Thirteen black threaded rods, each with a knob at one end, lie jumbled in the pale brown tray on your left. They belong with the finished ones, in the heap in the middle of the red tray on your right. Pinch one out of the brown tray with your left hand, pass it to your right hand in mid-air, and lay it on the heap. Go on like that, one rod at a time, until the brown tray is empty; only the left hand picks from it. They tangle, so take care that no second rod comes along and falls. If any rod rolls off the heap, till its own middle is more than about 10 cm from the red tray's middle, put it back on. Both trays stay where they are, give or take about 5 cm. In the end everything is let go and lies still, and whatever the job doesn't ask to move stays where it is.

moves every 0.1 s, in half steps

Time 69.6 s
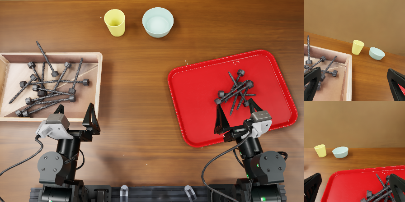C572 R557677307479503598597512520093 L446679305506507600597474496094

R502504504492500497460 L493502504492500502460
R504506507484500495460 L485506510484502504460
R506506512471498492460 L475504517473504505460
R510486515470496490478 L472488521470510506477
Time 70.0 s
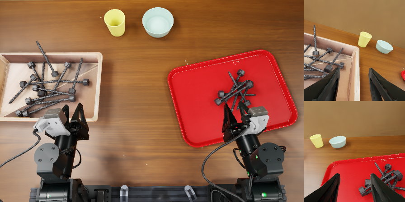C572 R557683308480517597597514518043 L443684306503520598597474503042

R510474520470494488489 L474478524466516508490
R506476521469490487500 L477482525464520509500
R505478522468490485500 L477480530467522510500
R505476524468490485500 L473478531469520514500
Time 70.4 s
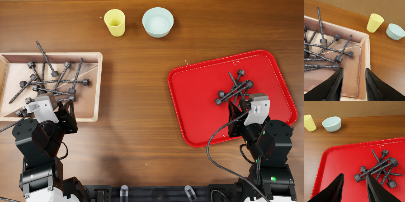C572 R560686310481546587598513514033 L435687310506549587597476507032

R507476528470490484500 L470478533469520514500
R511474530470492484500 L463478534470518515500
R514476531470492484500 L457478535470516515500
R516476532470494484500 L455482536470514515500
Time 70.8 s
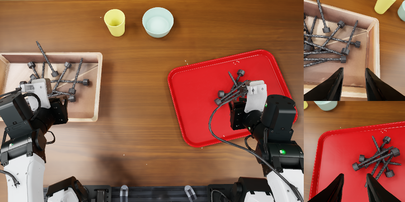C572 R561689312481569569598512515033 L430690314510571570598479506032

R520480535471494483500 L450480539471512517500
R523480536470494481500 L443484538467510519500
R523482537470494481500 L439488535465510520500
R523484540469496482500 L436490537465510520500
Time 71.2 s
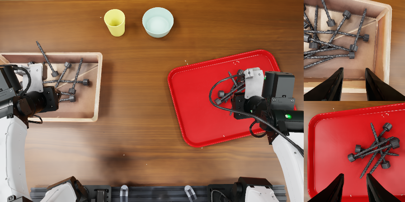C572 R563691314485586548599510514033 L424690318511586549599484505032

R523486540469496482500 L436492537464508518500
R523488540469494482500 L433494536464508518500
R521490541469494482500 L435496535464508518500
R518490540471492483500 L438496533466508517500
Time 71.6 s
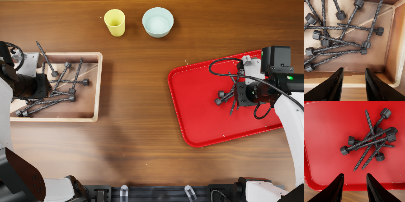C572 R566692317490596527599507513033 L418692321509596528599489504032

R513488534482492487500 L451494527479506515500
R509488531486492489500 L457494526482506513500
R507488528487492488500 L463492521483506511500
R505492529488492490500 L467496523485506510500
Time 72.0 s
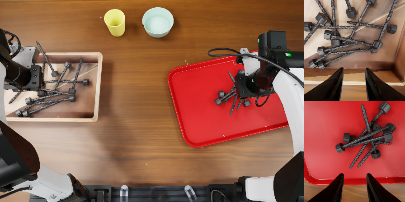C572 R568693320494599512599505513033 L411692325505599513600494503032

R505492527491494491500 L471498522487506509500
R503490523494494492500 L477496516490504507500
R501490524495494494500 L475496517490504507500
R501492524492494493500 L477496516490504507500
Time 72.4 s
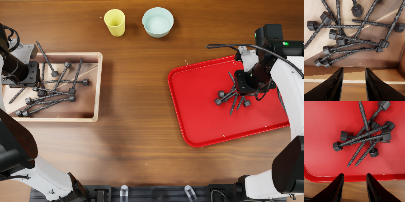C572 R569693321497600503599503514033 L408693326504600504600496503032

R502494526490494494500 L476498519488506508500
R500494522495494494500 L483498515492506506500
R499492521500494496500 L487496513496504506500
R497488517504494498500 L494494510
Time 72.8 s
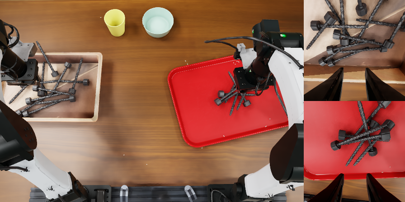C572 R570694322499600498599502514033 L406693327502600499600498502032

R497488517504494498500 L494494510
R496490515504494498500 L496494509
R496490515504494498500 L496494509
R497494513 L497496508
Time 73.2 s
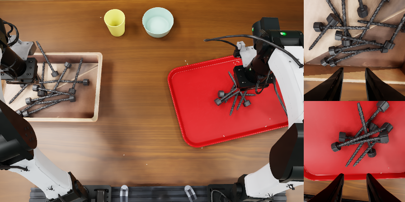C572 R570693323499600499599501515033 L405693328501600499600499502032

R499496507 L500500504
hold
hold
hold
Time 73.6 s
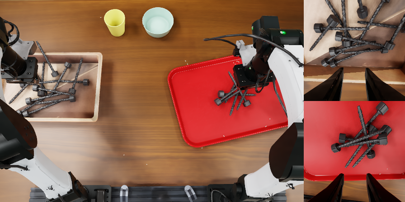C572 R570692324499600499599501517033 L405693329500600499600500501032

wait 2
L505500509509494500508
L508502521516488501508
L515504530526478503500
L520502530531470504500
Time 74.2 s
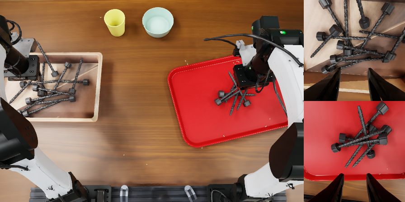C572 R570692324499600499599501517033 L405696333497600507600502505039

L522492529536464504500
L518482531540462504500
L517486529540460504500
L516492528538460503500
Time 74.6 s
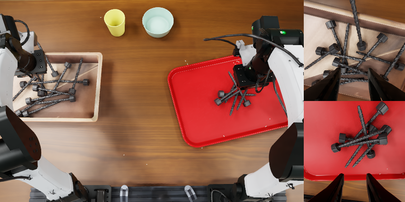C572 R570692324499600499599501517033 L408696342490595528598504521039

L517504525537458502500
L514510527538458503500
L510532515530462503500
L505552506522466500500
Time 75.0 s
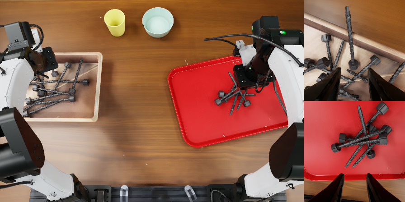C572 R570692324499600499599501517033 L410701350482588544593501537039

L501540493513474498500
L498550487504482498500
L498562487502488499500
L501566484497492499500
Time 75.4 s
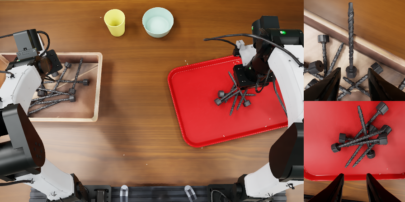C572 R570692324499600499599501517033 L410708351478585548590499543039

L500570482492494497500
L496558493496496497500
L492548497
L494546492
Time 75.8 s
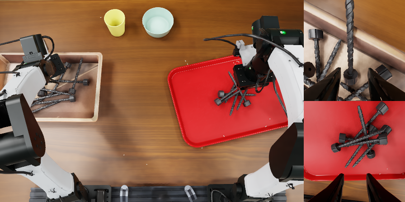C572 R570692324499600499599501517033 L410715352478585547590499544039

L497540490496496497500
L496532493
L493526495
L491520500497498499500
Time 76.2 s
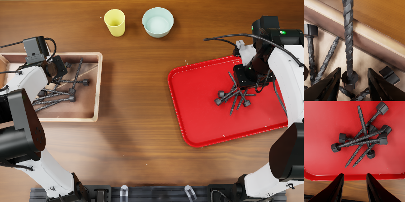C572 R570692324499600499599501517033 L410719352478586545590500544039

L488514506
L484506513
L486498512
L487494509
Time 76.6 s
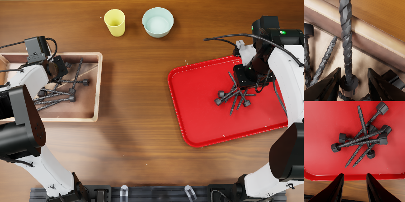C572 R570692324499600499599501517033 L409722353479587544590500544039

L488496504
L488496504
L488496504
L488496504
L488496504
L490496503
L496498500
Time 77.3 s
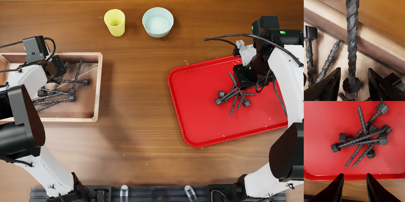C572 R570692324499600499599501517033 L408721353478587544589500545039

hold
hold
hold
hold
L502500499500500500460
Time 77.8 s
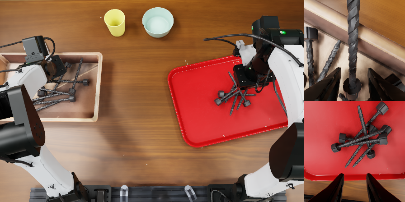C572 R570692324499600499599501517033 L408721353478587545589500545026

L502500499500500500460
L502502499500500500486
L506506495497502499493
L506506495497502499493
L506506495497502499493
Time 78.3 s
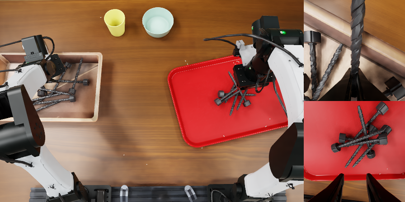C572 R570692324499600499599501517033 L407720354476586546589501545008

R489500501500502504522 L507494492
R478500505500502509522 L507482492
R459500507498504514511 L506456495
R442500509497504521500 L504430500
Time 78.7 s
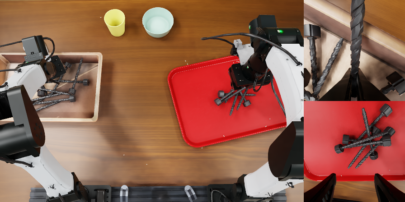C572 R566692325497600499598503517054 L408721351478588541589502545008

R434498511497506526500 L505400509506500499493
R432498512498506528500 L502376521513502500493
R442498509499508525500 L500374531519502502493
R437498509498508528500 L521380523516506496493
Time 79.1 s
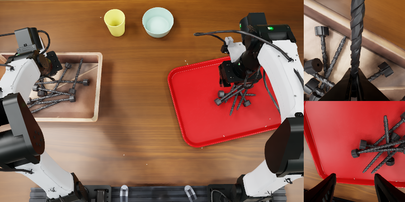C572 R558692326487599498598514516054 L409711350480590538590501544008

R429496511497508530500 L543396510510510488493
R421496513497508533500 L564414502507514479493
R418494515497508533500 L579424505510518475493
R418494515497508535500 L589438502508520471493
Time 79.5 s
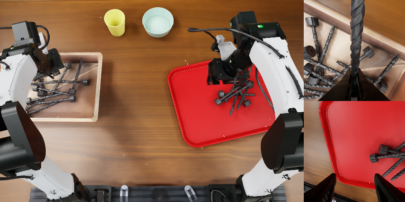C572 R547692327474596496596526513054 L417704347493594534592493539008

R417494517497508535500 L591446499507522470493
R417492517497508535500 L592450496506522468493
R415492518497508535500 L594450495506520468493
R415490518496508536500 L594450495508520467493
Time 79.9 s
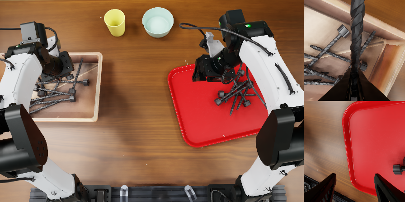C572 R537692330462592496592538511054 L429704343510595529593481531008

R416490516496508536500 L596450494507522465493
R418490515496508536500 L596452490504522464493
R417490513494508537500 L597456487503522465493
R418490510494508537500 L597458489504522464493
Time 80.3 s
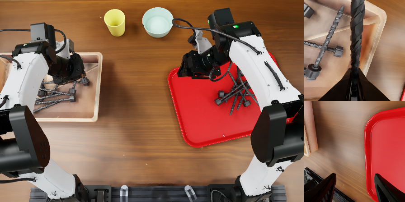C572 R523692333447585497584553509054 L444703339531593522591464523008

R420492509491508536500 L599460488504524464493
R420492505489508537500 L599464483502524463493
R420496502487506536500 L599468479500524464493
R421500499486506534500 L598472477497524463493
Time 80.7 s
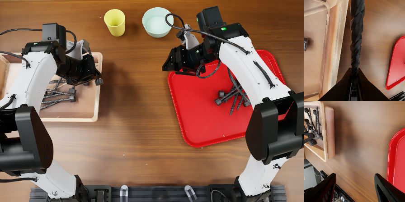C572 R513690337436577500576564508054 L456700336546587517586452515008

R424502496483506533500 L597478475494524462493
R427506492483506533500 L598484473492524462493
R429512489482504531500 L597490471492524462493
R432522485480504526500 L599490470490522462493
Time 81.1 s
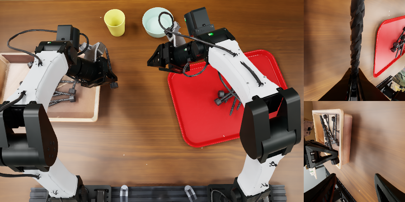C572 R499689340423564502564576507054 L472699332563578506577437507008

R437528482479502520500 L592490469490522462493
R456528480480502514500 L570494474490516471493
R470532480482502509500 L558494477492514475493
R477532480485502505500 L552494478493512477493
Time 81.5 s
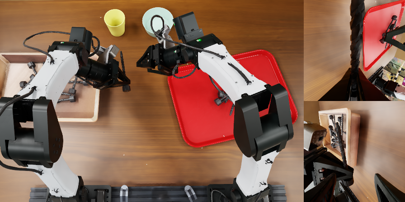C572 R491691340420559501559580503054 L481698329572569498569428504008

R478534482487500505500 L552494478494512479493
R479534481488498504500 L546496479493512481493
R487532482490498503500 L537496479492510484493
R492530484490500503500 L532498484495508485493
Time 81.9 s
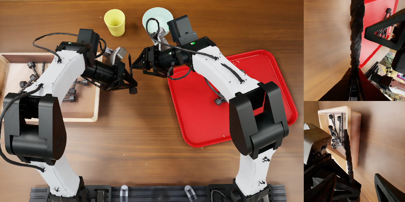C572 R488694340419559500559581502054 L487698327577564493564423503008

R496530484492500502500 L529496487495508487493
R499530485492500502500 L530496485495508487493
R498532483491498500500 L529496486495508487493
R499532485491498500500 L529496487496506488493
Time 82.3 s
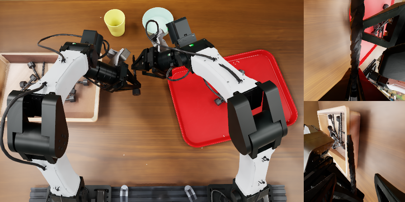C572 R487696339419558500558581501054 L490698326579561490561421502008

R499528485492498502500 L524496490497506490493
R500522487494498501500 L517496489495504491493
R502518486494498501500 L512498492496502493493
R502518486494498501500 L511498495497502495493
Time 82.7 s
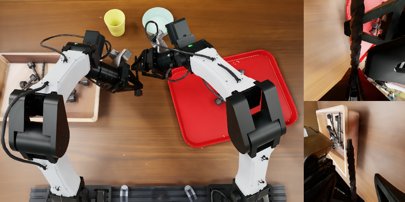C572 R487696340419559500559581501054 L491698325580559489560420502008

R502518486494498501500 L510498493497502495493
R502518486494498501500 L510498493497502495493
R500514487 L510498493
R500508491 L506500495
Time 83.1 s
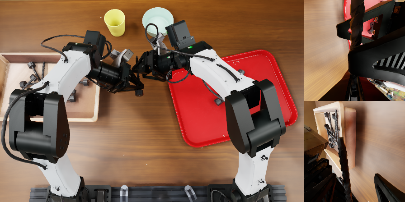C572 R487699338419559498559581499054 L492697325581558488558419503008

R498502496 L504502496
hold
hold
hold
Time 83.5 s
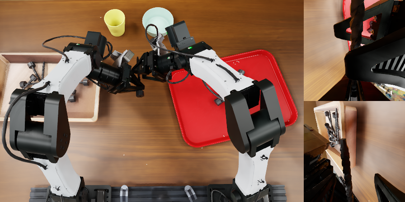C572 R487699338419558497558581499054 L492697325581557487558418503008

hold
R497494499
R493490499
R491486500
R492486502502502499460
R496486506503502501460
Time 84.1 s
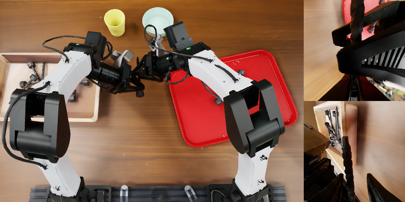C572 R486699337419558496558581498024 L492698324581557487558418503008

R498486505503502501467
R502488508502502499485
R505490509501504497493 L497496504
R503490510499506498493 L499496503
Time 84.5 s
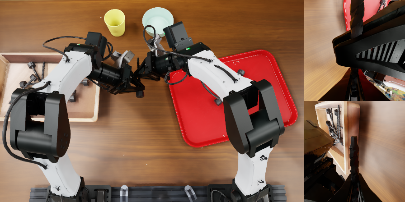C572 R485698337418557496557582501008 L492698324581557487558418504008

R503490510499506498493 L499496503
R503490510 L499496503
R503490510 L499496503
R503490510 L499496503
R502490508
R502490508
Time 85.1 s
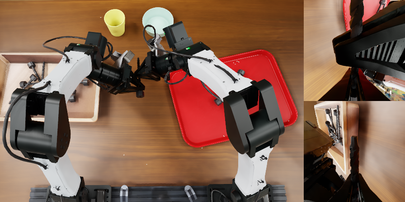C572 R485698337419558496558582500008 L492698324581557487558418504008

R502490508
R502490508
R501490506
R498490505
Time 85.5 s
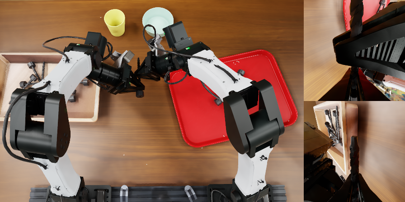C572 R485698337419558496558581498008 L492698324581557487557418504008

R498490505
R499490503
R499492503
R498492501
R498492501
R498492501 L499500498501502502519
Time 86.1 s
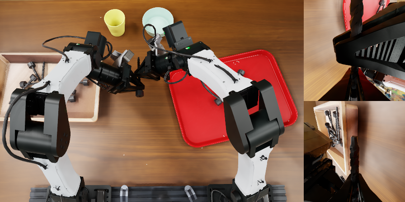C572 R485698337419559497559581497008 L492697325581557487558418503010

R501492502 L499500498501502502519
R500494500 L500500500500500500513
R498496496506494504493
R497496495506492504493
R497498495505494502493
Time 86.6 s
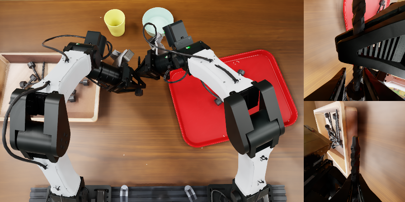C572 R485698338419559498559581495007 L492698325581557488558419502025

R512496492505496497493 L481488507500498500500
R528496488505500493493 L459476516502494499500
R549500486504506487493 L435474517504498504500
R571516486501514479493 L412480517510502511500
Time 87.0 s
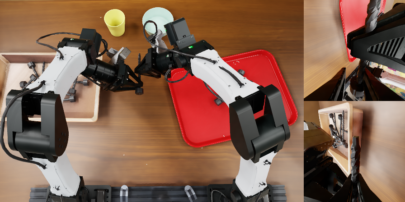C572 R487692337420560501560580501007 L489692325582555486556418504026

R568534488495512478493 L424498518512502514500
R577542488494516474494 L413518519516506519514
R574548478493514472494 L417520508514512520514
R580550468491516469494 L408522508515516521507
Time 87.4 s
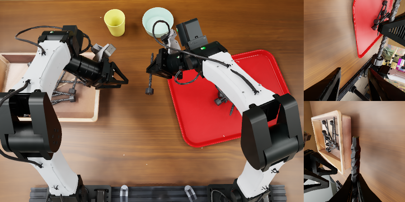C572 R497692337426567509567574496007 L476691326577563487563423499039

R583546469494516467494 L400526510518518522500
R583546469494516465494 L399528508517520525500
R584548467492516466494 L397530505517522525500
R585550468492516466494 L396528503515522526500
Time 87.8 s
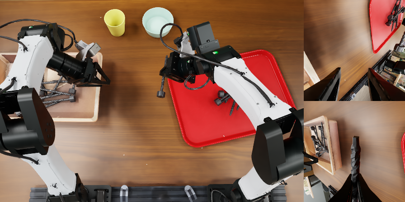C572 R508692335436575517575565492007 L461692326568572487571431487039

R587552467491516464494 L395528501514522524500
R586552466491516464494 L397528500514522524500
R586552466491518464494 L397528500513522525500
R587550463491518464494 L396526499511522526500
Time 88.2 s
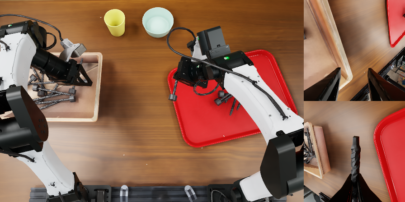C572 R518692332449583523582555486007 L447694327558581488577441475039

R588550462489518465494 L395526497510520524500
R588550462488518463494 L395526497510520524500
R589550464488518463494 L394526495508520525500
R588550462488518463494 L394526495508520525500
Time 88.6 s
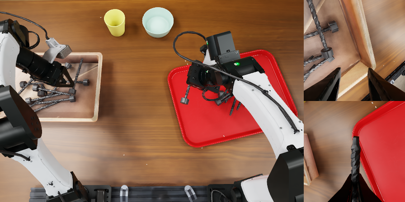C572 R529692330463588528587544478007 L432696327547588490580453463039

R588550462488518463494 L394526495508520525500
R589548459488518463494 L394526498508520525500
R589548459488518463494 L393526500510520524500
R569546463486514473494 L422522501506516517500
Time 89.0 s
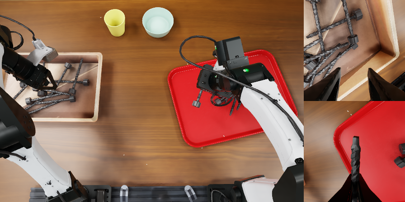C572 R540693327477592533590533471007 L417697326536593491581464454039

R567546464486514471494 L421522499507516519500
R574548460485516470494 L413522501508516521500
R583548456486518467494 L399522500509516522500
R589546455486520464494 L391524497507516523500
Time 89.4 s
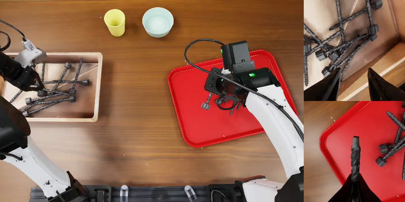C572 R548693325489593535591524465007 L406698327526596496581476446039

R589548455486520464494 L393524496507518523500
R589550455486520464494 L394524495507518523500
R587556459487520466494 L394528495505518524500
R585558464487520466494 L395530492505518524500
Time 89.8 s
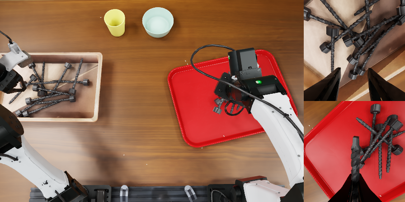C572 R559696322505593536589512456007 L391700327514599501578490438039

R569570468488516472494 L402546489504518521500
R554580468486512476494 L411560484500516518500
R539594467482506482494 L435582481497512513500
R530602471479504486494 L459600476492510506500
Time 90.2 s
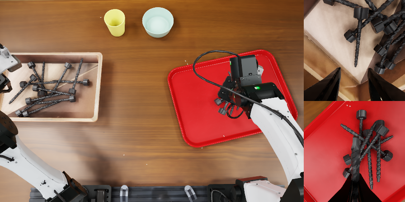C572 R564701323513591539588508452007 L377706329502600508573504432039

R526594467477504489494 L482586473488506499500
R525590465475502490494 L492580475489502496500
R523582470478502491494 L494572479492500497500
R521580471478500491494 L494572479491498496500
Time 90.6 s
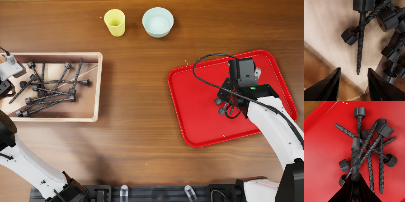C572 R565708324514591538587507451007 L376714329502600507571504430039

R521580467476500492494 L497570477488496495500
R520568463478500491494 L495556478491496496500
R516562465479500493494 L502546481491498496500
R511558468479500493494 L504542485493498495500
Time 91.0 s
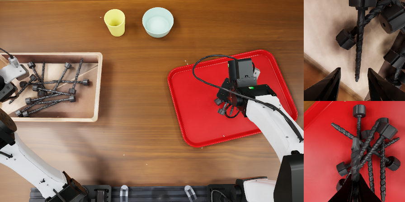C572 R566710325514591538587506452007 L377719328502600506571503429039

R509558469479500493494 L506544490493498495500
R507556470479498495494 L509546491492500493500
R505552475481498494494 L512546494494500492500
R503550476481498494494 L513544495495500494500
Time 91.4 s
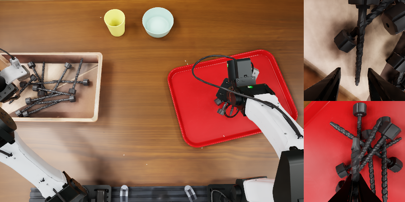C572 R566712325515592537587506452007 L377721328503600506571502429039

R505550475481498494494 L512540496495500494500
R506544477484500495494 L514538493494500492500
R505542475484500495494 L513536491494500492500
R507542474484500495494 L512530492495500494500
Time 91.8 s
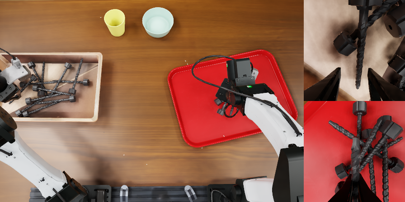C572 R566713326515592536587505452007 L377722329503600505570502429039

R507542474484500495494 L512528492496500493500
R507542474484500495494 L512530492495500494500
R507536474486500494494 L510526493496500496500
R507526479489500496494 L506518495
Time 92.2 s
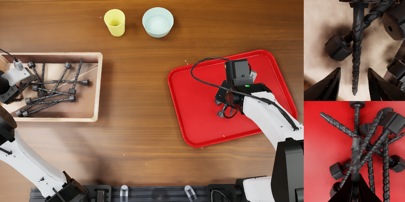C572 R566716324515593533587503451007 L378725328505600504570499429039

R504516485494500496494 L504506498
R502508490
R502504495
R498502496
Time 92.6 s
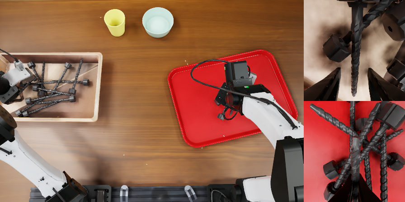C572 R567717323517594530587500451007 L378725328505600503570499429039

R499502498
hold
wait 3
R497500499498498501514 L502502499499498498460
R499500498498498501513 L502502499499498498460
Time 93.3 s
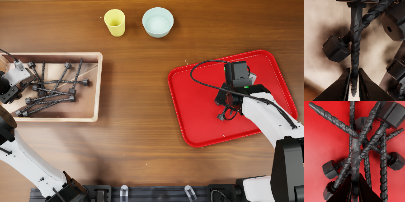C572 R567718322517594530587500451014 L378725328506600503570498429011

R498500501500498500509 L500502500500498500486
L499502503503498501492
L499502503502498499492
L498502501500500500492
R499490498 L496490502
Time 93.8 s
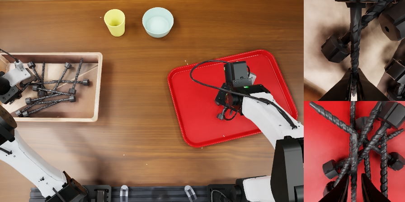C572 R567718322517594530588500452019 L378725327506600503570498429008

R499482498 L493478504
R498468501503502501500 L492456506
R497454508505502502500 L489434510
R496430518510502502500 L489404514504500504492
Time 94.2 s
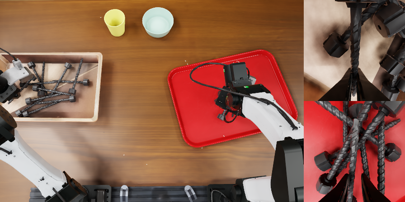C572 R567717318518596524588495452019 L379721327508600500570494429008

R493410530515502504500 L494382514506500504492
R477408539516498510500 L514384515505496502492
R460414540515496517500 L536392518504492500492
R443430538513490525531 L559410515503486496492
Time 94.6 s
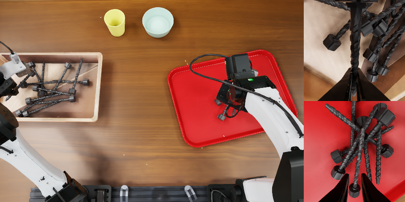C572 R564708320515596524589498454027 L384712326513599494570487430008

R431440537511488530531 L569418517504482494492
R425448533511486535515 L574428514503478492492
R420454532509484536500 L577436510502476490492
R418462528505484536500 L581444506499476489492
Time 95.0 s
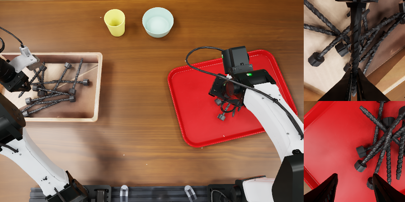C572 R555703324500596527591511461049 L397707328520598491573479436008

R418464528503482537500 L588450501498476487492
R417468526501482538500 L590454497495476485492
R418468524501480538500 L589456495495476485492
R416466524501480538500 L590456497495476485492
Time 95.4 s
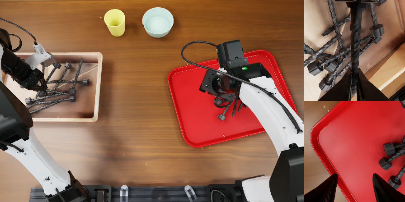C572 R545702326485596525592523467049 L410707328528595487576469443008

R416466524501480538500 L592454496494476483492
R414466525501480538500 L592454496494476483492
R413464524501480538500 L592456496495474482492
R413462524501478538500 L592456496495474482492
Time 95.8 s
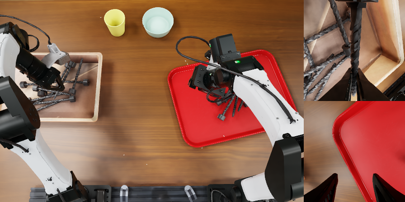C572 R533700328467592520589538475049 L426706327540590482577457453008

R414460525504478538500 L592454496495474482492
R414460525504480538500 L592454501495476482492
R414460525504480538500 L592456501495476482492
R412458526503480541500 L591458503495476480492
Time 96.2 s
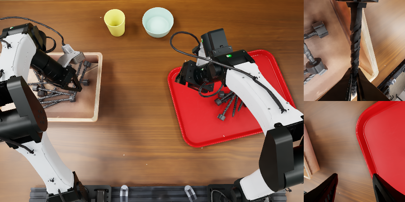C572 R522698330451586515584551483049 L441705326550584479576446464008

R413456528503478541500 L591458503495476480492
R414456525503478541500 L591458503495474480492
R413454524503478541500 L593456502495474480492
R414454521503478541500 L593454502494476479492
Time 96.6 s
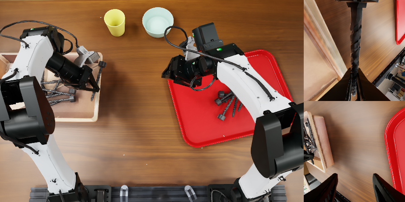C572 R510696333437577508577563489049 L456704325559578478574437475008

R416454520502478539500 L593454502494476479492
R416456520502478539500 L592454501494476479492
R416458520502480539500 L592454501491476478492
R419468516502482535500 L592452501491476478492
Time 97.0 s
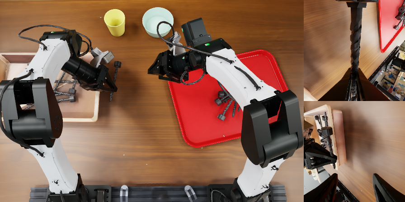C572 R499695336426567501567574496049 L471704325568571479569430485008

R425476511501486529500 L588452501491476478492
R444476508498490523500 L562452498491480482492
R454482507497496517500 L551452499492482484492
R462484510500498513500 L546454502495484487492
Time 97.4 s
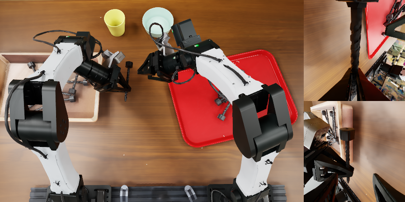C572 R491696336421562498562579499049 L482703325574564481565424495008

R464488509499500512500 L543456501498486487492
R470492506498500510500 L539454498498488487492
R476492505497500508500 L529456499499490489492
R482492505497500508500 L522458500500490491492
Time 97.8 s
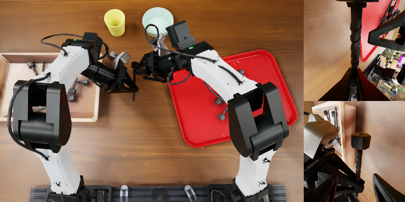C572 R488697336421561498561580499049 L487703325577561482562422500008

R485494505499500507500 L521458501503492492492
R488496506499500507500 L521458501503494492492
R488500504496500506500 L521458501503494492492
R489504501496500506500 L521458501503494492492
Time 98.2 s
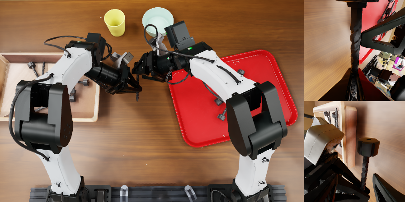C572 R487698337420560499560580500049 L490703325579559483560420503008

R490502498496500506500 L516460501505494493492
R491498496496498504500 L512458501506496495492
R492498493494498505500 L507458501506498495492
R492498493494498505500 L506458504509498495492
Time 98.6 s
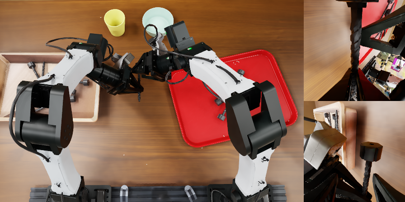C572 R487698338420560500560580500049 L491703325579558483560420506008

R492498493494498505500 L506458504509498495492
R492498493494498505500 L505458502509498495492
R493496495496498504500 L505464502509500495492
R494496496 L502478504505500497492
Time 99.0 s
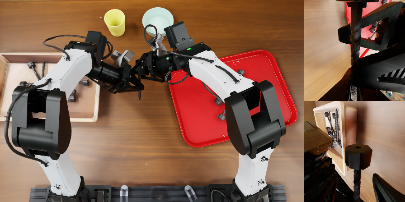C572 R486698337419559498559581499049 L492699325580558486559419503008

R496496497 L501492502
R496496497
R496496497
R497496499
R497496499
R497496499
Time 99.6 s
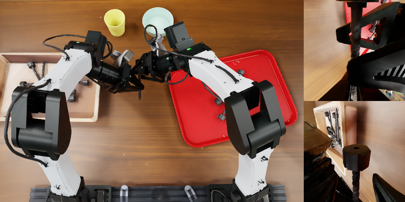C572 R486698337419559498559581498049 L492698325580558486559419503008

R497496499
R497496499 L502498504
R497496499
R497496499
R497496499
R497496499
R497496499
R498496501
R497496499
R497496499501500502460
R498496501501500502460
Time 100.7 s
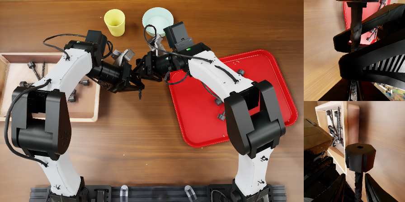C572 R485698337418558497558582499019 L492697325581557486558419503008

R504500503501502497472
R504498503499502498490 L498506496
R504498503499502498494 L498508496
R504498503499502498494 L498508496
R504498503499502498494 L498506496
R504498503 L498506496498500501518
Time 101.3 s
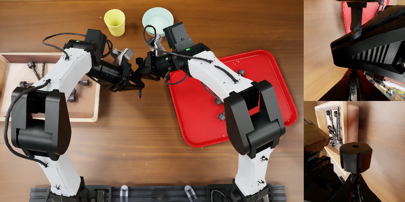C572 R485698337419558497558582500007 L492697326581557486558419502010

R504498503 L498506496498500501518
R502498504 L498506496498500501514
R503498505 L498506496
R503498505 L498506496
R503498505 L498506496
R512498505507494496494 L492502497
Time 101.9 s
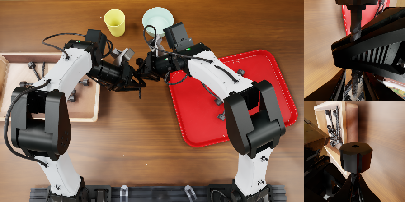C572 R486698336419558496558581498007 L492697325581557486558419502025

R522498504510488493494 L484496499
R538500505519474488494 L470488502
R551506508525466487494 L457482508500500504500
R560512517533460486494 L437484523506500512500
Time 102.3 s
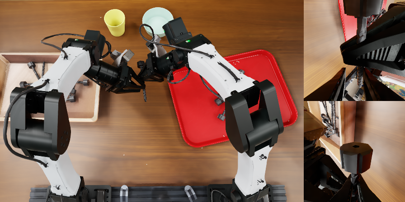C572 R489696332424564486564577506007 L491694323582555483557418504026

R573516524538458486494 L423492534513500521500
R573520526541456484494 L425504538514504527514
R571524520540452482494 L429516536512508532514
R572526518537452481494 L428526534511508535506
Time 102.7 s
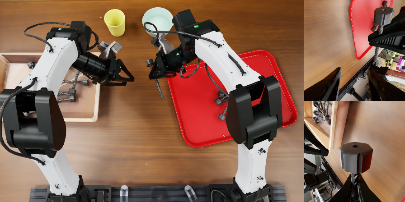C572 R499695333433571480565570529007 L481691328575564486565424499039

R573528519537452479494 L425530533510506538500
R576530518537452479494 L422530533508506538500
R578530517536452477494 L421528531506506539500
R580528516533452477494 L420530532506506539500
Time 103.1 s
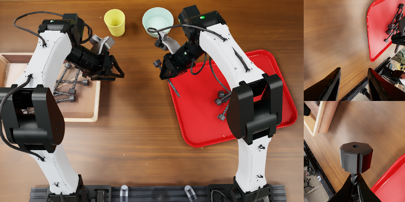C572 R508696333445580477561558553007 L472693333564576488576435493039

R580528516530452476494 L419530530506506539500
R581530513528452475494 L419528530505506540500
R582530512528454475494 L416528529505506540500
R584528511527454473494 L416526529506506542500
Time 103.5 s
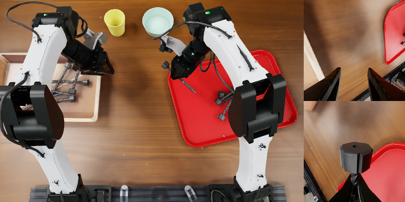C572 R517697334458588477552544573007 L463695337550586491585449487039

R587524508525454474494 L415526527504506543500
R588518505525454474494 L415526527503506541500
R589514502524452472494 L412526526503504541500
R589510495524452472494 L410526525503504541500
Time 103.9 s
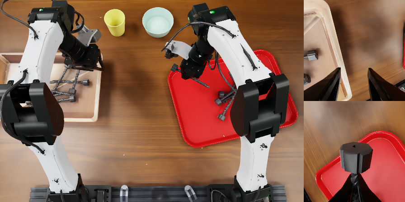C572 R526701335473594479538530587007 L454697341535594494592465483039

R591502494527452473494 L411524527503504541500
R589498495527454473494 L412522529503504541500
R585498500525458474494 L417522526504504538500
R571500498518466478494 L429520518501502533500
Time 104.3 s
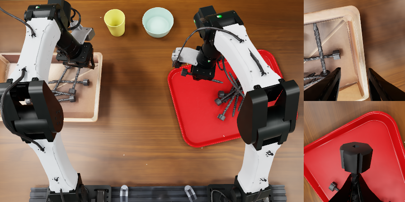C572 R536700334486598487520516597007 L446699344520598496596480480039

R566502498514470479494 L435516517501502529500
R562502498513474482494 L440516519502502526500
R557500498514478484494 L443514520503502523500
R552498496512480485494 L446514518500500522500
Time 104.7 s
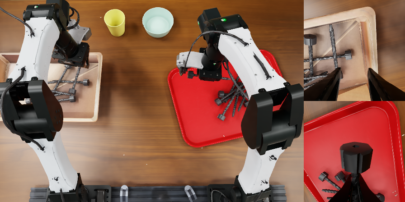C572 R541701334494599492509509599007 L441699346511599497597488477039

R545498495509484487494 L452512515501500520500
R545500495507486487494 L456512515500500518500
R546502497509488487494 L455512514500498518500
R547500496509488487494 L455514514500498518500
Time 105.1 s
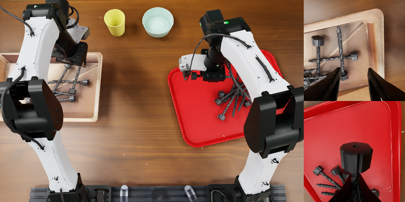C572 R543701334497600494502506600007 L439700347507600498597493476039

R542498494508490489494 L457512513499498516500
R536498495506492490494 L462512510497498513500
R530500494503496492494 L466512508498498510500
R529500495503498492494 L470510506498498510500
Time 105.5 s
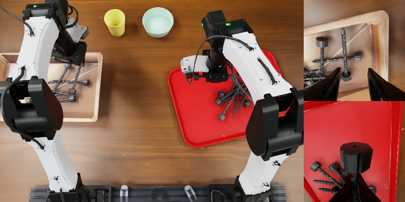C572 R545701334499600497498503600007 L438700348505600499597495476039

R527500495502500495494 L471510505498498510500
R526500494502500495494 L471510505498498510500
R521500496 L476510505499498507500
R513500498 L485506505
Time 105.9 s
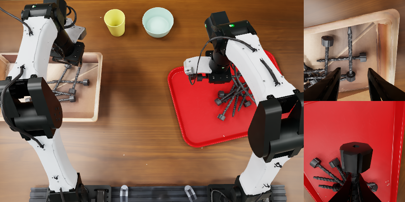C572 R548701334501600498498503600007 L434701348502600498597498477039

R504500500 L493502504
hold
hold
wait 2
R501512497 L501506493499498498500
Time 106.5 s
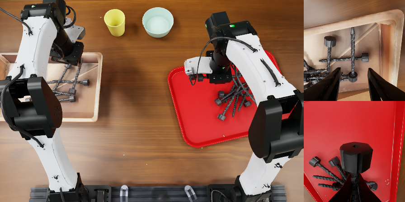C572 R549701334502600498498502600007 L434702348500600498597499477039

R502522495 L501514484
R502546490 L500532478
R500562491 L500544469493496499500
R502572490495500498494 L502542472
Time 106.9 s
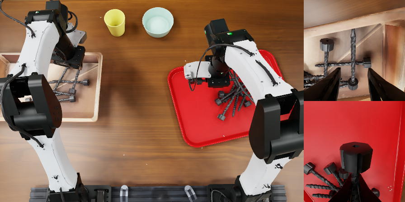C572 R549708333501600500498500600007 L433708348500600499597499477039

R502570490492500497494 L503538479
R502566490490500498494 L503534479
R501568488488500499494 L501530479
R503566487487500497494 L501530479495498498500
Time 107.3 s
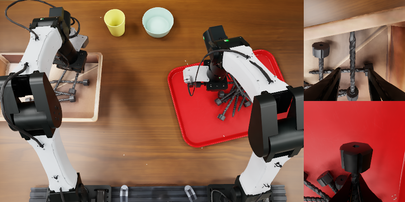C572 R549715333501600501498499600007 L433714348500600499597500477039

R503560487488500499494 L501528479495498498500
R501554488490500498494 L503528479493498499500
R501550488490500498494 L504528478493498499500
R501544488490500498494 L503526479493498499500
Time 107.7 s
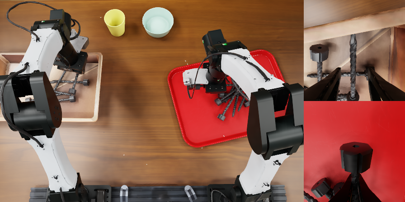C572 R549719333501600501498499600007 L433716348500600501597500477039

R500540491490500498494 L503526483493498499500
R498538496490500498494 L503524487493498499500
R497540499493500499494 L501524493495498498500
R498536501493500499494 L502518495
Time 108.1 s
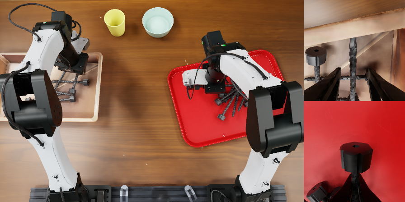C572 R549721334501600501498499600007 L433718348500600500597500477039

R498530496493500499494 L502512495
R500530491490500498494 L502506495
R500528491490500498494 L502506495
R501528493492500497494 L502506495
R501528493492500497494 L502504495
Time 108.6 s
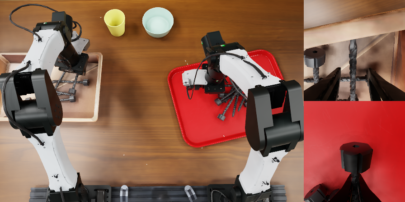C572 R549723334502600500498500600007 L433719348500600499597499477039

R499522494493500499494 L502504495
R499512498 L500504496
R498504501 L500504496
L500504496
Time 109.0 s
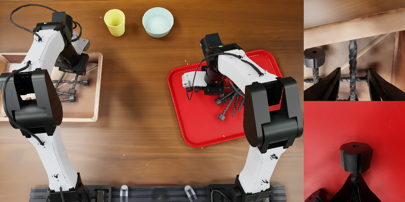C572 R549725333502600497498503600007 L433719348500600499597499477039

R497498504 L500502496
R497498504 L500502496
R497498504 L500502496
R497498504 L500502496
R497498504 L500502496
R497498504 L500502496
R497496504 L500502496
R497496504
R497498504
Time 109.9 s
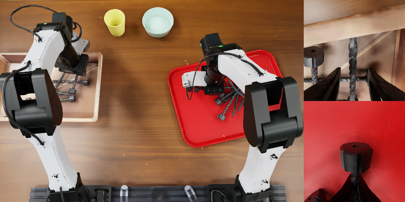C572 R549725333502600498498502600007 L433719347500600498598499478039

hold
hold
hold
R498500501500500500514 L500498500500500500460
R497500499500500500513 L501498502500500500460
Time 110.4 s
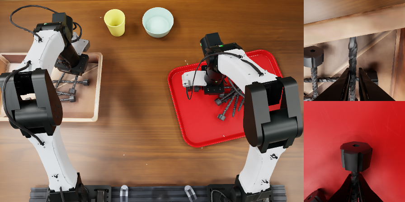C572 R549725333502600498498502600014 L433720347500600498598499478011

R499500498500500500510 L501498502500500500486
L501498502500500500492
L501498502500500500492
L501498502500500500492
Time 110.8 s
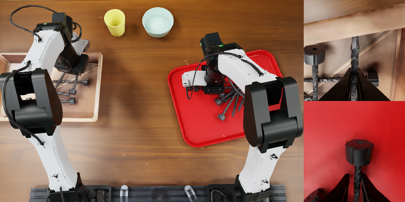C572 R549725333502600498498502600019 L433720347500600498598499478008

R500488500 L502492504
R500474500 L500484504
R499454503 L500474509
R500438504 L500464513
R495416507504502503500 L499454516506500499492
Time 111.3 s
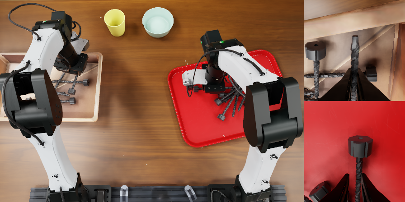C572 R549721332503600494498506600019 L433717347500600496598499478008

R492396511506504504500 L501450515506500499492
R489398514509506504500 L501452515507500501492
R474408511505520511531 L505438515508500498492
R459420503497532517531 L509424513507500496492
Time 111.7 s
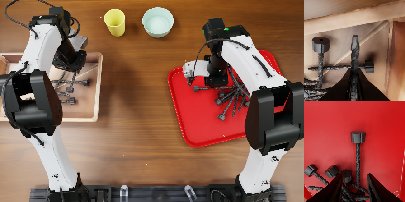C572 R548708333501600492503508600042 L433712346501600494598498478008

R445438497490540521515 L525424514508498489492
R436456494488544524500 L541432515510496484492
R432476490481546525500 L555446508508496476492
R432488485477546525500 L565450505508494471492
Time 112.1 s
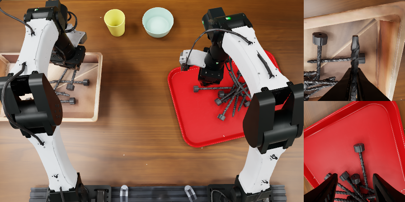C572 R541701333488598487522515596049 L436706346507599493598492482008

R429488484474548524500 L573454503506496468492
R427486485474548524500 L581454504508496467492
R427482485475548526500 L583456505508496467492
R427482485475548526500 L583458501507494465492
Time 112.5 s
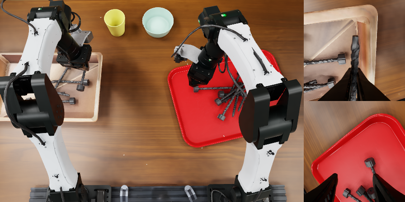C572 R532699332473594481541529586049 L445705345521597492596478485008

R428480482473548527500 L583460496507494465492
R427482483472548525500 L583462492504494464492
R427482483472548525500 L583460487504494464492
R428482482471546526500 L585458491506494463492
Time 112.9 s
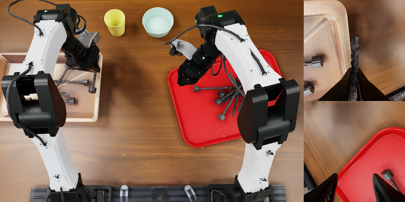C572 R522696331457588479555544571049 L455705343536593490593463490008

R430484477471546526500 L585456491506494463492
R433484473468546525500 L585454491506494463492
R433478469468548525500 L584454489506496463492
R434464471471548526500 L584454489506496463492
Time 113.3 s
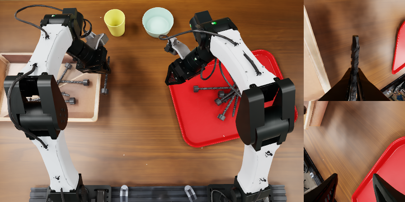C572 R514698331444581480563557553049 L463705342548587490587452494008

R435456468471548526500 L584454489505494462492
R435452468471546528500 L583454487503494462492
R436456467469546527500 L582454485503494462492
R440458465464546527500 L582452485503494462492
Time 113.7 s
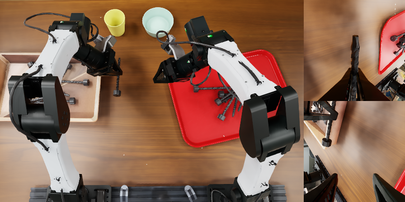C572 R503695330429570490565570530049 L474704340562578492578438499008

R437464464462546526500 L581450484503496461492
R434468462462546526500 L581448484501496462492
R440484461464534518500 L571450485503496465492
R452496462469524509500 L560452485501496470492
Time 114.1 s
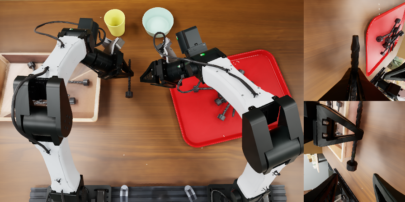C572 R493693329420560497559580509049 L483704339572569493569428503008

R463504472478514505500 L549450486503498474492
R472506476486510503500 L542452490504500478492
R478508480489506501500 L536454491506500481492
R486514480491504500500 L531456491505502484492
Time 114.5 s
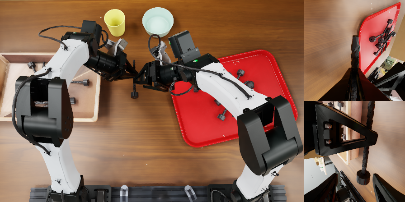C572 R488694327418557498557582501049 L487703338577564494564423506008

R490516485495502498500 L529456490506502486492
R492524484 L529456492506502486492
R492528484 L529458492509502487492
R492534484496500496500 L529458490509502487492
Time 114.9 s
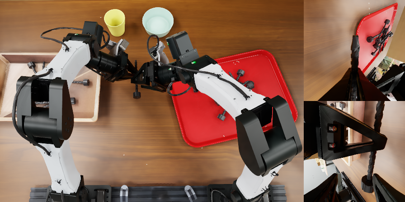C572 R486694327417556499556583501049 L489703338579562494562422507008

R495534482495500494500 L524458490507504487492
R498530483495502494500 L522458491508504489492
R501524484496502496500 L520458495508504489492
R502522486496500496500 L519458493509504491492
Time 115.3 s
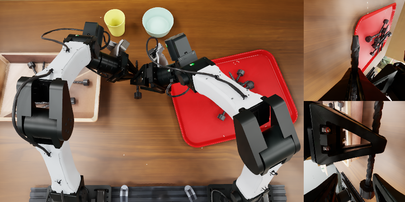C572 R486695327417556498556583500049 L489703338579561494561421507008

R502520486496500496500 L519460493509504491492
R500518487 L517460494509504491492
R501516488 L515466495507504492492
R501510493 L510480497504502496492
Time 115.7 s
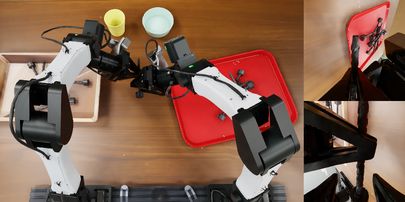C572 R486697325418557497557582499050 L491699337581559495559419504008

R501504497 L504492498
hold
hold
hold
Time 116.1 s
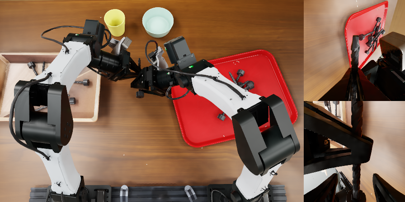C572 R486698325419558497558581499050 L492698337581558495558419503008

R500500500500500500460
R500500500500500500460
R500500500500500500471
R500498500500500500490
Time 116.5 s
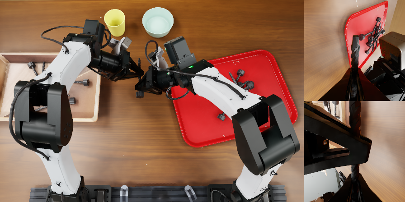C572 R486698325419558497558581499008 L492698337581558495558419503008

R498498501501500502493
R498498501501500502493
R500498500500500500493
L500500500500500500518
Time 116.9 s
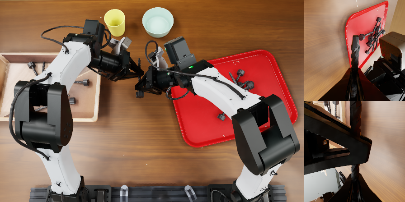C572 R486698325419558498558581499008 L492698337581558495558419503010

L500500500500500500518
L500500500500500500514
hold
hold
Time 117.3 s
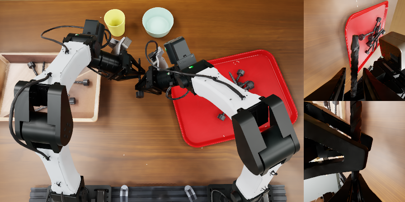C572 R486698325419558498558581499008 L492698337581558495558419503025

hold
R507492501501506497493 L480488505
R516488501499510494493 L459476512502496499500
R533490499495522487493 L435468517502492504500
R548488498495530480493 L415464527506486508500
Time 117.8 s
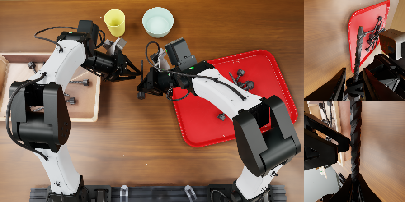C572 R489699324422562499562578493008 L486696336581558494559419509026

R541482502499526485493 L437472525508490507500
R545484509498528483493 L433486518501484515514
R554492509496534479493 L425498511489478519514
R562496507495538476493 L406506509483468524507
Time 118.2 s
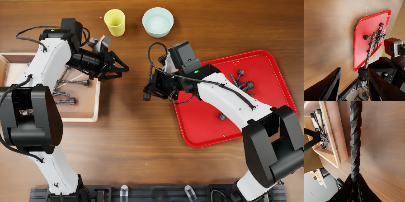C572 R494699323429570506568571482008 L476694337578562500561423516039

R564492510495542473493 L397510509480462526500
R565492514495544473493 L399512504475460526500
R567494513495544473493 L401516499471460526500
R569496512495544471493 L399518500471460526500
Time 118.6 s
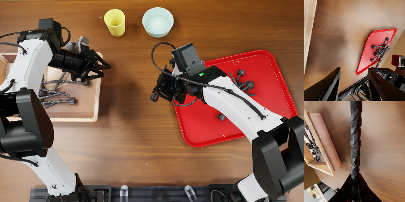C572 R502700323441580514573559465008 L461694338571570507564432536039

R569494512496544470493 L396516503473460527500
R569490517499546471493 L395514506476458528500
R566484520502546472493 L394510508476458528500
R564478521503546474493 L394510507474458529500
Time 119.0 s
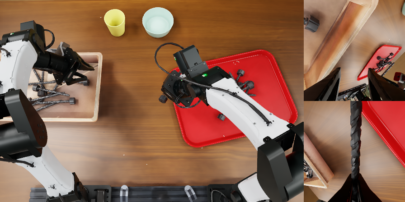C572 R509702322456588517573547450008 L449697337562578510562444554039

R564474524503544474493 L394514507473458527500
R564472528505544475493 L393520505471458528500
R561468532507544474493 L392526503469458527500
R562472529504546473493 L391532501466458526500
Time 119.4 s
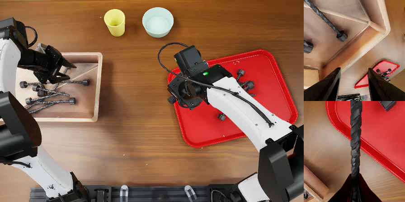C572 R519703321476595518567530433008 L433695338549586513554458573039

R564476528504546473493 L390540500466456526500
R565482530503546471493 L389542498464456527500
R567490527501546470493 L388540496464456527500
R569494526500546469493 L388538496466456526500
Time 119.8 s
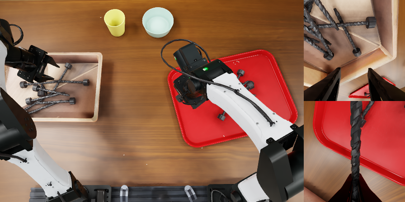C572 R526702321491598518558520421008 L421697338538592511543472586039

R572494527500546469493 L387540494466456526500
R576494527501548470493 L388540492463456525500
R577492528503548470493 L387540490463456525500
R575496525500548469493 L387544490464456527500
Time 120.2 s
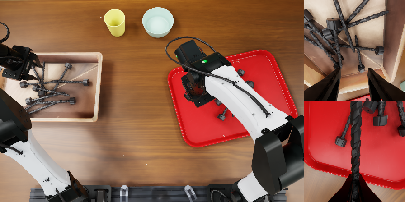C572 R536703321511599511541506409008 L405699339526597505524489596039

R573500524500546469493 L387546490464456527500
R568514524503544470493 L393554487463458525500
R566526520503540471493 L396564485462460522500
R551544517504530478493 L422582483462470514500
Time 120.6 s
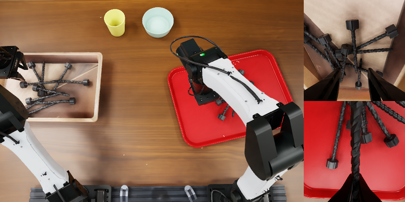C572 R543707322525597504524498403008 L391704339517598495506504600039

R539556514505518484493 L443594484467480510500
R531544509504512489493 L464576482474488506500
R534542501499508489493 L478570482479494504500
R533536503501506493493 L480564483484496504500
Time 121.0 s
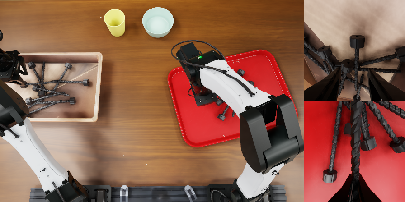C572 R545714323527596505520499402008 L388712338517598488501512599039

R533536503500504491493 L485570483486496503500
R533534499498504492493 L488578477483496502500
R530528503500502491493 L491574473482496500500
R528522502500500491493 L495562480484498499500
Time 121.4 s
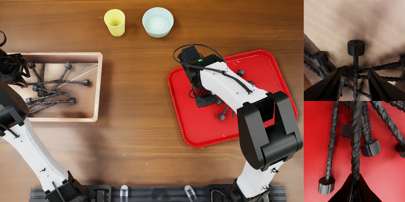C572 R546718323527596505519500402008 L388716338517598488501512599039

R523520502500500491493 L497554486487498500500
R521518503500500491493 L500552491488500499500
R520518503498498492493 L504552491488500499500
R518518504498498492493 L508552494488500499500
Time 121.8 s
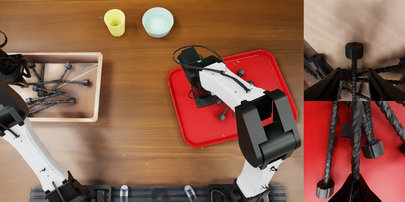C572 R546720324527596505519500402008 L388718338516598488501512599039

R517516503500498491493 L507550492488500499500
R517512503501498493493 L506546490488500499500
R519508502501498493493 L504544489488500499500
R521508501498500492493 L501540488488498499500
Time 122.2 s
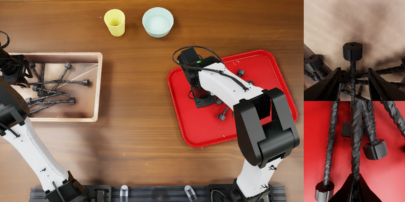C572 R546721324527596505519500402008 L389719339516598488501512599039

R519506502498498492493 L501538488488498499500
R519506502500498491493 L501538488488498499500
R517502503501498493493 L501536488488500499500
R514502502 L501526493491500500500
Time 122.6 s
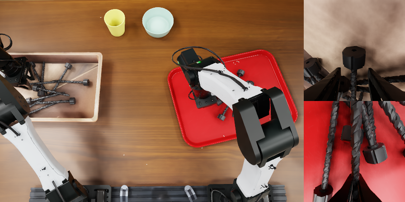C572 R547722324530595505520499402008 L390723338518597485501515599039

R510502502 L498512496
R505502502 L496500500
L496500500
L496500500
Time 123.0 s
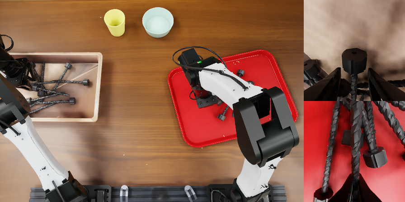C572 R548722324531595505520499402008 L390724338518597484501516599039

L496500500
R499500498498502501514 L496500500499500503460
R499500498500502500512 L496500500499500503460
R498500501501502502509 L496500500499500503486
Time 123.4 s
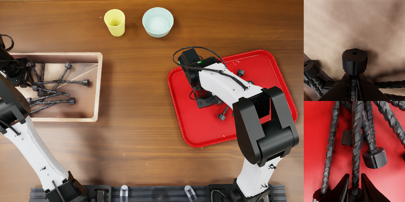C572 R548722324531595505520499402019 L390724338517597484500516599008

L496500500501500502492
L496500502501500502492
L497498499500500500492
R496488500 L498486501
R494476501500500500500 L498476505
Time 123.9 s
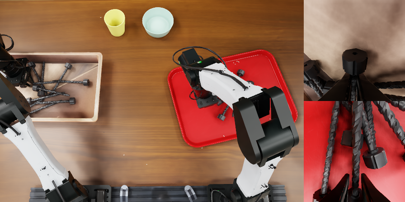C572 R548722324531595505520498402019 L389724338517597484500516599008

R493458504 L497454508504500500492
R488442508 L498438510510500502492
R481414521510498506500 L502414513518502504492
R479390524513496509500 L505386511524504508492
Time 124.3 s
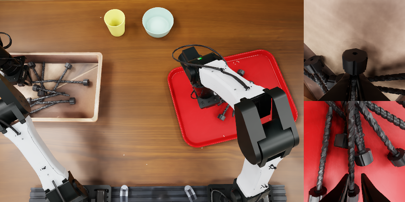C572 R549717322533594499520492402019 L389720338517597484500516599008

R463388528521484519531 L529372512533512503492
R448398526522474527531 L552372510537520497492
R439424517518464531515 L576404509536528491492
R430440513517456534500 L589436509534534483492
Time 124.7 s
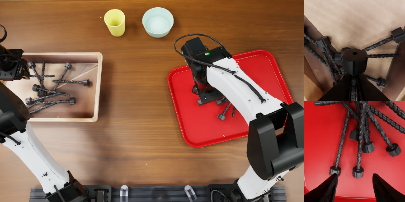C572 R545706325524597510528503404049 L395707338515599495508503600008

R424452509515452535500 L598456504531538478492
R427460497513450534500 L601460505530540476492
R428470490510450533500 L601456505533540477492
R428472487510448533500 L602452507536540477492
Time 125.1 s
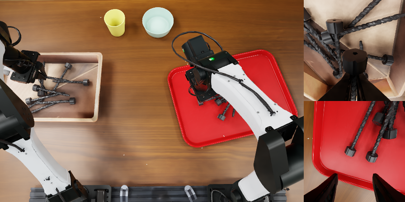C572 R537702327505598520545516412049 L410707338524597501526493596008

R427468488511448535500 L601450505535540476492
R427466488511446535500 L601452505535540476492
R426466486513446534500 L601456505537540475492
R426466486513448534500 L603456504536540473492
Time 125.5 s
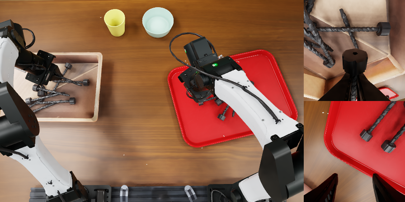C572 R529701327486596525559528425049 L424706338535594506542479588008

R427466485513448534500 L602454502536540473492
R426462486514448536500 L603454504536538473492
R427462485514448536500 L602452502536538473492
R429460484514448536500 L604452501536538473492
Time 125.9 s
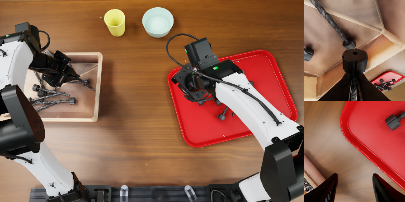C572 R520699327467591524569541440049 L438705338546588509554464576008

R429458484514448538500 L601452500536540473492
R429458484516448537500 L603452500536540473492
R431460483514448538500 L603452500535540471492
R433464482514448536500 L602452498535538471492
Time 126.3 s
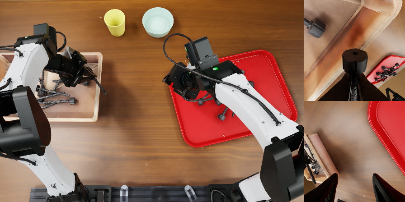C572 R511696327448583521572556459049 L453705338556582508563451560008

R434468484514448536500 L599450497535538471492
R435474486512448537500 L598450495534538469492
R434472489512448537500 L601448496536538469492
R433464491514450538500 L600450494536538469492
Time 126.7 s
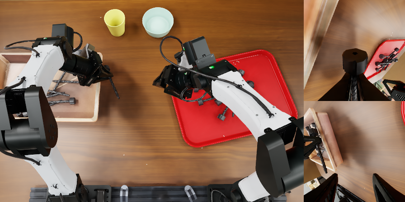C572 R505696325435575512571565474049 L465704338564576507567440544008

R425458498518450540500 L601452492533540468492
R424454500520452539500 L592454492529538469492
R436458498516462532500 L569458494525528474492
R439470495513472525500 L559464497521524476492
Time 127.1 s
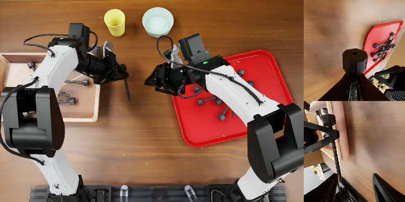C572 R497696326424565502564576490049 L479702337573569503566429523008

R439476495511478521500 L553470498518520478492
R440482492508482516500 L551472499516520478492
R446484491505486513500 L547474499514518479492
R454480494506488512500 L538474501513516482492
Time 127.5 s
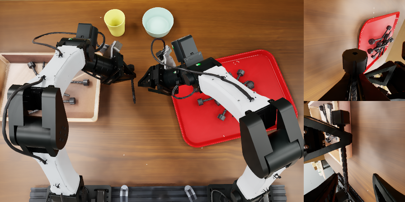C572 R492697326421562500562579496049 L485701336576565499565425515008

R462482495504490512500 L533472503513514482492
R467486492501492511500 L532470506514514484492
R469490491500492509500 L531470509516512483492
R470492488500492509500 L531468509516512483492
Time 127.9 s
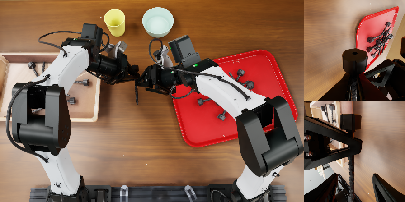C572 R490698327421561501561579497049 L489702336577564498564423510008

R470496486499492507500 L530468507513512482492
R475494486499492507500 L525468505512510483492
R477494485496492506500 L519468506511508486492
R478492484496492506500 L515468508511506486492
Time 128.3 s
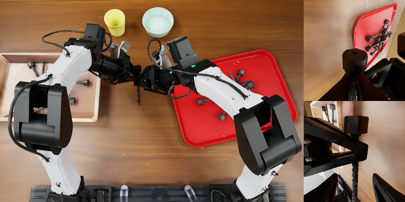C572 R489699327420560501560580498049 L490702336578562496563422508008

R479490486498492505500 L513468509511506486492
R479488486499492507500 L513468509509506487492
R479486486499492507500 L513468509509504487492
R482488487499494507500 L512474505508504489492
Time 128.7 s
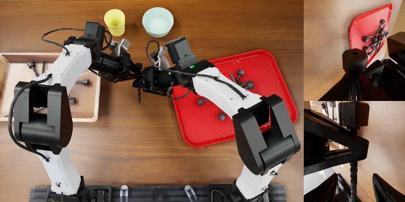C572 R487699326420560499560580498049 L491700337580560497560420505008

R487490493500496504500 L507484501504502494492
R494492496 L504488500504502496492
R497494499 L503490501
R498496501 L501492502
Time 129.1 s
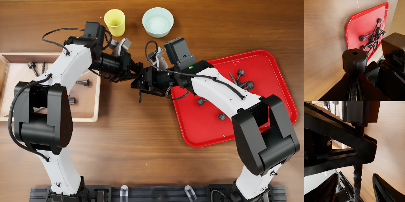C572 R486698325419558498558581499049 L492699337582558497558419504008

R499496503 L498494501
R499496503 L498494501
R499496503 L498494501
R499496503 L498494501
R499496503 L498496501
R499496503 L498496501
L498496501
L498496501
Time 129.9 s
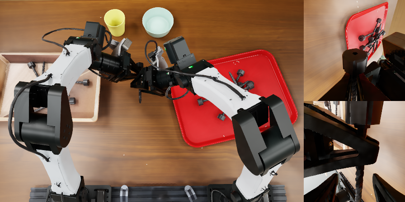C572 R486698325419558498558581499049 L492699337582558497558418504008

L498496501
L498496501
L500496500
hold
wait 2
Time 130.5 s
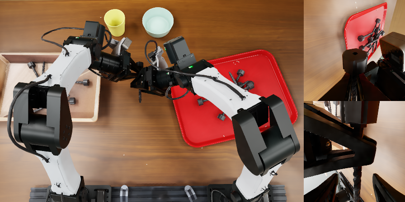C572 R486698325419558498558581499049 L492698337582558497558418503008

hold
hold
R500500500500500500460
R500500500500500500460
R500500500500500500472
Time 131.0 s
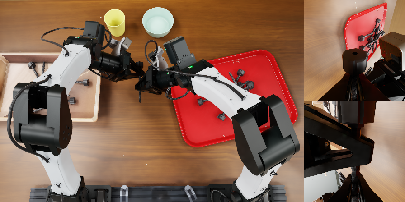C572 R486698325419559498559581499009 L492698337582558497558418503008

R500498500501500502491
R500498500501498502493
R500498500501500502493
R500498500501500502493
L500502500498500501518
L500502500498500501518
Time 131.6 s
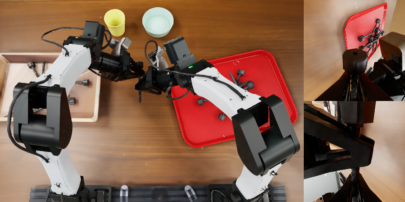C572 R486698325419559498559581499008 L492698337582558497558418503018

L500502500498500501513
hold
hold
hold
R524498508501496493493 L480492501497498499500
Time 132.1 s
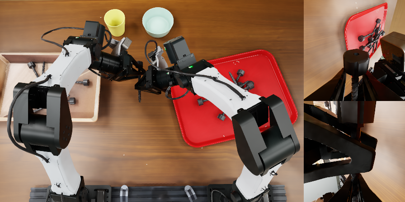C572 R486698325419558498558581499008 L492698337581558498558419502025

R546496519503492487493 L461484502496496500500
R566494529510482479493 L437480507501498506500
R582496542519474475493 L414480516509500513500
R587506539523466470493 L405492521515508521515
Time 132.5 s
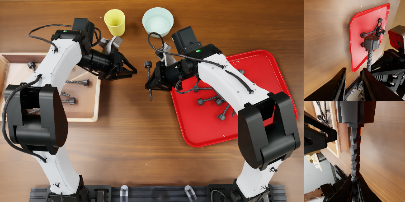C572 R496696325427567488568573499008 L483693336579561496561421508029

R590514537527462469493 L405506521516514528515
R592516536526458467493 L405522521516518532507
R596518534525458465493 L404542519514520536500
R598520534524456463493 L403550516508520538500
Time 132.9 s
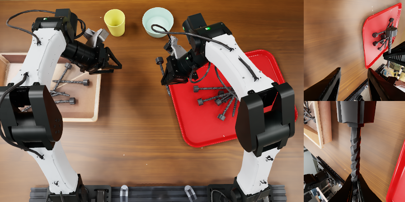C572 R509695328441578480577562515008 L470692339569573496573431497039

R601520532521456462493 L400548515508520538500
R605520530519456461493 L398546516506520539500
R608522528516458461493 L396544512506520539500
R610520527515458459493 L396546512505520540500
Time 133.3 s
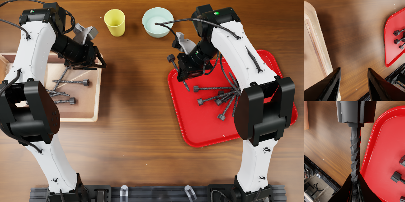C572 R521696331457587476581549532008 L458694341555583495583445488039

R611520525512458458493 L397544509503520541500
R613518524510458457493 L394544508501520542500
R615518523509458455493 L394544507500518540500
R616516522511460456493 L392544508500518540500
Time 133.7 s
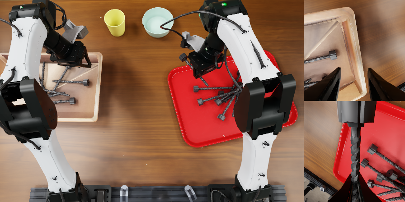C572 R536697334481595476581529551008 L443696344535594496591465477039

R617514519513460455493 L392544508500518540500
R618512517506460454493 L393546509500518540500
R618512512501460453493 L394550511500518540500
R617522515499462453493 L397562509499516538500
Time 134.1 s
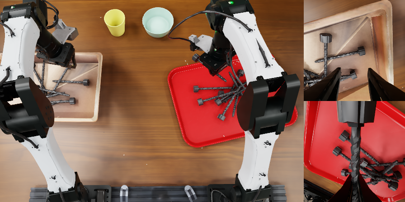C572 R550698337503598480574511566008 L430699346516599499594484469039

R616532513494462454493 L400572501497516538500
R596552508492470462493 L417588491491514531500
R575570498487476471493 L435602477485510523500
R553558489485484479493 L456586475483506515500
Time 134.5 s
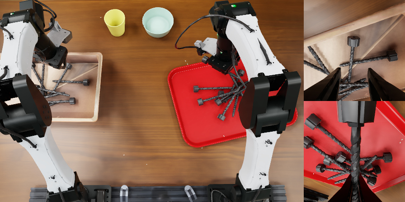C572 R560704340519597483566501575008 L419707349501600503593500463039

R543556483485490483493 L470584472484504508500
R539554485489494488493 L479582477487502505500
R536556482488496490493 L483582475486500503500
R535548480488496490493 L485578474485500501500
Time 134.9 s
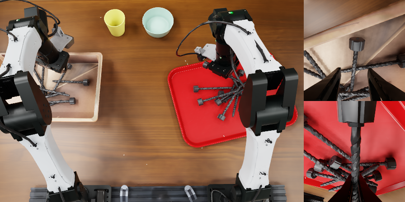C572 R562710339521596482564500577008 L418714349499600502592502462039

R531536482488498490493 L486564473486500498500
R525532483489496492493 L492556479487500497500
R522530486489496492493 L495550485490502498500
R520530486489496492493 L497552490490502498500
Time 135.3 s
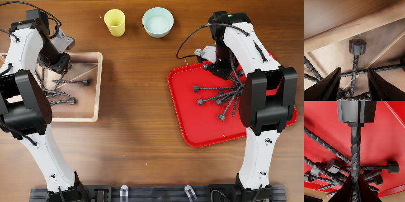C572 R562713339522596482564500577008 L418716349499600503592502462039

R518532487489498492493 L501552488488502499500
R515532486490496494493 L504554491489504496500
R512534485490496494493 L506550495492504497500
R514530484490496494493 L504544494492502497500
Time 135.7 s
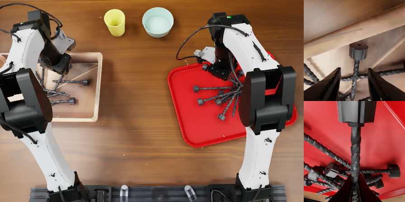C572 R562715340522596482564500577008 L418718350499600502592502461039

R516524483489498492493 L504540491492502497500
R516522483489498492493 L505540488491502496500
R516520483490498494493 L505538488491502496500
R517520485490498494493 L505538488491502496500
R517520485490498494493 L505538488491502496500
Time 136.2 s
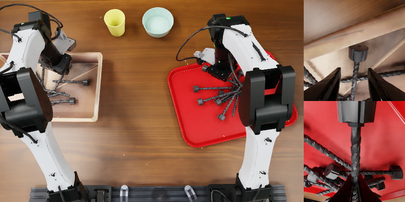C572 R562716339522596481564501577008 L418720350499600501592501461039

R514516488492498493493 L504532489492502497500
R512510492495498494493 L503520492495502498500
R507502496 L502510495
R504500500 L500506496
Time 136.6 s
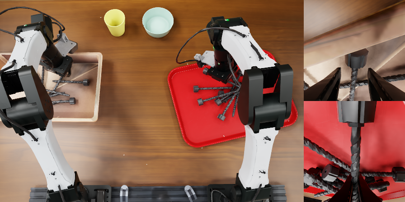C572 R564718338525595479563501577008 L419723349500600499592499460039

L500504496
L501504497
hold
hold
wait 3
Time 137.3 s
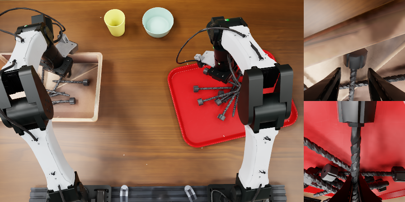C572 R564718338525594479563501578008 L419723348500600498592499460039

R500500500500500500514
R500500500500500500512
R500500500500500500509
hold
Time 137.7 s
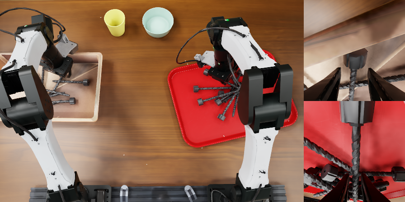C572 R564718338525594479563501578019 L419723348500600498592499460039

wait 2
R498494501 L500488500
R498488501 L499476503
R497480504 L499462503
R496472506 L498450510
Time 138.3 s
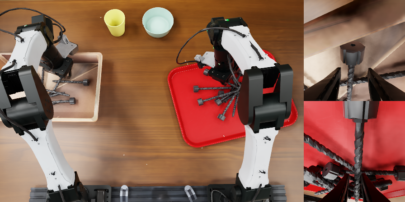C572 R564717337525594477563502578019 L419722347501600496592497460039

R496464513 L497428520507500501500
R493460517507500501500 L496414522510500502500
R495452516507500501500 L488408508515504499500
R496444513507500501500 L482404491521506498500
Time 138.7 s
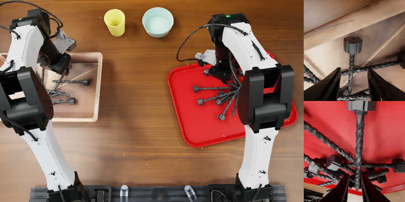C572 R564714337526594476563503578019 L419717348501600495592497460039

R496446518507500501500 L480406479525508496500
R496452518510500502500 L473410473525508496500
R495458516510500502500 L472428476522506495500
R495462512507500501500 L478446480518508495500
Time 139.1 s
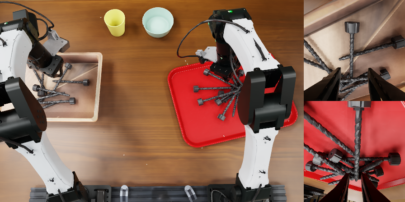C572 R564709337526594476563503578019 L416708342505600502590497456039

R496462513507500501500 L485456483516506496500
R496466515510500502500 L487454488517506498500
R496470513510500502500 L486450489517504498500
R496470511507500501500 L484448490517504498500
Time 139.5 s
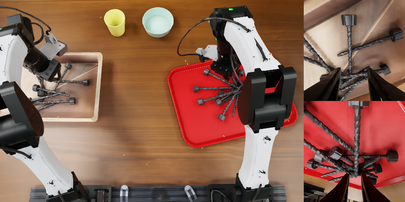C572 R564707338525594476563503578019 L416708340507600504589495454039

R495468512507500501500 L484450490518504500500
R495468512508500503500 L485454492518504500500
R495474512508500503500 L489456496514502502500
R496476509507500501500 L491458500512500501500
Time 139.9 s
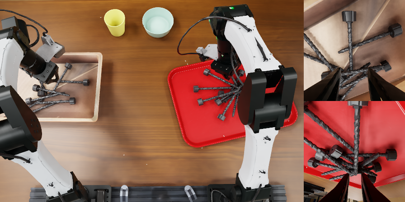C572 R564706338525594476563503578019 L415706338509599507588496452039

R496476509507500501500 L492460502512500501500
R496476509507500501500 L490460503512500501500
R496480509507500501500 L489460501512498501500
R498484505505502502500 L492464502510498502500
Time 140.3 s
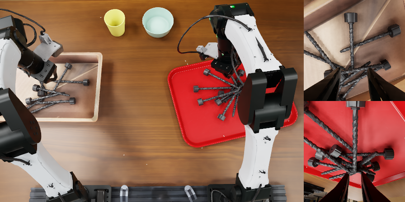C572 R564705339525594477563502578019 L414703338508599510588497452039

R499486503 L496476500505500502500
R499488503 L500492500
R497490504
R498490501
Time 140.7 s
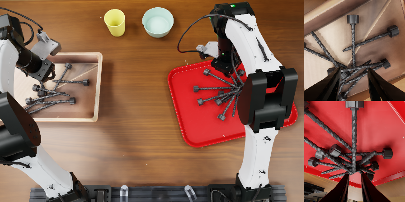C572 R564704339525594478563502578019 L413701339508599512588499452039

R498492501
R500494500
hold
hold
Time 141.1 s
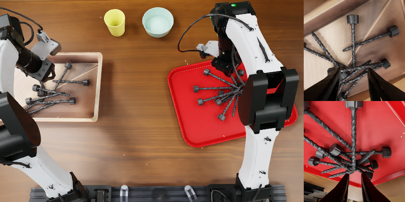C572 R564703339525594479563501578019 L413701339508599512588499452039

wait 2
L496500502499490503500
L494500501498480505500
L494502496493466508500
L495502494490454512500
L495504494490448512500
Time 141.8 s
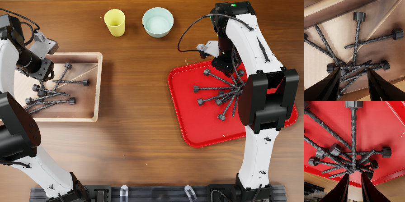C572 R564703339525594479563501578019 L412702338504599511594500465039

L500504496491446513500
L499504494488444513500
L498504492488442513500
L492506497488440513500
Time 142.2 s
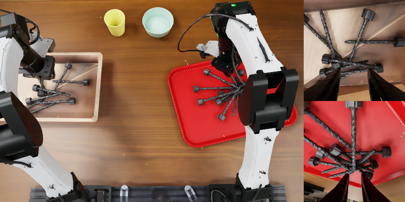C572 R564703339525594479563501578019 L413701337498600506600502490039

L489510501489440514500
L488516499489440514500
L491524496487440513500
L490524494487440513500
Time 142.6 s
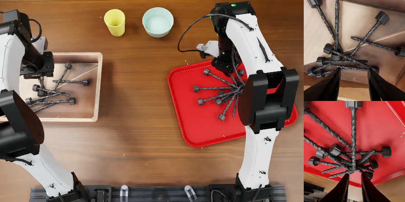C572 R564703339525594479563501578019 L412700336493600501598507518039

L489522496487440513500
L489520496487440513500
L490520498488440515500
L492522497488442515500
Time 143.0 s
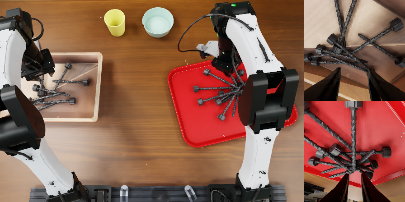C572 R564703339525594479563501578019 L411700336490599494589512545039

L492522497488442515500
L489522496488442515500
L489522496488440517500
L488522495488440517500
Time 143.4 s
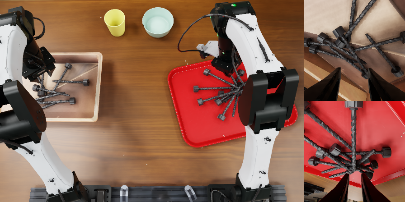C572 R564703339525594479563501578019 L410701335489598486572517567039

L488522495488440517500
L486522494488442517500
L486524494488440517500
L485530492488440515500
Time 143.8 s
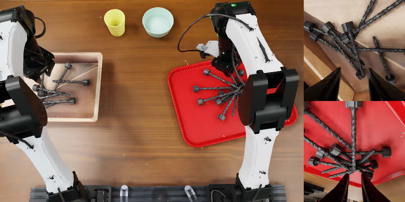C572 R564703339525594479563501578019 L410701334490597479551523583039

L483534493486440516500
L482556491487448513500
L480572492488458511500
L485566492488470508500
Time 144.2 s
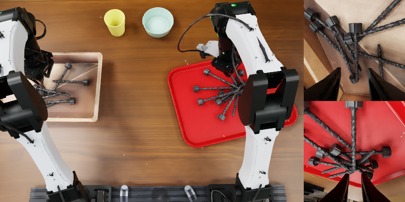C572 R564703339525594479563501578019 L408706334492596473529528591039

L489568483488482506500
L492568479487490505500
L494566474486494503500
L492560475486494503500
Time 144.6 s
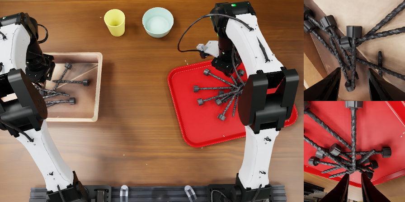C572 R564703339525594479563501578019 L408711334492596473525528592039

L492556475486494503500
L492554475487496502500
L493550477487496502500
L494548479489498501500
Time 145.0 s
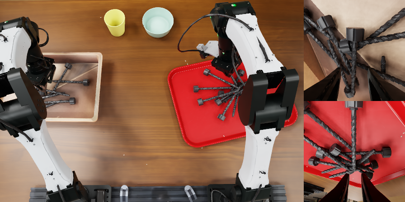C572 R564703339525594479563501578019 L407715333493596472524529593039

L494548483491498500500
L495550480490498498500
L496544479490498498500
L497540481490500498500
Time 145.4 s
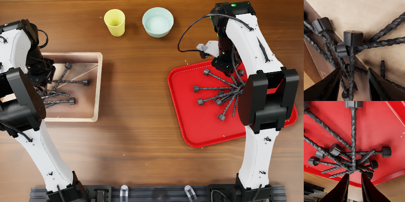C572 R564703339525594479563501578019 L406717333493596473523528593039

L499536480488500499500
L500532482488500499500
L500532482488500499500
L498534483489500501500
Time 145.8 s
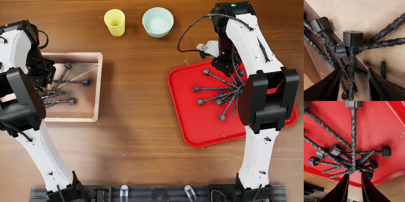C572 R564703339525594479563501578019 L406718332494596472523529593039

L498530483491500500500
L496518488494500501500
L496506496
L496500500
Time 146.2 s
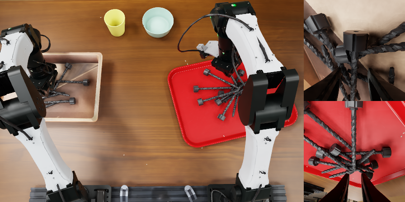C572 R564703339525594479563501578019 L407721330495595469523531592039

hold
hold
hold
hold
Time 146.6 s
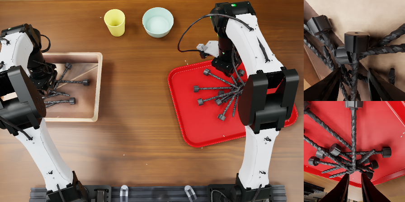C572 R564703339525594479563501578019 L406721330493595469523532592039

hold
hold
L501500502500500500460
L501498502500500500460
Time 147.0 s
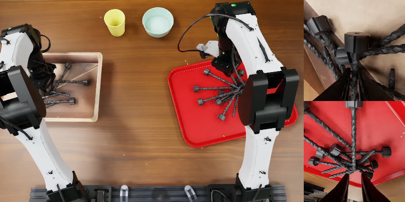C572 R564703339525594479563501578019 L406721330493595469523532592011

L501500502500500500487
L501498502500500500493
L501498502500500500493
L499496503502500499493
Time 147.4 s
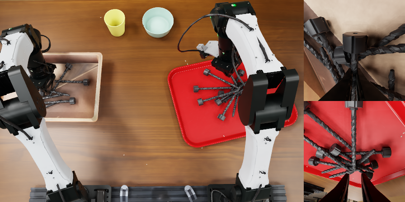C572 R564703339525594479563501578019 L406722330493595469523532592008

R487498497500504504531 L501484506
R478496496500508509531 L503472510
R458492492500516518515 L501448511504500500493
R442488491501522524500 L501432511507500501493
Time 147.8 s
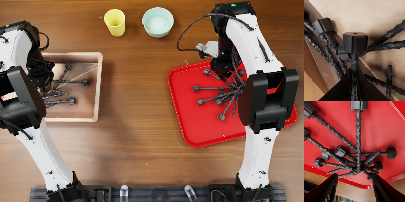C572 R561703338520595476567505574049 L406718331494595468524533592008

R428484491502526530500 L512416510513504498493
R419482494503526532500 L521402514519506497493
R433484496503520528500 L520408517521506496493
R429484493501522529500 L542412521529514487493
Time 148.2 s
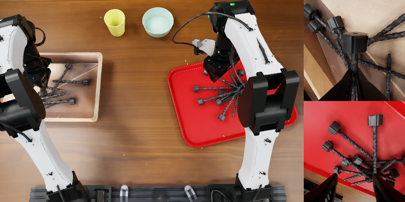C572 R553702336504597475574514566049 L407710331494595470525530592008

R424482491500524531500 L569424521534524478493
R414482490497528533500 L595438515535534471493
R408484486493530535500 L606452511534538465493
R407486484491530536500 L609464508532540461493
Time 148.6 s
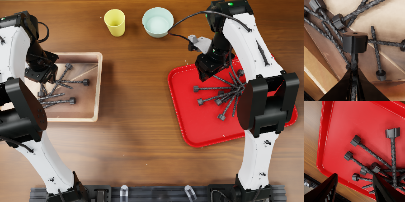C572 R542699335487596474580526555049 L418704333502599484541514590008

R409486483489532537500 L608470506531538460493
R410484481489532537500 L610470505531540460493
R408486482490532539500 L615468505532540461493
R406488478490532539500 L615466505534540461493
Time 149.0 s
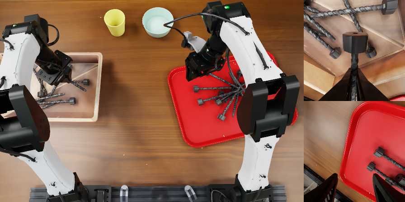C572 R531697333467591477582540541049 L432704334517598495557494582008

R407486475488530538500 L614464503533540459493
R409484474486530539500 L613464501533540459493
R410484476486532539500 L613464501533540459493
R410482474486532539500 L614462500533542459493
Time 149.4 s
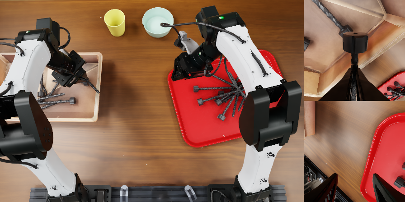C572 R518695332448584483579555529049 L446704335533594503568474568008

R411480471483532538500 L614460500532542457493
R413480470480530537500 L614460499534542456493
R417482468479530538500 L614460499534540456493
R417486468478530536500 L614458496534540456493
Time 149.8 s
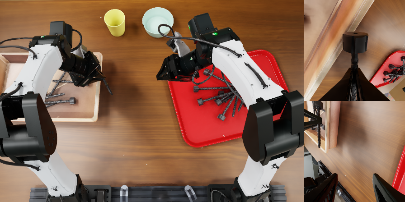C572 R507692331433574491572567519049 L459704337548587507573456552008

R419488465475528535500 L614454494532542457493
R419496465475524531500 L613452492532542457493
R427506465474522524500 L606454492532540457493
R448512468474514515500 L581462488523530466493
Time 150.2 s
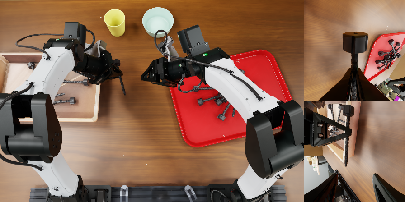C572 R494690328420560500560579508049 L475702338565576509571436528008

R461522472477510507500 L571468485518526469493
R469526482484504504500 L563470488517524471493
R468528485488502504500 L561474487515524472493
R472532485491500500500 L555480485512522476493
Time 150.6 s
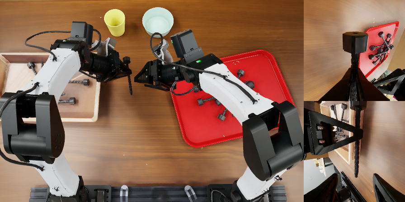C572 R489690327418558500558582502049 L481699339572569509568428517008

R479538486490500498500 L546486485507518479493
R485542488490498498500 L541490484504516482493
R488546490491498496500 L539490485504514482493
R490550489491498496500 L538488487506514481493
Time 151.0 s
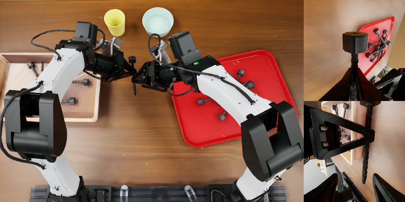C572 R487690327417556501556583502049 L486699339575565507565424510008

R490554489491498496500 L538488486506514481493
R491560491491498496500 L537492484504516482493
R493558490490498494500 L531492482502514486493
R494554488490498494500 L526492485502510486493
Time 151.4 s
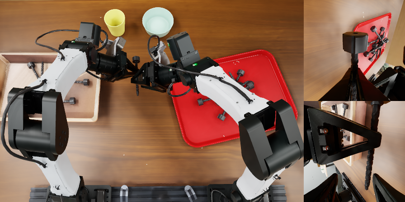C572 R487692327417556501556583502049 L489699339578562506562422506008

R494548488490498494500 L521486487503508487493
R495546489491498496500 L520486486501508488493
R495546491493498495500 L518488487499508489493
R495546491493498495500 L518488487499506489493
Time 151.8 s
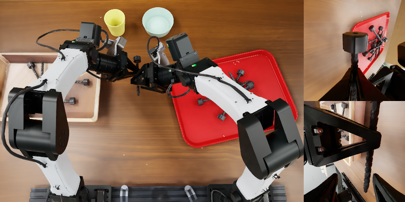C572 R486694326417556500556583501049 L489698339579561505561421504008

R497538490493498495500 L516490487500506491493
R498522496 L511494490499504494493
R498506501 L505496493
L501498497
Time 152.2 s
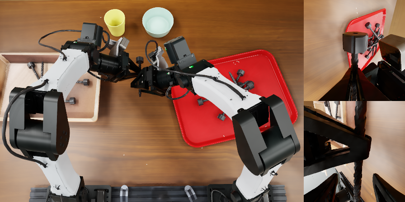C572 R486698325419558498558581499049 L491697338581558503558419503008

hold
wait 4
R503502501
R504506500
R504506500500500500460
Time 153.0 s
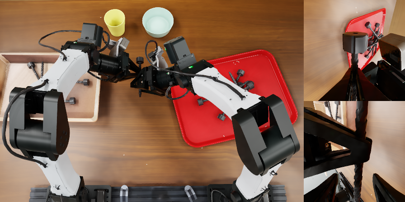C572 R486698325418558498558582499039 L491697337582558503558418503008

R504506500500500500460
R504504500500500500472
R504502498500500500490
R504500498500498500493
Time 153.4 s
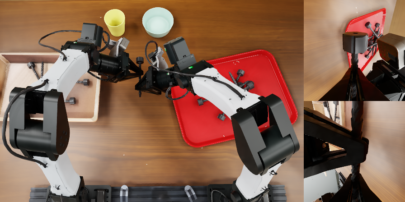C572 R486699325419558498558581499007 L491698337582558503558418503008

R504500498500498500494
R504500498500498500494
R504500498 L500498500501500502519
R502500499 L500500500500500500519
L500498500500500500514
L500498500
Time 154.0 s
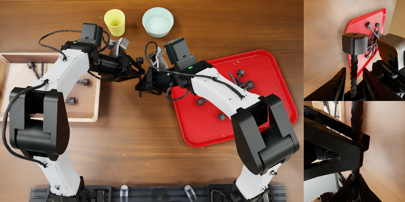C572 R486699325419559498559581500007 L491698337582558503558418503025

L500498500
hold
R523492506495510498494 L484490504500498500500
R548488511491518496494 L467480506500496500500
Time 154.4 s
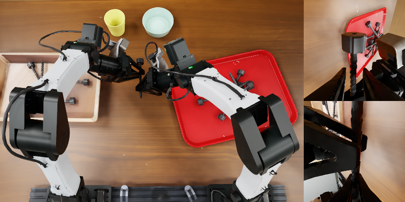C572 R488700325420559497560580498007 L491698336581558501558419505026

R572486510485526492494 L445472512504498504500
R588478509481532489494 L426462526511498508500
R589468507483534488494 L418466537520504517514
R589468509485536488494 L415482536523510524514
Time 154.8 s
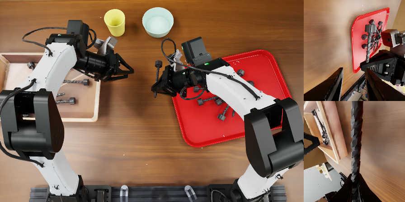C572 R499700325423564498563575481007 L482694336579561500561421509033

R590476506484536486494 L416502533522516529507
R592480505483536484494 L415520532517518534500
R592482505484536481494 L412528531516520537500
R593480507484536481494 L410528530514520538500
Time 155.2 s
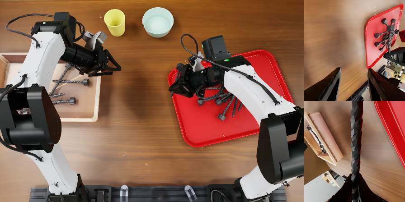C572 R513699324428570501563566460007 L471693338570571498571430499039

R593476511487536482494 L407526529514520538500
R593474516488536481494 L406526527514518538500
R593470520490536480494 L405528525513518538500
R592466523490536480494 L404526524510518538500
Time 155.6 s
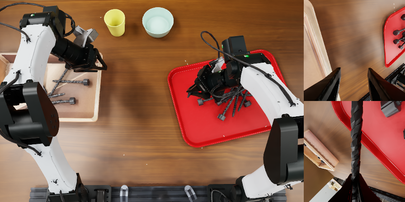C572 R530700323436577501560551438007 L457695340555584496583445487039

R593468525492536479494 L404526524508518538500
R596472521489534479494 L404526524508518538500
R597476518486534478494 L403526522508518538500
R599482519486534478494 L403524520506518539500
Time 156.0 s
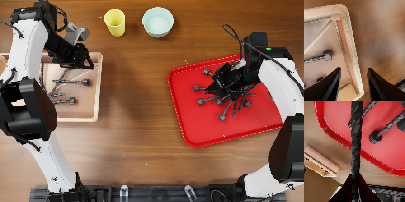C572 R544697323443582502552538424007 L445697343539592496589461477039

R598490517484534477494 L403524520506516539500
R601496514479534477494 L401524521506516539500
R600498512478534475494 L400526524506516539500
R603496513480534474494 L397528527509516540500
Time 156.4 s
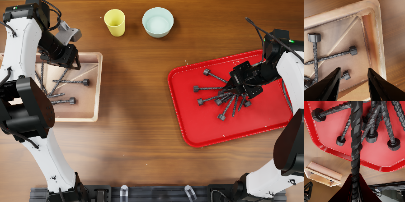C572 R558697323450586499541523412007 L433699344522597496592477468039

R604496510478534475494 L402538523506516539500
R605498508478536473494 L403544517503514537500
R605508508478534473494 L414558508498512532500
R603514504478534473494 L422572501495510530500
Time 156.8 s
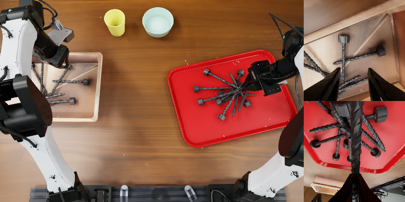C572 R572698323457590495528508404007 L422704348506600501592495461039

R582536503482526478494 L442586496493508521500
R561554501487520479494 L458590492492504515500
R537544502492512484494 L470570490491502509500
R515544495492508488494 L477560489492500506500
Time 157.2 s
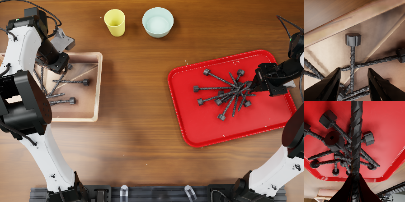C572 R579704324462592493521502402007 L418714348500600500590500457039

R505546493494506492494 L478554496496498504500
R500548491494506492494 L479554495496496504500
R497542490495504494494 L480552492493496504500
R498530492495504494494 L480544492493496504500
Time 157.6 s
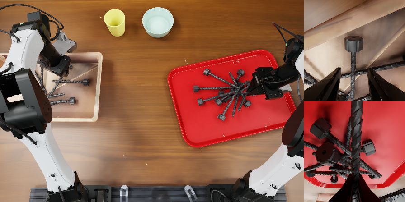C572 R579710324462592494519501402007 L418718348500600500590500456039

R496524496495502494494 L487538497495498503500
R495522498495502494494 L491534500
R491522500495502494494 L495534503496498502500
R491522500495502494494 L499536503496500500500
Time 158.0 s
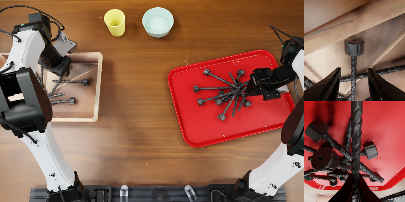C572 R578713324462592493520501402007 L418720348500600499590500456039

R491522500496502493494 L502536504
R493522499497502495494 L504534507497500499500
R496516497496502496494 L501528506
R498512496496502496494 L501524506
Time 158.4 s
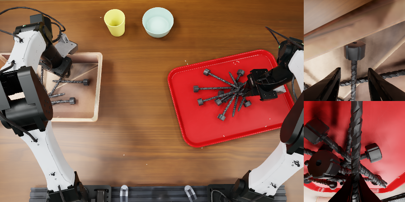C572 R577715324462592493520501402007 L418722348500600499590500456039

R499508498497502495494 L502522504
R499506498497502495494 L502522504
R499506498497502495494 L502522504
R499506498497502495494 L502522504
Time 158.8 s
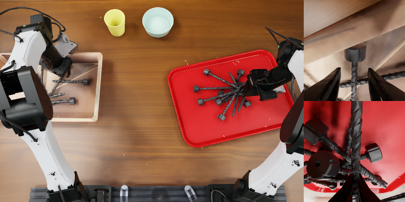C572 R577715324462592493520500402007 L418723349500600499590500456039

R501506497497502495494 L503518501
R501504497 L501510502
R504502498
hold
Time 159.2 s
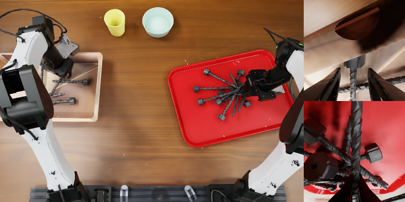C572 R577716324463593492519499402007 L418725348500600498590499456039

hold
hold
hold
hold
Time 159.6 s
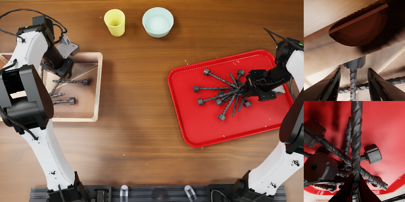C572 R577716324464593492519499402007 L418725348500600498590499456039

R500498500500500500514 L501500502500500500460
R498498501500500500513 L501500502500500500460
R500498500500500500509 L499498503503500501486
R501498502 L499498503503500501492
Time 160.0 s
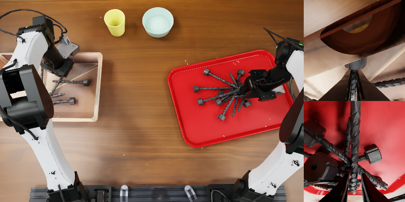C572 R577716324464593492519499402019 L418725348500600498590499456008

R499498503 L500498500500500500492
R501498502 L500498500500500500492
R502486504 L500488500
R504474504 L499478503
R504454507 L499462503
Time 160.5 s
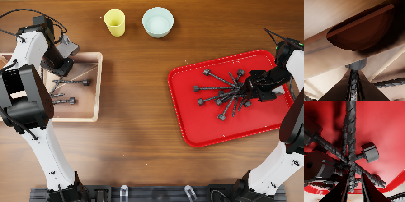C572 R576715323463592490519497402019 L418724349500600498590499456008

R507436514 L497448508
R488428520515492504500 L497424508
R466424522523484506500 L498404510
R442430518532474511531 L512400510505498497492
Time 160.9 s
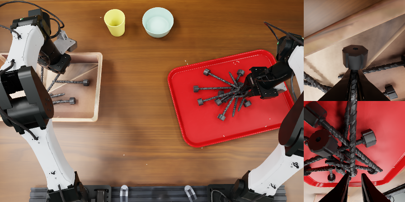C572 R574708323463592490522498403027 L418716348501600494590497456008

R422436519538468517531 L527400509507496492492
R412448513538466521515 L547416503505492484492
R406462505534464523500 L561426501505488479492
R406468500532464524500 L571440498503486476492
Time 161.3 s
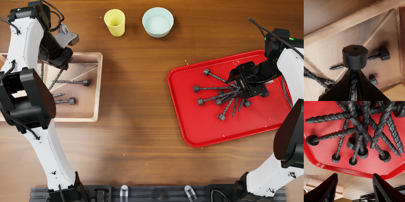C572 R561703325458591497538515409049 L425709348509599491591488459008

R406468500535464525500 L576446495503484474492
R406464500535464525500 L578448494503484471492
R405462499533462526500 L580450493503482470492
R402462498533462526500 L580450489501482470492
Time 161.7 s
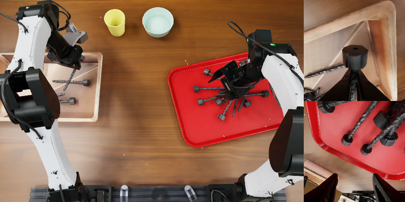C572 R547701326449586502552533421049 L437707348523597490591475466008

R404464497533462526500 L582452481500482469492
R406464496533462526500 L585454477497482468492
R408462495533462526500 L583454478497482468492
R407462493533462526500 L582456481497482468492
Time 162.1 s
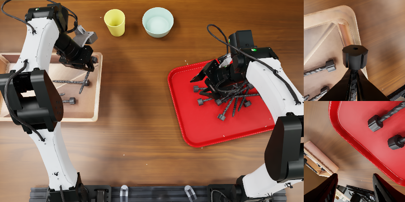C572 R532699326441580505561549438049 L449706344538592488588461475008

R407460493531462527500 L583456483497484468492
R406460491531462527500 L583456483499484467492
R408462491531462527500 L583454483499482467492
R409464488531462525500 L582454481496482466492
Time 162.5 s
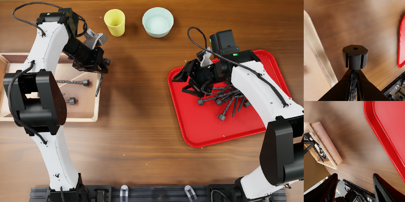C572 R519696327433574505565562456049 L460706343550586488584449482008

R411466489531460525500 L583452483496482466492
R411468489529460526500 L583454483496482466492
R411472491528460524500 L582454481495482464492
R409482492525462523500 L581452479494482465492
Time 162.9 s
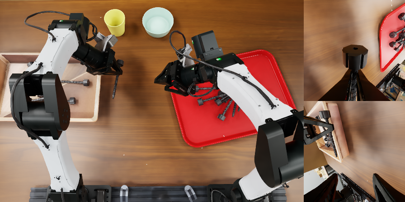C572 R503693325424565502564575482049 L474705341564576491576435491008

R414484499524466521500 L575450480493484468492
R437480503518476518500 L555452481494488474492
R449486506513484513500 L546454484495488478492
R454492507511488512500 L538456487498490479492
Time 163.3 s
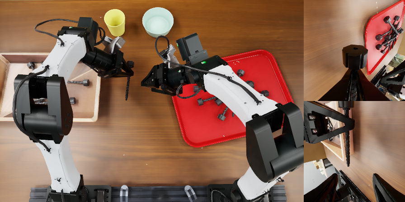C572 R494694325421561499561579494049 L483704339573568492568427498008

R456498506507490510500 L538456486499492480492
R463500503504494507500 L535458485498494483492
R470496506504496507500 L527460486499494485492
R477496507503496505500 L521460487500494487492
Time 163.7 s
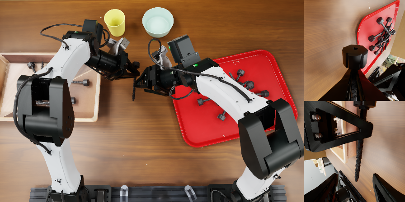C572 R489696325420560498560580498049 L488703339577563493563423502008

R483504506 L519462488501496488492
R486506507 L519462488502496490492
R484504508 L520462490504496489492
R488506506 L517462489502496490492
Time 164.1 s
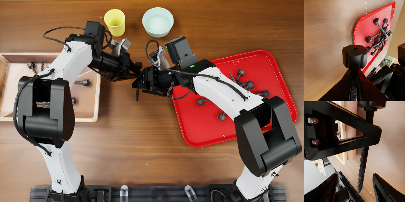C572 R487697325420559498559580499049 L491703338579561495561421504008

R490506503 L511462490503498492492
R493504504 L506464490504500494492
R495502503 L504464491504500494492
R496502502 L503464492506500495492
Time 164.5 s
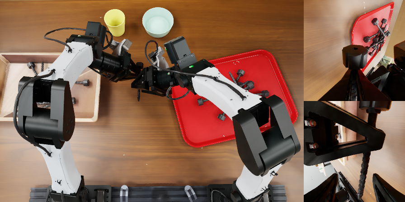C572 R487698325419559498559581499049 L491702338580560494560420505008

R496500502 L503466492506500495492
R496500502 L502470495504500496492
R496500502 L503482496
R496498502 L501496497
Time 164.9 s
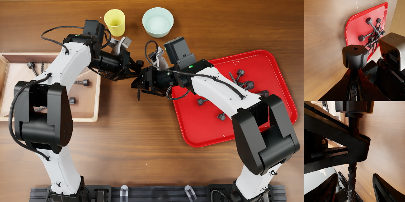C572 R487699325420559497559580499049 L492698337581558496558419503008

R496496502
R496494502
R496494502
R496494502
R496494500
R498494501
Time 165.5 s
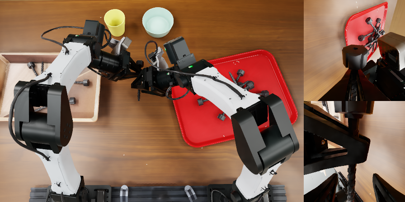C572 R486699325419559497559581499049 L492698337582558496558418503008

R498494501
R499496503
hold
hold
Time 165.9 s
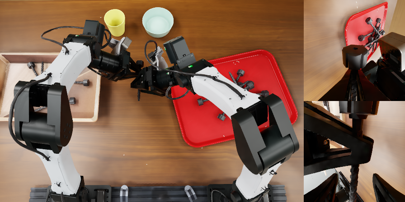C572 R486698325419559497559581499049 L492698337582558496558418503008

hold
hold
R500500500500500500460
R500500500500500500460
R500500500501500502472
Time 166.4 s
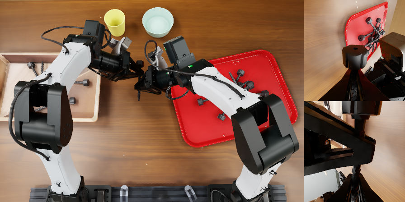C572 R486698325419558497558581499009 L492698337582558496558419503008

R503502501500502500490
R502502499502500499493
R502502499503498501493
R503502501504498500493
L500500500500500500518
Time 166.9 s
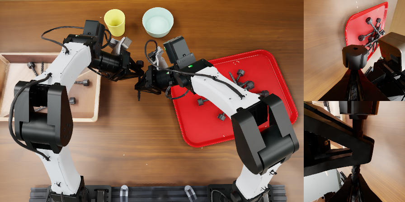C572 R486698325419558497558581498008 L492698337582558496558419503010

L500500500500500500518
L500500500500500500514
R504504496
R504504496493504499493
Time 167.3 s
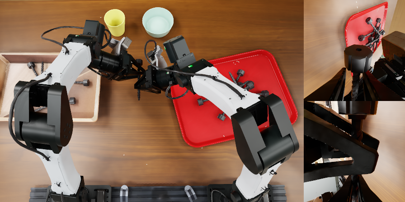C572 R486698326418558498558582502008 L492698337582558496558419503025

R504504496493504499493
R520500503496500493493 L479488506503498501500
R535498511498494487493 L456476511
R551490521506484481493 L432470516502488508500
R561480541519478479493 L412466531505478515500
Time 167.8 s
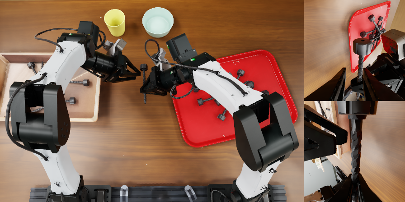C572 R490699323423563490564577497008 L488697335581558494559419509025

R542486539522480486493 L434472529507482514500
R542494535525474483493 L443486524503476519514
R550498524520470477493 L445502519494470523514
R564498528520466472493 L435510513485460528507
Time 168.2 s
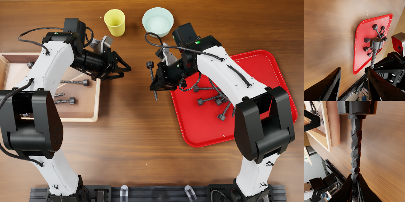C572 R500697324434573481573568508008 L478694337576565503563425519039

R569498535524464472493 L428516512480454528500
R573500533523460470493 L427518510479452529500
R573504530522460469493 L427518510477452530500
R576506531522460469493 L427518510478450531500
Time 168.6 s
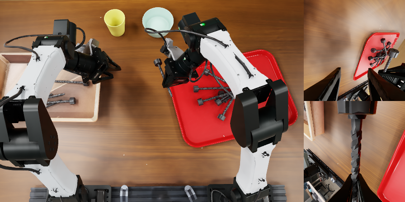C572 R509696326447581474578558523008 L471695337567573510566435537039

R577506528520460468493 L425520511478450531500
R581504527519460466493 L423518507478450531500
R581506527518460464493 L421518508479450533500
R584506525517460462493 L422516506477450534500
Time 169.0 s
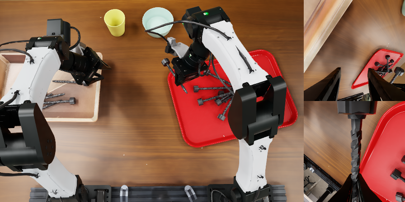C572 R520696328469590471580542544008 L461698338552584515562450560039

R584504525515460463493 L421514504476450532500
R588502523517462462493 L419510507479448533500
R590500522521462462493 L416506516481448534500
R591496517519464461493 L416506520482450536500
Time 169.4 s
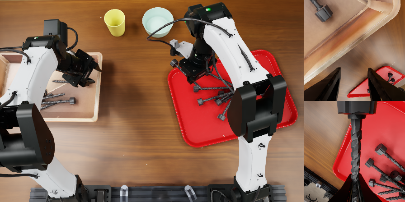C572 R530697330487595473576527559008 L454700337539591513554466577039

R593490511516464461493 L414510521482450536500
R592486509513464460493 L413516519480450535500
R592482509511464459493 L413524515477448534500
R592480509508466458493 L413530515477448534500
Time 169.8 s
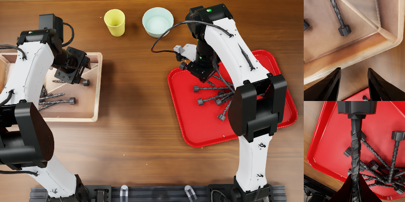C572 R542699332511597477566510574008 L444700338523597510537482591039

R593482507503466458493 L414534512475450535500
R591494508501466457493 L413542510476450537500
R589508511497466459493 L411552511478450536500
R568526510494474470493 L425574507482458531500
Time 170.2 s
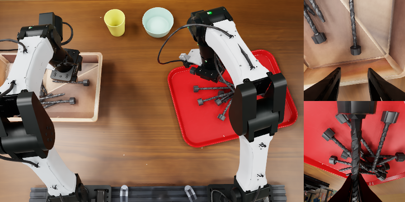C572 R552701332531593479554501584008 L436705338508600503517496598039

R549540509491482478493 L437584505486468525500
R536542504490490485493 L452578502488478520500
R531548495489494488493 L462580492488486515500
R530544494493498490493 L469576491488490513500
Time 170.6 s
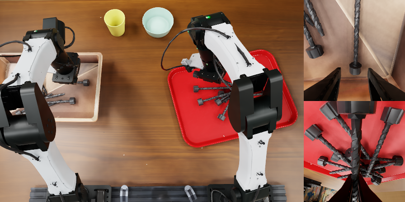C572 R555707333536591478549501587008 L432713339502600501508499600039

R530540494494498492493 L472570489489494510500
R528534493494500492493 L473564491489494510500
R526526494494500492493 L475556490491496509500
R520522495496498493493 L479548495493496508500
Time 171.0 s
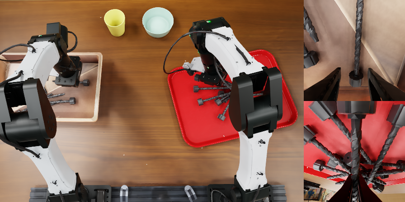C572 R557711332537590477549502587008 L432719339502600500508500600039

R515522499498498492493 L485542496492498506500
R513520498498498492493 L488540499494498505500
R511518499498498492493 L494540501494500505500
R510520497496498493493 L496540502496500504500
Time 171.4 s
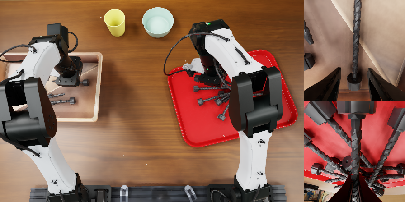C572 R557713332537590478549502587008 L432720340502600501508498600039

R510518497496498493493 L497540499495500503500
R512516496496498493493 L496538496493500504500
R512512496496498493493 L495534494491500505500
R512510496496498493493 L495534494491500505500
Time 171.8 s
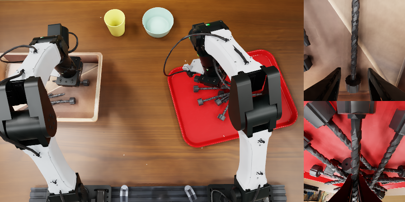C572 R557714332537590477549502587008 L432721340502600502508498600039

R512508496496498493493 L496532496493500504500
R513508498497498495493 L496532496493500504500
R511508499 L496526497495500503500
R506504499 L495514498
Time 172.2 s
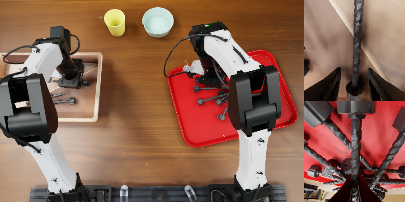C572 R558715332539589477548502588008 L432725340502600499508501600039

L494504501
L494500501
L496500500
hold
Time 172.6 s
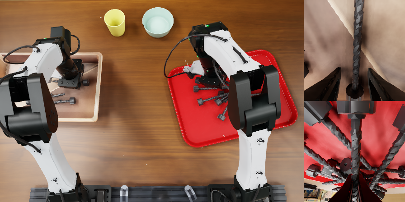C572 R559715332539589477548502588008 L432725340501600499508501600039

hold
hold
hold
R500500500500502500514 L500500500500500500460
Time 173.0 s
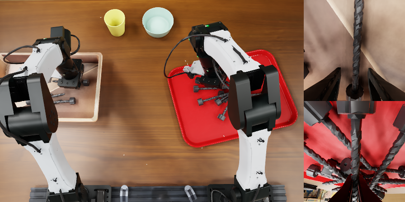C572 R559715332539589477548502588009 L431725340501600499508501600027

R500500500500502500512 L500500500500500500460
R498500501502502499509 L500500500500500500486
L500500500500500500493
L500500500500500500493
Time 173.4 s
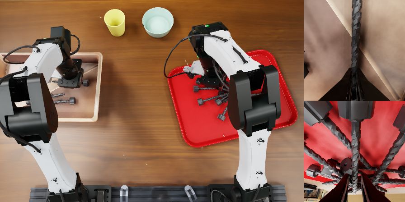C572 R559715332539589477548502588019 L431725340501600499508501600008

L500500500500500500493
R498488501 L500488500
R496476504500500500500 L499478503
R495458507 L500458504
R493440513505500502500 L498438510
R478432518510508511500 L500404522509500500493
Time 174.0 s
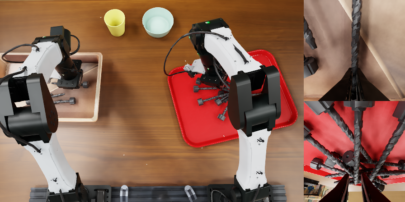C572 R559712331540588475548503588019 L432724338501600494508506600008

R462426517513516518500 L500376527513502500493
R444436517517526529531 L518372527524512495493
R432450512516532537531 L533376526533522490493
R422456506514536542515 L552400514534532483493
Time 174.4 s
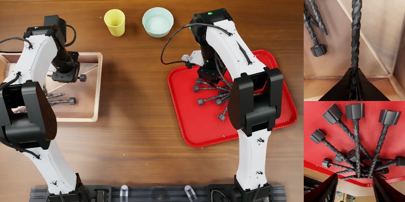C572 R553706334529593475557504582049 L433709339502600500512500599008

R418456506514536545500 L564424502531540478493
R415454505510538546500 L569450490528544475493
R411450507509538549500 L572462488529546472493
R410448508506540548500 L574464487529546472493
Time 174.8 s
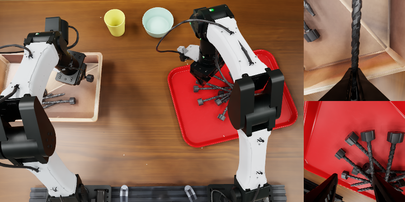C572 R543704334507596473569515571049 L442706337513599509530487595008

R411448507502540548500 L575462489530546471493
R410448508500540549500 L576460491531548473493
R409450506496540549500 L577460488531548473493
R409452506490542547500 L576460486531548473493
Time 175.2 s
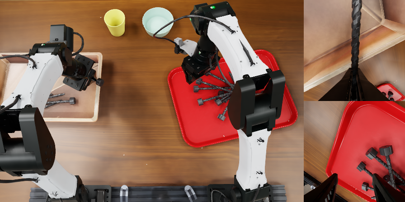C572 R532701334483595472577530557049 L452705335526595516546473584008

R407452511489542546500 L576460486532548470493
R407458511487542545500 L576458486532548470493
R408464508486542543500 L576458486532548470493
R407466507489542544500 L578458485532548470493
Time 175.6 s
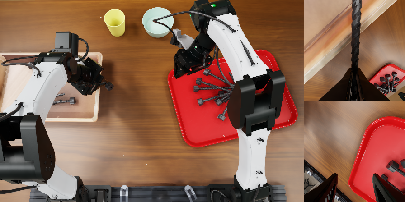C572 R521698337461588474580547539049 L461704333541589520558458570008

R406464500487542545500 L578456485532548470493
R406456487485540546500 L577456484534548469493
R406436487490540547500 L575454484534548469493
R408422486493540548500 L576454482534548469493
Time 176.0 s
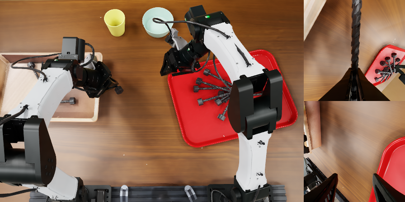C572 R510701339441579482576562521049 L471704331555581519565444551008

R410418485490540547500 L577454484536548469493
R410426481488538547500 L576454482536548469493
R410438478484534544500 L571454482534546469493
R434444471480524532500 L554456484526536476493
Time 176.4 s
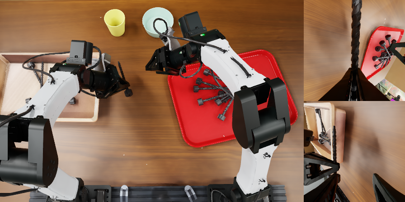C572 R498698341426567497566574510049 L480703329566573517566432532008

R446458469480514523500 L546460485522532478493
R453464479488508517500 L541464488520528478493
R455468482496504513500 L541468488519526479493
R459468480497500513500 L537474488517524480493
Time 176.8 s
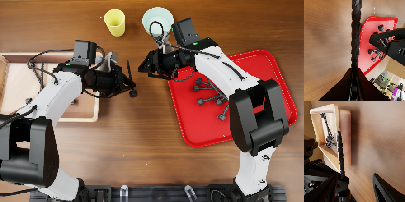C572 R491699339421562498562579499049 L485700328573567514564426518008

R466472481498500510500 L532478488514520484493
R472474485498498510500 L529480490511518486493
R478478487500498509500 L527482491509516487493
R480484488502496508500 L525484492511516486493
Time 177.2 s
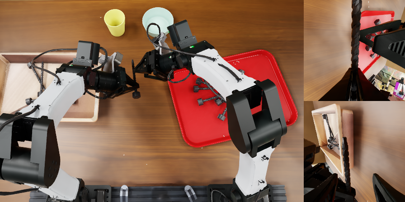C572 R489699339420560499560580498049 L488699327576564512563423511008

R479490486501496506500 L523482493511516486493
R478490484501494506500 L522484491509516487493
R481490485498496505500 L521484492507514487493
R486490485498496505500 L517484494505510488493
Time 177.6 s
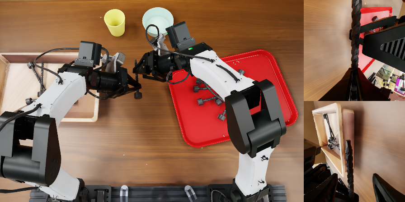C572 R487700338420560499560580498049 L490699326578562510562422507008

R487488488498496505500 L513482495505508488493
R487488488500494504500 L512482496504508491493
R487486488500494504500 L512484496504508491493
R487486488500494504500 L512484496504506491493
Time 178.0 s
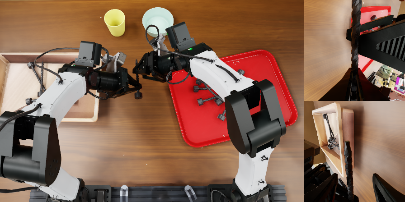C572 R487700338420560499560580498049 L490699326579561509561421506008

R488486490500496504500 L510484497504506491493
R491488491 L508488498504504494493
R496490496 L504492500
R499490498 L501494502
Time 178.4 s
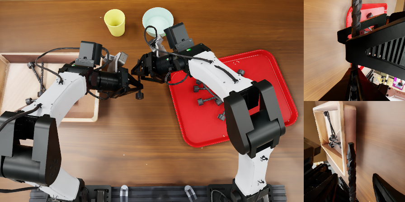C572 R486699337419559497559581498049 L491698325581558508558419504008

R500492500 L501496502
R500492500
R500492500
R500494500
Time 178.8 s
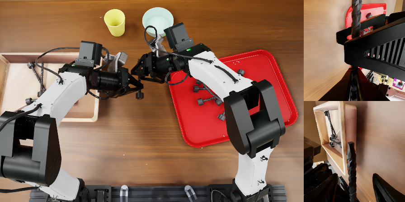C572 R486699337419558497558581498049 L491697325581558508558419503008

R501494502
R500494500
R500494500
R500494500
R500494500
R500494500
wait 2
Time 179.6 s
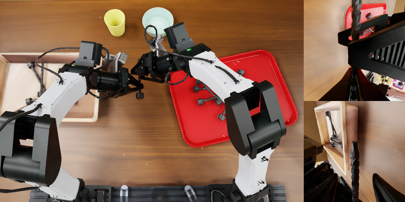C572 R486698337419558498558581498049 L491697326581558508558419503008

hold
hold
R501500502500500500460
R501500502500500500460
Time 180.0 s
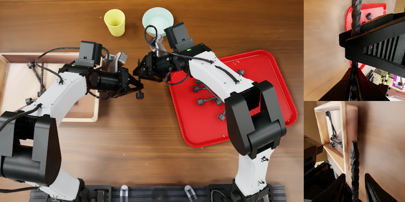C572 R486698337419558498558581498019 L491697326581558508558419503008

R500500500500500500472
R500500500500500500491
R500500500500500500493
R500500500500500500493
R501500502500500500493
L498498501500500500519
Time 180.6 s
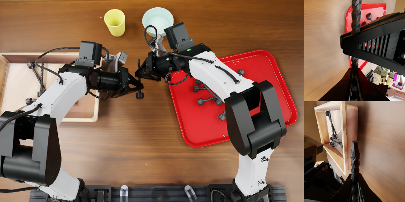C572 R486698337419558498558581499008 L491697326581558508558419503008

L498500501500500500519
L498500501500500500513
hold
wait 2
R513494500500506496493 L479486504501498502500
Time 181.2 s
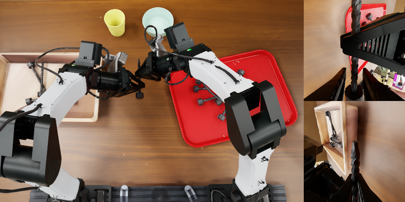C572 R486698337419558498558581499008 L491697325581558508558419504025

R527488500502512490493 L459474507501494502500
R551490494500524482493 L436466515505496506500
R570496492496532475493 L420464527510496511500
R582506490493540468493 L405484534510498520500
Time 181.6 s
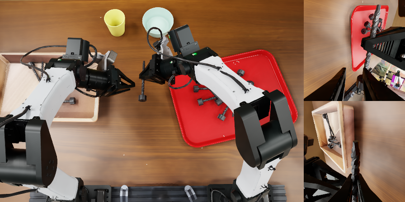C572 R491695333423563504563577494008 L482693325579561508561421510025

R591514494491544464493 L407500533509502527500
R596518494490546462493 L411512536508506529500
R597520496491546464493 L410528534502506530500
R595518497493546463493 L407536533499506530500
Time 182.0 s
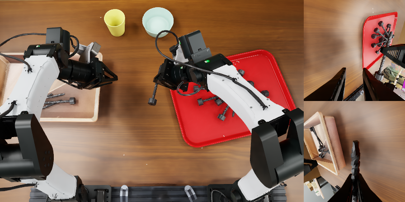C572 R503695330436575514572566478008 L468691330570571509570429507025

R594518495493548463493 L406536532497504530500
R595518492493548463493 L406534532498504532500
R597516493493548463493 L405532530496504531500
R597516493492548462493 L404534528496504531500
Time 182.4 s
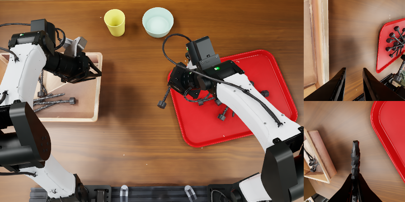C572 R514695327452585523575553461008 L455693334559581509580441507025

R597516493494546461493 L402536527494504532500
R598516491494546461493 L403536525491504531500
R599516488494546462493 L403534525491502531500
R599514488494548462493 L402536523491502531500
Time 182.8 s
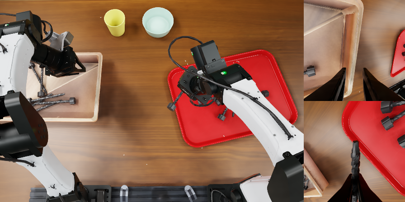C572 R525695323471592526574539445008 L441694339546589508588454507025

R599514488494548461493 L401536521491502531500
R599512488495548460493 L401536521490502530500
R601510487495546460493 L400536519488502530500
R603508486495546460493 L402536518488502530500
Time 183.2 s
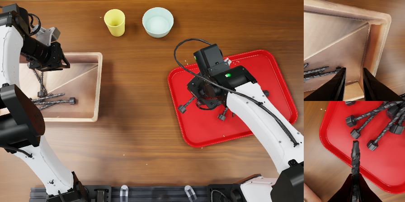C572 R537696320492596525567524430008 L427696343532595507594468508025

R602506484495546460493 L402536518488500530500
R600506485497546459493 L401538517487500531500
R598504486497546459493 L398538516487500531500
R600510485497546459493 L400544515486500530500
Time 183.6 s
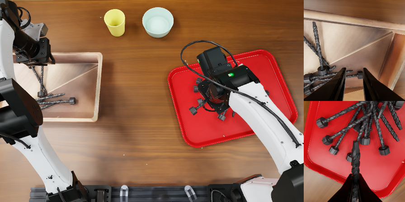C572 R548696317512597521555512417008 L414697347517598505598483509025

R599514483497546459493 L399548513486500530500
R594530486495542460493 L403558516488500529500
R588548484494538461493 L407566516489500528500
R570544487493528468493 L434558507489500519500
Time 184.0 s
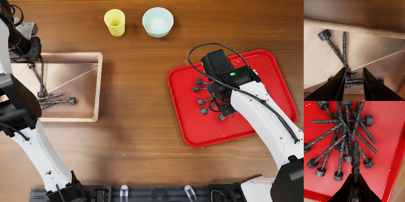C572 R558699314529594516540503409008 L402702351504600503599496509025

R552552492495518476493 L451574500488500513500
R538556503498510483493 L462586497489500510500
R531554500495508485493 L470584490488500506500
R536556495493506486493 L481596476480498501500
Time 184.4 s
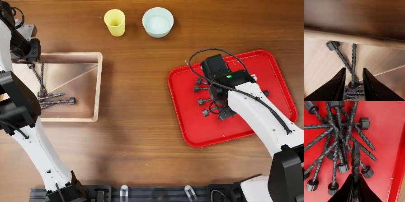C572 R560706315532593516537503407008 L398708353499600504600501509025

R538552499494504488493 L485594479484498499500
R540552495493504486493 L487592479486498498500
R538548494490500485493 L490584476486498498500
R530538496491498487493 L496574479486500498500
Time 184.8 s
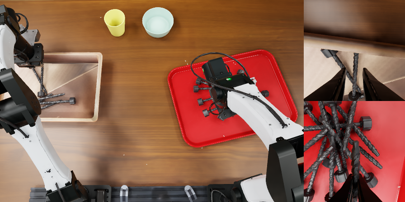C572 R562712315532593516535504407008 L397715353498600504600501509025

R526530498491498487493 L501566484487500496500
R523526497492500488493 L503562487487502496500
R523526497492500488493 L506562490488502495500
R521526498492500488493 L508558494489502496500
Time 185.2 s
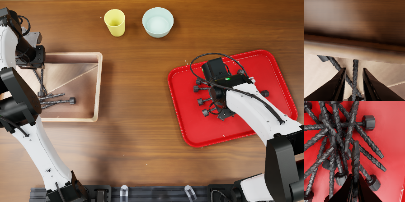C572 R562713316532593516536504407008 L397718353499600502600501508025

R521528498492500488493 L511556495491502496500
R521526498492500488493 L510554493489502496500
R522522495492500488493 L511554490489502496500
R522518495492500488493 L510552488488502495500
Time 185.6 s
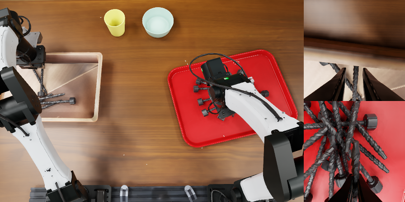C572 R562714317532593516536503407008 L397719354498600503600501508025

R522518495495500489493 L510548488488502495500
R522518495495500489493 L510548488488502495500
R521518494492500488493 L510546488489502496500
R521514492493500490493 L508536489492502497500
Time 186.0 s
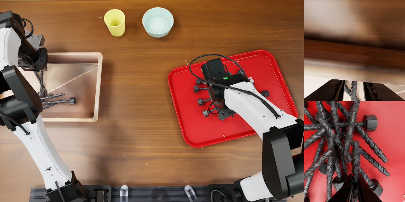C572 R563716317534593514536501407008 L398723353500600500600500508025

R515508495496500493493 L505520493
R510502497 L501508497
R504500500 L499506498
L501504497
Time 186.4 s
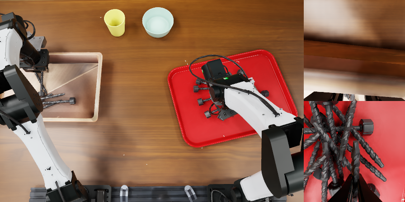C572 R565717316537592514536499407008 L398725352500600499600500507025

L499504498
hold
hold
hold
R500500500500500500514 L500500500500500500474
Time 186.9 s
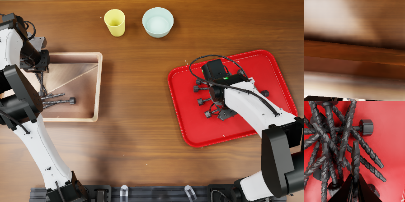C572 R565717316537592513536499407008 L398725352500600499600500507025

R500500500500500500512 L500500500500500500474
R500500500500500500509 L497500499498498501493
L497500499498498501493
L497500499500498500493
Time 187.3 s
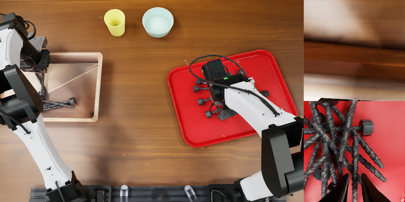C572 R565717316537592513536499407019 L399725352501600499600499506008

hold
R497488499 L498486501
R495474498 L496474502
R495454503 L495450507
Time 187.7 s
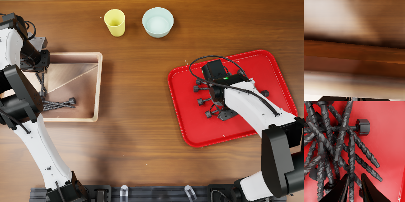C572 R565716314538592510536496407019 L399724352502600497600499506008

R490432512 L495428512
R471414526514492511500 L501400515508500503493
R454404532519484520500 L505386515509500500493
R435418531519472529531 L529396512511498495493
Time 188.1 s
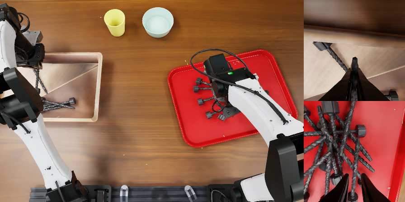C572 R564707315535593513539498408027 L399712351502600495600498507008

R415438527516462537531 L552414514513498487493
R405454521511456539515 L580440502510500479493
R401460521512454541500 L593438502514500475493
R397458523514452545500 L599438497515498472493
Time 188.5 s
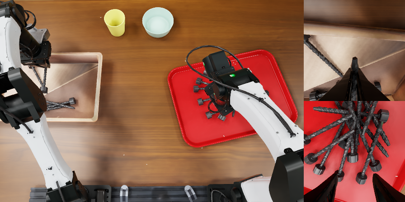C572 R554704317518596520554508416049 L410710349512599492599489506008

R394456520514450545500 L601436496517498471493
R394458516512450546500 L602438498519496470493
R393458514512450546500 L603440495518496469493
R394456511514450545500 L605442494517498467493
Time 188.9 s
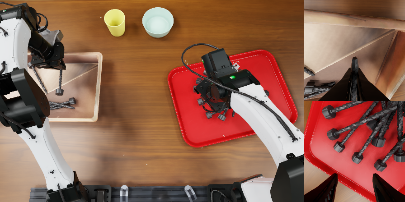C572 R542702320495597525567522429049 L425708347525597493597475507008

R393452509514448545500 L603444495517498467493
R392452508514448545500 L603444495517498467493
R391450506513448547500 L605444494514496466493
R391450506513448547500 L606442492514496466493
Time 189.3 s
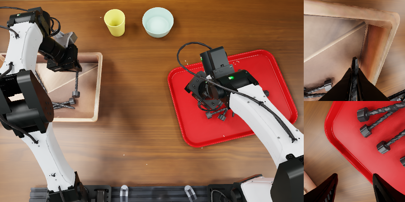C572 R532700322475593526574536443049 L437707345537593494593463507008

R391452506512448546500 L606442492516496465493
R389456507512446546500 L606442492516496465493
R388456505510446546500 L605440490513496464493
R389454502510446546500 L605442490512496462493
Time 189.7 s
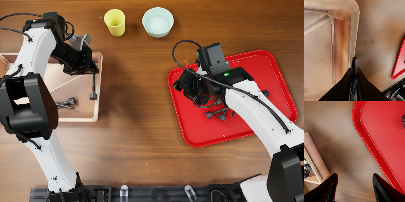C572 R519698324451585521576553463049 L454706343551586497586449506008

R391450501510446546500 L604442488512498462493
R391448501513446547500 L605442487511498463493
R393446500513446547500 L605440485511498463493
R388450496511446548500 L605440485510496461493
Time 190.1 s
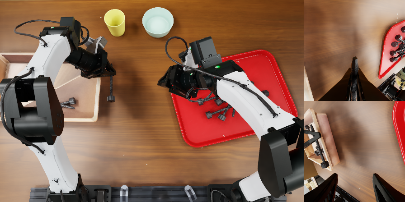C572 R507696326433574511571568481049 L469706341563578499578437505008

R392452494512450546500 L597440484508496462493
R412456491510460538500 L571440486507496470493
R425466489507470528500 L561440487506498472493
R431474492506478521500 L554442491507498474493
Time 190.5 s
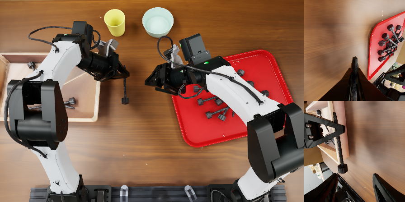C572 R497696326424564502564576493049 L480705339571570500570429506008

R433480491505482520500 L554442491508498476493
R441482490502486517500 L550444488509500478493
R453480490500488513500 L539444489508500480493
R461484489497490513500 L532444493509500482493
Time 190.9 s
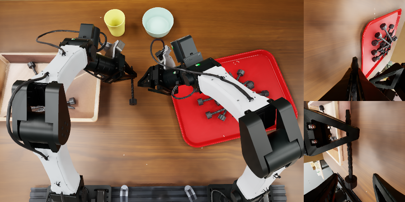C572 R492698326422562500562578498049 L486705338576565500565425507008

R462484492499492512500 L529446495510500484493
R464484491499492512500 L529446492510500484493
R465488489496492511500 L529446492508502485493
R467492488496494511500 L529446492508502485493
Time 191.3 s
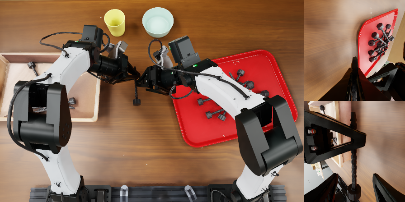C572 R490699327421561501561579499049 L489704338578563500563423507008

R469490487496494511500 L524446495511502486493
R474488484496494509500 L520448495510502488493
R478490480493492508500 L515448495510502488493
R478490480495492507500 L512448496511502490493
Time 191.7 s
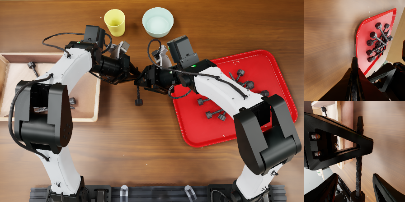C572 R489699328420560502560580499049 L490704338578562500562422508008

R478490480495492507500 L512448496511502490493
R479490481495492507500 L510448497512502489493
R483490484495494507500 L510448497512502489493
R488492490496496504500 L510454497511502490493
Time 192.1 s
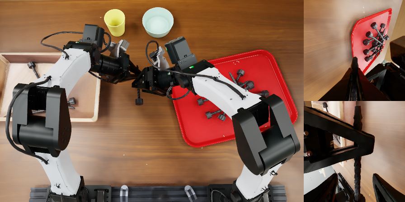C572 R487699326419559499559581499049 L491700338580560502560420505008

R494492496 L507472496506502495493
R496494500 L504490498
R498496501 L501502497
R499496503 L499504498
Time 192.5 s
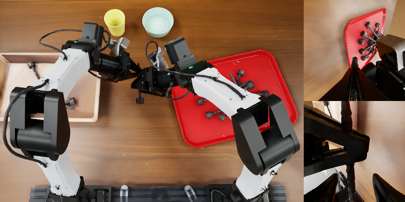C572 R486698325419558497558581499049 L492697337581558503558419503008

R499496503 L497504499
R499496503
R499496503
R499496503
R499496503
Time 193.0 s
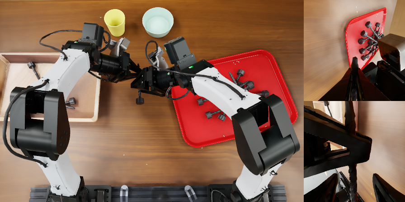C572 R486698325419558497558581499049 L492698337581558503558419503008

hold
hold
hold
hold
R501500502502500499460
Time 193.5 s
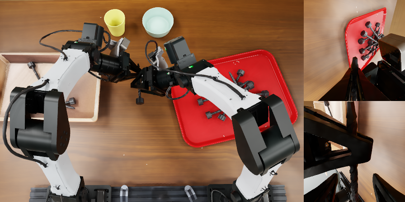C572 R486698325419558497558581499039 L492698337581558503558419503008

R501500502502500499460
R501500502502500499472
R501502502500500500490
R501502502500502500493
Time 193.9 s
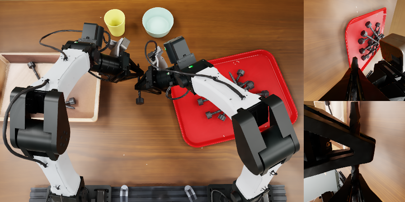C572 R486698325418558497558582501008 L492698337581558502558419503008

R501502502497502499493
R503502501497502499493
L501500502500500500519
L501500502500500500519
L501500502500500500513
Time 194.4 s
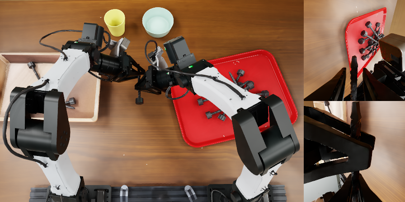C572 R486698325419558497558581499008 L492698337581558502558419503025

hold
hold
hold
R526500503507498496493 L479488506500498500500
R549498504510498493493 L458476510503496501500
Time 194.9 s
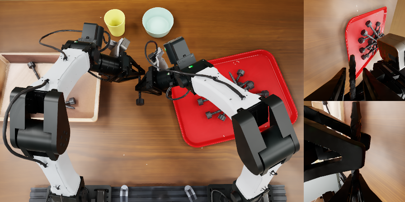C572 R487699324420559496560580497008 L491697336581559501559419504025

R573496503519492488493 L434472515505494506500
R589488504529490486493 L415472518508492512500
R565476505532488493493 L435476517510494511500
R564474499535484494493 L432486516511494517514
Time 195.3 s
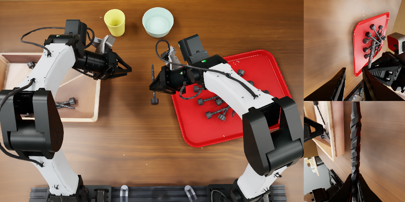C572 R498700325424565497565576502008 L481695338579561504561421508025

R573486485530480489493 L426492513507492523514
R589492482530480485493 L409496515505488529507
R595492484535478485493 L401498517505486531500
R595492484537476484493 L400502515505486531500
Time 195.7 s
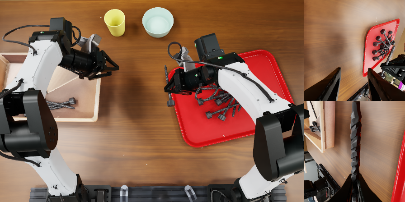C572 R512699323430571498570569515008 L467695339570571507570430513039

R594494482536476482493 L400504515503486532500
R595496479534474483493 L399506513501486533500
R595496479533474481493 L399508513499484534500
R595498479533474481493 L398514511497484535500
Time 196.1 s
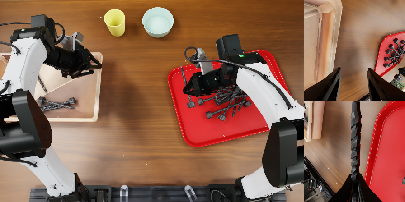C572 R527698322437577501574560530008 L453696341558581512578441519039

R592498478533474481493 L397518509495484534500
R592500478533474481493 L394520508492484533500
R592500478530474480493 L394526508492484533500
R593500475529474481493 L396532508489484532500
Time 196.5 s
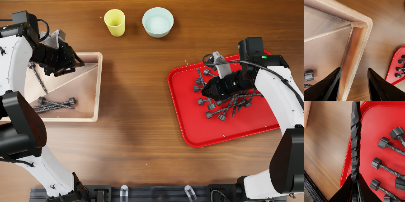C572 R540698321443582506576550542008 L440696343545588516584452525039

R592502474529472481493 L396534503488484533500
R590502475528472479493 L394532504488484533500
R589502473528472479493 L394530504488482533500
R588502471528472479493 L392530503489482532500
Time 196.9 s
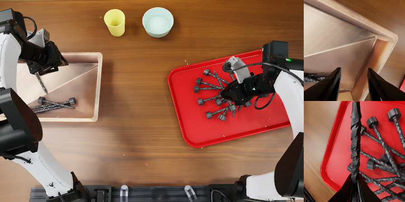C572 R557698319451587511576535555008 L424698345528594517588467534039

R588502471528474479493 L393532500488482533500
R586502470525474478493 L393530500488480533500
R583502469525472478493 L394530502488480533500
R584504471523472479493 L392532503489478532500
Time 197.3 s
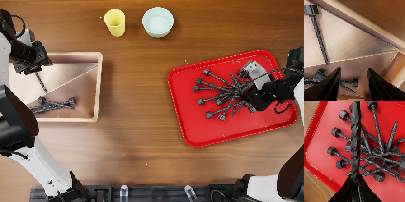C572 R572698317459589518573520565008 L409700346513598515589482541039

R582508472525472478493 L390536504489478532500
R553506476517478485493 L419532503492482524500
R549516477517478485493 L421538504492482524500
R558524482519478484493 L420546505492482524500
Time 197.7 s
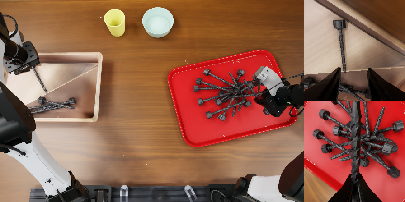C572 R583700316464591523568509572008 L399703347501599515588492547039

R547522483516484487493 L432542503494484519500
R525542483508486494493 L445564492489486514500
R506560486504488498493 L457576490490488512500
R501558484498492501493 L469578487488488508500
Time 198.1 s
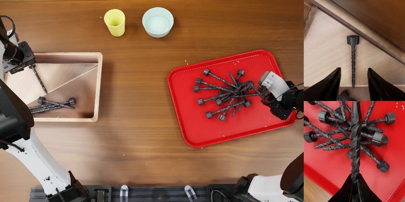C572 R588705316468591527564500576008 L391709349493599516587498550039

R487558484496496502493 L480586474486490503500
R482552491 L484584477487490502500
R476552492496498504493 L486576478489492501500
R473550491494498505493 L488572477488492499500
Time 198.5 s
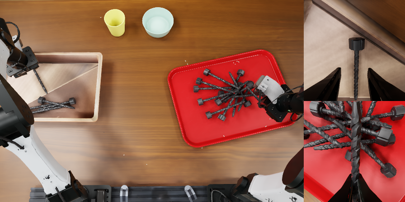C572 R588712316468591527563499577008 L390716349492599514586500551039

R473540491494498505493 L490562476488492499500
R476530492496500504493 L494554483490494498500
R478524496496500504493 L498546487491494500500
R480524497496500506493 L501544493493496499500
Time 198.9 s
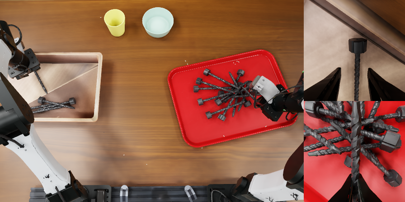C572 R587715317468591527563500578008 L390719349492599514586500551039

R480524497496500506493 L504542496495496498500
R479522499498500505493 L508542498495498498500
R477520498 L511542499494498496500
R479518493498500505493 L508540494494496496500
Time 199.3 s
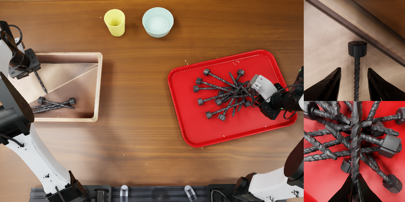C572 R586717319468591527563499578008 L390721350492599514586500551039

R481516489496500506493 L506538495495496498500
R482514487496500506493 L506532495495496498500
R483512488496500506493 L507532492493496499500
R483512488496500506493 L509532491492496497500
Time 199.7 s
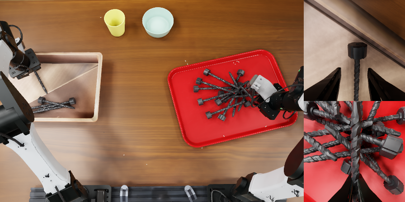C572 R586717319468591527563500578008 L390721350492599515586500551039

R483512488496500506493 L509532491492498497500
R484510490498500505493 L507528492495498498500
R488504495 L503518492
R493500499 L500510496
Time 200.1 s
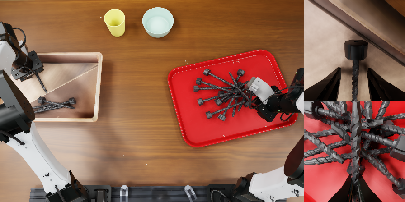C572 R584719318466591525563502578008 L391724350493599512586500552039

L499504498
hold
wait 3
L500504500
L500508500
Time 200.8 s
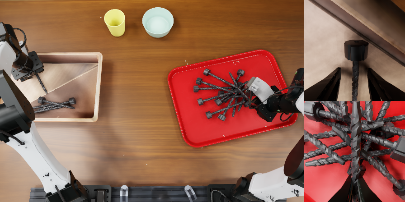C572 R584719318465590525563502578008 L391725350493599512585500552039

R500498500500500500514 L500508500500500500461
R500498500500500500512 L499506498498500501461
R500498500500500500509 L495506494496500502486
L495506494496498502493
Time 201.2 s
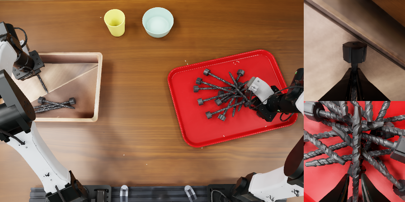C572 R584719318465590525563502578019 L392725351493599514586499552008

L495506494496498502493
L494506492496498502493
R504488498 L494494492
R506476499 L496482493
R507456501 L497464495
R513436509505500497500 L496446497
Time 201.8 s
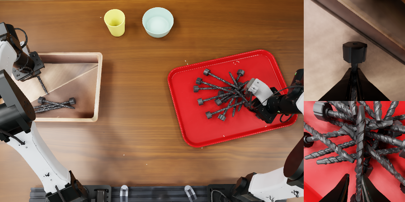C572 R582717315463590522563507578019 L392725348494599510586500552008

R510414520507502496500 L493410508
R504400525507504496500 L488378522512500505493
R480412526501508502531 L501364529517502503493
R455430527496512506531 L520364526520504499493
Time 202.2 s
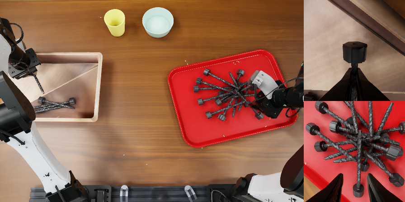C572 R580705316462590521563509577042 L393717346496600504586501552008

R437452523490516512515 L545378522522508491493
R432460521485520514500 L565386523527510486493
R429462523484524517500 L583400523529512481493
R427464524484524517500 L594416513526514476493
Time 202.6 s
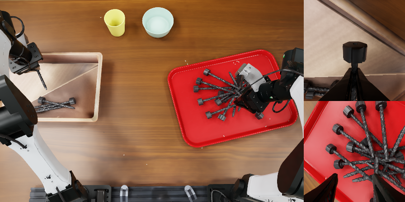C572 R567701318457589514566521572049 L401708347502600508588494548008

R425470520482526518500 L600434503521514471493
R425472520480526519500 L603446500519514470493
R422474519478526518500 L602446498519514470493
R422476519476526519500 L603442500520514470493
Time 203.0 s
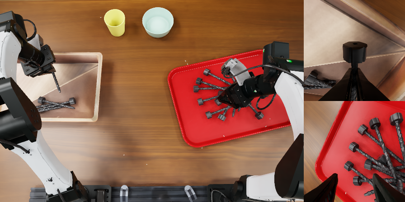C572 R554698319450586510570533563049 L416708345517598508589482542008

R420480520474526520500 L601438505523512470493
R420482520474526520500 L602438507525512469493
R420480520475526522500 L603440504523512470493
R419480521475524522500 L602442502522512469493
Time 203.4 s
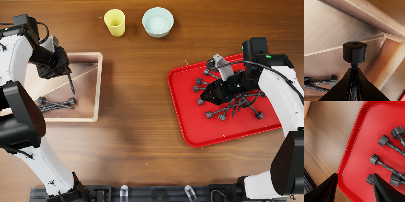C572 R540697319443582503572548550049 L430707343530595510588469535008

R419478525477524521500 L602442502522512469493
R417478526477524521500 L601440500521512467493
R416478524477524521500 L603440500521512467493
R416478524475524522500 L603440500521512467493
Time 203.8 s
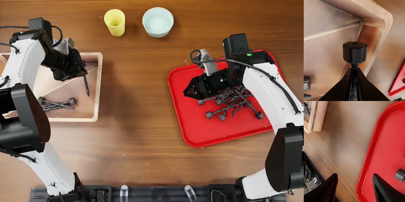C572 R526695320435576500571560538049 L444707342542590510585456529008

R415478523474524520500 L603440500520512465493
R416478524472524521500 L604438497520512465493
R415478523472524521500 L604438497520512465493
R415480523472524521500 L603438495520514463493
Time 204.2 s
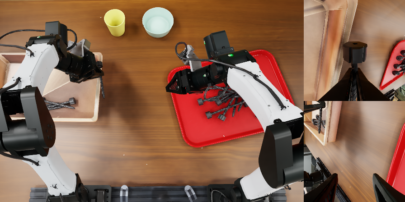C572 R512693322428569498567570524049 L459706341554583511580445522008

R416480520472524521500 L603436495518514464493
R416480520471522519500 L602438493517514462493
R417486517471522517500 L604436492517512462493
R421492517472520516500 L596436490515512463493
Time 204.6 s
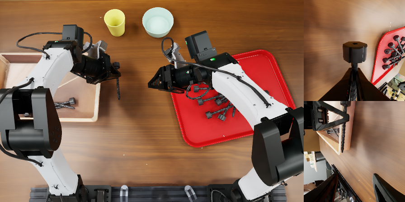C572 R498691324421561498561579510049 L473706339566575509574434514008

R445496515479516511500 L572434491514508470493
R458508510482512505500 L562436493513508473493
R463516512489508501500 L555436497514506475493
R465522511494506501500 L554436495514508475493
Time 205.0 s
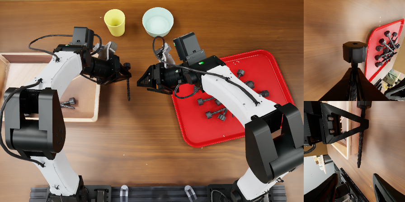C572 R491691324418558497558582502049 L481705338572569508568428511008

R472524512496504500500 L550438493513508478493
R483524511495504498500 L540438495512506480493
R488528508496504496500 L534440496512506480493
R491526509 L532440497513506482493
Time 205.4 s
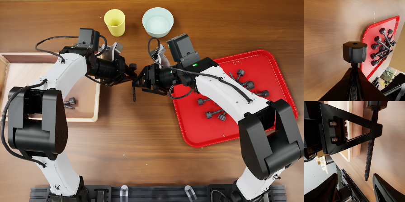C572 R487693324418556497557583500049 L486705338575566507565425510008

R493528508 L532442497513506482493
R496532509 L534442496512506483493
R497538508497504495500 L531442495512506483493
R499534507499504494500 L526442498512506485493
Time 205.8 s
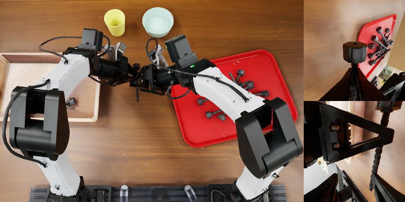C572 R486694325417556497556583501049 L489705338577564507563423509008

R503530505499502494500 L519444497511504486493
R504526507499502494500 L515446499512504487493
R504524507499502494500 L515446499512504487493
R504522507499502494500 L515446499512504487493
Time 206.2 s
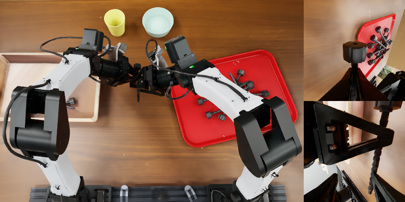C572 R486695325417556497556583500049 L489704337578563506562422509008

R504520507500502496500 L515446499513504487493
R504518507 L513452498512504489493
R504516507 L511456499509504491493
R503508505 L507474501506502495493
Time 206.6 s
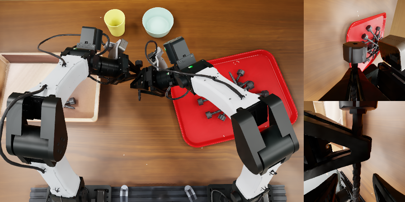C572 R486698325418558497558582498049 L491698337581558508558419504008

R502498504 L502496504
R499494503 L497506504
R501494502 L497506504
R501496502 L497506504
R501496502 L497506504
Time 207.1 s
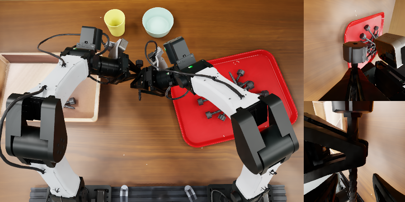C572 R486698325419558497558581499049 L491697337581558508557418503008

R501496502 L497506504
R500496500 L497506504
R500496500 L497506504
R500496500 L497504504
L499504503
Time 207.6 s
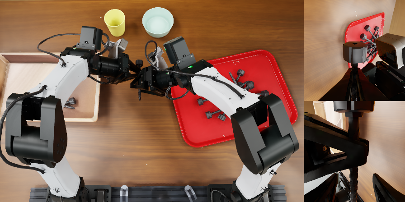C572 R486698325418558497558582499049 L491697337581558509558419503008

L499504503
hold
hold
hold
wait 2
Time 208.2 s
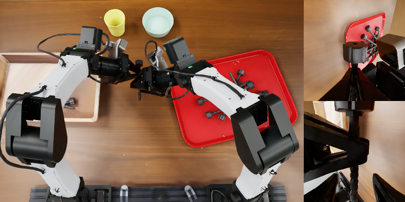C572 R486698325418558497558582499049 L491697337581558509558419503008

R500496500500500500460
R500496500500500500460
R500496500500500500472
R500498500500500500491
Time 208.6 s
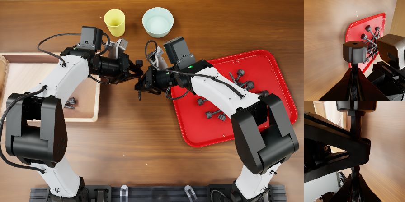C572 R486698325418558497558582499007 L491697337581559509559419503008

R500498500502500499493
R500498500502500499494
R501498502502500499494
L500500500499500498519
L500500500499500498519
L500500500499500498513
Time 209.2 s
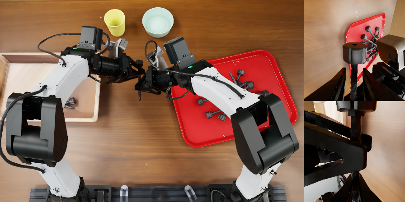C572 R486698325418558497558582499007 L491697337581558509558419503025

hold
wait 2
R515496504496506497494 L489492496
R530496505491512496494 L477484494500500500500
R550492511486518494494 L453476490503506505500
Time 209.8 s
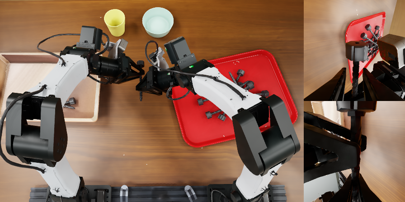C572 R487698325419559497559581498007 L491697337581558507558419505025

R572494518479526490494 L429468489509512509500
R585498522476532488494 L415474491520524517500
R585498522476534488494 L412488491527534522500
R584496520476534488494 L412506486531542527500
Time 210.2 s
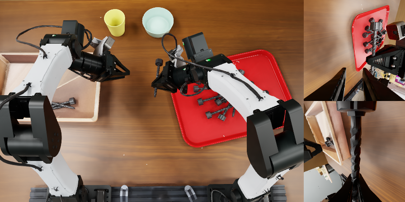C572 R499697327423564501563575481007 L480692334578562501562422502025

R584496520474534488494 L410520481531548531500
R583496523476532488494 L407522480531550534500
R582490528478532488494 L406522478531552534500
R581484535481532489494 L404522474527552536500
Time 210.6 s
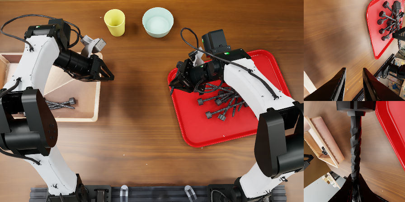C572 R514698328429571501564565459007 L467693331569572493570431481025

R582482537483534488494 L401522472524552535500
R582484537482534487494 L401522472523550536500
R582488535479534486494 L400520470521550537500
R583490536479534486494 L400518466516550537500
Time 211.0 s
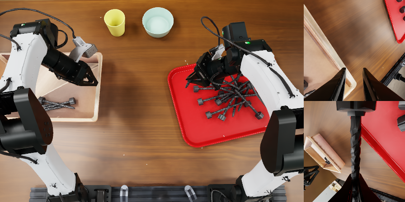C572 R527695331435576504560555442007 L453695328555583488573446458025

R584498534478534487494 L399514464514552538500
R586508533475534486494 L397512465514552538500
R588516532472534485494 L396508463514552538500
R590518531470534486494 L395504461514550538500
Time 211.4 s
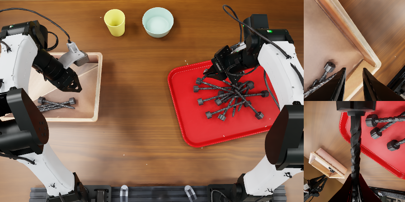C572 R543692335442581505552542426007 L438699324536592484568462437025

R590516531472534485494 L396500458514550538500
R590516531472534485494 L398498453514550538500
R589518529471534483494 L400494452514550538500
R590518528471536483494 L401494451512550537500
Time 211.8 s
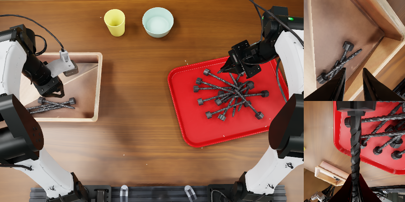C572 R556691338449586503542528414007 L424701321518598487557479421025

R587520526472534485494 L407494453509548536500
R566522520478526488494 L429494457505538529500
R556522519479524490494 L441492458504534525500
R548522516480520492494 L447492462502530521500
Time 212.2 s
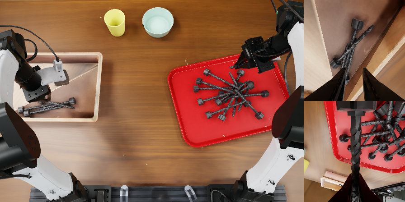C572 R565691340454589501534519408007 L414702318505599490545489411025

R548520516482520491494 L450490463502526521500
R545522513483520493494 L455490464501522520500
R535522511486516494494 L465490466499518516500
R530524512487514496494 L470490468500516513500
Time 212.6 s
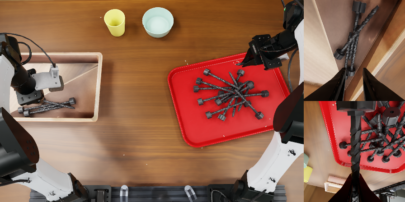C572 R571690341457590499527512405007 L408702317497600493536495407025

R528524511487514496494 L473490469500514513500
R530524510487514496494 L473490469500512513500
R530522510487514496494 L474490471500512513500
R530522510487514496494 L474492471499510512500
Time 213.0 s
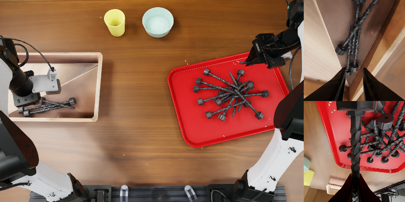C572 R574690342459591498524509403007 L405702316493600496531498405025

R524524508487512497494 L480490470498508510500
R519526506490510498494 L486490471497506508500
R513526504490508498494 L489488474497504508500
R512524505490508498494 L490490476497502508500
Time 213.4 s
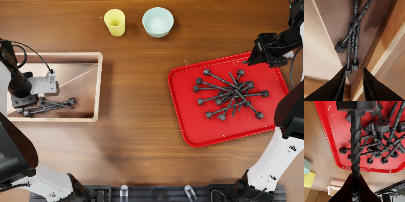C572 R575690342459591498523508403007 L404702315492600496528498404025

R510524506491508500494 L492490475497502508500
R510524506491508500494 L493490477499500507500
R508522503493506499494 L493490481
R506512504 L495494489
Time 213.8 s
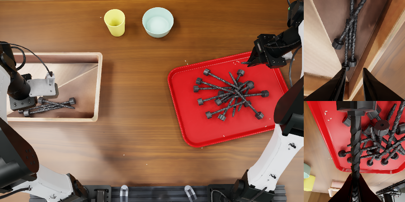C572 R576693343459591495520504402007 L403701313490599496528499404025

R504502503 L497500495
L501502497
hold
hold
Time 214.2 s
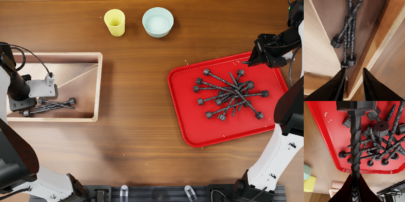C572 R576693343460591496520504402007 L403701312489599495528499404025

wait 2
R500502500 L504500503500490500506
R500504500 L504502504501480502506
R499506498498498501494 L509502509501468506500
R499508494 L513504513501458506500
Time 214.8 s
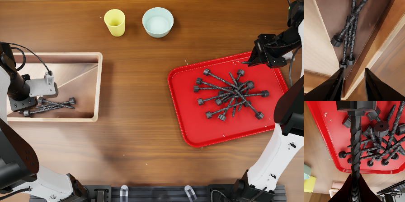C572 R577693343460591495519504402007 L403701312488599495537500407031

R500512496 L513504516502450508500
R499512494498496501494 L512506519502446508500
R497516490496496500494 L508506521503442510500
R496522488494496501494 L506506521501442511500
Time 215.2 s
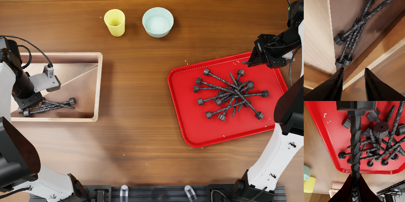C572 R577694343460591495519503402007 L405701314485599494558504419031

R496528488494494501494 L505508520500440509500
R495532489495494503494 L506508517500440509500
R495534489495494503494 L505508518500438509500
R495534489495494503494 L505506518501440511500
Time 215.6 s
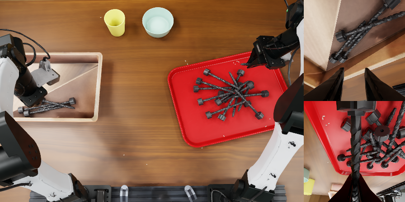C572 R577697343460591494520502402007 L405701315483598489579507439031

R495532489495494503494 L504508521502440513500
R494532488495494503494 L505508520502440513500
R494530488495496503494 L505508520502440513500
R493530486495496503494 L505508520502438513500
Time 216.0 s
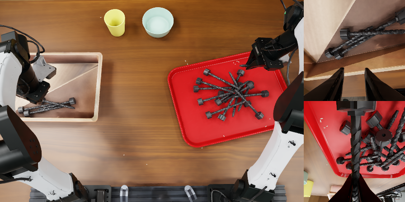C572 R577699343460591493520502402007 L406701316482597486592512464031

R494528488495496503494 L505508520504440512500
R494528488495496503494 L505508520504440512500
R494528488496496502494 L505508520502440513500
R493530486495496503494 L505508520502440513500
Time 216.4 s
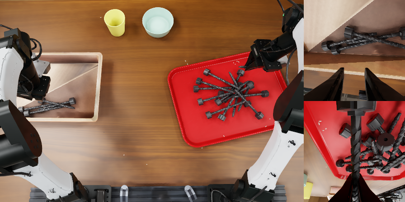C572 R577702343460591493520502402007 L407701317482597482598516488031

R492528484494496501494 L505510520502440513500
R491528487494496501494 L505510520502440513500
R491530487495496503494 L505510520502440513500
R488532486495496503494 L508510521502440513500
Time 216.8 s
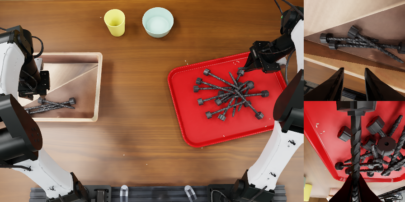C572 R577704343460591493520501402007 L407702318483596478595522520031

R487534484495496503494 L510512520502440513500
R486532485495496503494 L511512521502440513500
R484530486495496503494 L513512521503440510500
R482530487495496503494 L513514521503440510500
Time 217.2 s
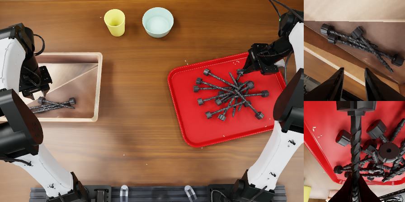C572 R577707343460591493520501402007 L408702319484595474584527547031

R481530485493496504494 L517514521502440508500
R478530484492496502494 L517514521501438506500
R476530483495496503494 L517514521501438506500
R472530485495496503494 L517514521502440508500
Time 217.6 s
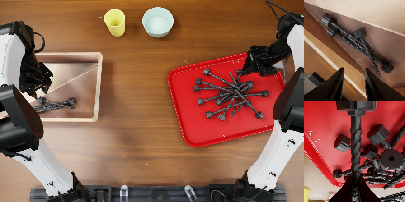C572 R577710343460591493520501402007 L408702320487595472569529567031

R469526482495494503494 L514518520502440508500
R468522485495494503494 L513520518502438508500
R468522485495494503494 L512530519502438508500
R469520487495496503494 L512538519500438509500
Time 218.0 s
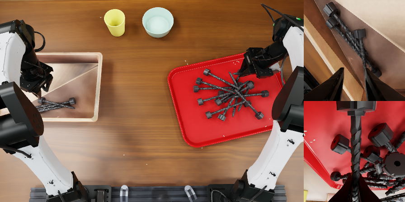C572 R575713342460591492521501402007 L410704322492595471543530585031

R471520488495496503494 L512562514499452507500
R471520488495496503494 L509576513498464505500
R474518488495496503494 L510570502494478501500
R473518487493496504494 L512570487489486496500
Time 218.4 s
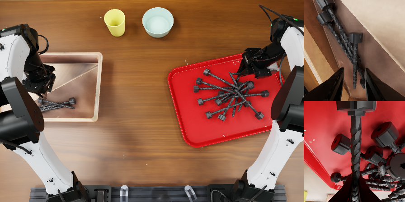C572 R574714342460591492522501402007 L410711323493596472527529592031

R476516488495496503494 L507566487492492497500
R476516488495496503494 L504562485492494497500
R476514488495496503494 L503556483489496496500
R476514488495496503494 L501552484489496496500
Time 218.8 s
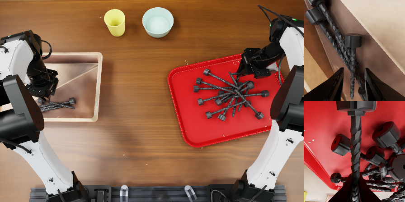C572 R574714343460591492522501402007 L410717322493596472526529592031

R478514487495496503494 L503542487492496497500
R482512487495498503494 L499536489492496497500
R487512487495498503494 L495534489493498499500
R490510489 L488534490494498501500
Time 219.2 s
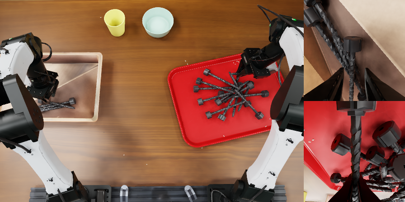C572 R574714343460591492522500402007 L410719322494596472525529592031

R494510488495500503494 L487536488492498502500
R497508490 L487534488492498502500
R494506492 L489532488491500500500
R494506492 L494530488489500501500
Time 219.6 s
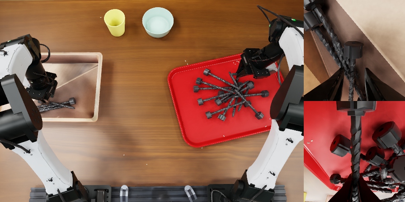C572 R574715342460591491522500402007 L408720322493596473524528593031

R494506492 L496528488489502501500
R494506492 L497526490489502501500
R492504493 L497526490491502500500
R494504492 L497526490491500500500
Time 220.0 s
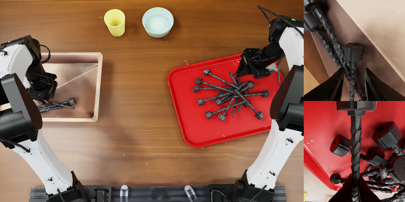C572 R574715342460591491522500402007 L408722321493596471524530592031

R495504494 L498520492493500499500
R495504494 L497512495
R495504494 L499504498
R495504494
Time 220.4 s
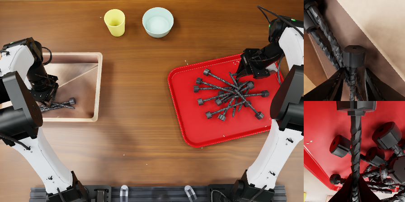C572 R574715342460591491522500402007 L408724320493595469524532592031

R495502494
R496502496
R496500497
hold
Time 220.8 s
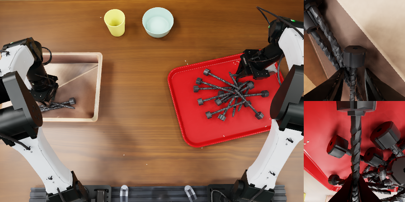C572 R574716342460591490522499402007 L408724320493595469524532592031

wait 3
L500502500
L499504498
R500498500500502500514 L499504498500500500469
R500500500500502500513 L501504497498500501469
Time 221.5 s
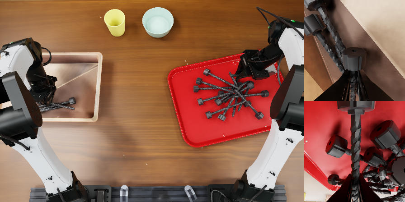C572 R573716341459591490522499402014 L407723320492594468524533591010

R500498500500502500509 L503508505502500499488
L505508502501500497493
L505508502501500497493
L505508502501500497493
R504486504 L507496505
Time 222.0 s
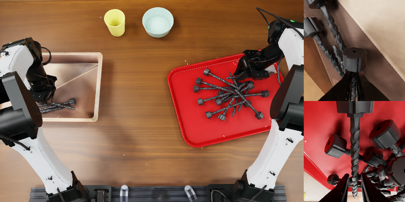C572 R573716341459591489522498402019 L407723320492594468524533591008

R507474505502500499500 L506484508
R509456509 L505464511
R512438519507498496500 L505446515
R497426520515494499500 L505414520505500497493
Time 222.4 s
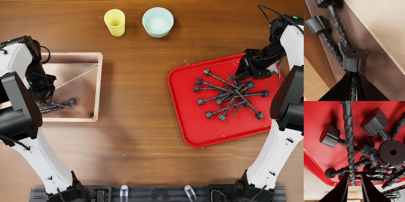C572 R573711340458590486522495403019 L407720319493594465524535590008

R480422519521488503500 L507390523510502497493
R455426509530478507531 L525390532521510492493
R435424508539470511531 L545396536529516486493
R412436499543464514515 L567410536534524478493
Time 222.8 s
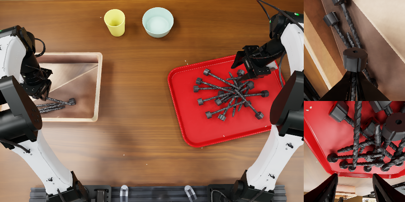C572 R567704339455589491529505404049 L410709320497595468528532590008

R405452494542462517500 L586424537537530472493
R407464489539462519500 L596442534537534468493
R409464488537462520500 L602456525536536464493
R409462488539462519500 L605466521533538463493
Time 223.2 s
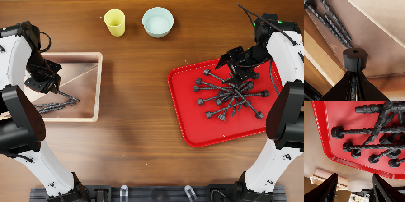C572 R555702337450586496542521412049 L420704324505598480543516589008

R407460489539462520500 L607464520535538462493
R405458485539462520500 L607462522535538462493
R405458485539462520500 L607460520535538462493
R407458484539462520500 L607460520535538462493
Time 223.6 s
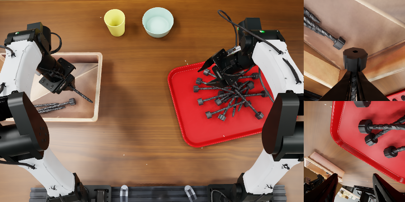C572 R539699335441581501555541427049 L435705327521598492560494579008

R407460484539462520500 L607460517535538462493
R407460484539462520500 L607458517536538460493
R408460482538462521500 L608456515536538460493
R407460480538462521500 L608454515536538460493
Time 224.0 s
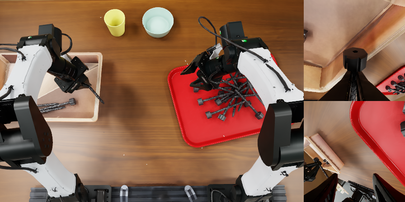C572 R525697332433575503562557446049 L449705330536593500570473566008

R407460480538462521500 L610454514536538460493
R408460477538462521500 L610452514536538460493
R408458477538462521500 L609452512536538460493
R410458476538462521500 L608450510535538458493
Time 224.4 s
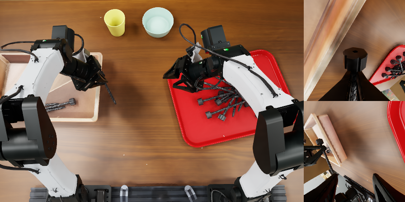C572 R510695330426568501564570467049 L462704333552585505573452548008

R410458476538462521500 L607450509535538458493
R410464478537464520500 L607452509533540459493
R416470480534468519500 L603456504529538461493
R439476481525476514500 L580464500521530467493
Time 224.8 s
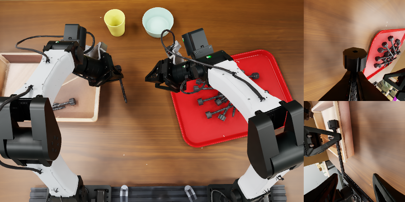C572 R497692327421561499560579490049 L476701336566575508571435527008

R452494484515484508500 L570472496517526471493
R458504492510490506500 L562478498513522473493
R459510494507492505500 L561480496512522476493
R465518493503494501500 L555480494511520477493
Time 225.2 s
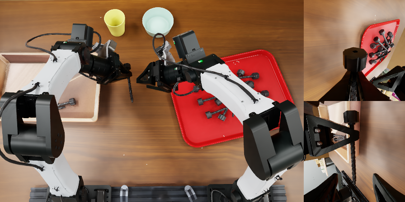C572 R491692326418558499558582498049 L482700337573568507567427517008

R471522492 L548480494510518479493
R478520496 L542478494509516482493
R483522497 L540478495509516482493
R487524500 L541478497510514484493
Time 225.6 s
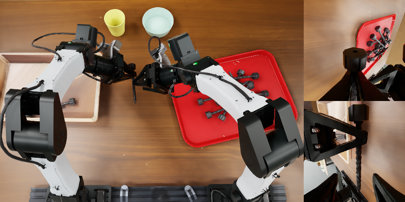C572 R488694326418557498557582499049 L485700337576565505564424512008

R487526500 L542476499512514483493
R487524500 L541474497510514484493
R488520499 L533478494506512486493
R490514498 L527478495505510488493
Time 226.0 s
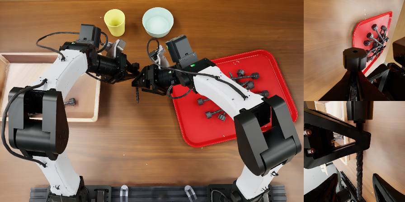C572 R487697326418557497558582498049 L488700337578562504562422507008

R493510499 L523476497505508488493
R493508499 L523476497506508490493
R494508501 L521476498506508490493
R494508501 L521476496504508491493
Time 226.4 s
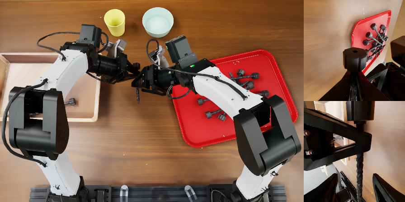C572 R487697325418558498558582498049 L489700337579561503560421506008

R494508501 L517478498504506491493
R496506500 L512482501504504494493
L506484504
L503488505
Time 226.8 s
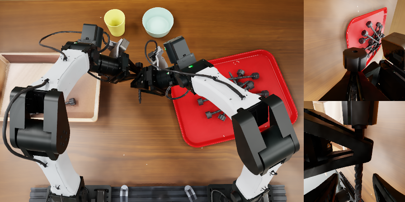C572 R486698325419558498558581499049 L491698337581558502558418504008

L502492504
hold
hold
hold
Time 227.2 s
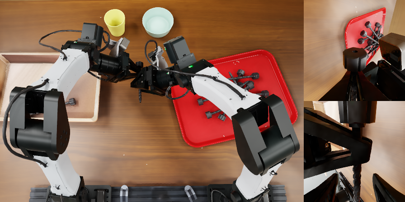C572 R486698325419558498558581499049 L491697337582558502558418503008

hold
hold
R500500500500500500460
R500500500500500500460
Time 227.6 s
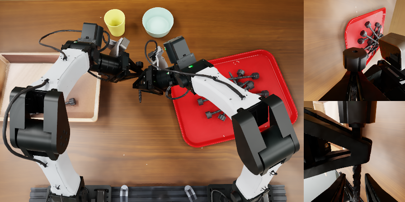C572 R486698326419559498559581499019 L491697337582558502558418503008

R500498500500500500472
R500496500499500503491
R500496500499500503493
R500496500499500503493
R500496500499500503493
L500500500500500500519
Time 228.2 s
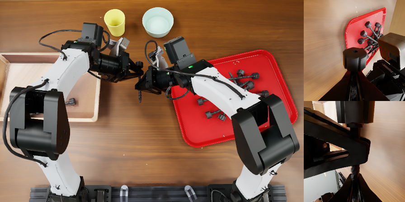C572 R486698326419558498559581499008 L491697337582558502558418503010

L500500500500500500519
L500500500500500500513
hold
hold
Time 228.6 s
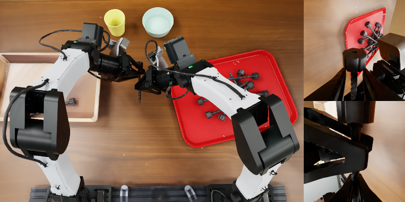C572 R486698325418558498558582498008 L491697337582558502558418503025

hold
R513498498504492494493 L487492500
R523498497504486489493 L475484499
R532492502512474485493 L453476499501494502500
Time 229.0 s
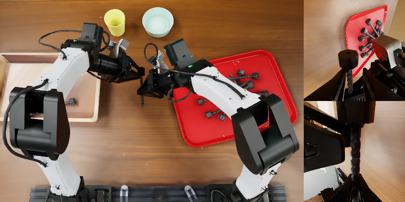C572 R488700321422562490563578496008 L491697336581558500558419506025

R538478517523466484493 L432472503502488504500
R547478523528458484493 L414474503498478510500
R551482526534454483493 L411474500498470514500
R554488527536452482493 L411484493494466519500
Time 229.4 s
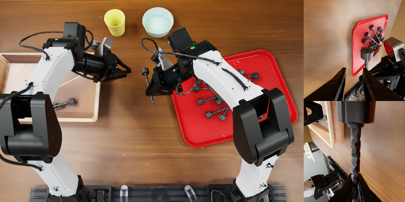C572 R496697320432570477570571509008 L479693337579561507560421515025

R556492523534450478493 L411500480483460520500
R558494522533450477493 L410514474475458522500
R560496521533450477493 L411520471472456521500
R564496519530450476493 L410518472473456522500
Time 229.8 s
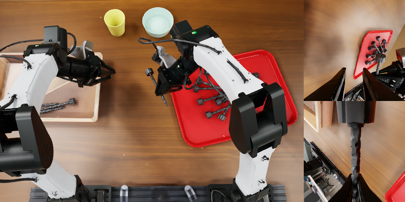C572 R503696319445577469573563528008 L468693335572568515562428531025

R568496519528450475493 L410516472473456522500
R570498518527450473493 L410516472473454522500
R572500518526450471493 L409518470473454522500
R571500516523450470493 L408520468471454523500
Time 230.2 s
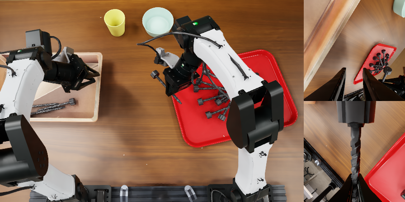C572 R513695319465587464570550551008 L454694332559578522558440555025

R573498515523450470493 L407520466471454523500
R574498514523450470493 L407520466474454524500
R576494513523450470493 L407518466474454524500
R576490513525450469493 L409518465474454524500
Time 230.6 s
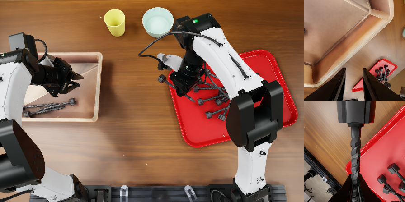C572 R522697319484593466562536570008 L441696330546585523550453573025

R575484511525450469493 L408518464471454523500
R579478505522450469493 L405514467472454525500
R580474498521450467493 L402510471475454526500
R581470497519450466493 L400506479478454527500
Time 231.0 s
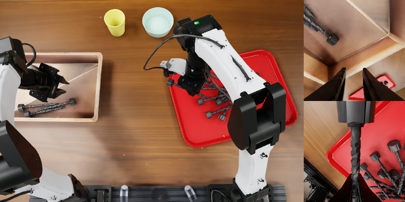C572 R532697319504596471550523584008 L429698326533592520536468588025

R579468496518450464493 L401508476477454525500
R575470498512450462493 L400512474475452526500
R572470497510448461493 L401518472472452525500
R573470499511448463493 L401522472470452524500
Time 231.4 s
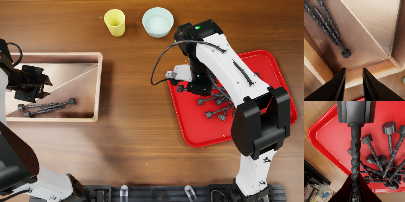C572 R541697318524594477533514593008 L416697323520597517519480596025

R571468498511450465493 L405522472471456522500
R555466503513460473493 L425520475476466519500
R546466506513464478493 L435518477479470517500
R541470506512468478493 L442516478481472516500
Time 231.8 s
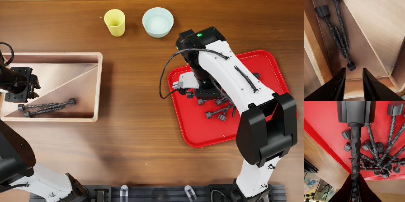C572 R548696317536592484520510598008 L408698322512599511506489599025

R538472503512470478493 L442516478483474515500
R534472505511474481493 L448516477484476513500
R529470503510478484493 L455514478485480510500
R525470505509480487493 L459514480485484510500
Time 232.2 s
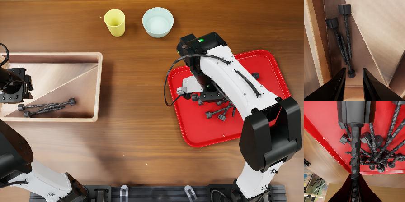C572 R553695316544589490510507599008 L402699320506600506496494600025

R525472505509480487493 L461514481487484509500
R525474505509480487493 L461514481487484509500
R524474503509480487493 L461512481487484509500
R522472504510482488493 L464512482487486509500
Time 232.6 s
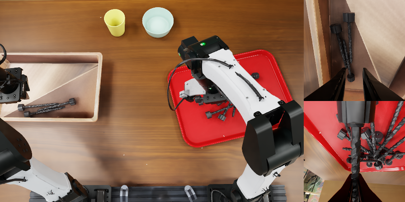C572 R555695316547588494504505600008 L399699320504600504491497600025

R516472505508486489493 L471514483488490508500
R513472504507488492493 L476514483490492507500
R509476504507490492493 L478512484491494505500
R509476504507492492493 L480512483491494505500
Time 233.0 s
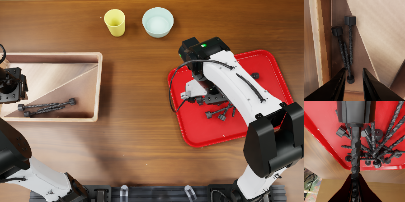C572 R556695316549587495502505600008 L398699320503600503489498599025

R509476504508492494493 L481512485493494504500
R509476504508492494493 L481512485493494504500
R506480504506494495493 L485512488493496504500
R504488503503496496493 L491508491495498503500
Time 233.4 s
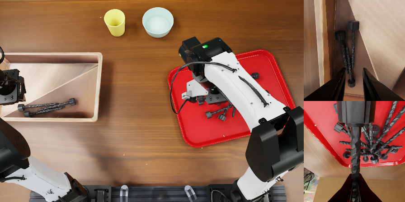C572 R556692317551586499499501600008 L396700318501600500487500599025

R501496502 L496504496
hold
hold
hold
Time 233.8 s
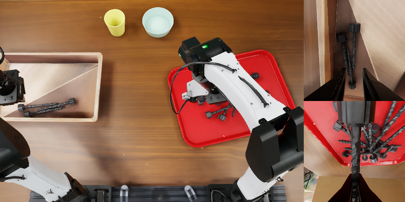C572 R557692317551586500498501600008 L395701318500600499487501599025

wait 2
R499510498 L503506501493500499500
R499522494 L504510503486502498500
R501546488 L504532507479502497500
R504566485 L505552511477504498500
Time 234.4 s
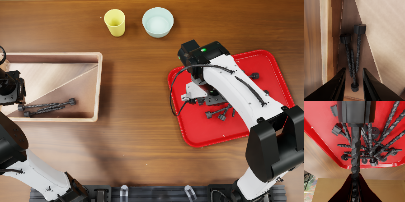C572 R556696317551586501498500600008 L395704317503599490486510598025

R507574487495502498493 L508568507484504499500
R512570487492502497493 L511568504492504502500
R512562487491502496493 L509554500
R521560487489502496493 L512552494
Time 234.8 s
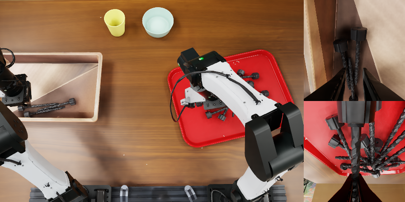C572 R556704317550586502498498600008 L395713318503599486486515598025

R528554488489504496493 L514550493495504498500
R530548489489504496493 L516546492495504498500
R533544490489506496493 L514540493
R530540489491506496493 L512532494
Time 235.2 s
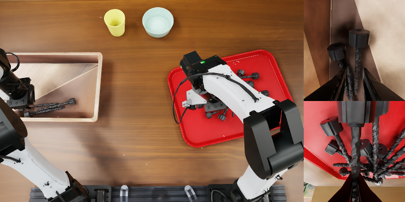C572 R558709317550587502498499600008 L395719317503599484487516598025

R526536489491504496493 L513526495
R521532492491502496493 L509524495
R516528496491502496493 L504524496497502499500
R514528497494500496493 L503526496
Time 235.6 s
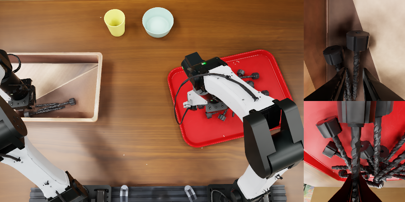C572 R559711317550587502497499600008 L395721317503599484487516598025

R513528500494500496493 L503524496497500499500
R513528498494502496493 L504518496
R513528495494504496493 L504514496
R513528495494506496493 L504510496
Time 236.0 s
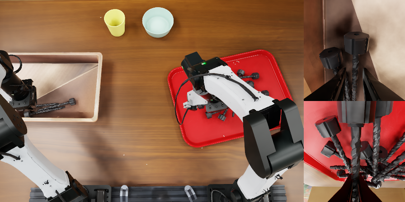C572 R559711317550587503495499600008 L395723317503599484487517598025

R513528495494506496493 L504510496
R513528495494506496493 L504510496
R513528495494506496493 L504510496
R513528495494506496493 L505510493
R513528495494506496493 L504506496
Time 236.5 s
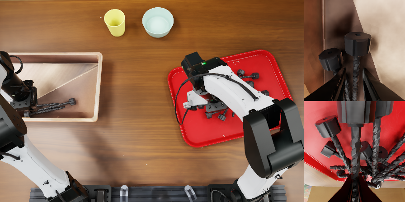C572 R559711317550587503495499600008 L395724317503599483486517598025

R513526495495506498493
R512526494495506498493
R512526494495506498493
R512526494494508496493 L502504499
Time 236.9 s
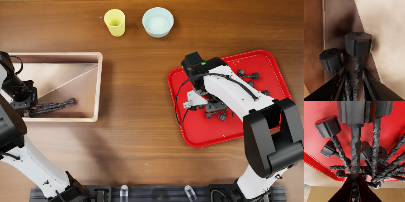C572 R559711318550587503494499600008 L395724317503599483486517598025

R512526494495508498493 L502508499
R512526494496508497514 L502506499500502500474
R512526494496508497512 L502506499499502498474
R513524491494508496509 L503504496497502499493
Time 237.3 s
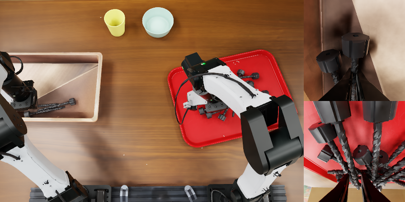C572 R560714318551586502496500600019 L395725317503599484486516598008

R511510490496504497500 L503504496499502498493
R504500498 L503504496499500498493
L503504496
R496484502 L502492499
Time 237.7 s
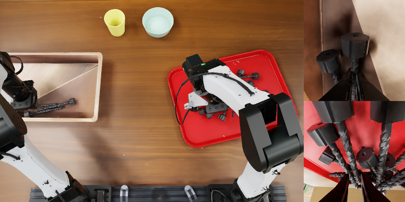C572 R561715317551586500497502600019 L395725317503599484486516598008

R491472505503498501500 L501480502
R484458508506496504500 L498466505
R479446515509494504500 L496450509
R474428524511496508500 L488420522506500504493
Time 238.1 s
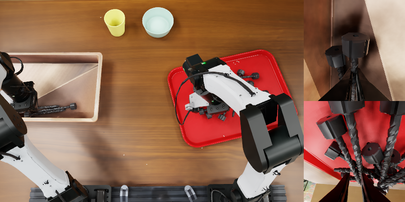C572 R561712315552585497498505600019 L396722315505598479487521597008

R471416526512498510500 L487396527510500506493
R454424525510512520531 L497386530515506504493
R438438520507526528531 L509382536521510503493
R426458517504536534515 L533392539530520496493
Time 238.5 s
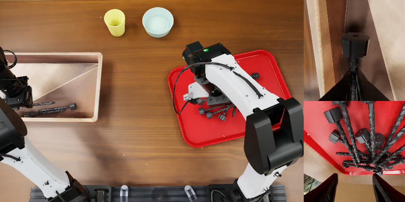C572 R558701318548588495505503600049 L396712315507597478489523597008

R421478513498540537500 L554404545536528491493
R419494507492542538500 L574424544538536483493
R420494505491544540500 L586440537537540479493
R418490506491546540500 L591454530535542476493
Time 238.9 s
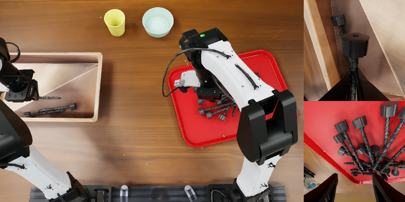C572 R549700319535593485522507597049 L404705319510599487503513599008

R420488505491548540500 L594460531535542476493
R420488507491548540500 L592462532537542475493
R422486506491548540500 L594460531538542474493
R420484507489548541500 L594458531538542474493
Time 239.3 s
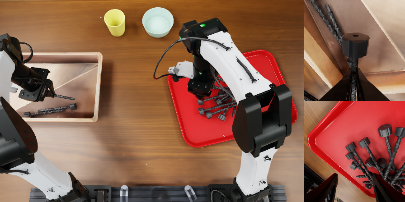C572 R539698320513596475544517588049 L419705322522597496526499597008

R420482505489548539500 L594456531538542474493
R420482505487548540500 L596456530537542472493
R420480505487548540500 L596458530537542472493
R420478507487548540500 L596458530537542472493
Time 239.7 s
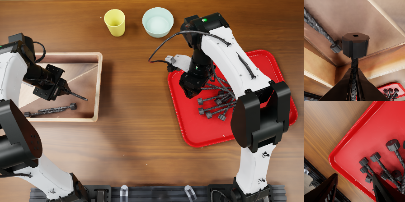C572 R530698321491595469560530575049 L432705325534594501543484589008

R420476509488548542500 L597456527539542471493
R419476512489548541500 L597454527539542471493
R419476512488548542500 L598452526538542469493
R420474507485548541500 L598450526538542469493
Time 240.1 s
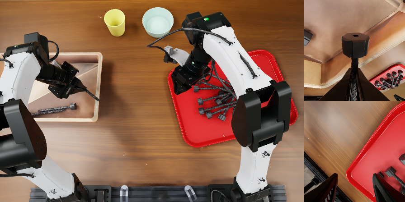C572 R522696323472591470568541560049 L443705327544590504555470578008

R424474500483548542500 L598452525538542469493
R425468498483548542500 L597454523537542468493
R426456495483548542500 L598456522536542469493
R427444497486548543500 L598460522533542468493
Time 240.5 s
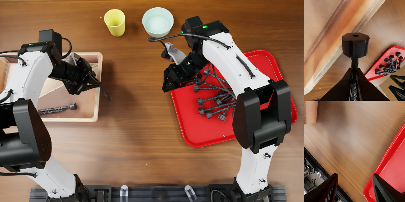C572 R513699324452583474573555540049 L456702330555583506564453560008

R426438495486546543500 L599466519533542468493
R427440492483546542500 L598470522530542467493
R428442490481544543500 L597468523532542466493
R422448483479542542500 L597464527532542466493
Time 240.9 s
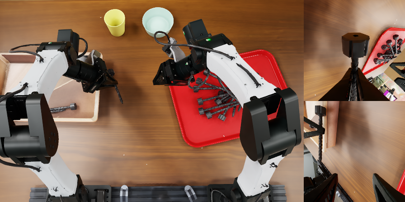C572 R503697329430571491569570518049 L471703331567574500568438539008

R419450476477538539500 L593456534535540467493
R435454470477526530500 L571452529530530471493
R446468469479516520500 L560454526529524474493
R450478476486508516500 L554456527526522476493
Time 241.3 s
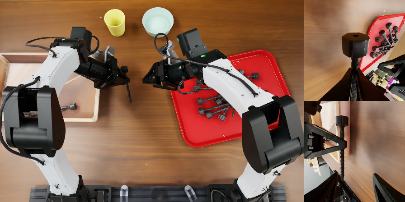C572 R495696328422563499563578502049 L480703333573568496567429524008

R449482479492502515500 L554456527524522477493
R453484477495498512500 L549458522522520478493
R461486480496498511500 L542460517520516481493
R468492480497496508500 L536458518518514482493
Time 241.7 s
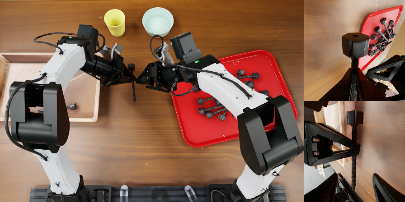C572 R490696328420560500560580498049 L485702334576564494565425515007

R474498480496494506500 L537458520518514482493
R475502481498494505500 L536460518518512482493
R474506484500492504500 L535460516516512483493
R475512481497492504500 L537460515516512483493
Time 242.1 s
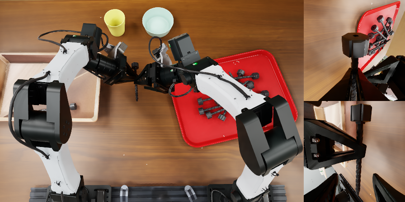C572 R489697328419559501559581498049 L487702335577563493563423511008

R478510484497492504500 L530462516514510484493
R480506483499494503500 L525462514512508485493
R483500484500494504500 L521460514513506487493
R483498484500492504500 L519460515512506487493
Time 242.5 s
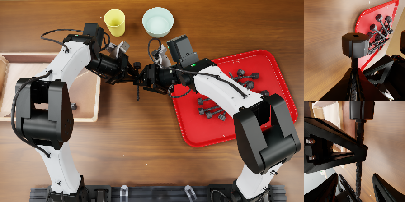C572 R488698327419559500559581497049 L489702335578562492562422508008

R484496486500492504500 L518460513512504487493
R484496486500492504500 L519462515512504487493
R485496488500492504500 L515468508508504489493
R488496490500494504500 L512474505507504492493
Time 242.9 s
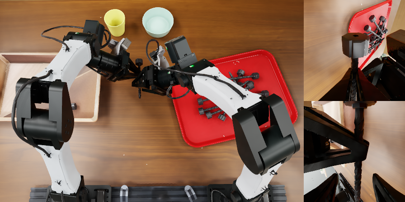C572 R487698326419559499559581498049 L491699337580559493559420505007

R493496495 L505484502504502496493
R496496497 L503492501
L500496500
L499496498
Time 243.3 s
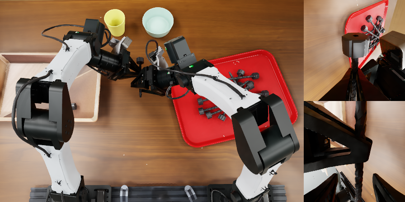C572 R486698326418558497558582498049 L491698337582557493558418503007

L498496501
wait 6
R503504501
R505508502
R507508501499500498460
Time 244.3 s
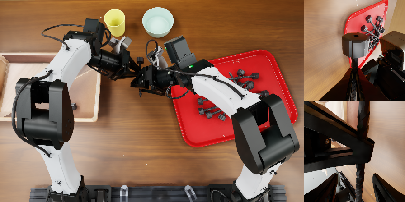C572 R486698326418557498557582500039 L491698337582557493557418503007

R506508499499500498460
R506508499499502498472
R504500500500500500491
R504500500498500501494
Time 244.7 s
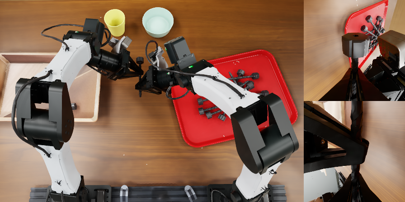C572 R486699326419558498558582499007 L491698337582557493558418503007

R504500500498500501494
R504500500500500500494
L499500498500500500519
L499500498500500500519
L499500498500500500514
hold
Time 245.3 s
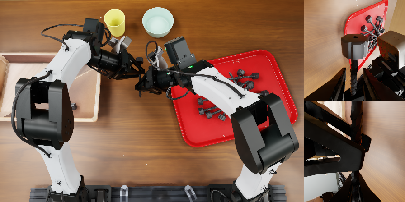C572 R486699325418558497558582500007 L491697337582557493558418503025

hold
hold
R511498499500496496494 L488494499
R521498498500490491494 L476486501
R533490508507482487494 L453476501498492505500
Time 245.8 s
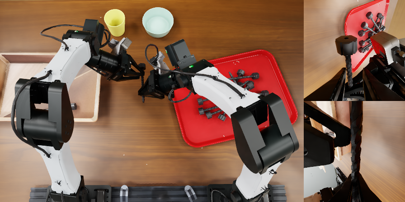C572 R489701321422562490563578496007 L490696335581557491558419505025

R538476526518476487494 L433472509500482509500
R543474532525470487494 L424482505495470516514
R548480532529466483494 L430496495488462520514
R552486532530464480494 L438516480476458523507
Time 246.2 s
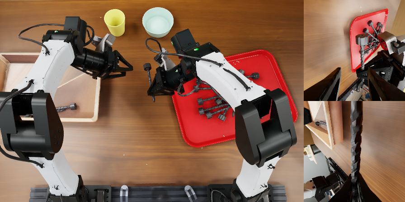C572 R497698320430569479569572506007 L480691336578563502562422512039

R555490533530462480494 L440528479471454526500
R557492534529462478494 L436532481471450526500
R559496533529462477494 L435532481471448526500
R563498531529462477494 L433530482471448526500
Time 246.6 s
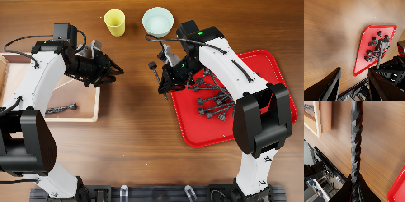C572 R506697321443577471574563523007 L472692333569572511566432532039

R565498530526462476494 L433532482471448526500
R568498528525462474494 L433534482471448526500
R568498528524460472494 L430534482471448528500
R569498526521460471494 L430532482473446527500
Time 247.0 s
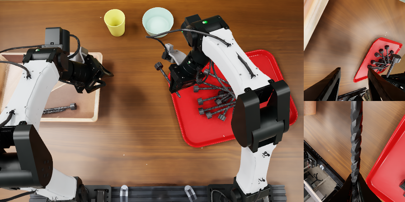C572 R514696321456584467575554538007 L465693330558580517564443551039

R572500527521462471494 L430532482473446527500
R573502526521462471494 L429532480473446527500
R575500525520462470494 L427534481474446529500
R574498523520462470494 L427534476472446530500
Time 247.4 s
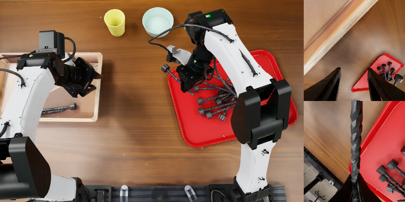C572 R525695322476591466571540557007 L456694328541589522556457571039

R577496524523464470494 L426534473471446528500
R579494523523464470494 L425532471471444528500
R579488518522466469494 L425532471474444529500
R581484513521464467494 L427532470474444529500
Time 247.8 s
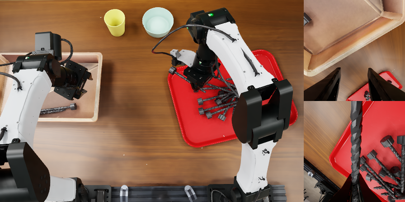C572 R534697323493595470564527572007 L448695326525594521542470585039

R582478508519464466494 L426532468472444530500
R583472509518464464494 L423532467472444530500
R583472509516466465494 L422528470475444531500
R584472507513466464494 L423526472475446531500
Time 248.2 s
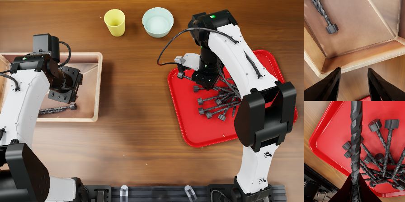C572 R544696323512596474553516583007 L440697322509598515524483596039

R580472507510468466494 L427524476477448530500
R565472510511476472494 L439522486483458524500
R558472509510478475494 L444522490484462522500
R553472507509482478494 L448522490483466520500
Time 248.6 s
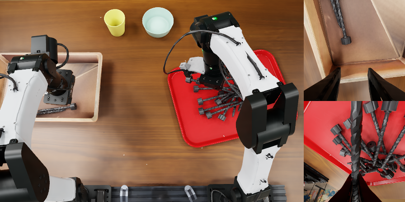C572 R550696324524594476544511589007 L434697319499599510510490599039

R548470507509484482494 L451524491483468520500
R544472507510486484494 L456522493484472517500
R537472506511490486494 L463522494487478513500
R533474508511490486494 L463520494487478513500
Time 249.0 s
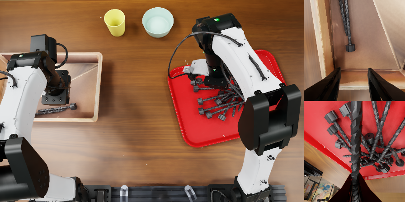C572 R555695323532592478538509592007 L430698318492600505499495600039

R532474511513490487494 L463520494487478513500
R534476510513488487494 L463522494487478513500
R532474511513490487494 L466522495488480513500
R526474512512494489494 L470520495489484510500
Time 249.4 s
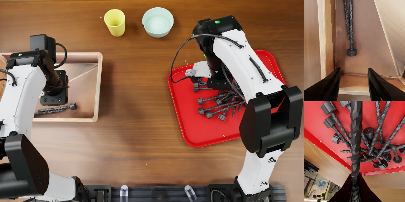C572 R558695323537591480533507594007 L427698317489599502493497600039

R522476512512498492494 L476518497489488510500
R519478511512498494494 L479518497490490507500
R517478512512500494494 L479520499490492507500
R516478510511500495494 L481520498490492507500
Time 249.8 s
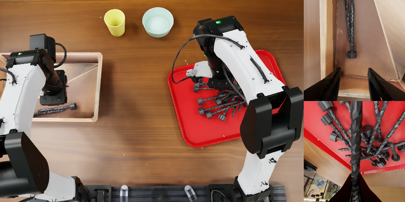C572 R559694323538591482532506595007 L426699317487599500490499600039

R513482509509500495494 L485516496492494506500
R508488507508500498494 L489508496496496504500
R503494505 L493502499
hold
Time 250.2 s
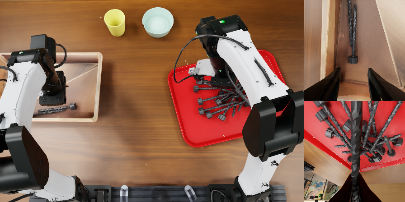C572 R560692324539591485532501595007 L424701317485599498488501599039

hold
hold
hold
R498512496 L504504500495502489486
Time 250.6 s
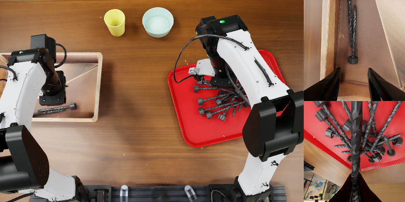C572 R560692324539591486532501595007 L424701317485599497488502599036

R499520494 L509508500490504480486
R499536489 L509528500485504470493
R499546489 L513546498481504463500
R502550490 L514568497486506469500
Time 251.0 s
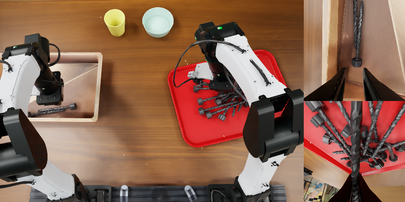C572 R560698324539591486532500595007 L423706316496599486486513598026

R504548489496500500494 L519572497495506476500
R504538491 L521562494498506483500
R507536492 L521558483495506487500
R510534493 L518554482495504489500
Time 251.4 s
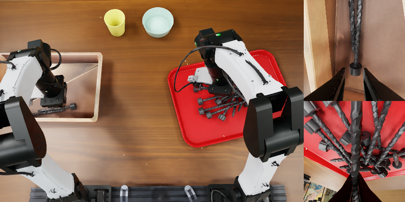C572 R561704323539591487532500595007 L424713317501599485488515598026

R511532490 L516550483495504491500
R509528491 L514544484495504491500
R507524492 L514538484496504493500
R505518493 L512530485498502492500
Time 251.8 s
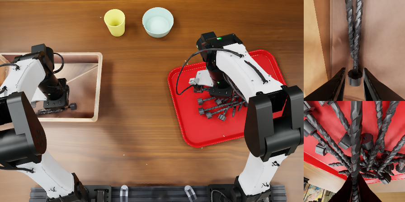C572 R562708322539591486532501595007 L424719316502599485489515598026

R507518496 L511526486497502495500
R506518499 L508526489
R507518501 L505528493496502496500
R506520499 L504530491496500497500
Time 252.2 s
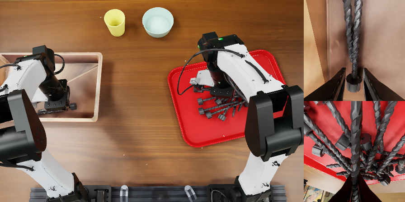C572 R563708323538591487532500595007 L423722316502599484489516598026

R505520497 L504524494
R504520494495500498494 L504516491
R502520495494500496494 L505514488
R501518493494500496494 L505512488
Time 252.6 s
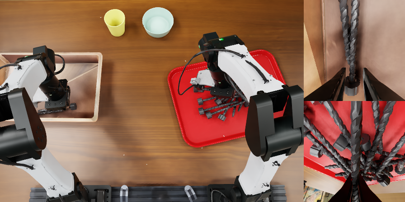C572 R564709323539591488532499595007 L423723317502599484489516598026

R502516495495500498494 L507512487
R501516493495500498494 L507512487
R500516496495500498494 L505510488
R500514496 L505506493
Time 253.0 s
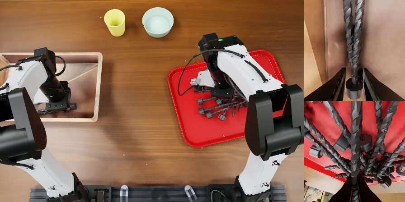C572 R564710323539591486532500595007 L424724316502599484489517598026

R499510498 L504504498
R499502498 L504502498
hold
hold
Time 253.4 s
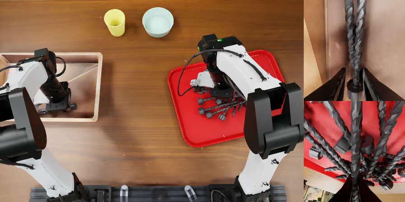C572 R564711323539591485532501595007 L424724315502599483489517598026

hold
hold
R500500500500502500514 L501500502500502500474
R500500500500500500513 L500500500500502500474
R500500500500500500509 L500500500500500500493
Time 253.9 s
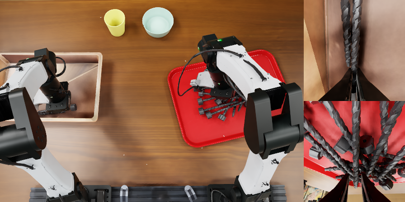C572 R564711323540591485532501595019 L424724315502599483489517598008

L500500500500500500493
L500500500500500500493
hold
R496488502 L499488503
R495478503 L498476505
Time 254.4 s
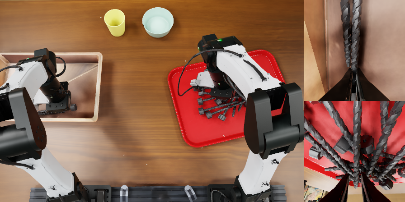C572 R564711322540591485532502595019 L424724315502598483489517598008

R495460507 L496454511
R492446515 L496434515
R476446523506510508500 L497412524510500502493
R460452523505518515500 L498396528514502502493
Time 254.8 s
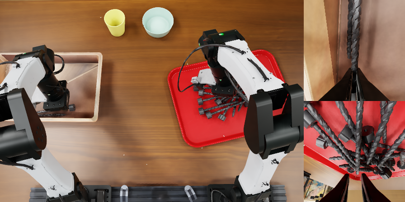C572 R564704323540590482534503594019 L424718314504597477489523597008

R453464522504522521500 L499394530517502503493
R437478518500528527531 L516402532525514496493
R427482515498534532531 L535412529529524490493
R416484516498538537515 L553428525532534484493
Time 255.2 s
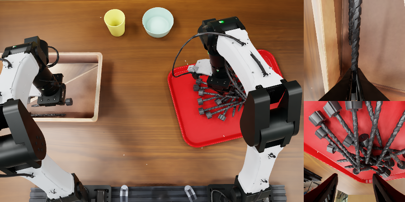C572 R557701325528593477546508589049 L426707316506599484495516599008

R412484516497540539500 L565438527535540480493
R409484515497542539500 L570452523536544477493
R408484513498542541500 L573468515533544477493
R407482511498542541500 L574474510530544476493
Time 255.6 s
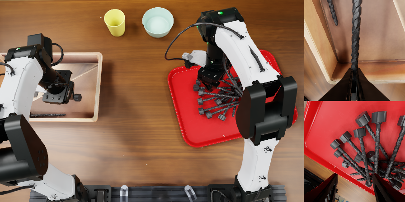C572 R547700328508596473560517578049 L435703319514599497516501599008

R407480511497542542500 L574474510532544475493
R407478511494542541500 L575472511532546475493
R405478512492542542500 L576470509532546475493
R404476510489542541500 L577470510532546475493
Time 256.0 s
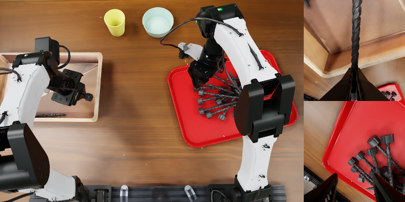C572 R538699329489595471570528566049 L444703320525597504533487594008

R405474512487542540500 L578470508534546474493
R403472516488542542500 L578470508534546474493
R403470516489542541500 L577468506534546474493
R400468515490542543500 L578468508534546474493
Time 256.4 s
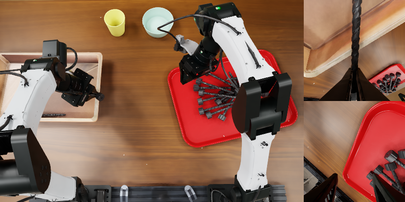C572 R526697332466590472577544547049 L455703322540591511551468580008

R402468514490540543500 L577466506534546474493
R404468506488540542500 L579466505534546474493
R408464499485540541500 L579466505536546473493
R409454497486540543500 L579466505536546473493
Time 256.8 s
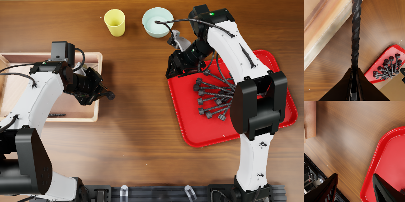C572 R514700336447582478576558530049 L465702324553584514561451562008

R411440496488540542500 L579466501533546472493
R412430495489540544500 L579468501531546473493
R414428494487540545500 L579474501530546471493
R411436489483538542500 L579480501529546472493
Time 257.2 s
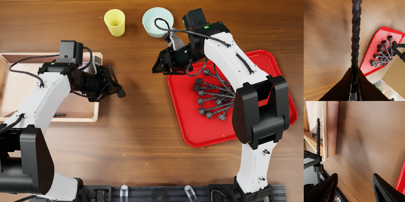C572 R502698339429570492569571515049 L475699325565574514565435540008

R414446485479534538500 L574484496527544473493
R436452479479524529500 L558484495520534478493
R447462475481514521500 L550482497518530482493
R457468481490508516500 L544482498516526483493
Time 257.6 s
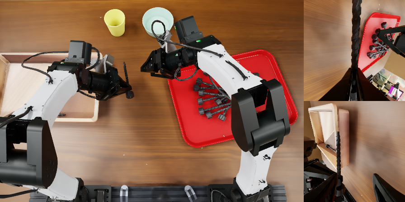C572 R494698339422563497563578501049 L482699325573568510564428525008

R456468484496502513500 L544482503516524483493
R460470482496500511500 L539476507517522485493
R466472486499498512500 L535474507515520486493
R473480487500498509500 L532472511516518487493
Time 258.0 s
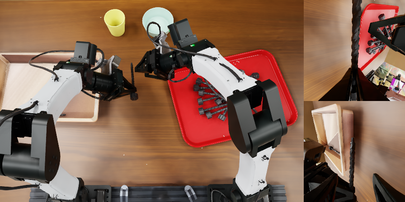C572 R489698339420561499561579498049 L486700324577564505563424516008

R479486486499496507500 L531470513518516487493
R479490486499496507500 L533470512516516487493
R480494488499496507500 L533470512516516487493
R482496487499496507500 L529472512514514488493
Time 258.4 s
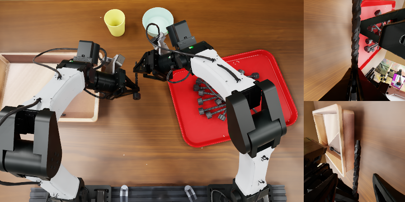C572 R488699339420560500560580498049 L488700324579561503561421510008

R485494488498496505500 L523472511512510489493
R485492488498494505500 L520472512512508492493
R485492488498494505500 L519472511510506493493
R485492488498494505500 L517472512510506493493
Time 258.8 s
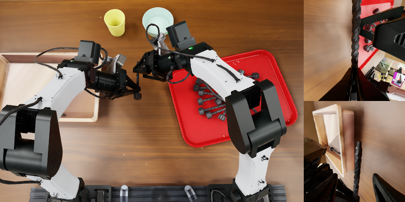C572 R488699339420560500560580498049 L489700324580560502560420507008

R485490488498494505500 L517472512510506493493
R487492488498496505500 L513476509508504494493
R492492493 L509486504
R496494497 L504492503
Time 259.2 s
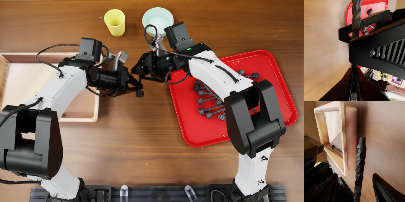C572 R486699337419558498558581498049 L491697325581558503558419504008

R499496498 L501494502
L501496502
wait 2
R503502501
R504506500
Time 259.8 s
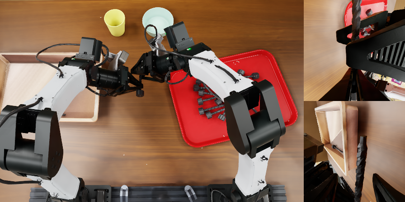C572 R486698337418558497558582498049 L491697326582558503558418503008

R504506500502500499460
R504504500502500499460
R505502502502500499472
R504498503502500499490
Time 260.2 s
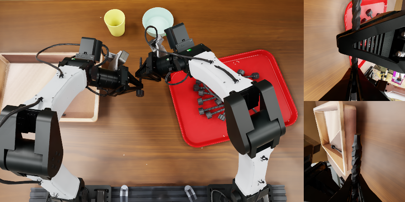C572 R486699337419558497558581497008 L491697326582558503558418503008

R504498503503498501493
R504498503504498500493
R504498503504498500494
R504498503 L500498500500500500519
R504498503 L500498500500500500519
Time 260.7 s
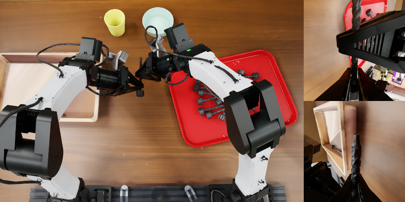C572 R486699337419558497558581497007 L491697326582558503558418503012

R502498504 L498498501500500500514
hold
hold
hold
R519490502503504496494 L478490500498496501500
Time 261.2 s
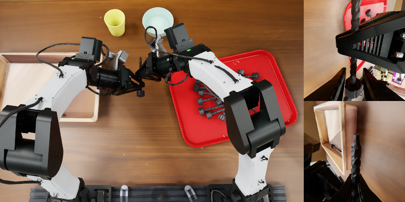C572 R486699337419558497558581500007 L491697326582558503558418503026

R538484501507506492494 L457482499496494500500
R564484494511508486494 L436472498496490506500
R586480492517512480494 L419464503502486508500
R564478499519510484494 L442472505506492508500
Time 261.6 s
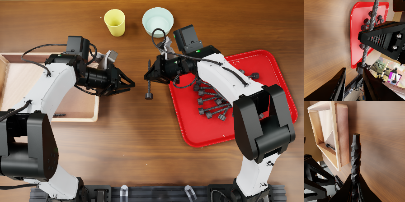C572 R495699335422563500563578499007 L483693325581559504558420512026

R563482495520508481494 L439492499499484516494
R569490485518508478494 L429510489487476522494
R584492480520510474494 L412518482478466527500
R590488484524510472494 L408526477471462528500
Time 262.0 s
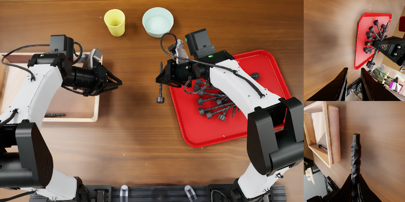C572 R505698331429570507570571502007 L473690325574566511563425521020

R590488484524508472494 L412532473467460528500
R590492484521508471494 L412538468465460529500
R590494484521508471494 L410536469465460529500
R591494481522510469494 L409532470465460529500
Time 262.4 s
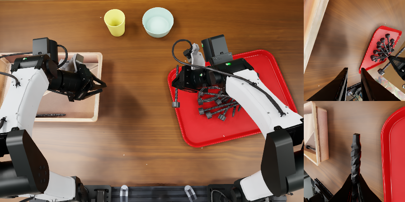C572 R517697327438577516578562505007 L460692323564576515565437543020

R590494479522510469494 L409530470465458529500
R592496478520510470494 L407524475468458530500
R593498480520510468494 L406520478471458531500
R593500480518508469494 L404520479471460531500
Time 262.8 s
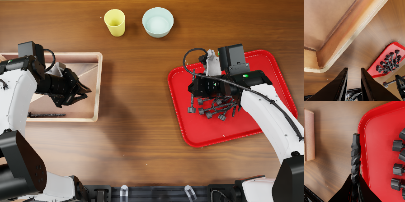C572 R530696323449582526586551507007 L448695319551585513561453564020

R592498478520508468494 L404520479469460531500
R594498477520508468494 L403522477469460531500
R593498475518508469494 L405526476466458531500
R593500475518510469494 L403530473463458530500
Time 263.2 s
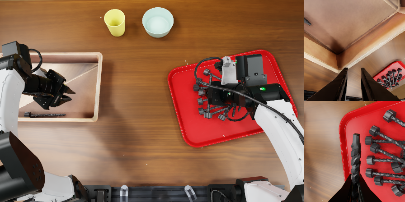C572 R542695320459585534591541508007 L437695318539591512553467578020

R592500474517510467494 L403534473462458531500
R591500472515508468494 L402534471461458529500
R592500474515508468494 L404534470461458529500
R592502474515508468494 L403532468462458531500
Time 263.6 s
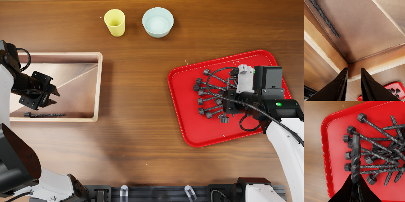C572 R556694316473586544596527506007 L423697316525597504537486592020

R591502472515508468494 L403530468462458531500
R591502472514508466494 L401530465462458531500
R590504475515508468494 L401530465462458531500
R589508477517508467494 L402532462461458529500
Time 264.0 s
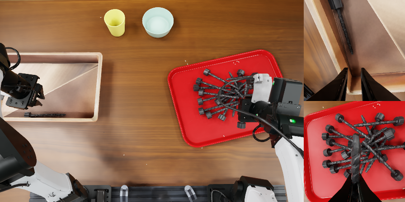C572 R569694312487584552599513503007 L410699314513599495518503598020

R582524481516506470494 L405540463461458529500
R572538479512506471494 L405548463461458529500
R546564484502502481494 L428566465467468523500
R524572490496502488494 L452576466473478518500
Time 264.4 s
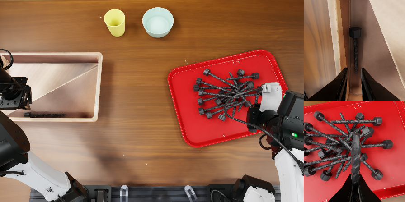C572 R578701310497581559600503502007 L399705312504599484499516599020

R512560494494502492494 L470566468479488513500
R509554500493504495494 L486570458479492506500
R507544510496502496494 L489570456481494503500
R505544511496504497494 L494570456480496501500
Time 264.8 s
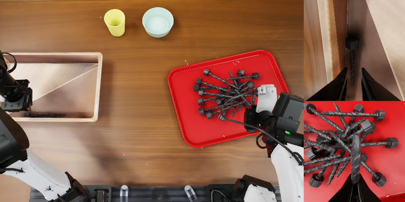C572 R579708311497581558600502502007 L397711312501599484496516599020

R499540507 L495566455479496499500
R499530503 L495554460482498500500
R499522503 L496548466484498499500
R501516506 L497542472484500499500
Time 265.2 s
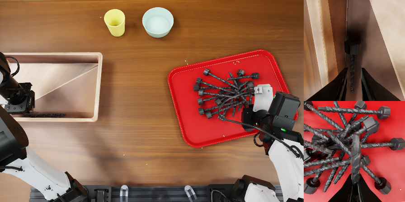C572 R579712313497581558600501504007 L397716311501599483496517598020

R501516506497504499494 L499544476486502498500
R502516508 L500544478486502498500
R501512511 L503542480487504497500
R500510509 L505540479487504497500
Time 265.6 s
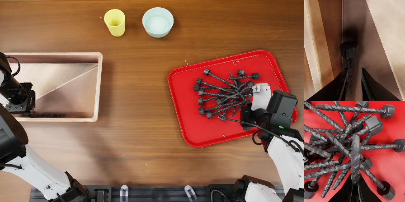C572 R579714314496582557600501504007 L396717312501599483496517599020

R501506506 L506538477487504497500
R504502504 L507534474487502496500
R504500504499506498494 L508534471485502496500
R504500504 L508534471485502496500
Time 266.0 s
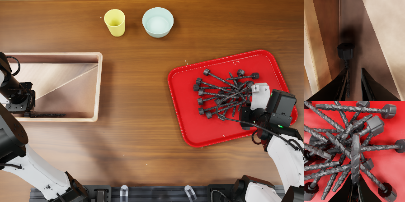C572 R578715315496582557600502504007 L396718313501599484496516599020

R504500504499506498494 L508534471485502496500
R504498504 L507534470485502496500
R504496504 L503528476487502497500
R504496504 L499514485492502502500
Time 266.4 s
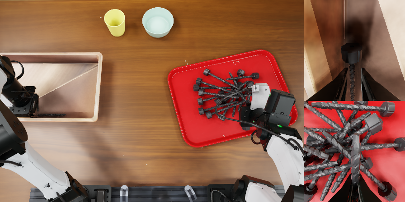C572 R579715315498583556600501502007 L398722310503598479497521598020

R502496504 L496504493
R500496504 L496500496
R500496504 L496500497
R500496504
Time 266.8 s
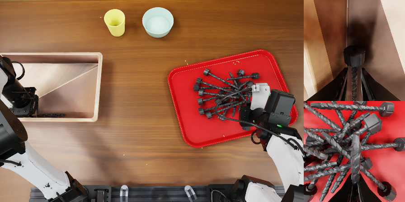C572 R579715315498583556600501502007 L397722309502597478497522597020

R502496504
R502496504
R500496504
R501496502
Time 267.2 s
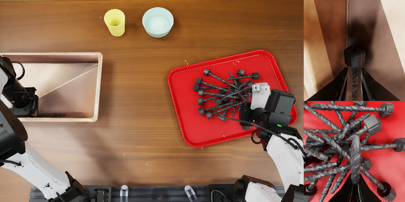C572 R579715315498583556600501502007 L397722309501597478497522597020

hold
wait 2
L500504500
L501510502
L501514502
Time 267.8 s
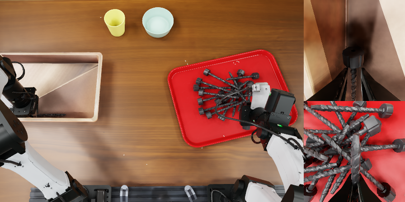C572 R579715315498583556600501502007 L397723309501598479497521598020

L502518499
R500500500503500501514 L504516498498500496480
R500500500503500501513 L504510498498500496480
R500500500501500502509 L502506499499500498493
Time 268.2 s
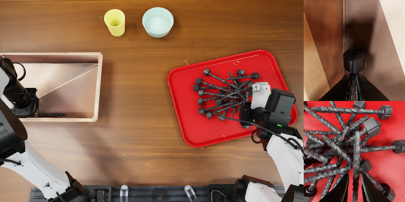C572 R579715315498582557600501502019 L397724309501598478497522598008

R496502497 L502506499499500498493
R496502497 L502506499499500498493
L502506499
R499492494 L503494501
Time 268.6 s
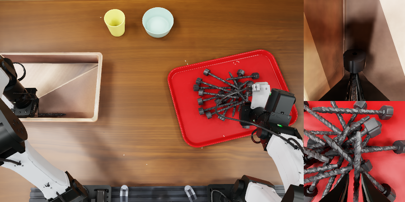C572 R579714315498582557600501502019 L397724309501598478497522598008

R498480492 L503480501
R498464492 L500466504
R503450501 L497452508
R497432508502500499500 L492426515
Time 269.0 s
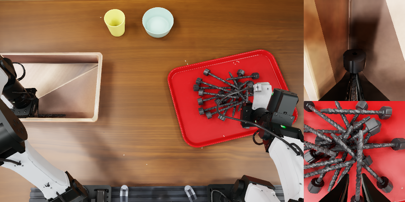C572 R578710313497583555600502502019 L397722308503597475498525597008

R491424509499500503500 L491408518506500504493
R473434514497498508531 L494392523511502504493
R455448518496496513531 L498382528516504505493
R453470513494496514515 L499394530521506505493
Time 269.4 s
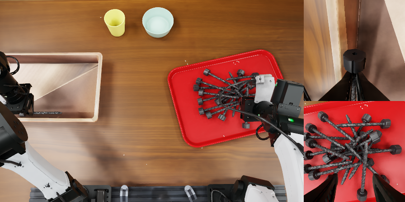C572 R574699315493584554600505505049 L398711308505596472499528596008

R444482513491498518500 L524406535527514500493
R433492509485498523500 L548418536529522490493
R422492510482496527500 L571430538531530482493
R419492512482496527500 L582438542536534477493
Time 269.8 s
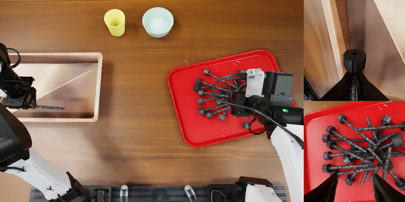C572 R564697316482586548598516508049 L404704312507598480512519597008

R417492513481496530500 L587448539537536475493
R416494511481496530500 L593460534536538473493
R415494509480496530500 L594468531535538471493
R412494508479496529500 L596468530537538470493
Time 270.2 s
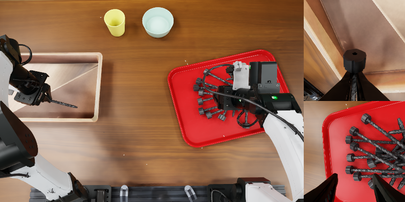C572 R553696318470586541595528510049 L416702316517598488530507595008

R412494508479496529500 L596466530537538470493
R414494508479496529500 L599462531537538470493
R413494506477496530500 L599462531536538469493
R413494506477496530500 L599462531536538469493
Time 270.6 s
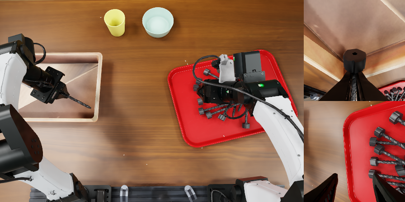C572 R538694321455584531589543511049 L432702321531595497549487586008

R412494504477494530500 L598462529536538469493
R412494504477494530500 L598462529536538469493
R411494505477494530500 L598460526535538467493
R411492505477494530500 L598460526535538467493
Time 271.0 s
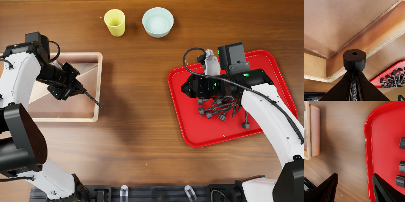C572 R525693322443580520582556509049 L446702325544590501562469572008

R410492508477494530500 L598460526535538467493
R410490508477494530500 L600464526534538465493
R410492508477492530500 L599466524531540464493
R411492505477492530500 L598472522528540463493
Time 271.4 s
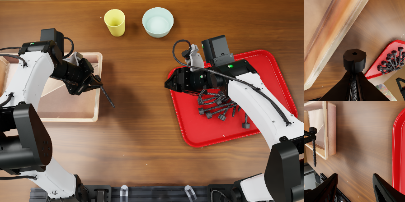C572 R512691324431572511573568507049 L460700329556582504569450553008

R411492505476492528500 L599476524528540463493
R410494503476492528500 L597472527529540465493
R410500503479492524500 L598466529531540464493
R417508499480494522500 L591462535531536464493
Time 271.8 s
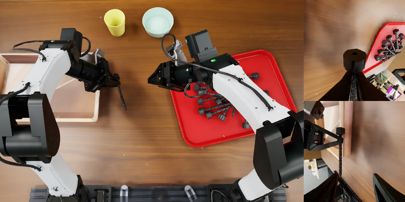C572 R498690326422562503563578505049 L474702331568574498570437533008

R439510495481496516500 L569460530528526470493
R452518493484498508500 L559458528525522474493
R459522494488498504500 L552458528523520475493
R460526496490498503500 L552460528521520476493
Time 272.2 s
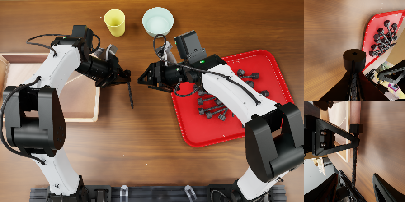C572 R492691326419559500559581502049 L481701333573568496567429521008

R464528496492500502500 L547464523520518478493
R471524497491500500500 L539464520520514481493
R480528492490500498500 L535462520518512482493
R486532494492500497500 L530462520516510483493
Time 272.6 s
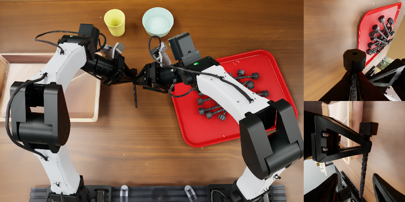C572 R488693326418557499557582501049 L486701334577564493564424512008

R487532496495500498500 L530464520514510484493
R487536493494498496500 L531464518514510484493
R490542489491498496500 L531464518514510484493
R492540488491498496500 L526464516512508485493
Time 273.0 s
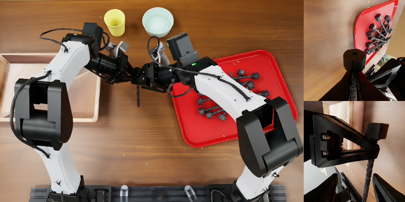C572 R487694327418557500557582502049 L489701335578561491562422508008

R494534488493500495500 L519464515512504487493
R494530488494500496500 L516464514510502488493
R495530487493500495500 L513464513508502489493
R499532485490500494500 L513464513508502489493
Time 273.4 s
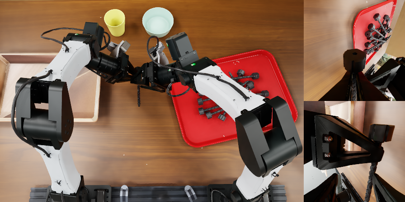C572 R486694327417556500556583502049 L489701336579561492561421506008

R499532485490500494500 L513464513508502489493
R500532487491500496500 L513470507506502490493
R500528487493498495500 L511476504504502494493
R502514495 L504488500
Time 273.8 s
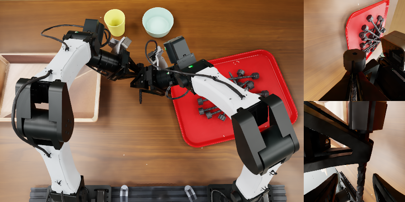C572 R486698325418558497558582499049 L491698337581558492558419504008

L501492502
L498496501
hold
hold
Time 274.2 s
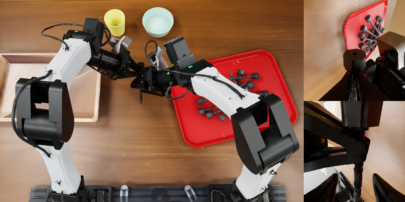C572 R486698325419558497558581498049 L491697337582557493557418503008

R501496502
R499496503
R499496503
R499496503
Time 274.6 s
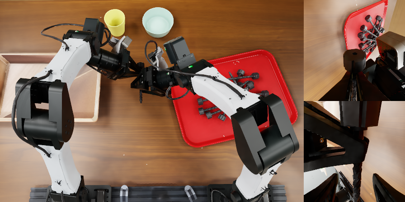C572 R486698325419558497558581499049 L491697337582557493557418503008

R499496503
R499496503
R499496503
R499496503
R499496503
R499496503
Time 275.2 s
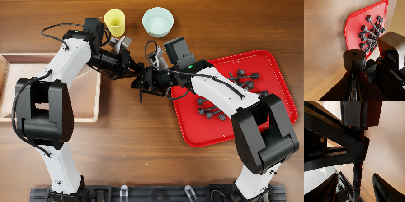C572 R486698325419558497558581499049 L491697337581558493558418503008

R499496503
R499496503
R499496503501502502460
R499496503501502502460
R499496503500500500472
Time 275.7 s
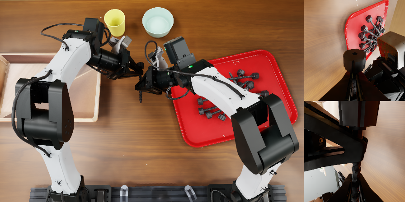C572 R486699325419559497559581499010 L491697337581558493558419503008

R498496501499500503491
R498494501499500503494
R498494501499500503494
R498494501499500503494
R498494501 L499500498499500498519
R498494501 L499500498499500498519
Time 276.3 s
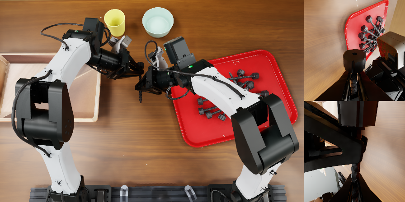C572 R486699325419559497559581499007 L491697338581558493558419503018

R498496501 L499500498499500498513
hold
hold
hold
R523496511503496492494 L496498497
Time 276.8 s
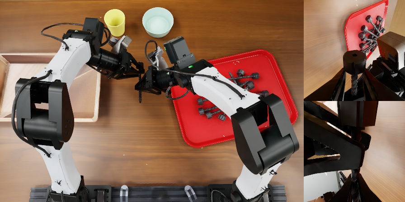C572 R486698325419558496558581498007 L491697337581558493558419503025

R545492522506492486494 L494496496
R569496526512482476494 L487494497497498499500
R586506528518472469494 L480490501
R600512534522468464494 L463496507499494507500
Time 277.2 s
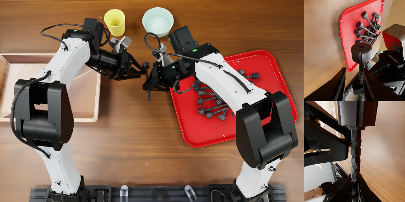C572 R493695324425565487566575499007 L492694335583554491555417504025

R605514539528464461494 L452500515501494511500
R597518527528456461494 L451494518504494512500
R593524520524454459494 L456492515506498512500
R598526520521454458494 L458494510507500514500
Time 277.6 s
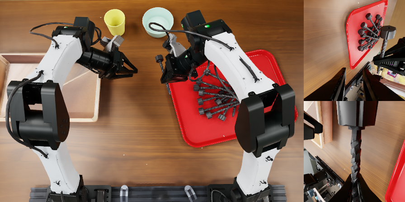C572 R509693329443580481578560519007 L485693336581558491558419507025

R603526517519454457494 L460492509508500516500
R606524518516454456494 L459488507510500520500
R608524515515454454494 L458482506510498520500
R608522515512456453494 L458482506509498522500
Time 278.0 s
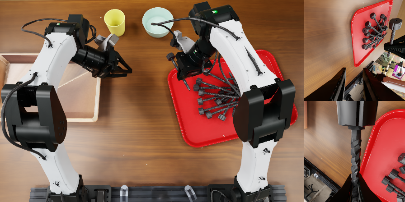C572 R522693331464590478582542538007 L481691335577563492564423506025

R611520511509456451494 L457486504509498522500
R614520512509456451494 L457494504508498525500
R615520511506456450494 L458496501506498526500
R616518508506456450494 L458498501505498527500
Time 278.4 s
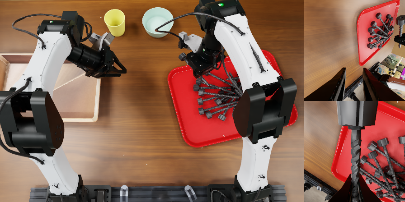C572 R536694333487597479580522555007 L477688334571570493571429504025

R616516508506458450494 L456496502504498525500
R617520506501458448494 L456496502504496525500
R619522500496458448494 L456496502505496527500
R604542497490464454494 L458496501504496525500
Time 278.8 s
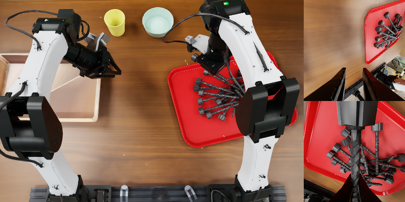C572 R549695336510598483572504570007 L472687332563577494577437504025

R587560494483470462494 L459496503504496525500
R563550493483478471494 L467500506503496519500
R548558485482486478494 L471502508504496516500
R538558478483490484494 L474500506502496513500
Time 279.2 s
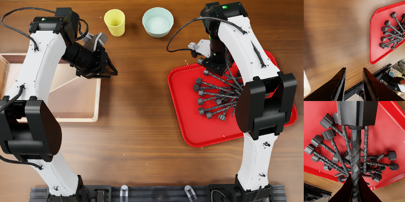C572 R555700337521596483566499575007 L470687332558581494581442503025

R535558476483492488494 L474500506502496513500
R534554474483494488494 L477498507504496512500
R532546475483496488494 L478498509503496510500
R526542476486496489494 L484500508502496508500
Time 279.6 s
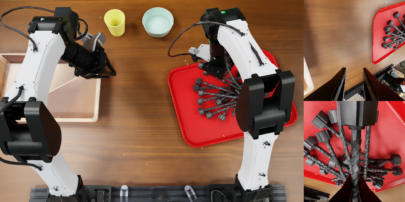C572 R557706337522596481565500576007 L469687331556583494583444503025

R520540478487494491494 L489502510501498506500
R520540477487494491494 L494504510
R518538478487494491494 L498504510503500505500
R515540477487494491494 L502508508
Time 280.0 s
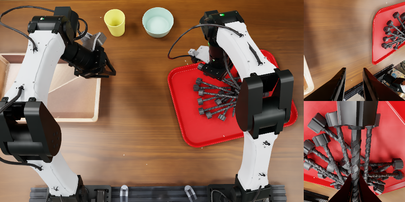C572 R557708337522596482565499576007 L469686332556583495583444502025

R515536477487494491494 L500508509
R516530474487494491494 L498508505
R517526476487496491494 L498508505
R517524476487496491494 L496508506
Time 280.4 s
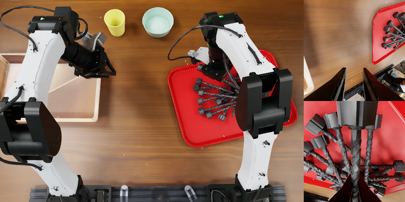C572 R557710337522596482565500576007 L469686331556583495583444502025

R518522478488496490494 L496508506
R518522478488496490494 L496508506
R515518481489496492494 L498506505
R511512490493496495494 L498506505
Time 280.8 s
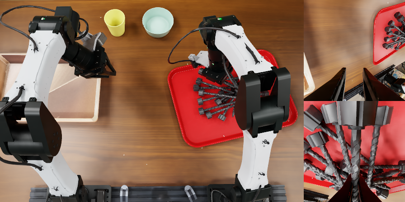C572 R558712335525594478564501577007 L469687332555584495584445502025

R505504497 L498504505
R504500498 L500504504
L500502504
hold
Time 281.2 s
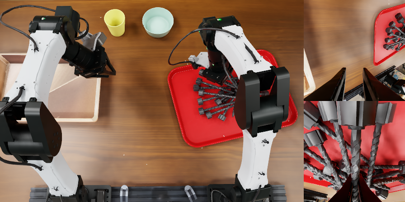C572 R559713334527594477563501578007 L468687332554584495584446502025

hold
L500504500
L500504500
L500506500
L500504500
L500504500
L500504500
L500504500
L500504500
hold
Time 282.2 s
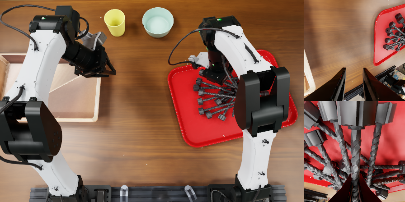C572 R559713334527594477563501578007 L468687332554584495584446502025

hold
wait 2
R498500501500500500514
R498500501500500500513
R500500500500500500509
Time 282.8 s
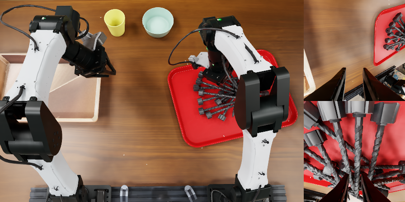C572 R559713334527594477563501578019 L468687332554584495584446503025

hold
hold
hold
R496488502
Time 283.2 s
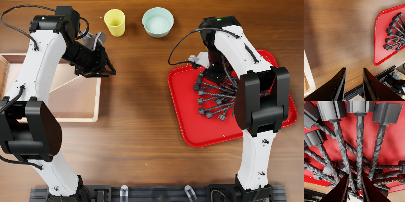C572 R559713334527594477563501578019 L468687332554584495584446503025

R496478504
R499464507504500504500
R499452516513500509500
R507434510522500520513
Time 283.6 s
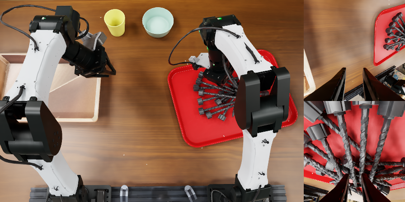C572 R559711333526593476562503578022 L468687332554584495584446503025

R513410504531500531513
R520394499537502537507
R520398495536500540500
R510424493527496536500
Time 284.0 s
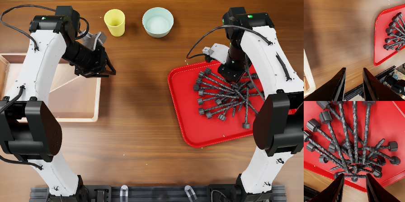C572 R564696332511599491564500577031 L468687332554584495584446503025

R504444494522496529500
R495466498513494521500
R492478502509496513500
R493484504507498510500
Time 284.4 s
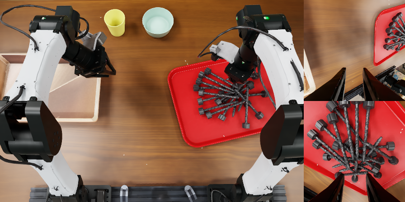C572 R564693331503600495563502578031 L469687332554584495584446503025

R495484503508500507500
R497484504507500505500
R497484504507500505500
R498484505509500504500
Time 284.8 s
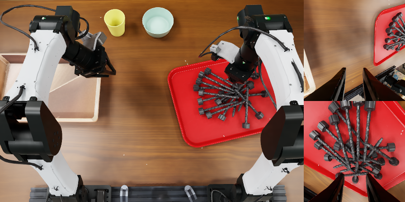C572 R564692331501600495562503578031 L469687332554584495584446503025

R498488505506500504500
R500494500
hold
hold
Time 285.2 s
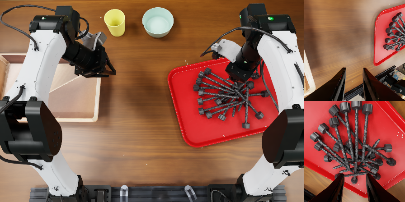C572 R564691332499600499562502578031 L469687332554584495584446503025

hold
hold
hold
hold
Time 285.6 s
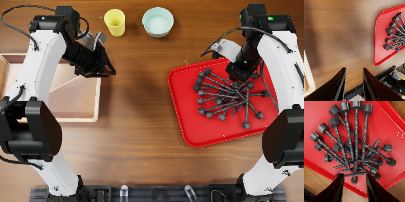C572 R564691332499600499562502578031 L469687332554584495584446503025

hold
hold
hold
hold
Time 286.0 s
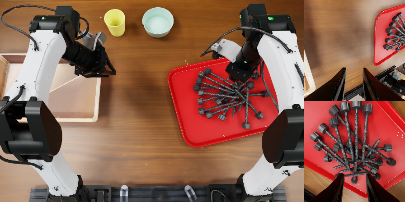C572 R564691332499600499562502578031 L469687332554584495584446503025

hold
hold
hold
hold
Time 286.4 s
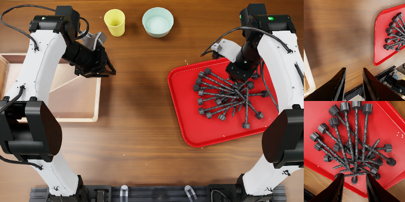C572 R564691332499600499562502578031 L469687332554584495584446503025

done
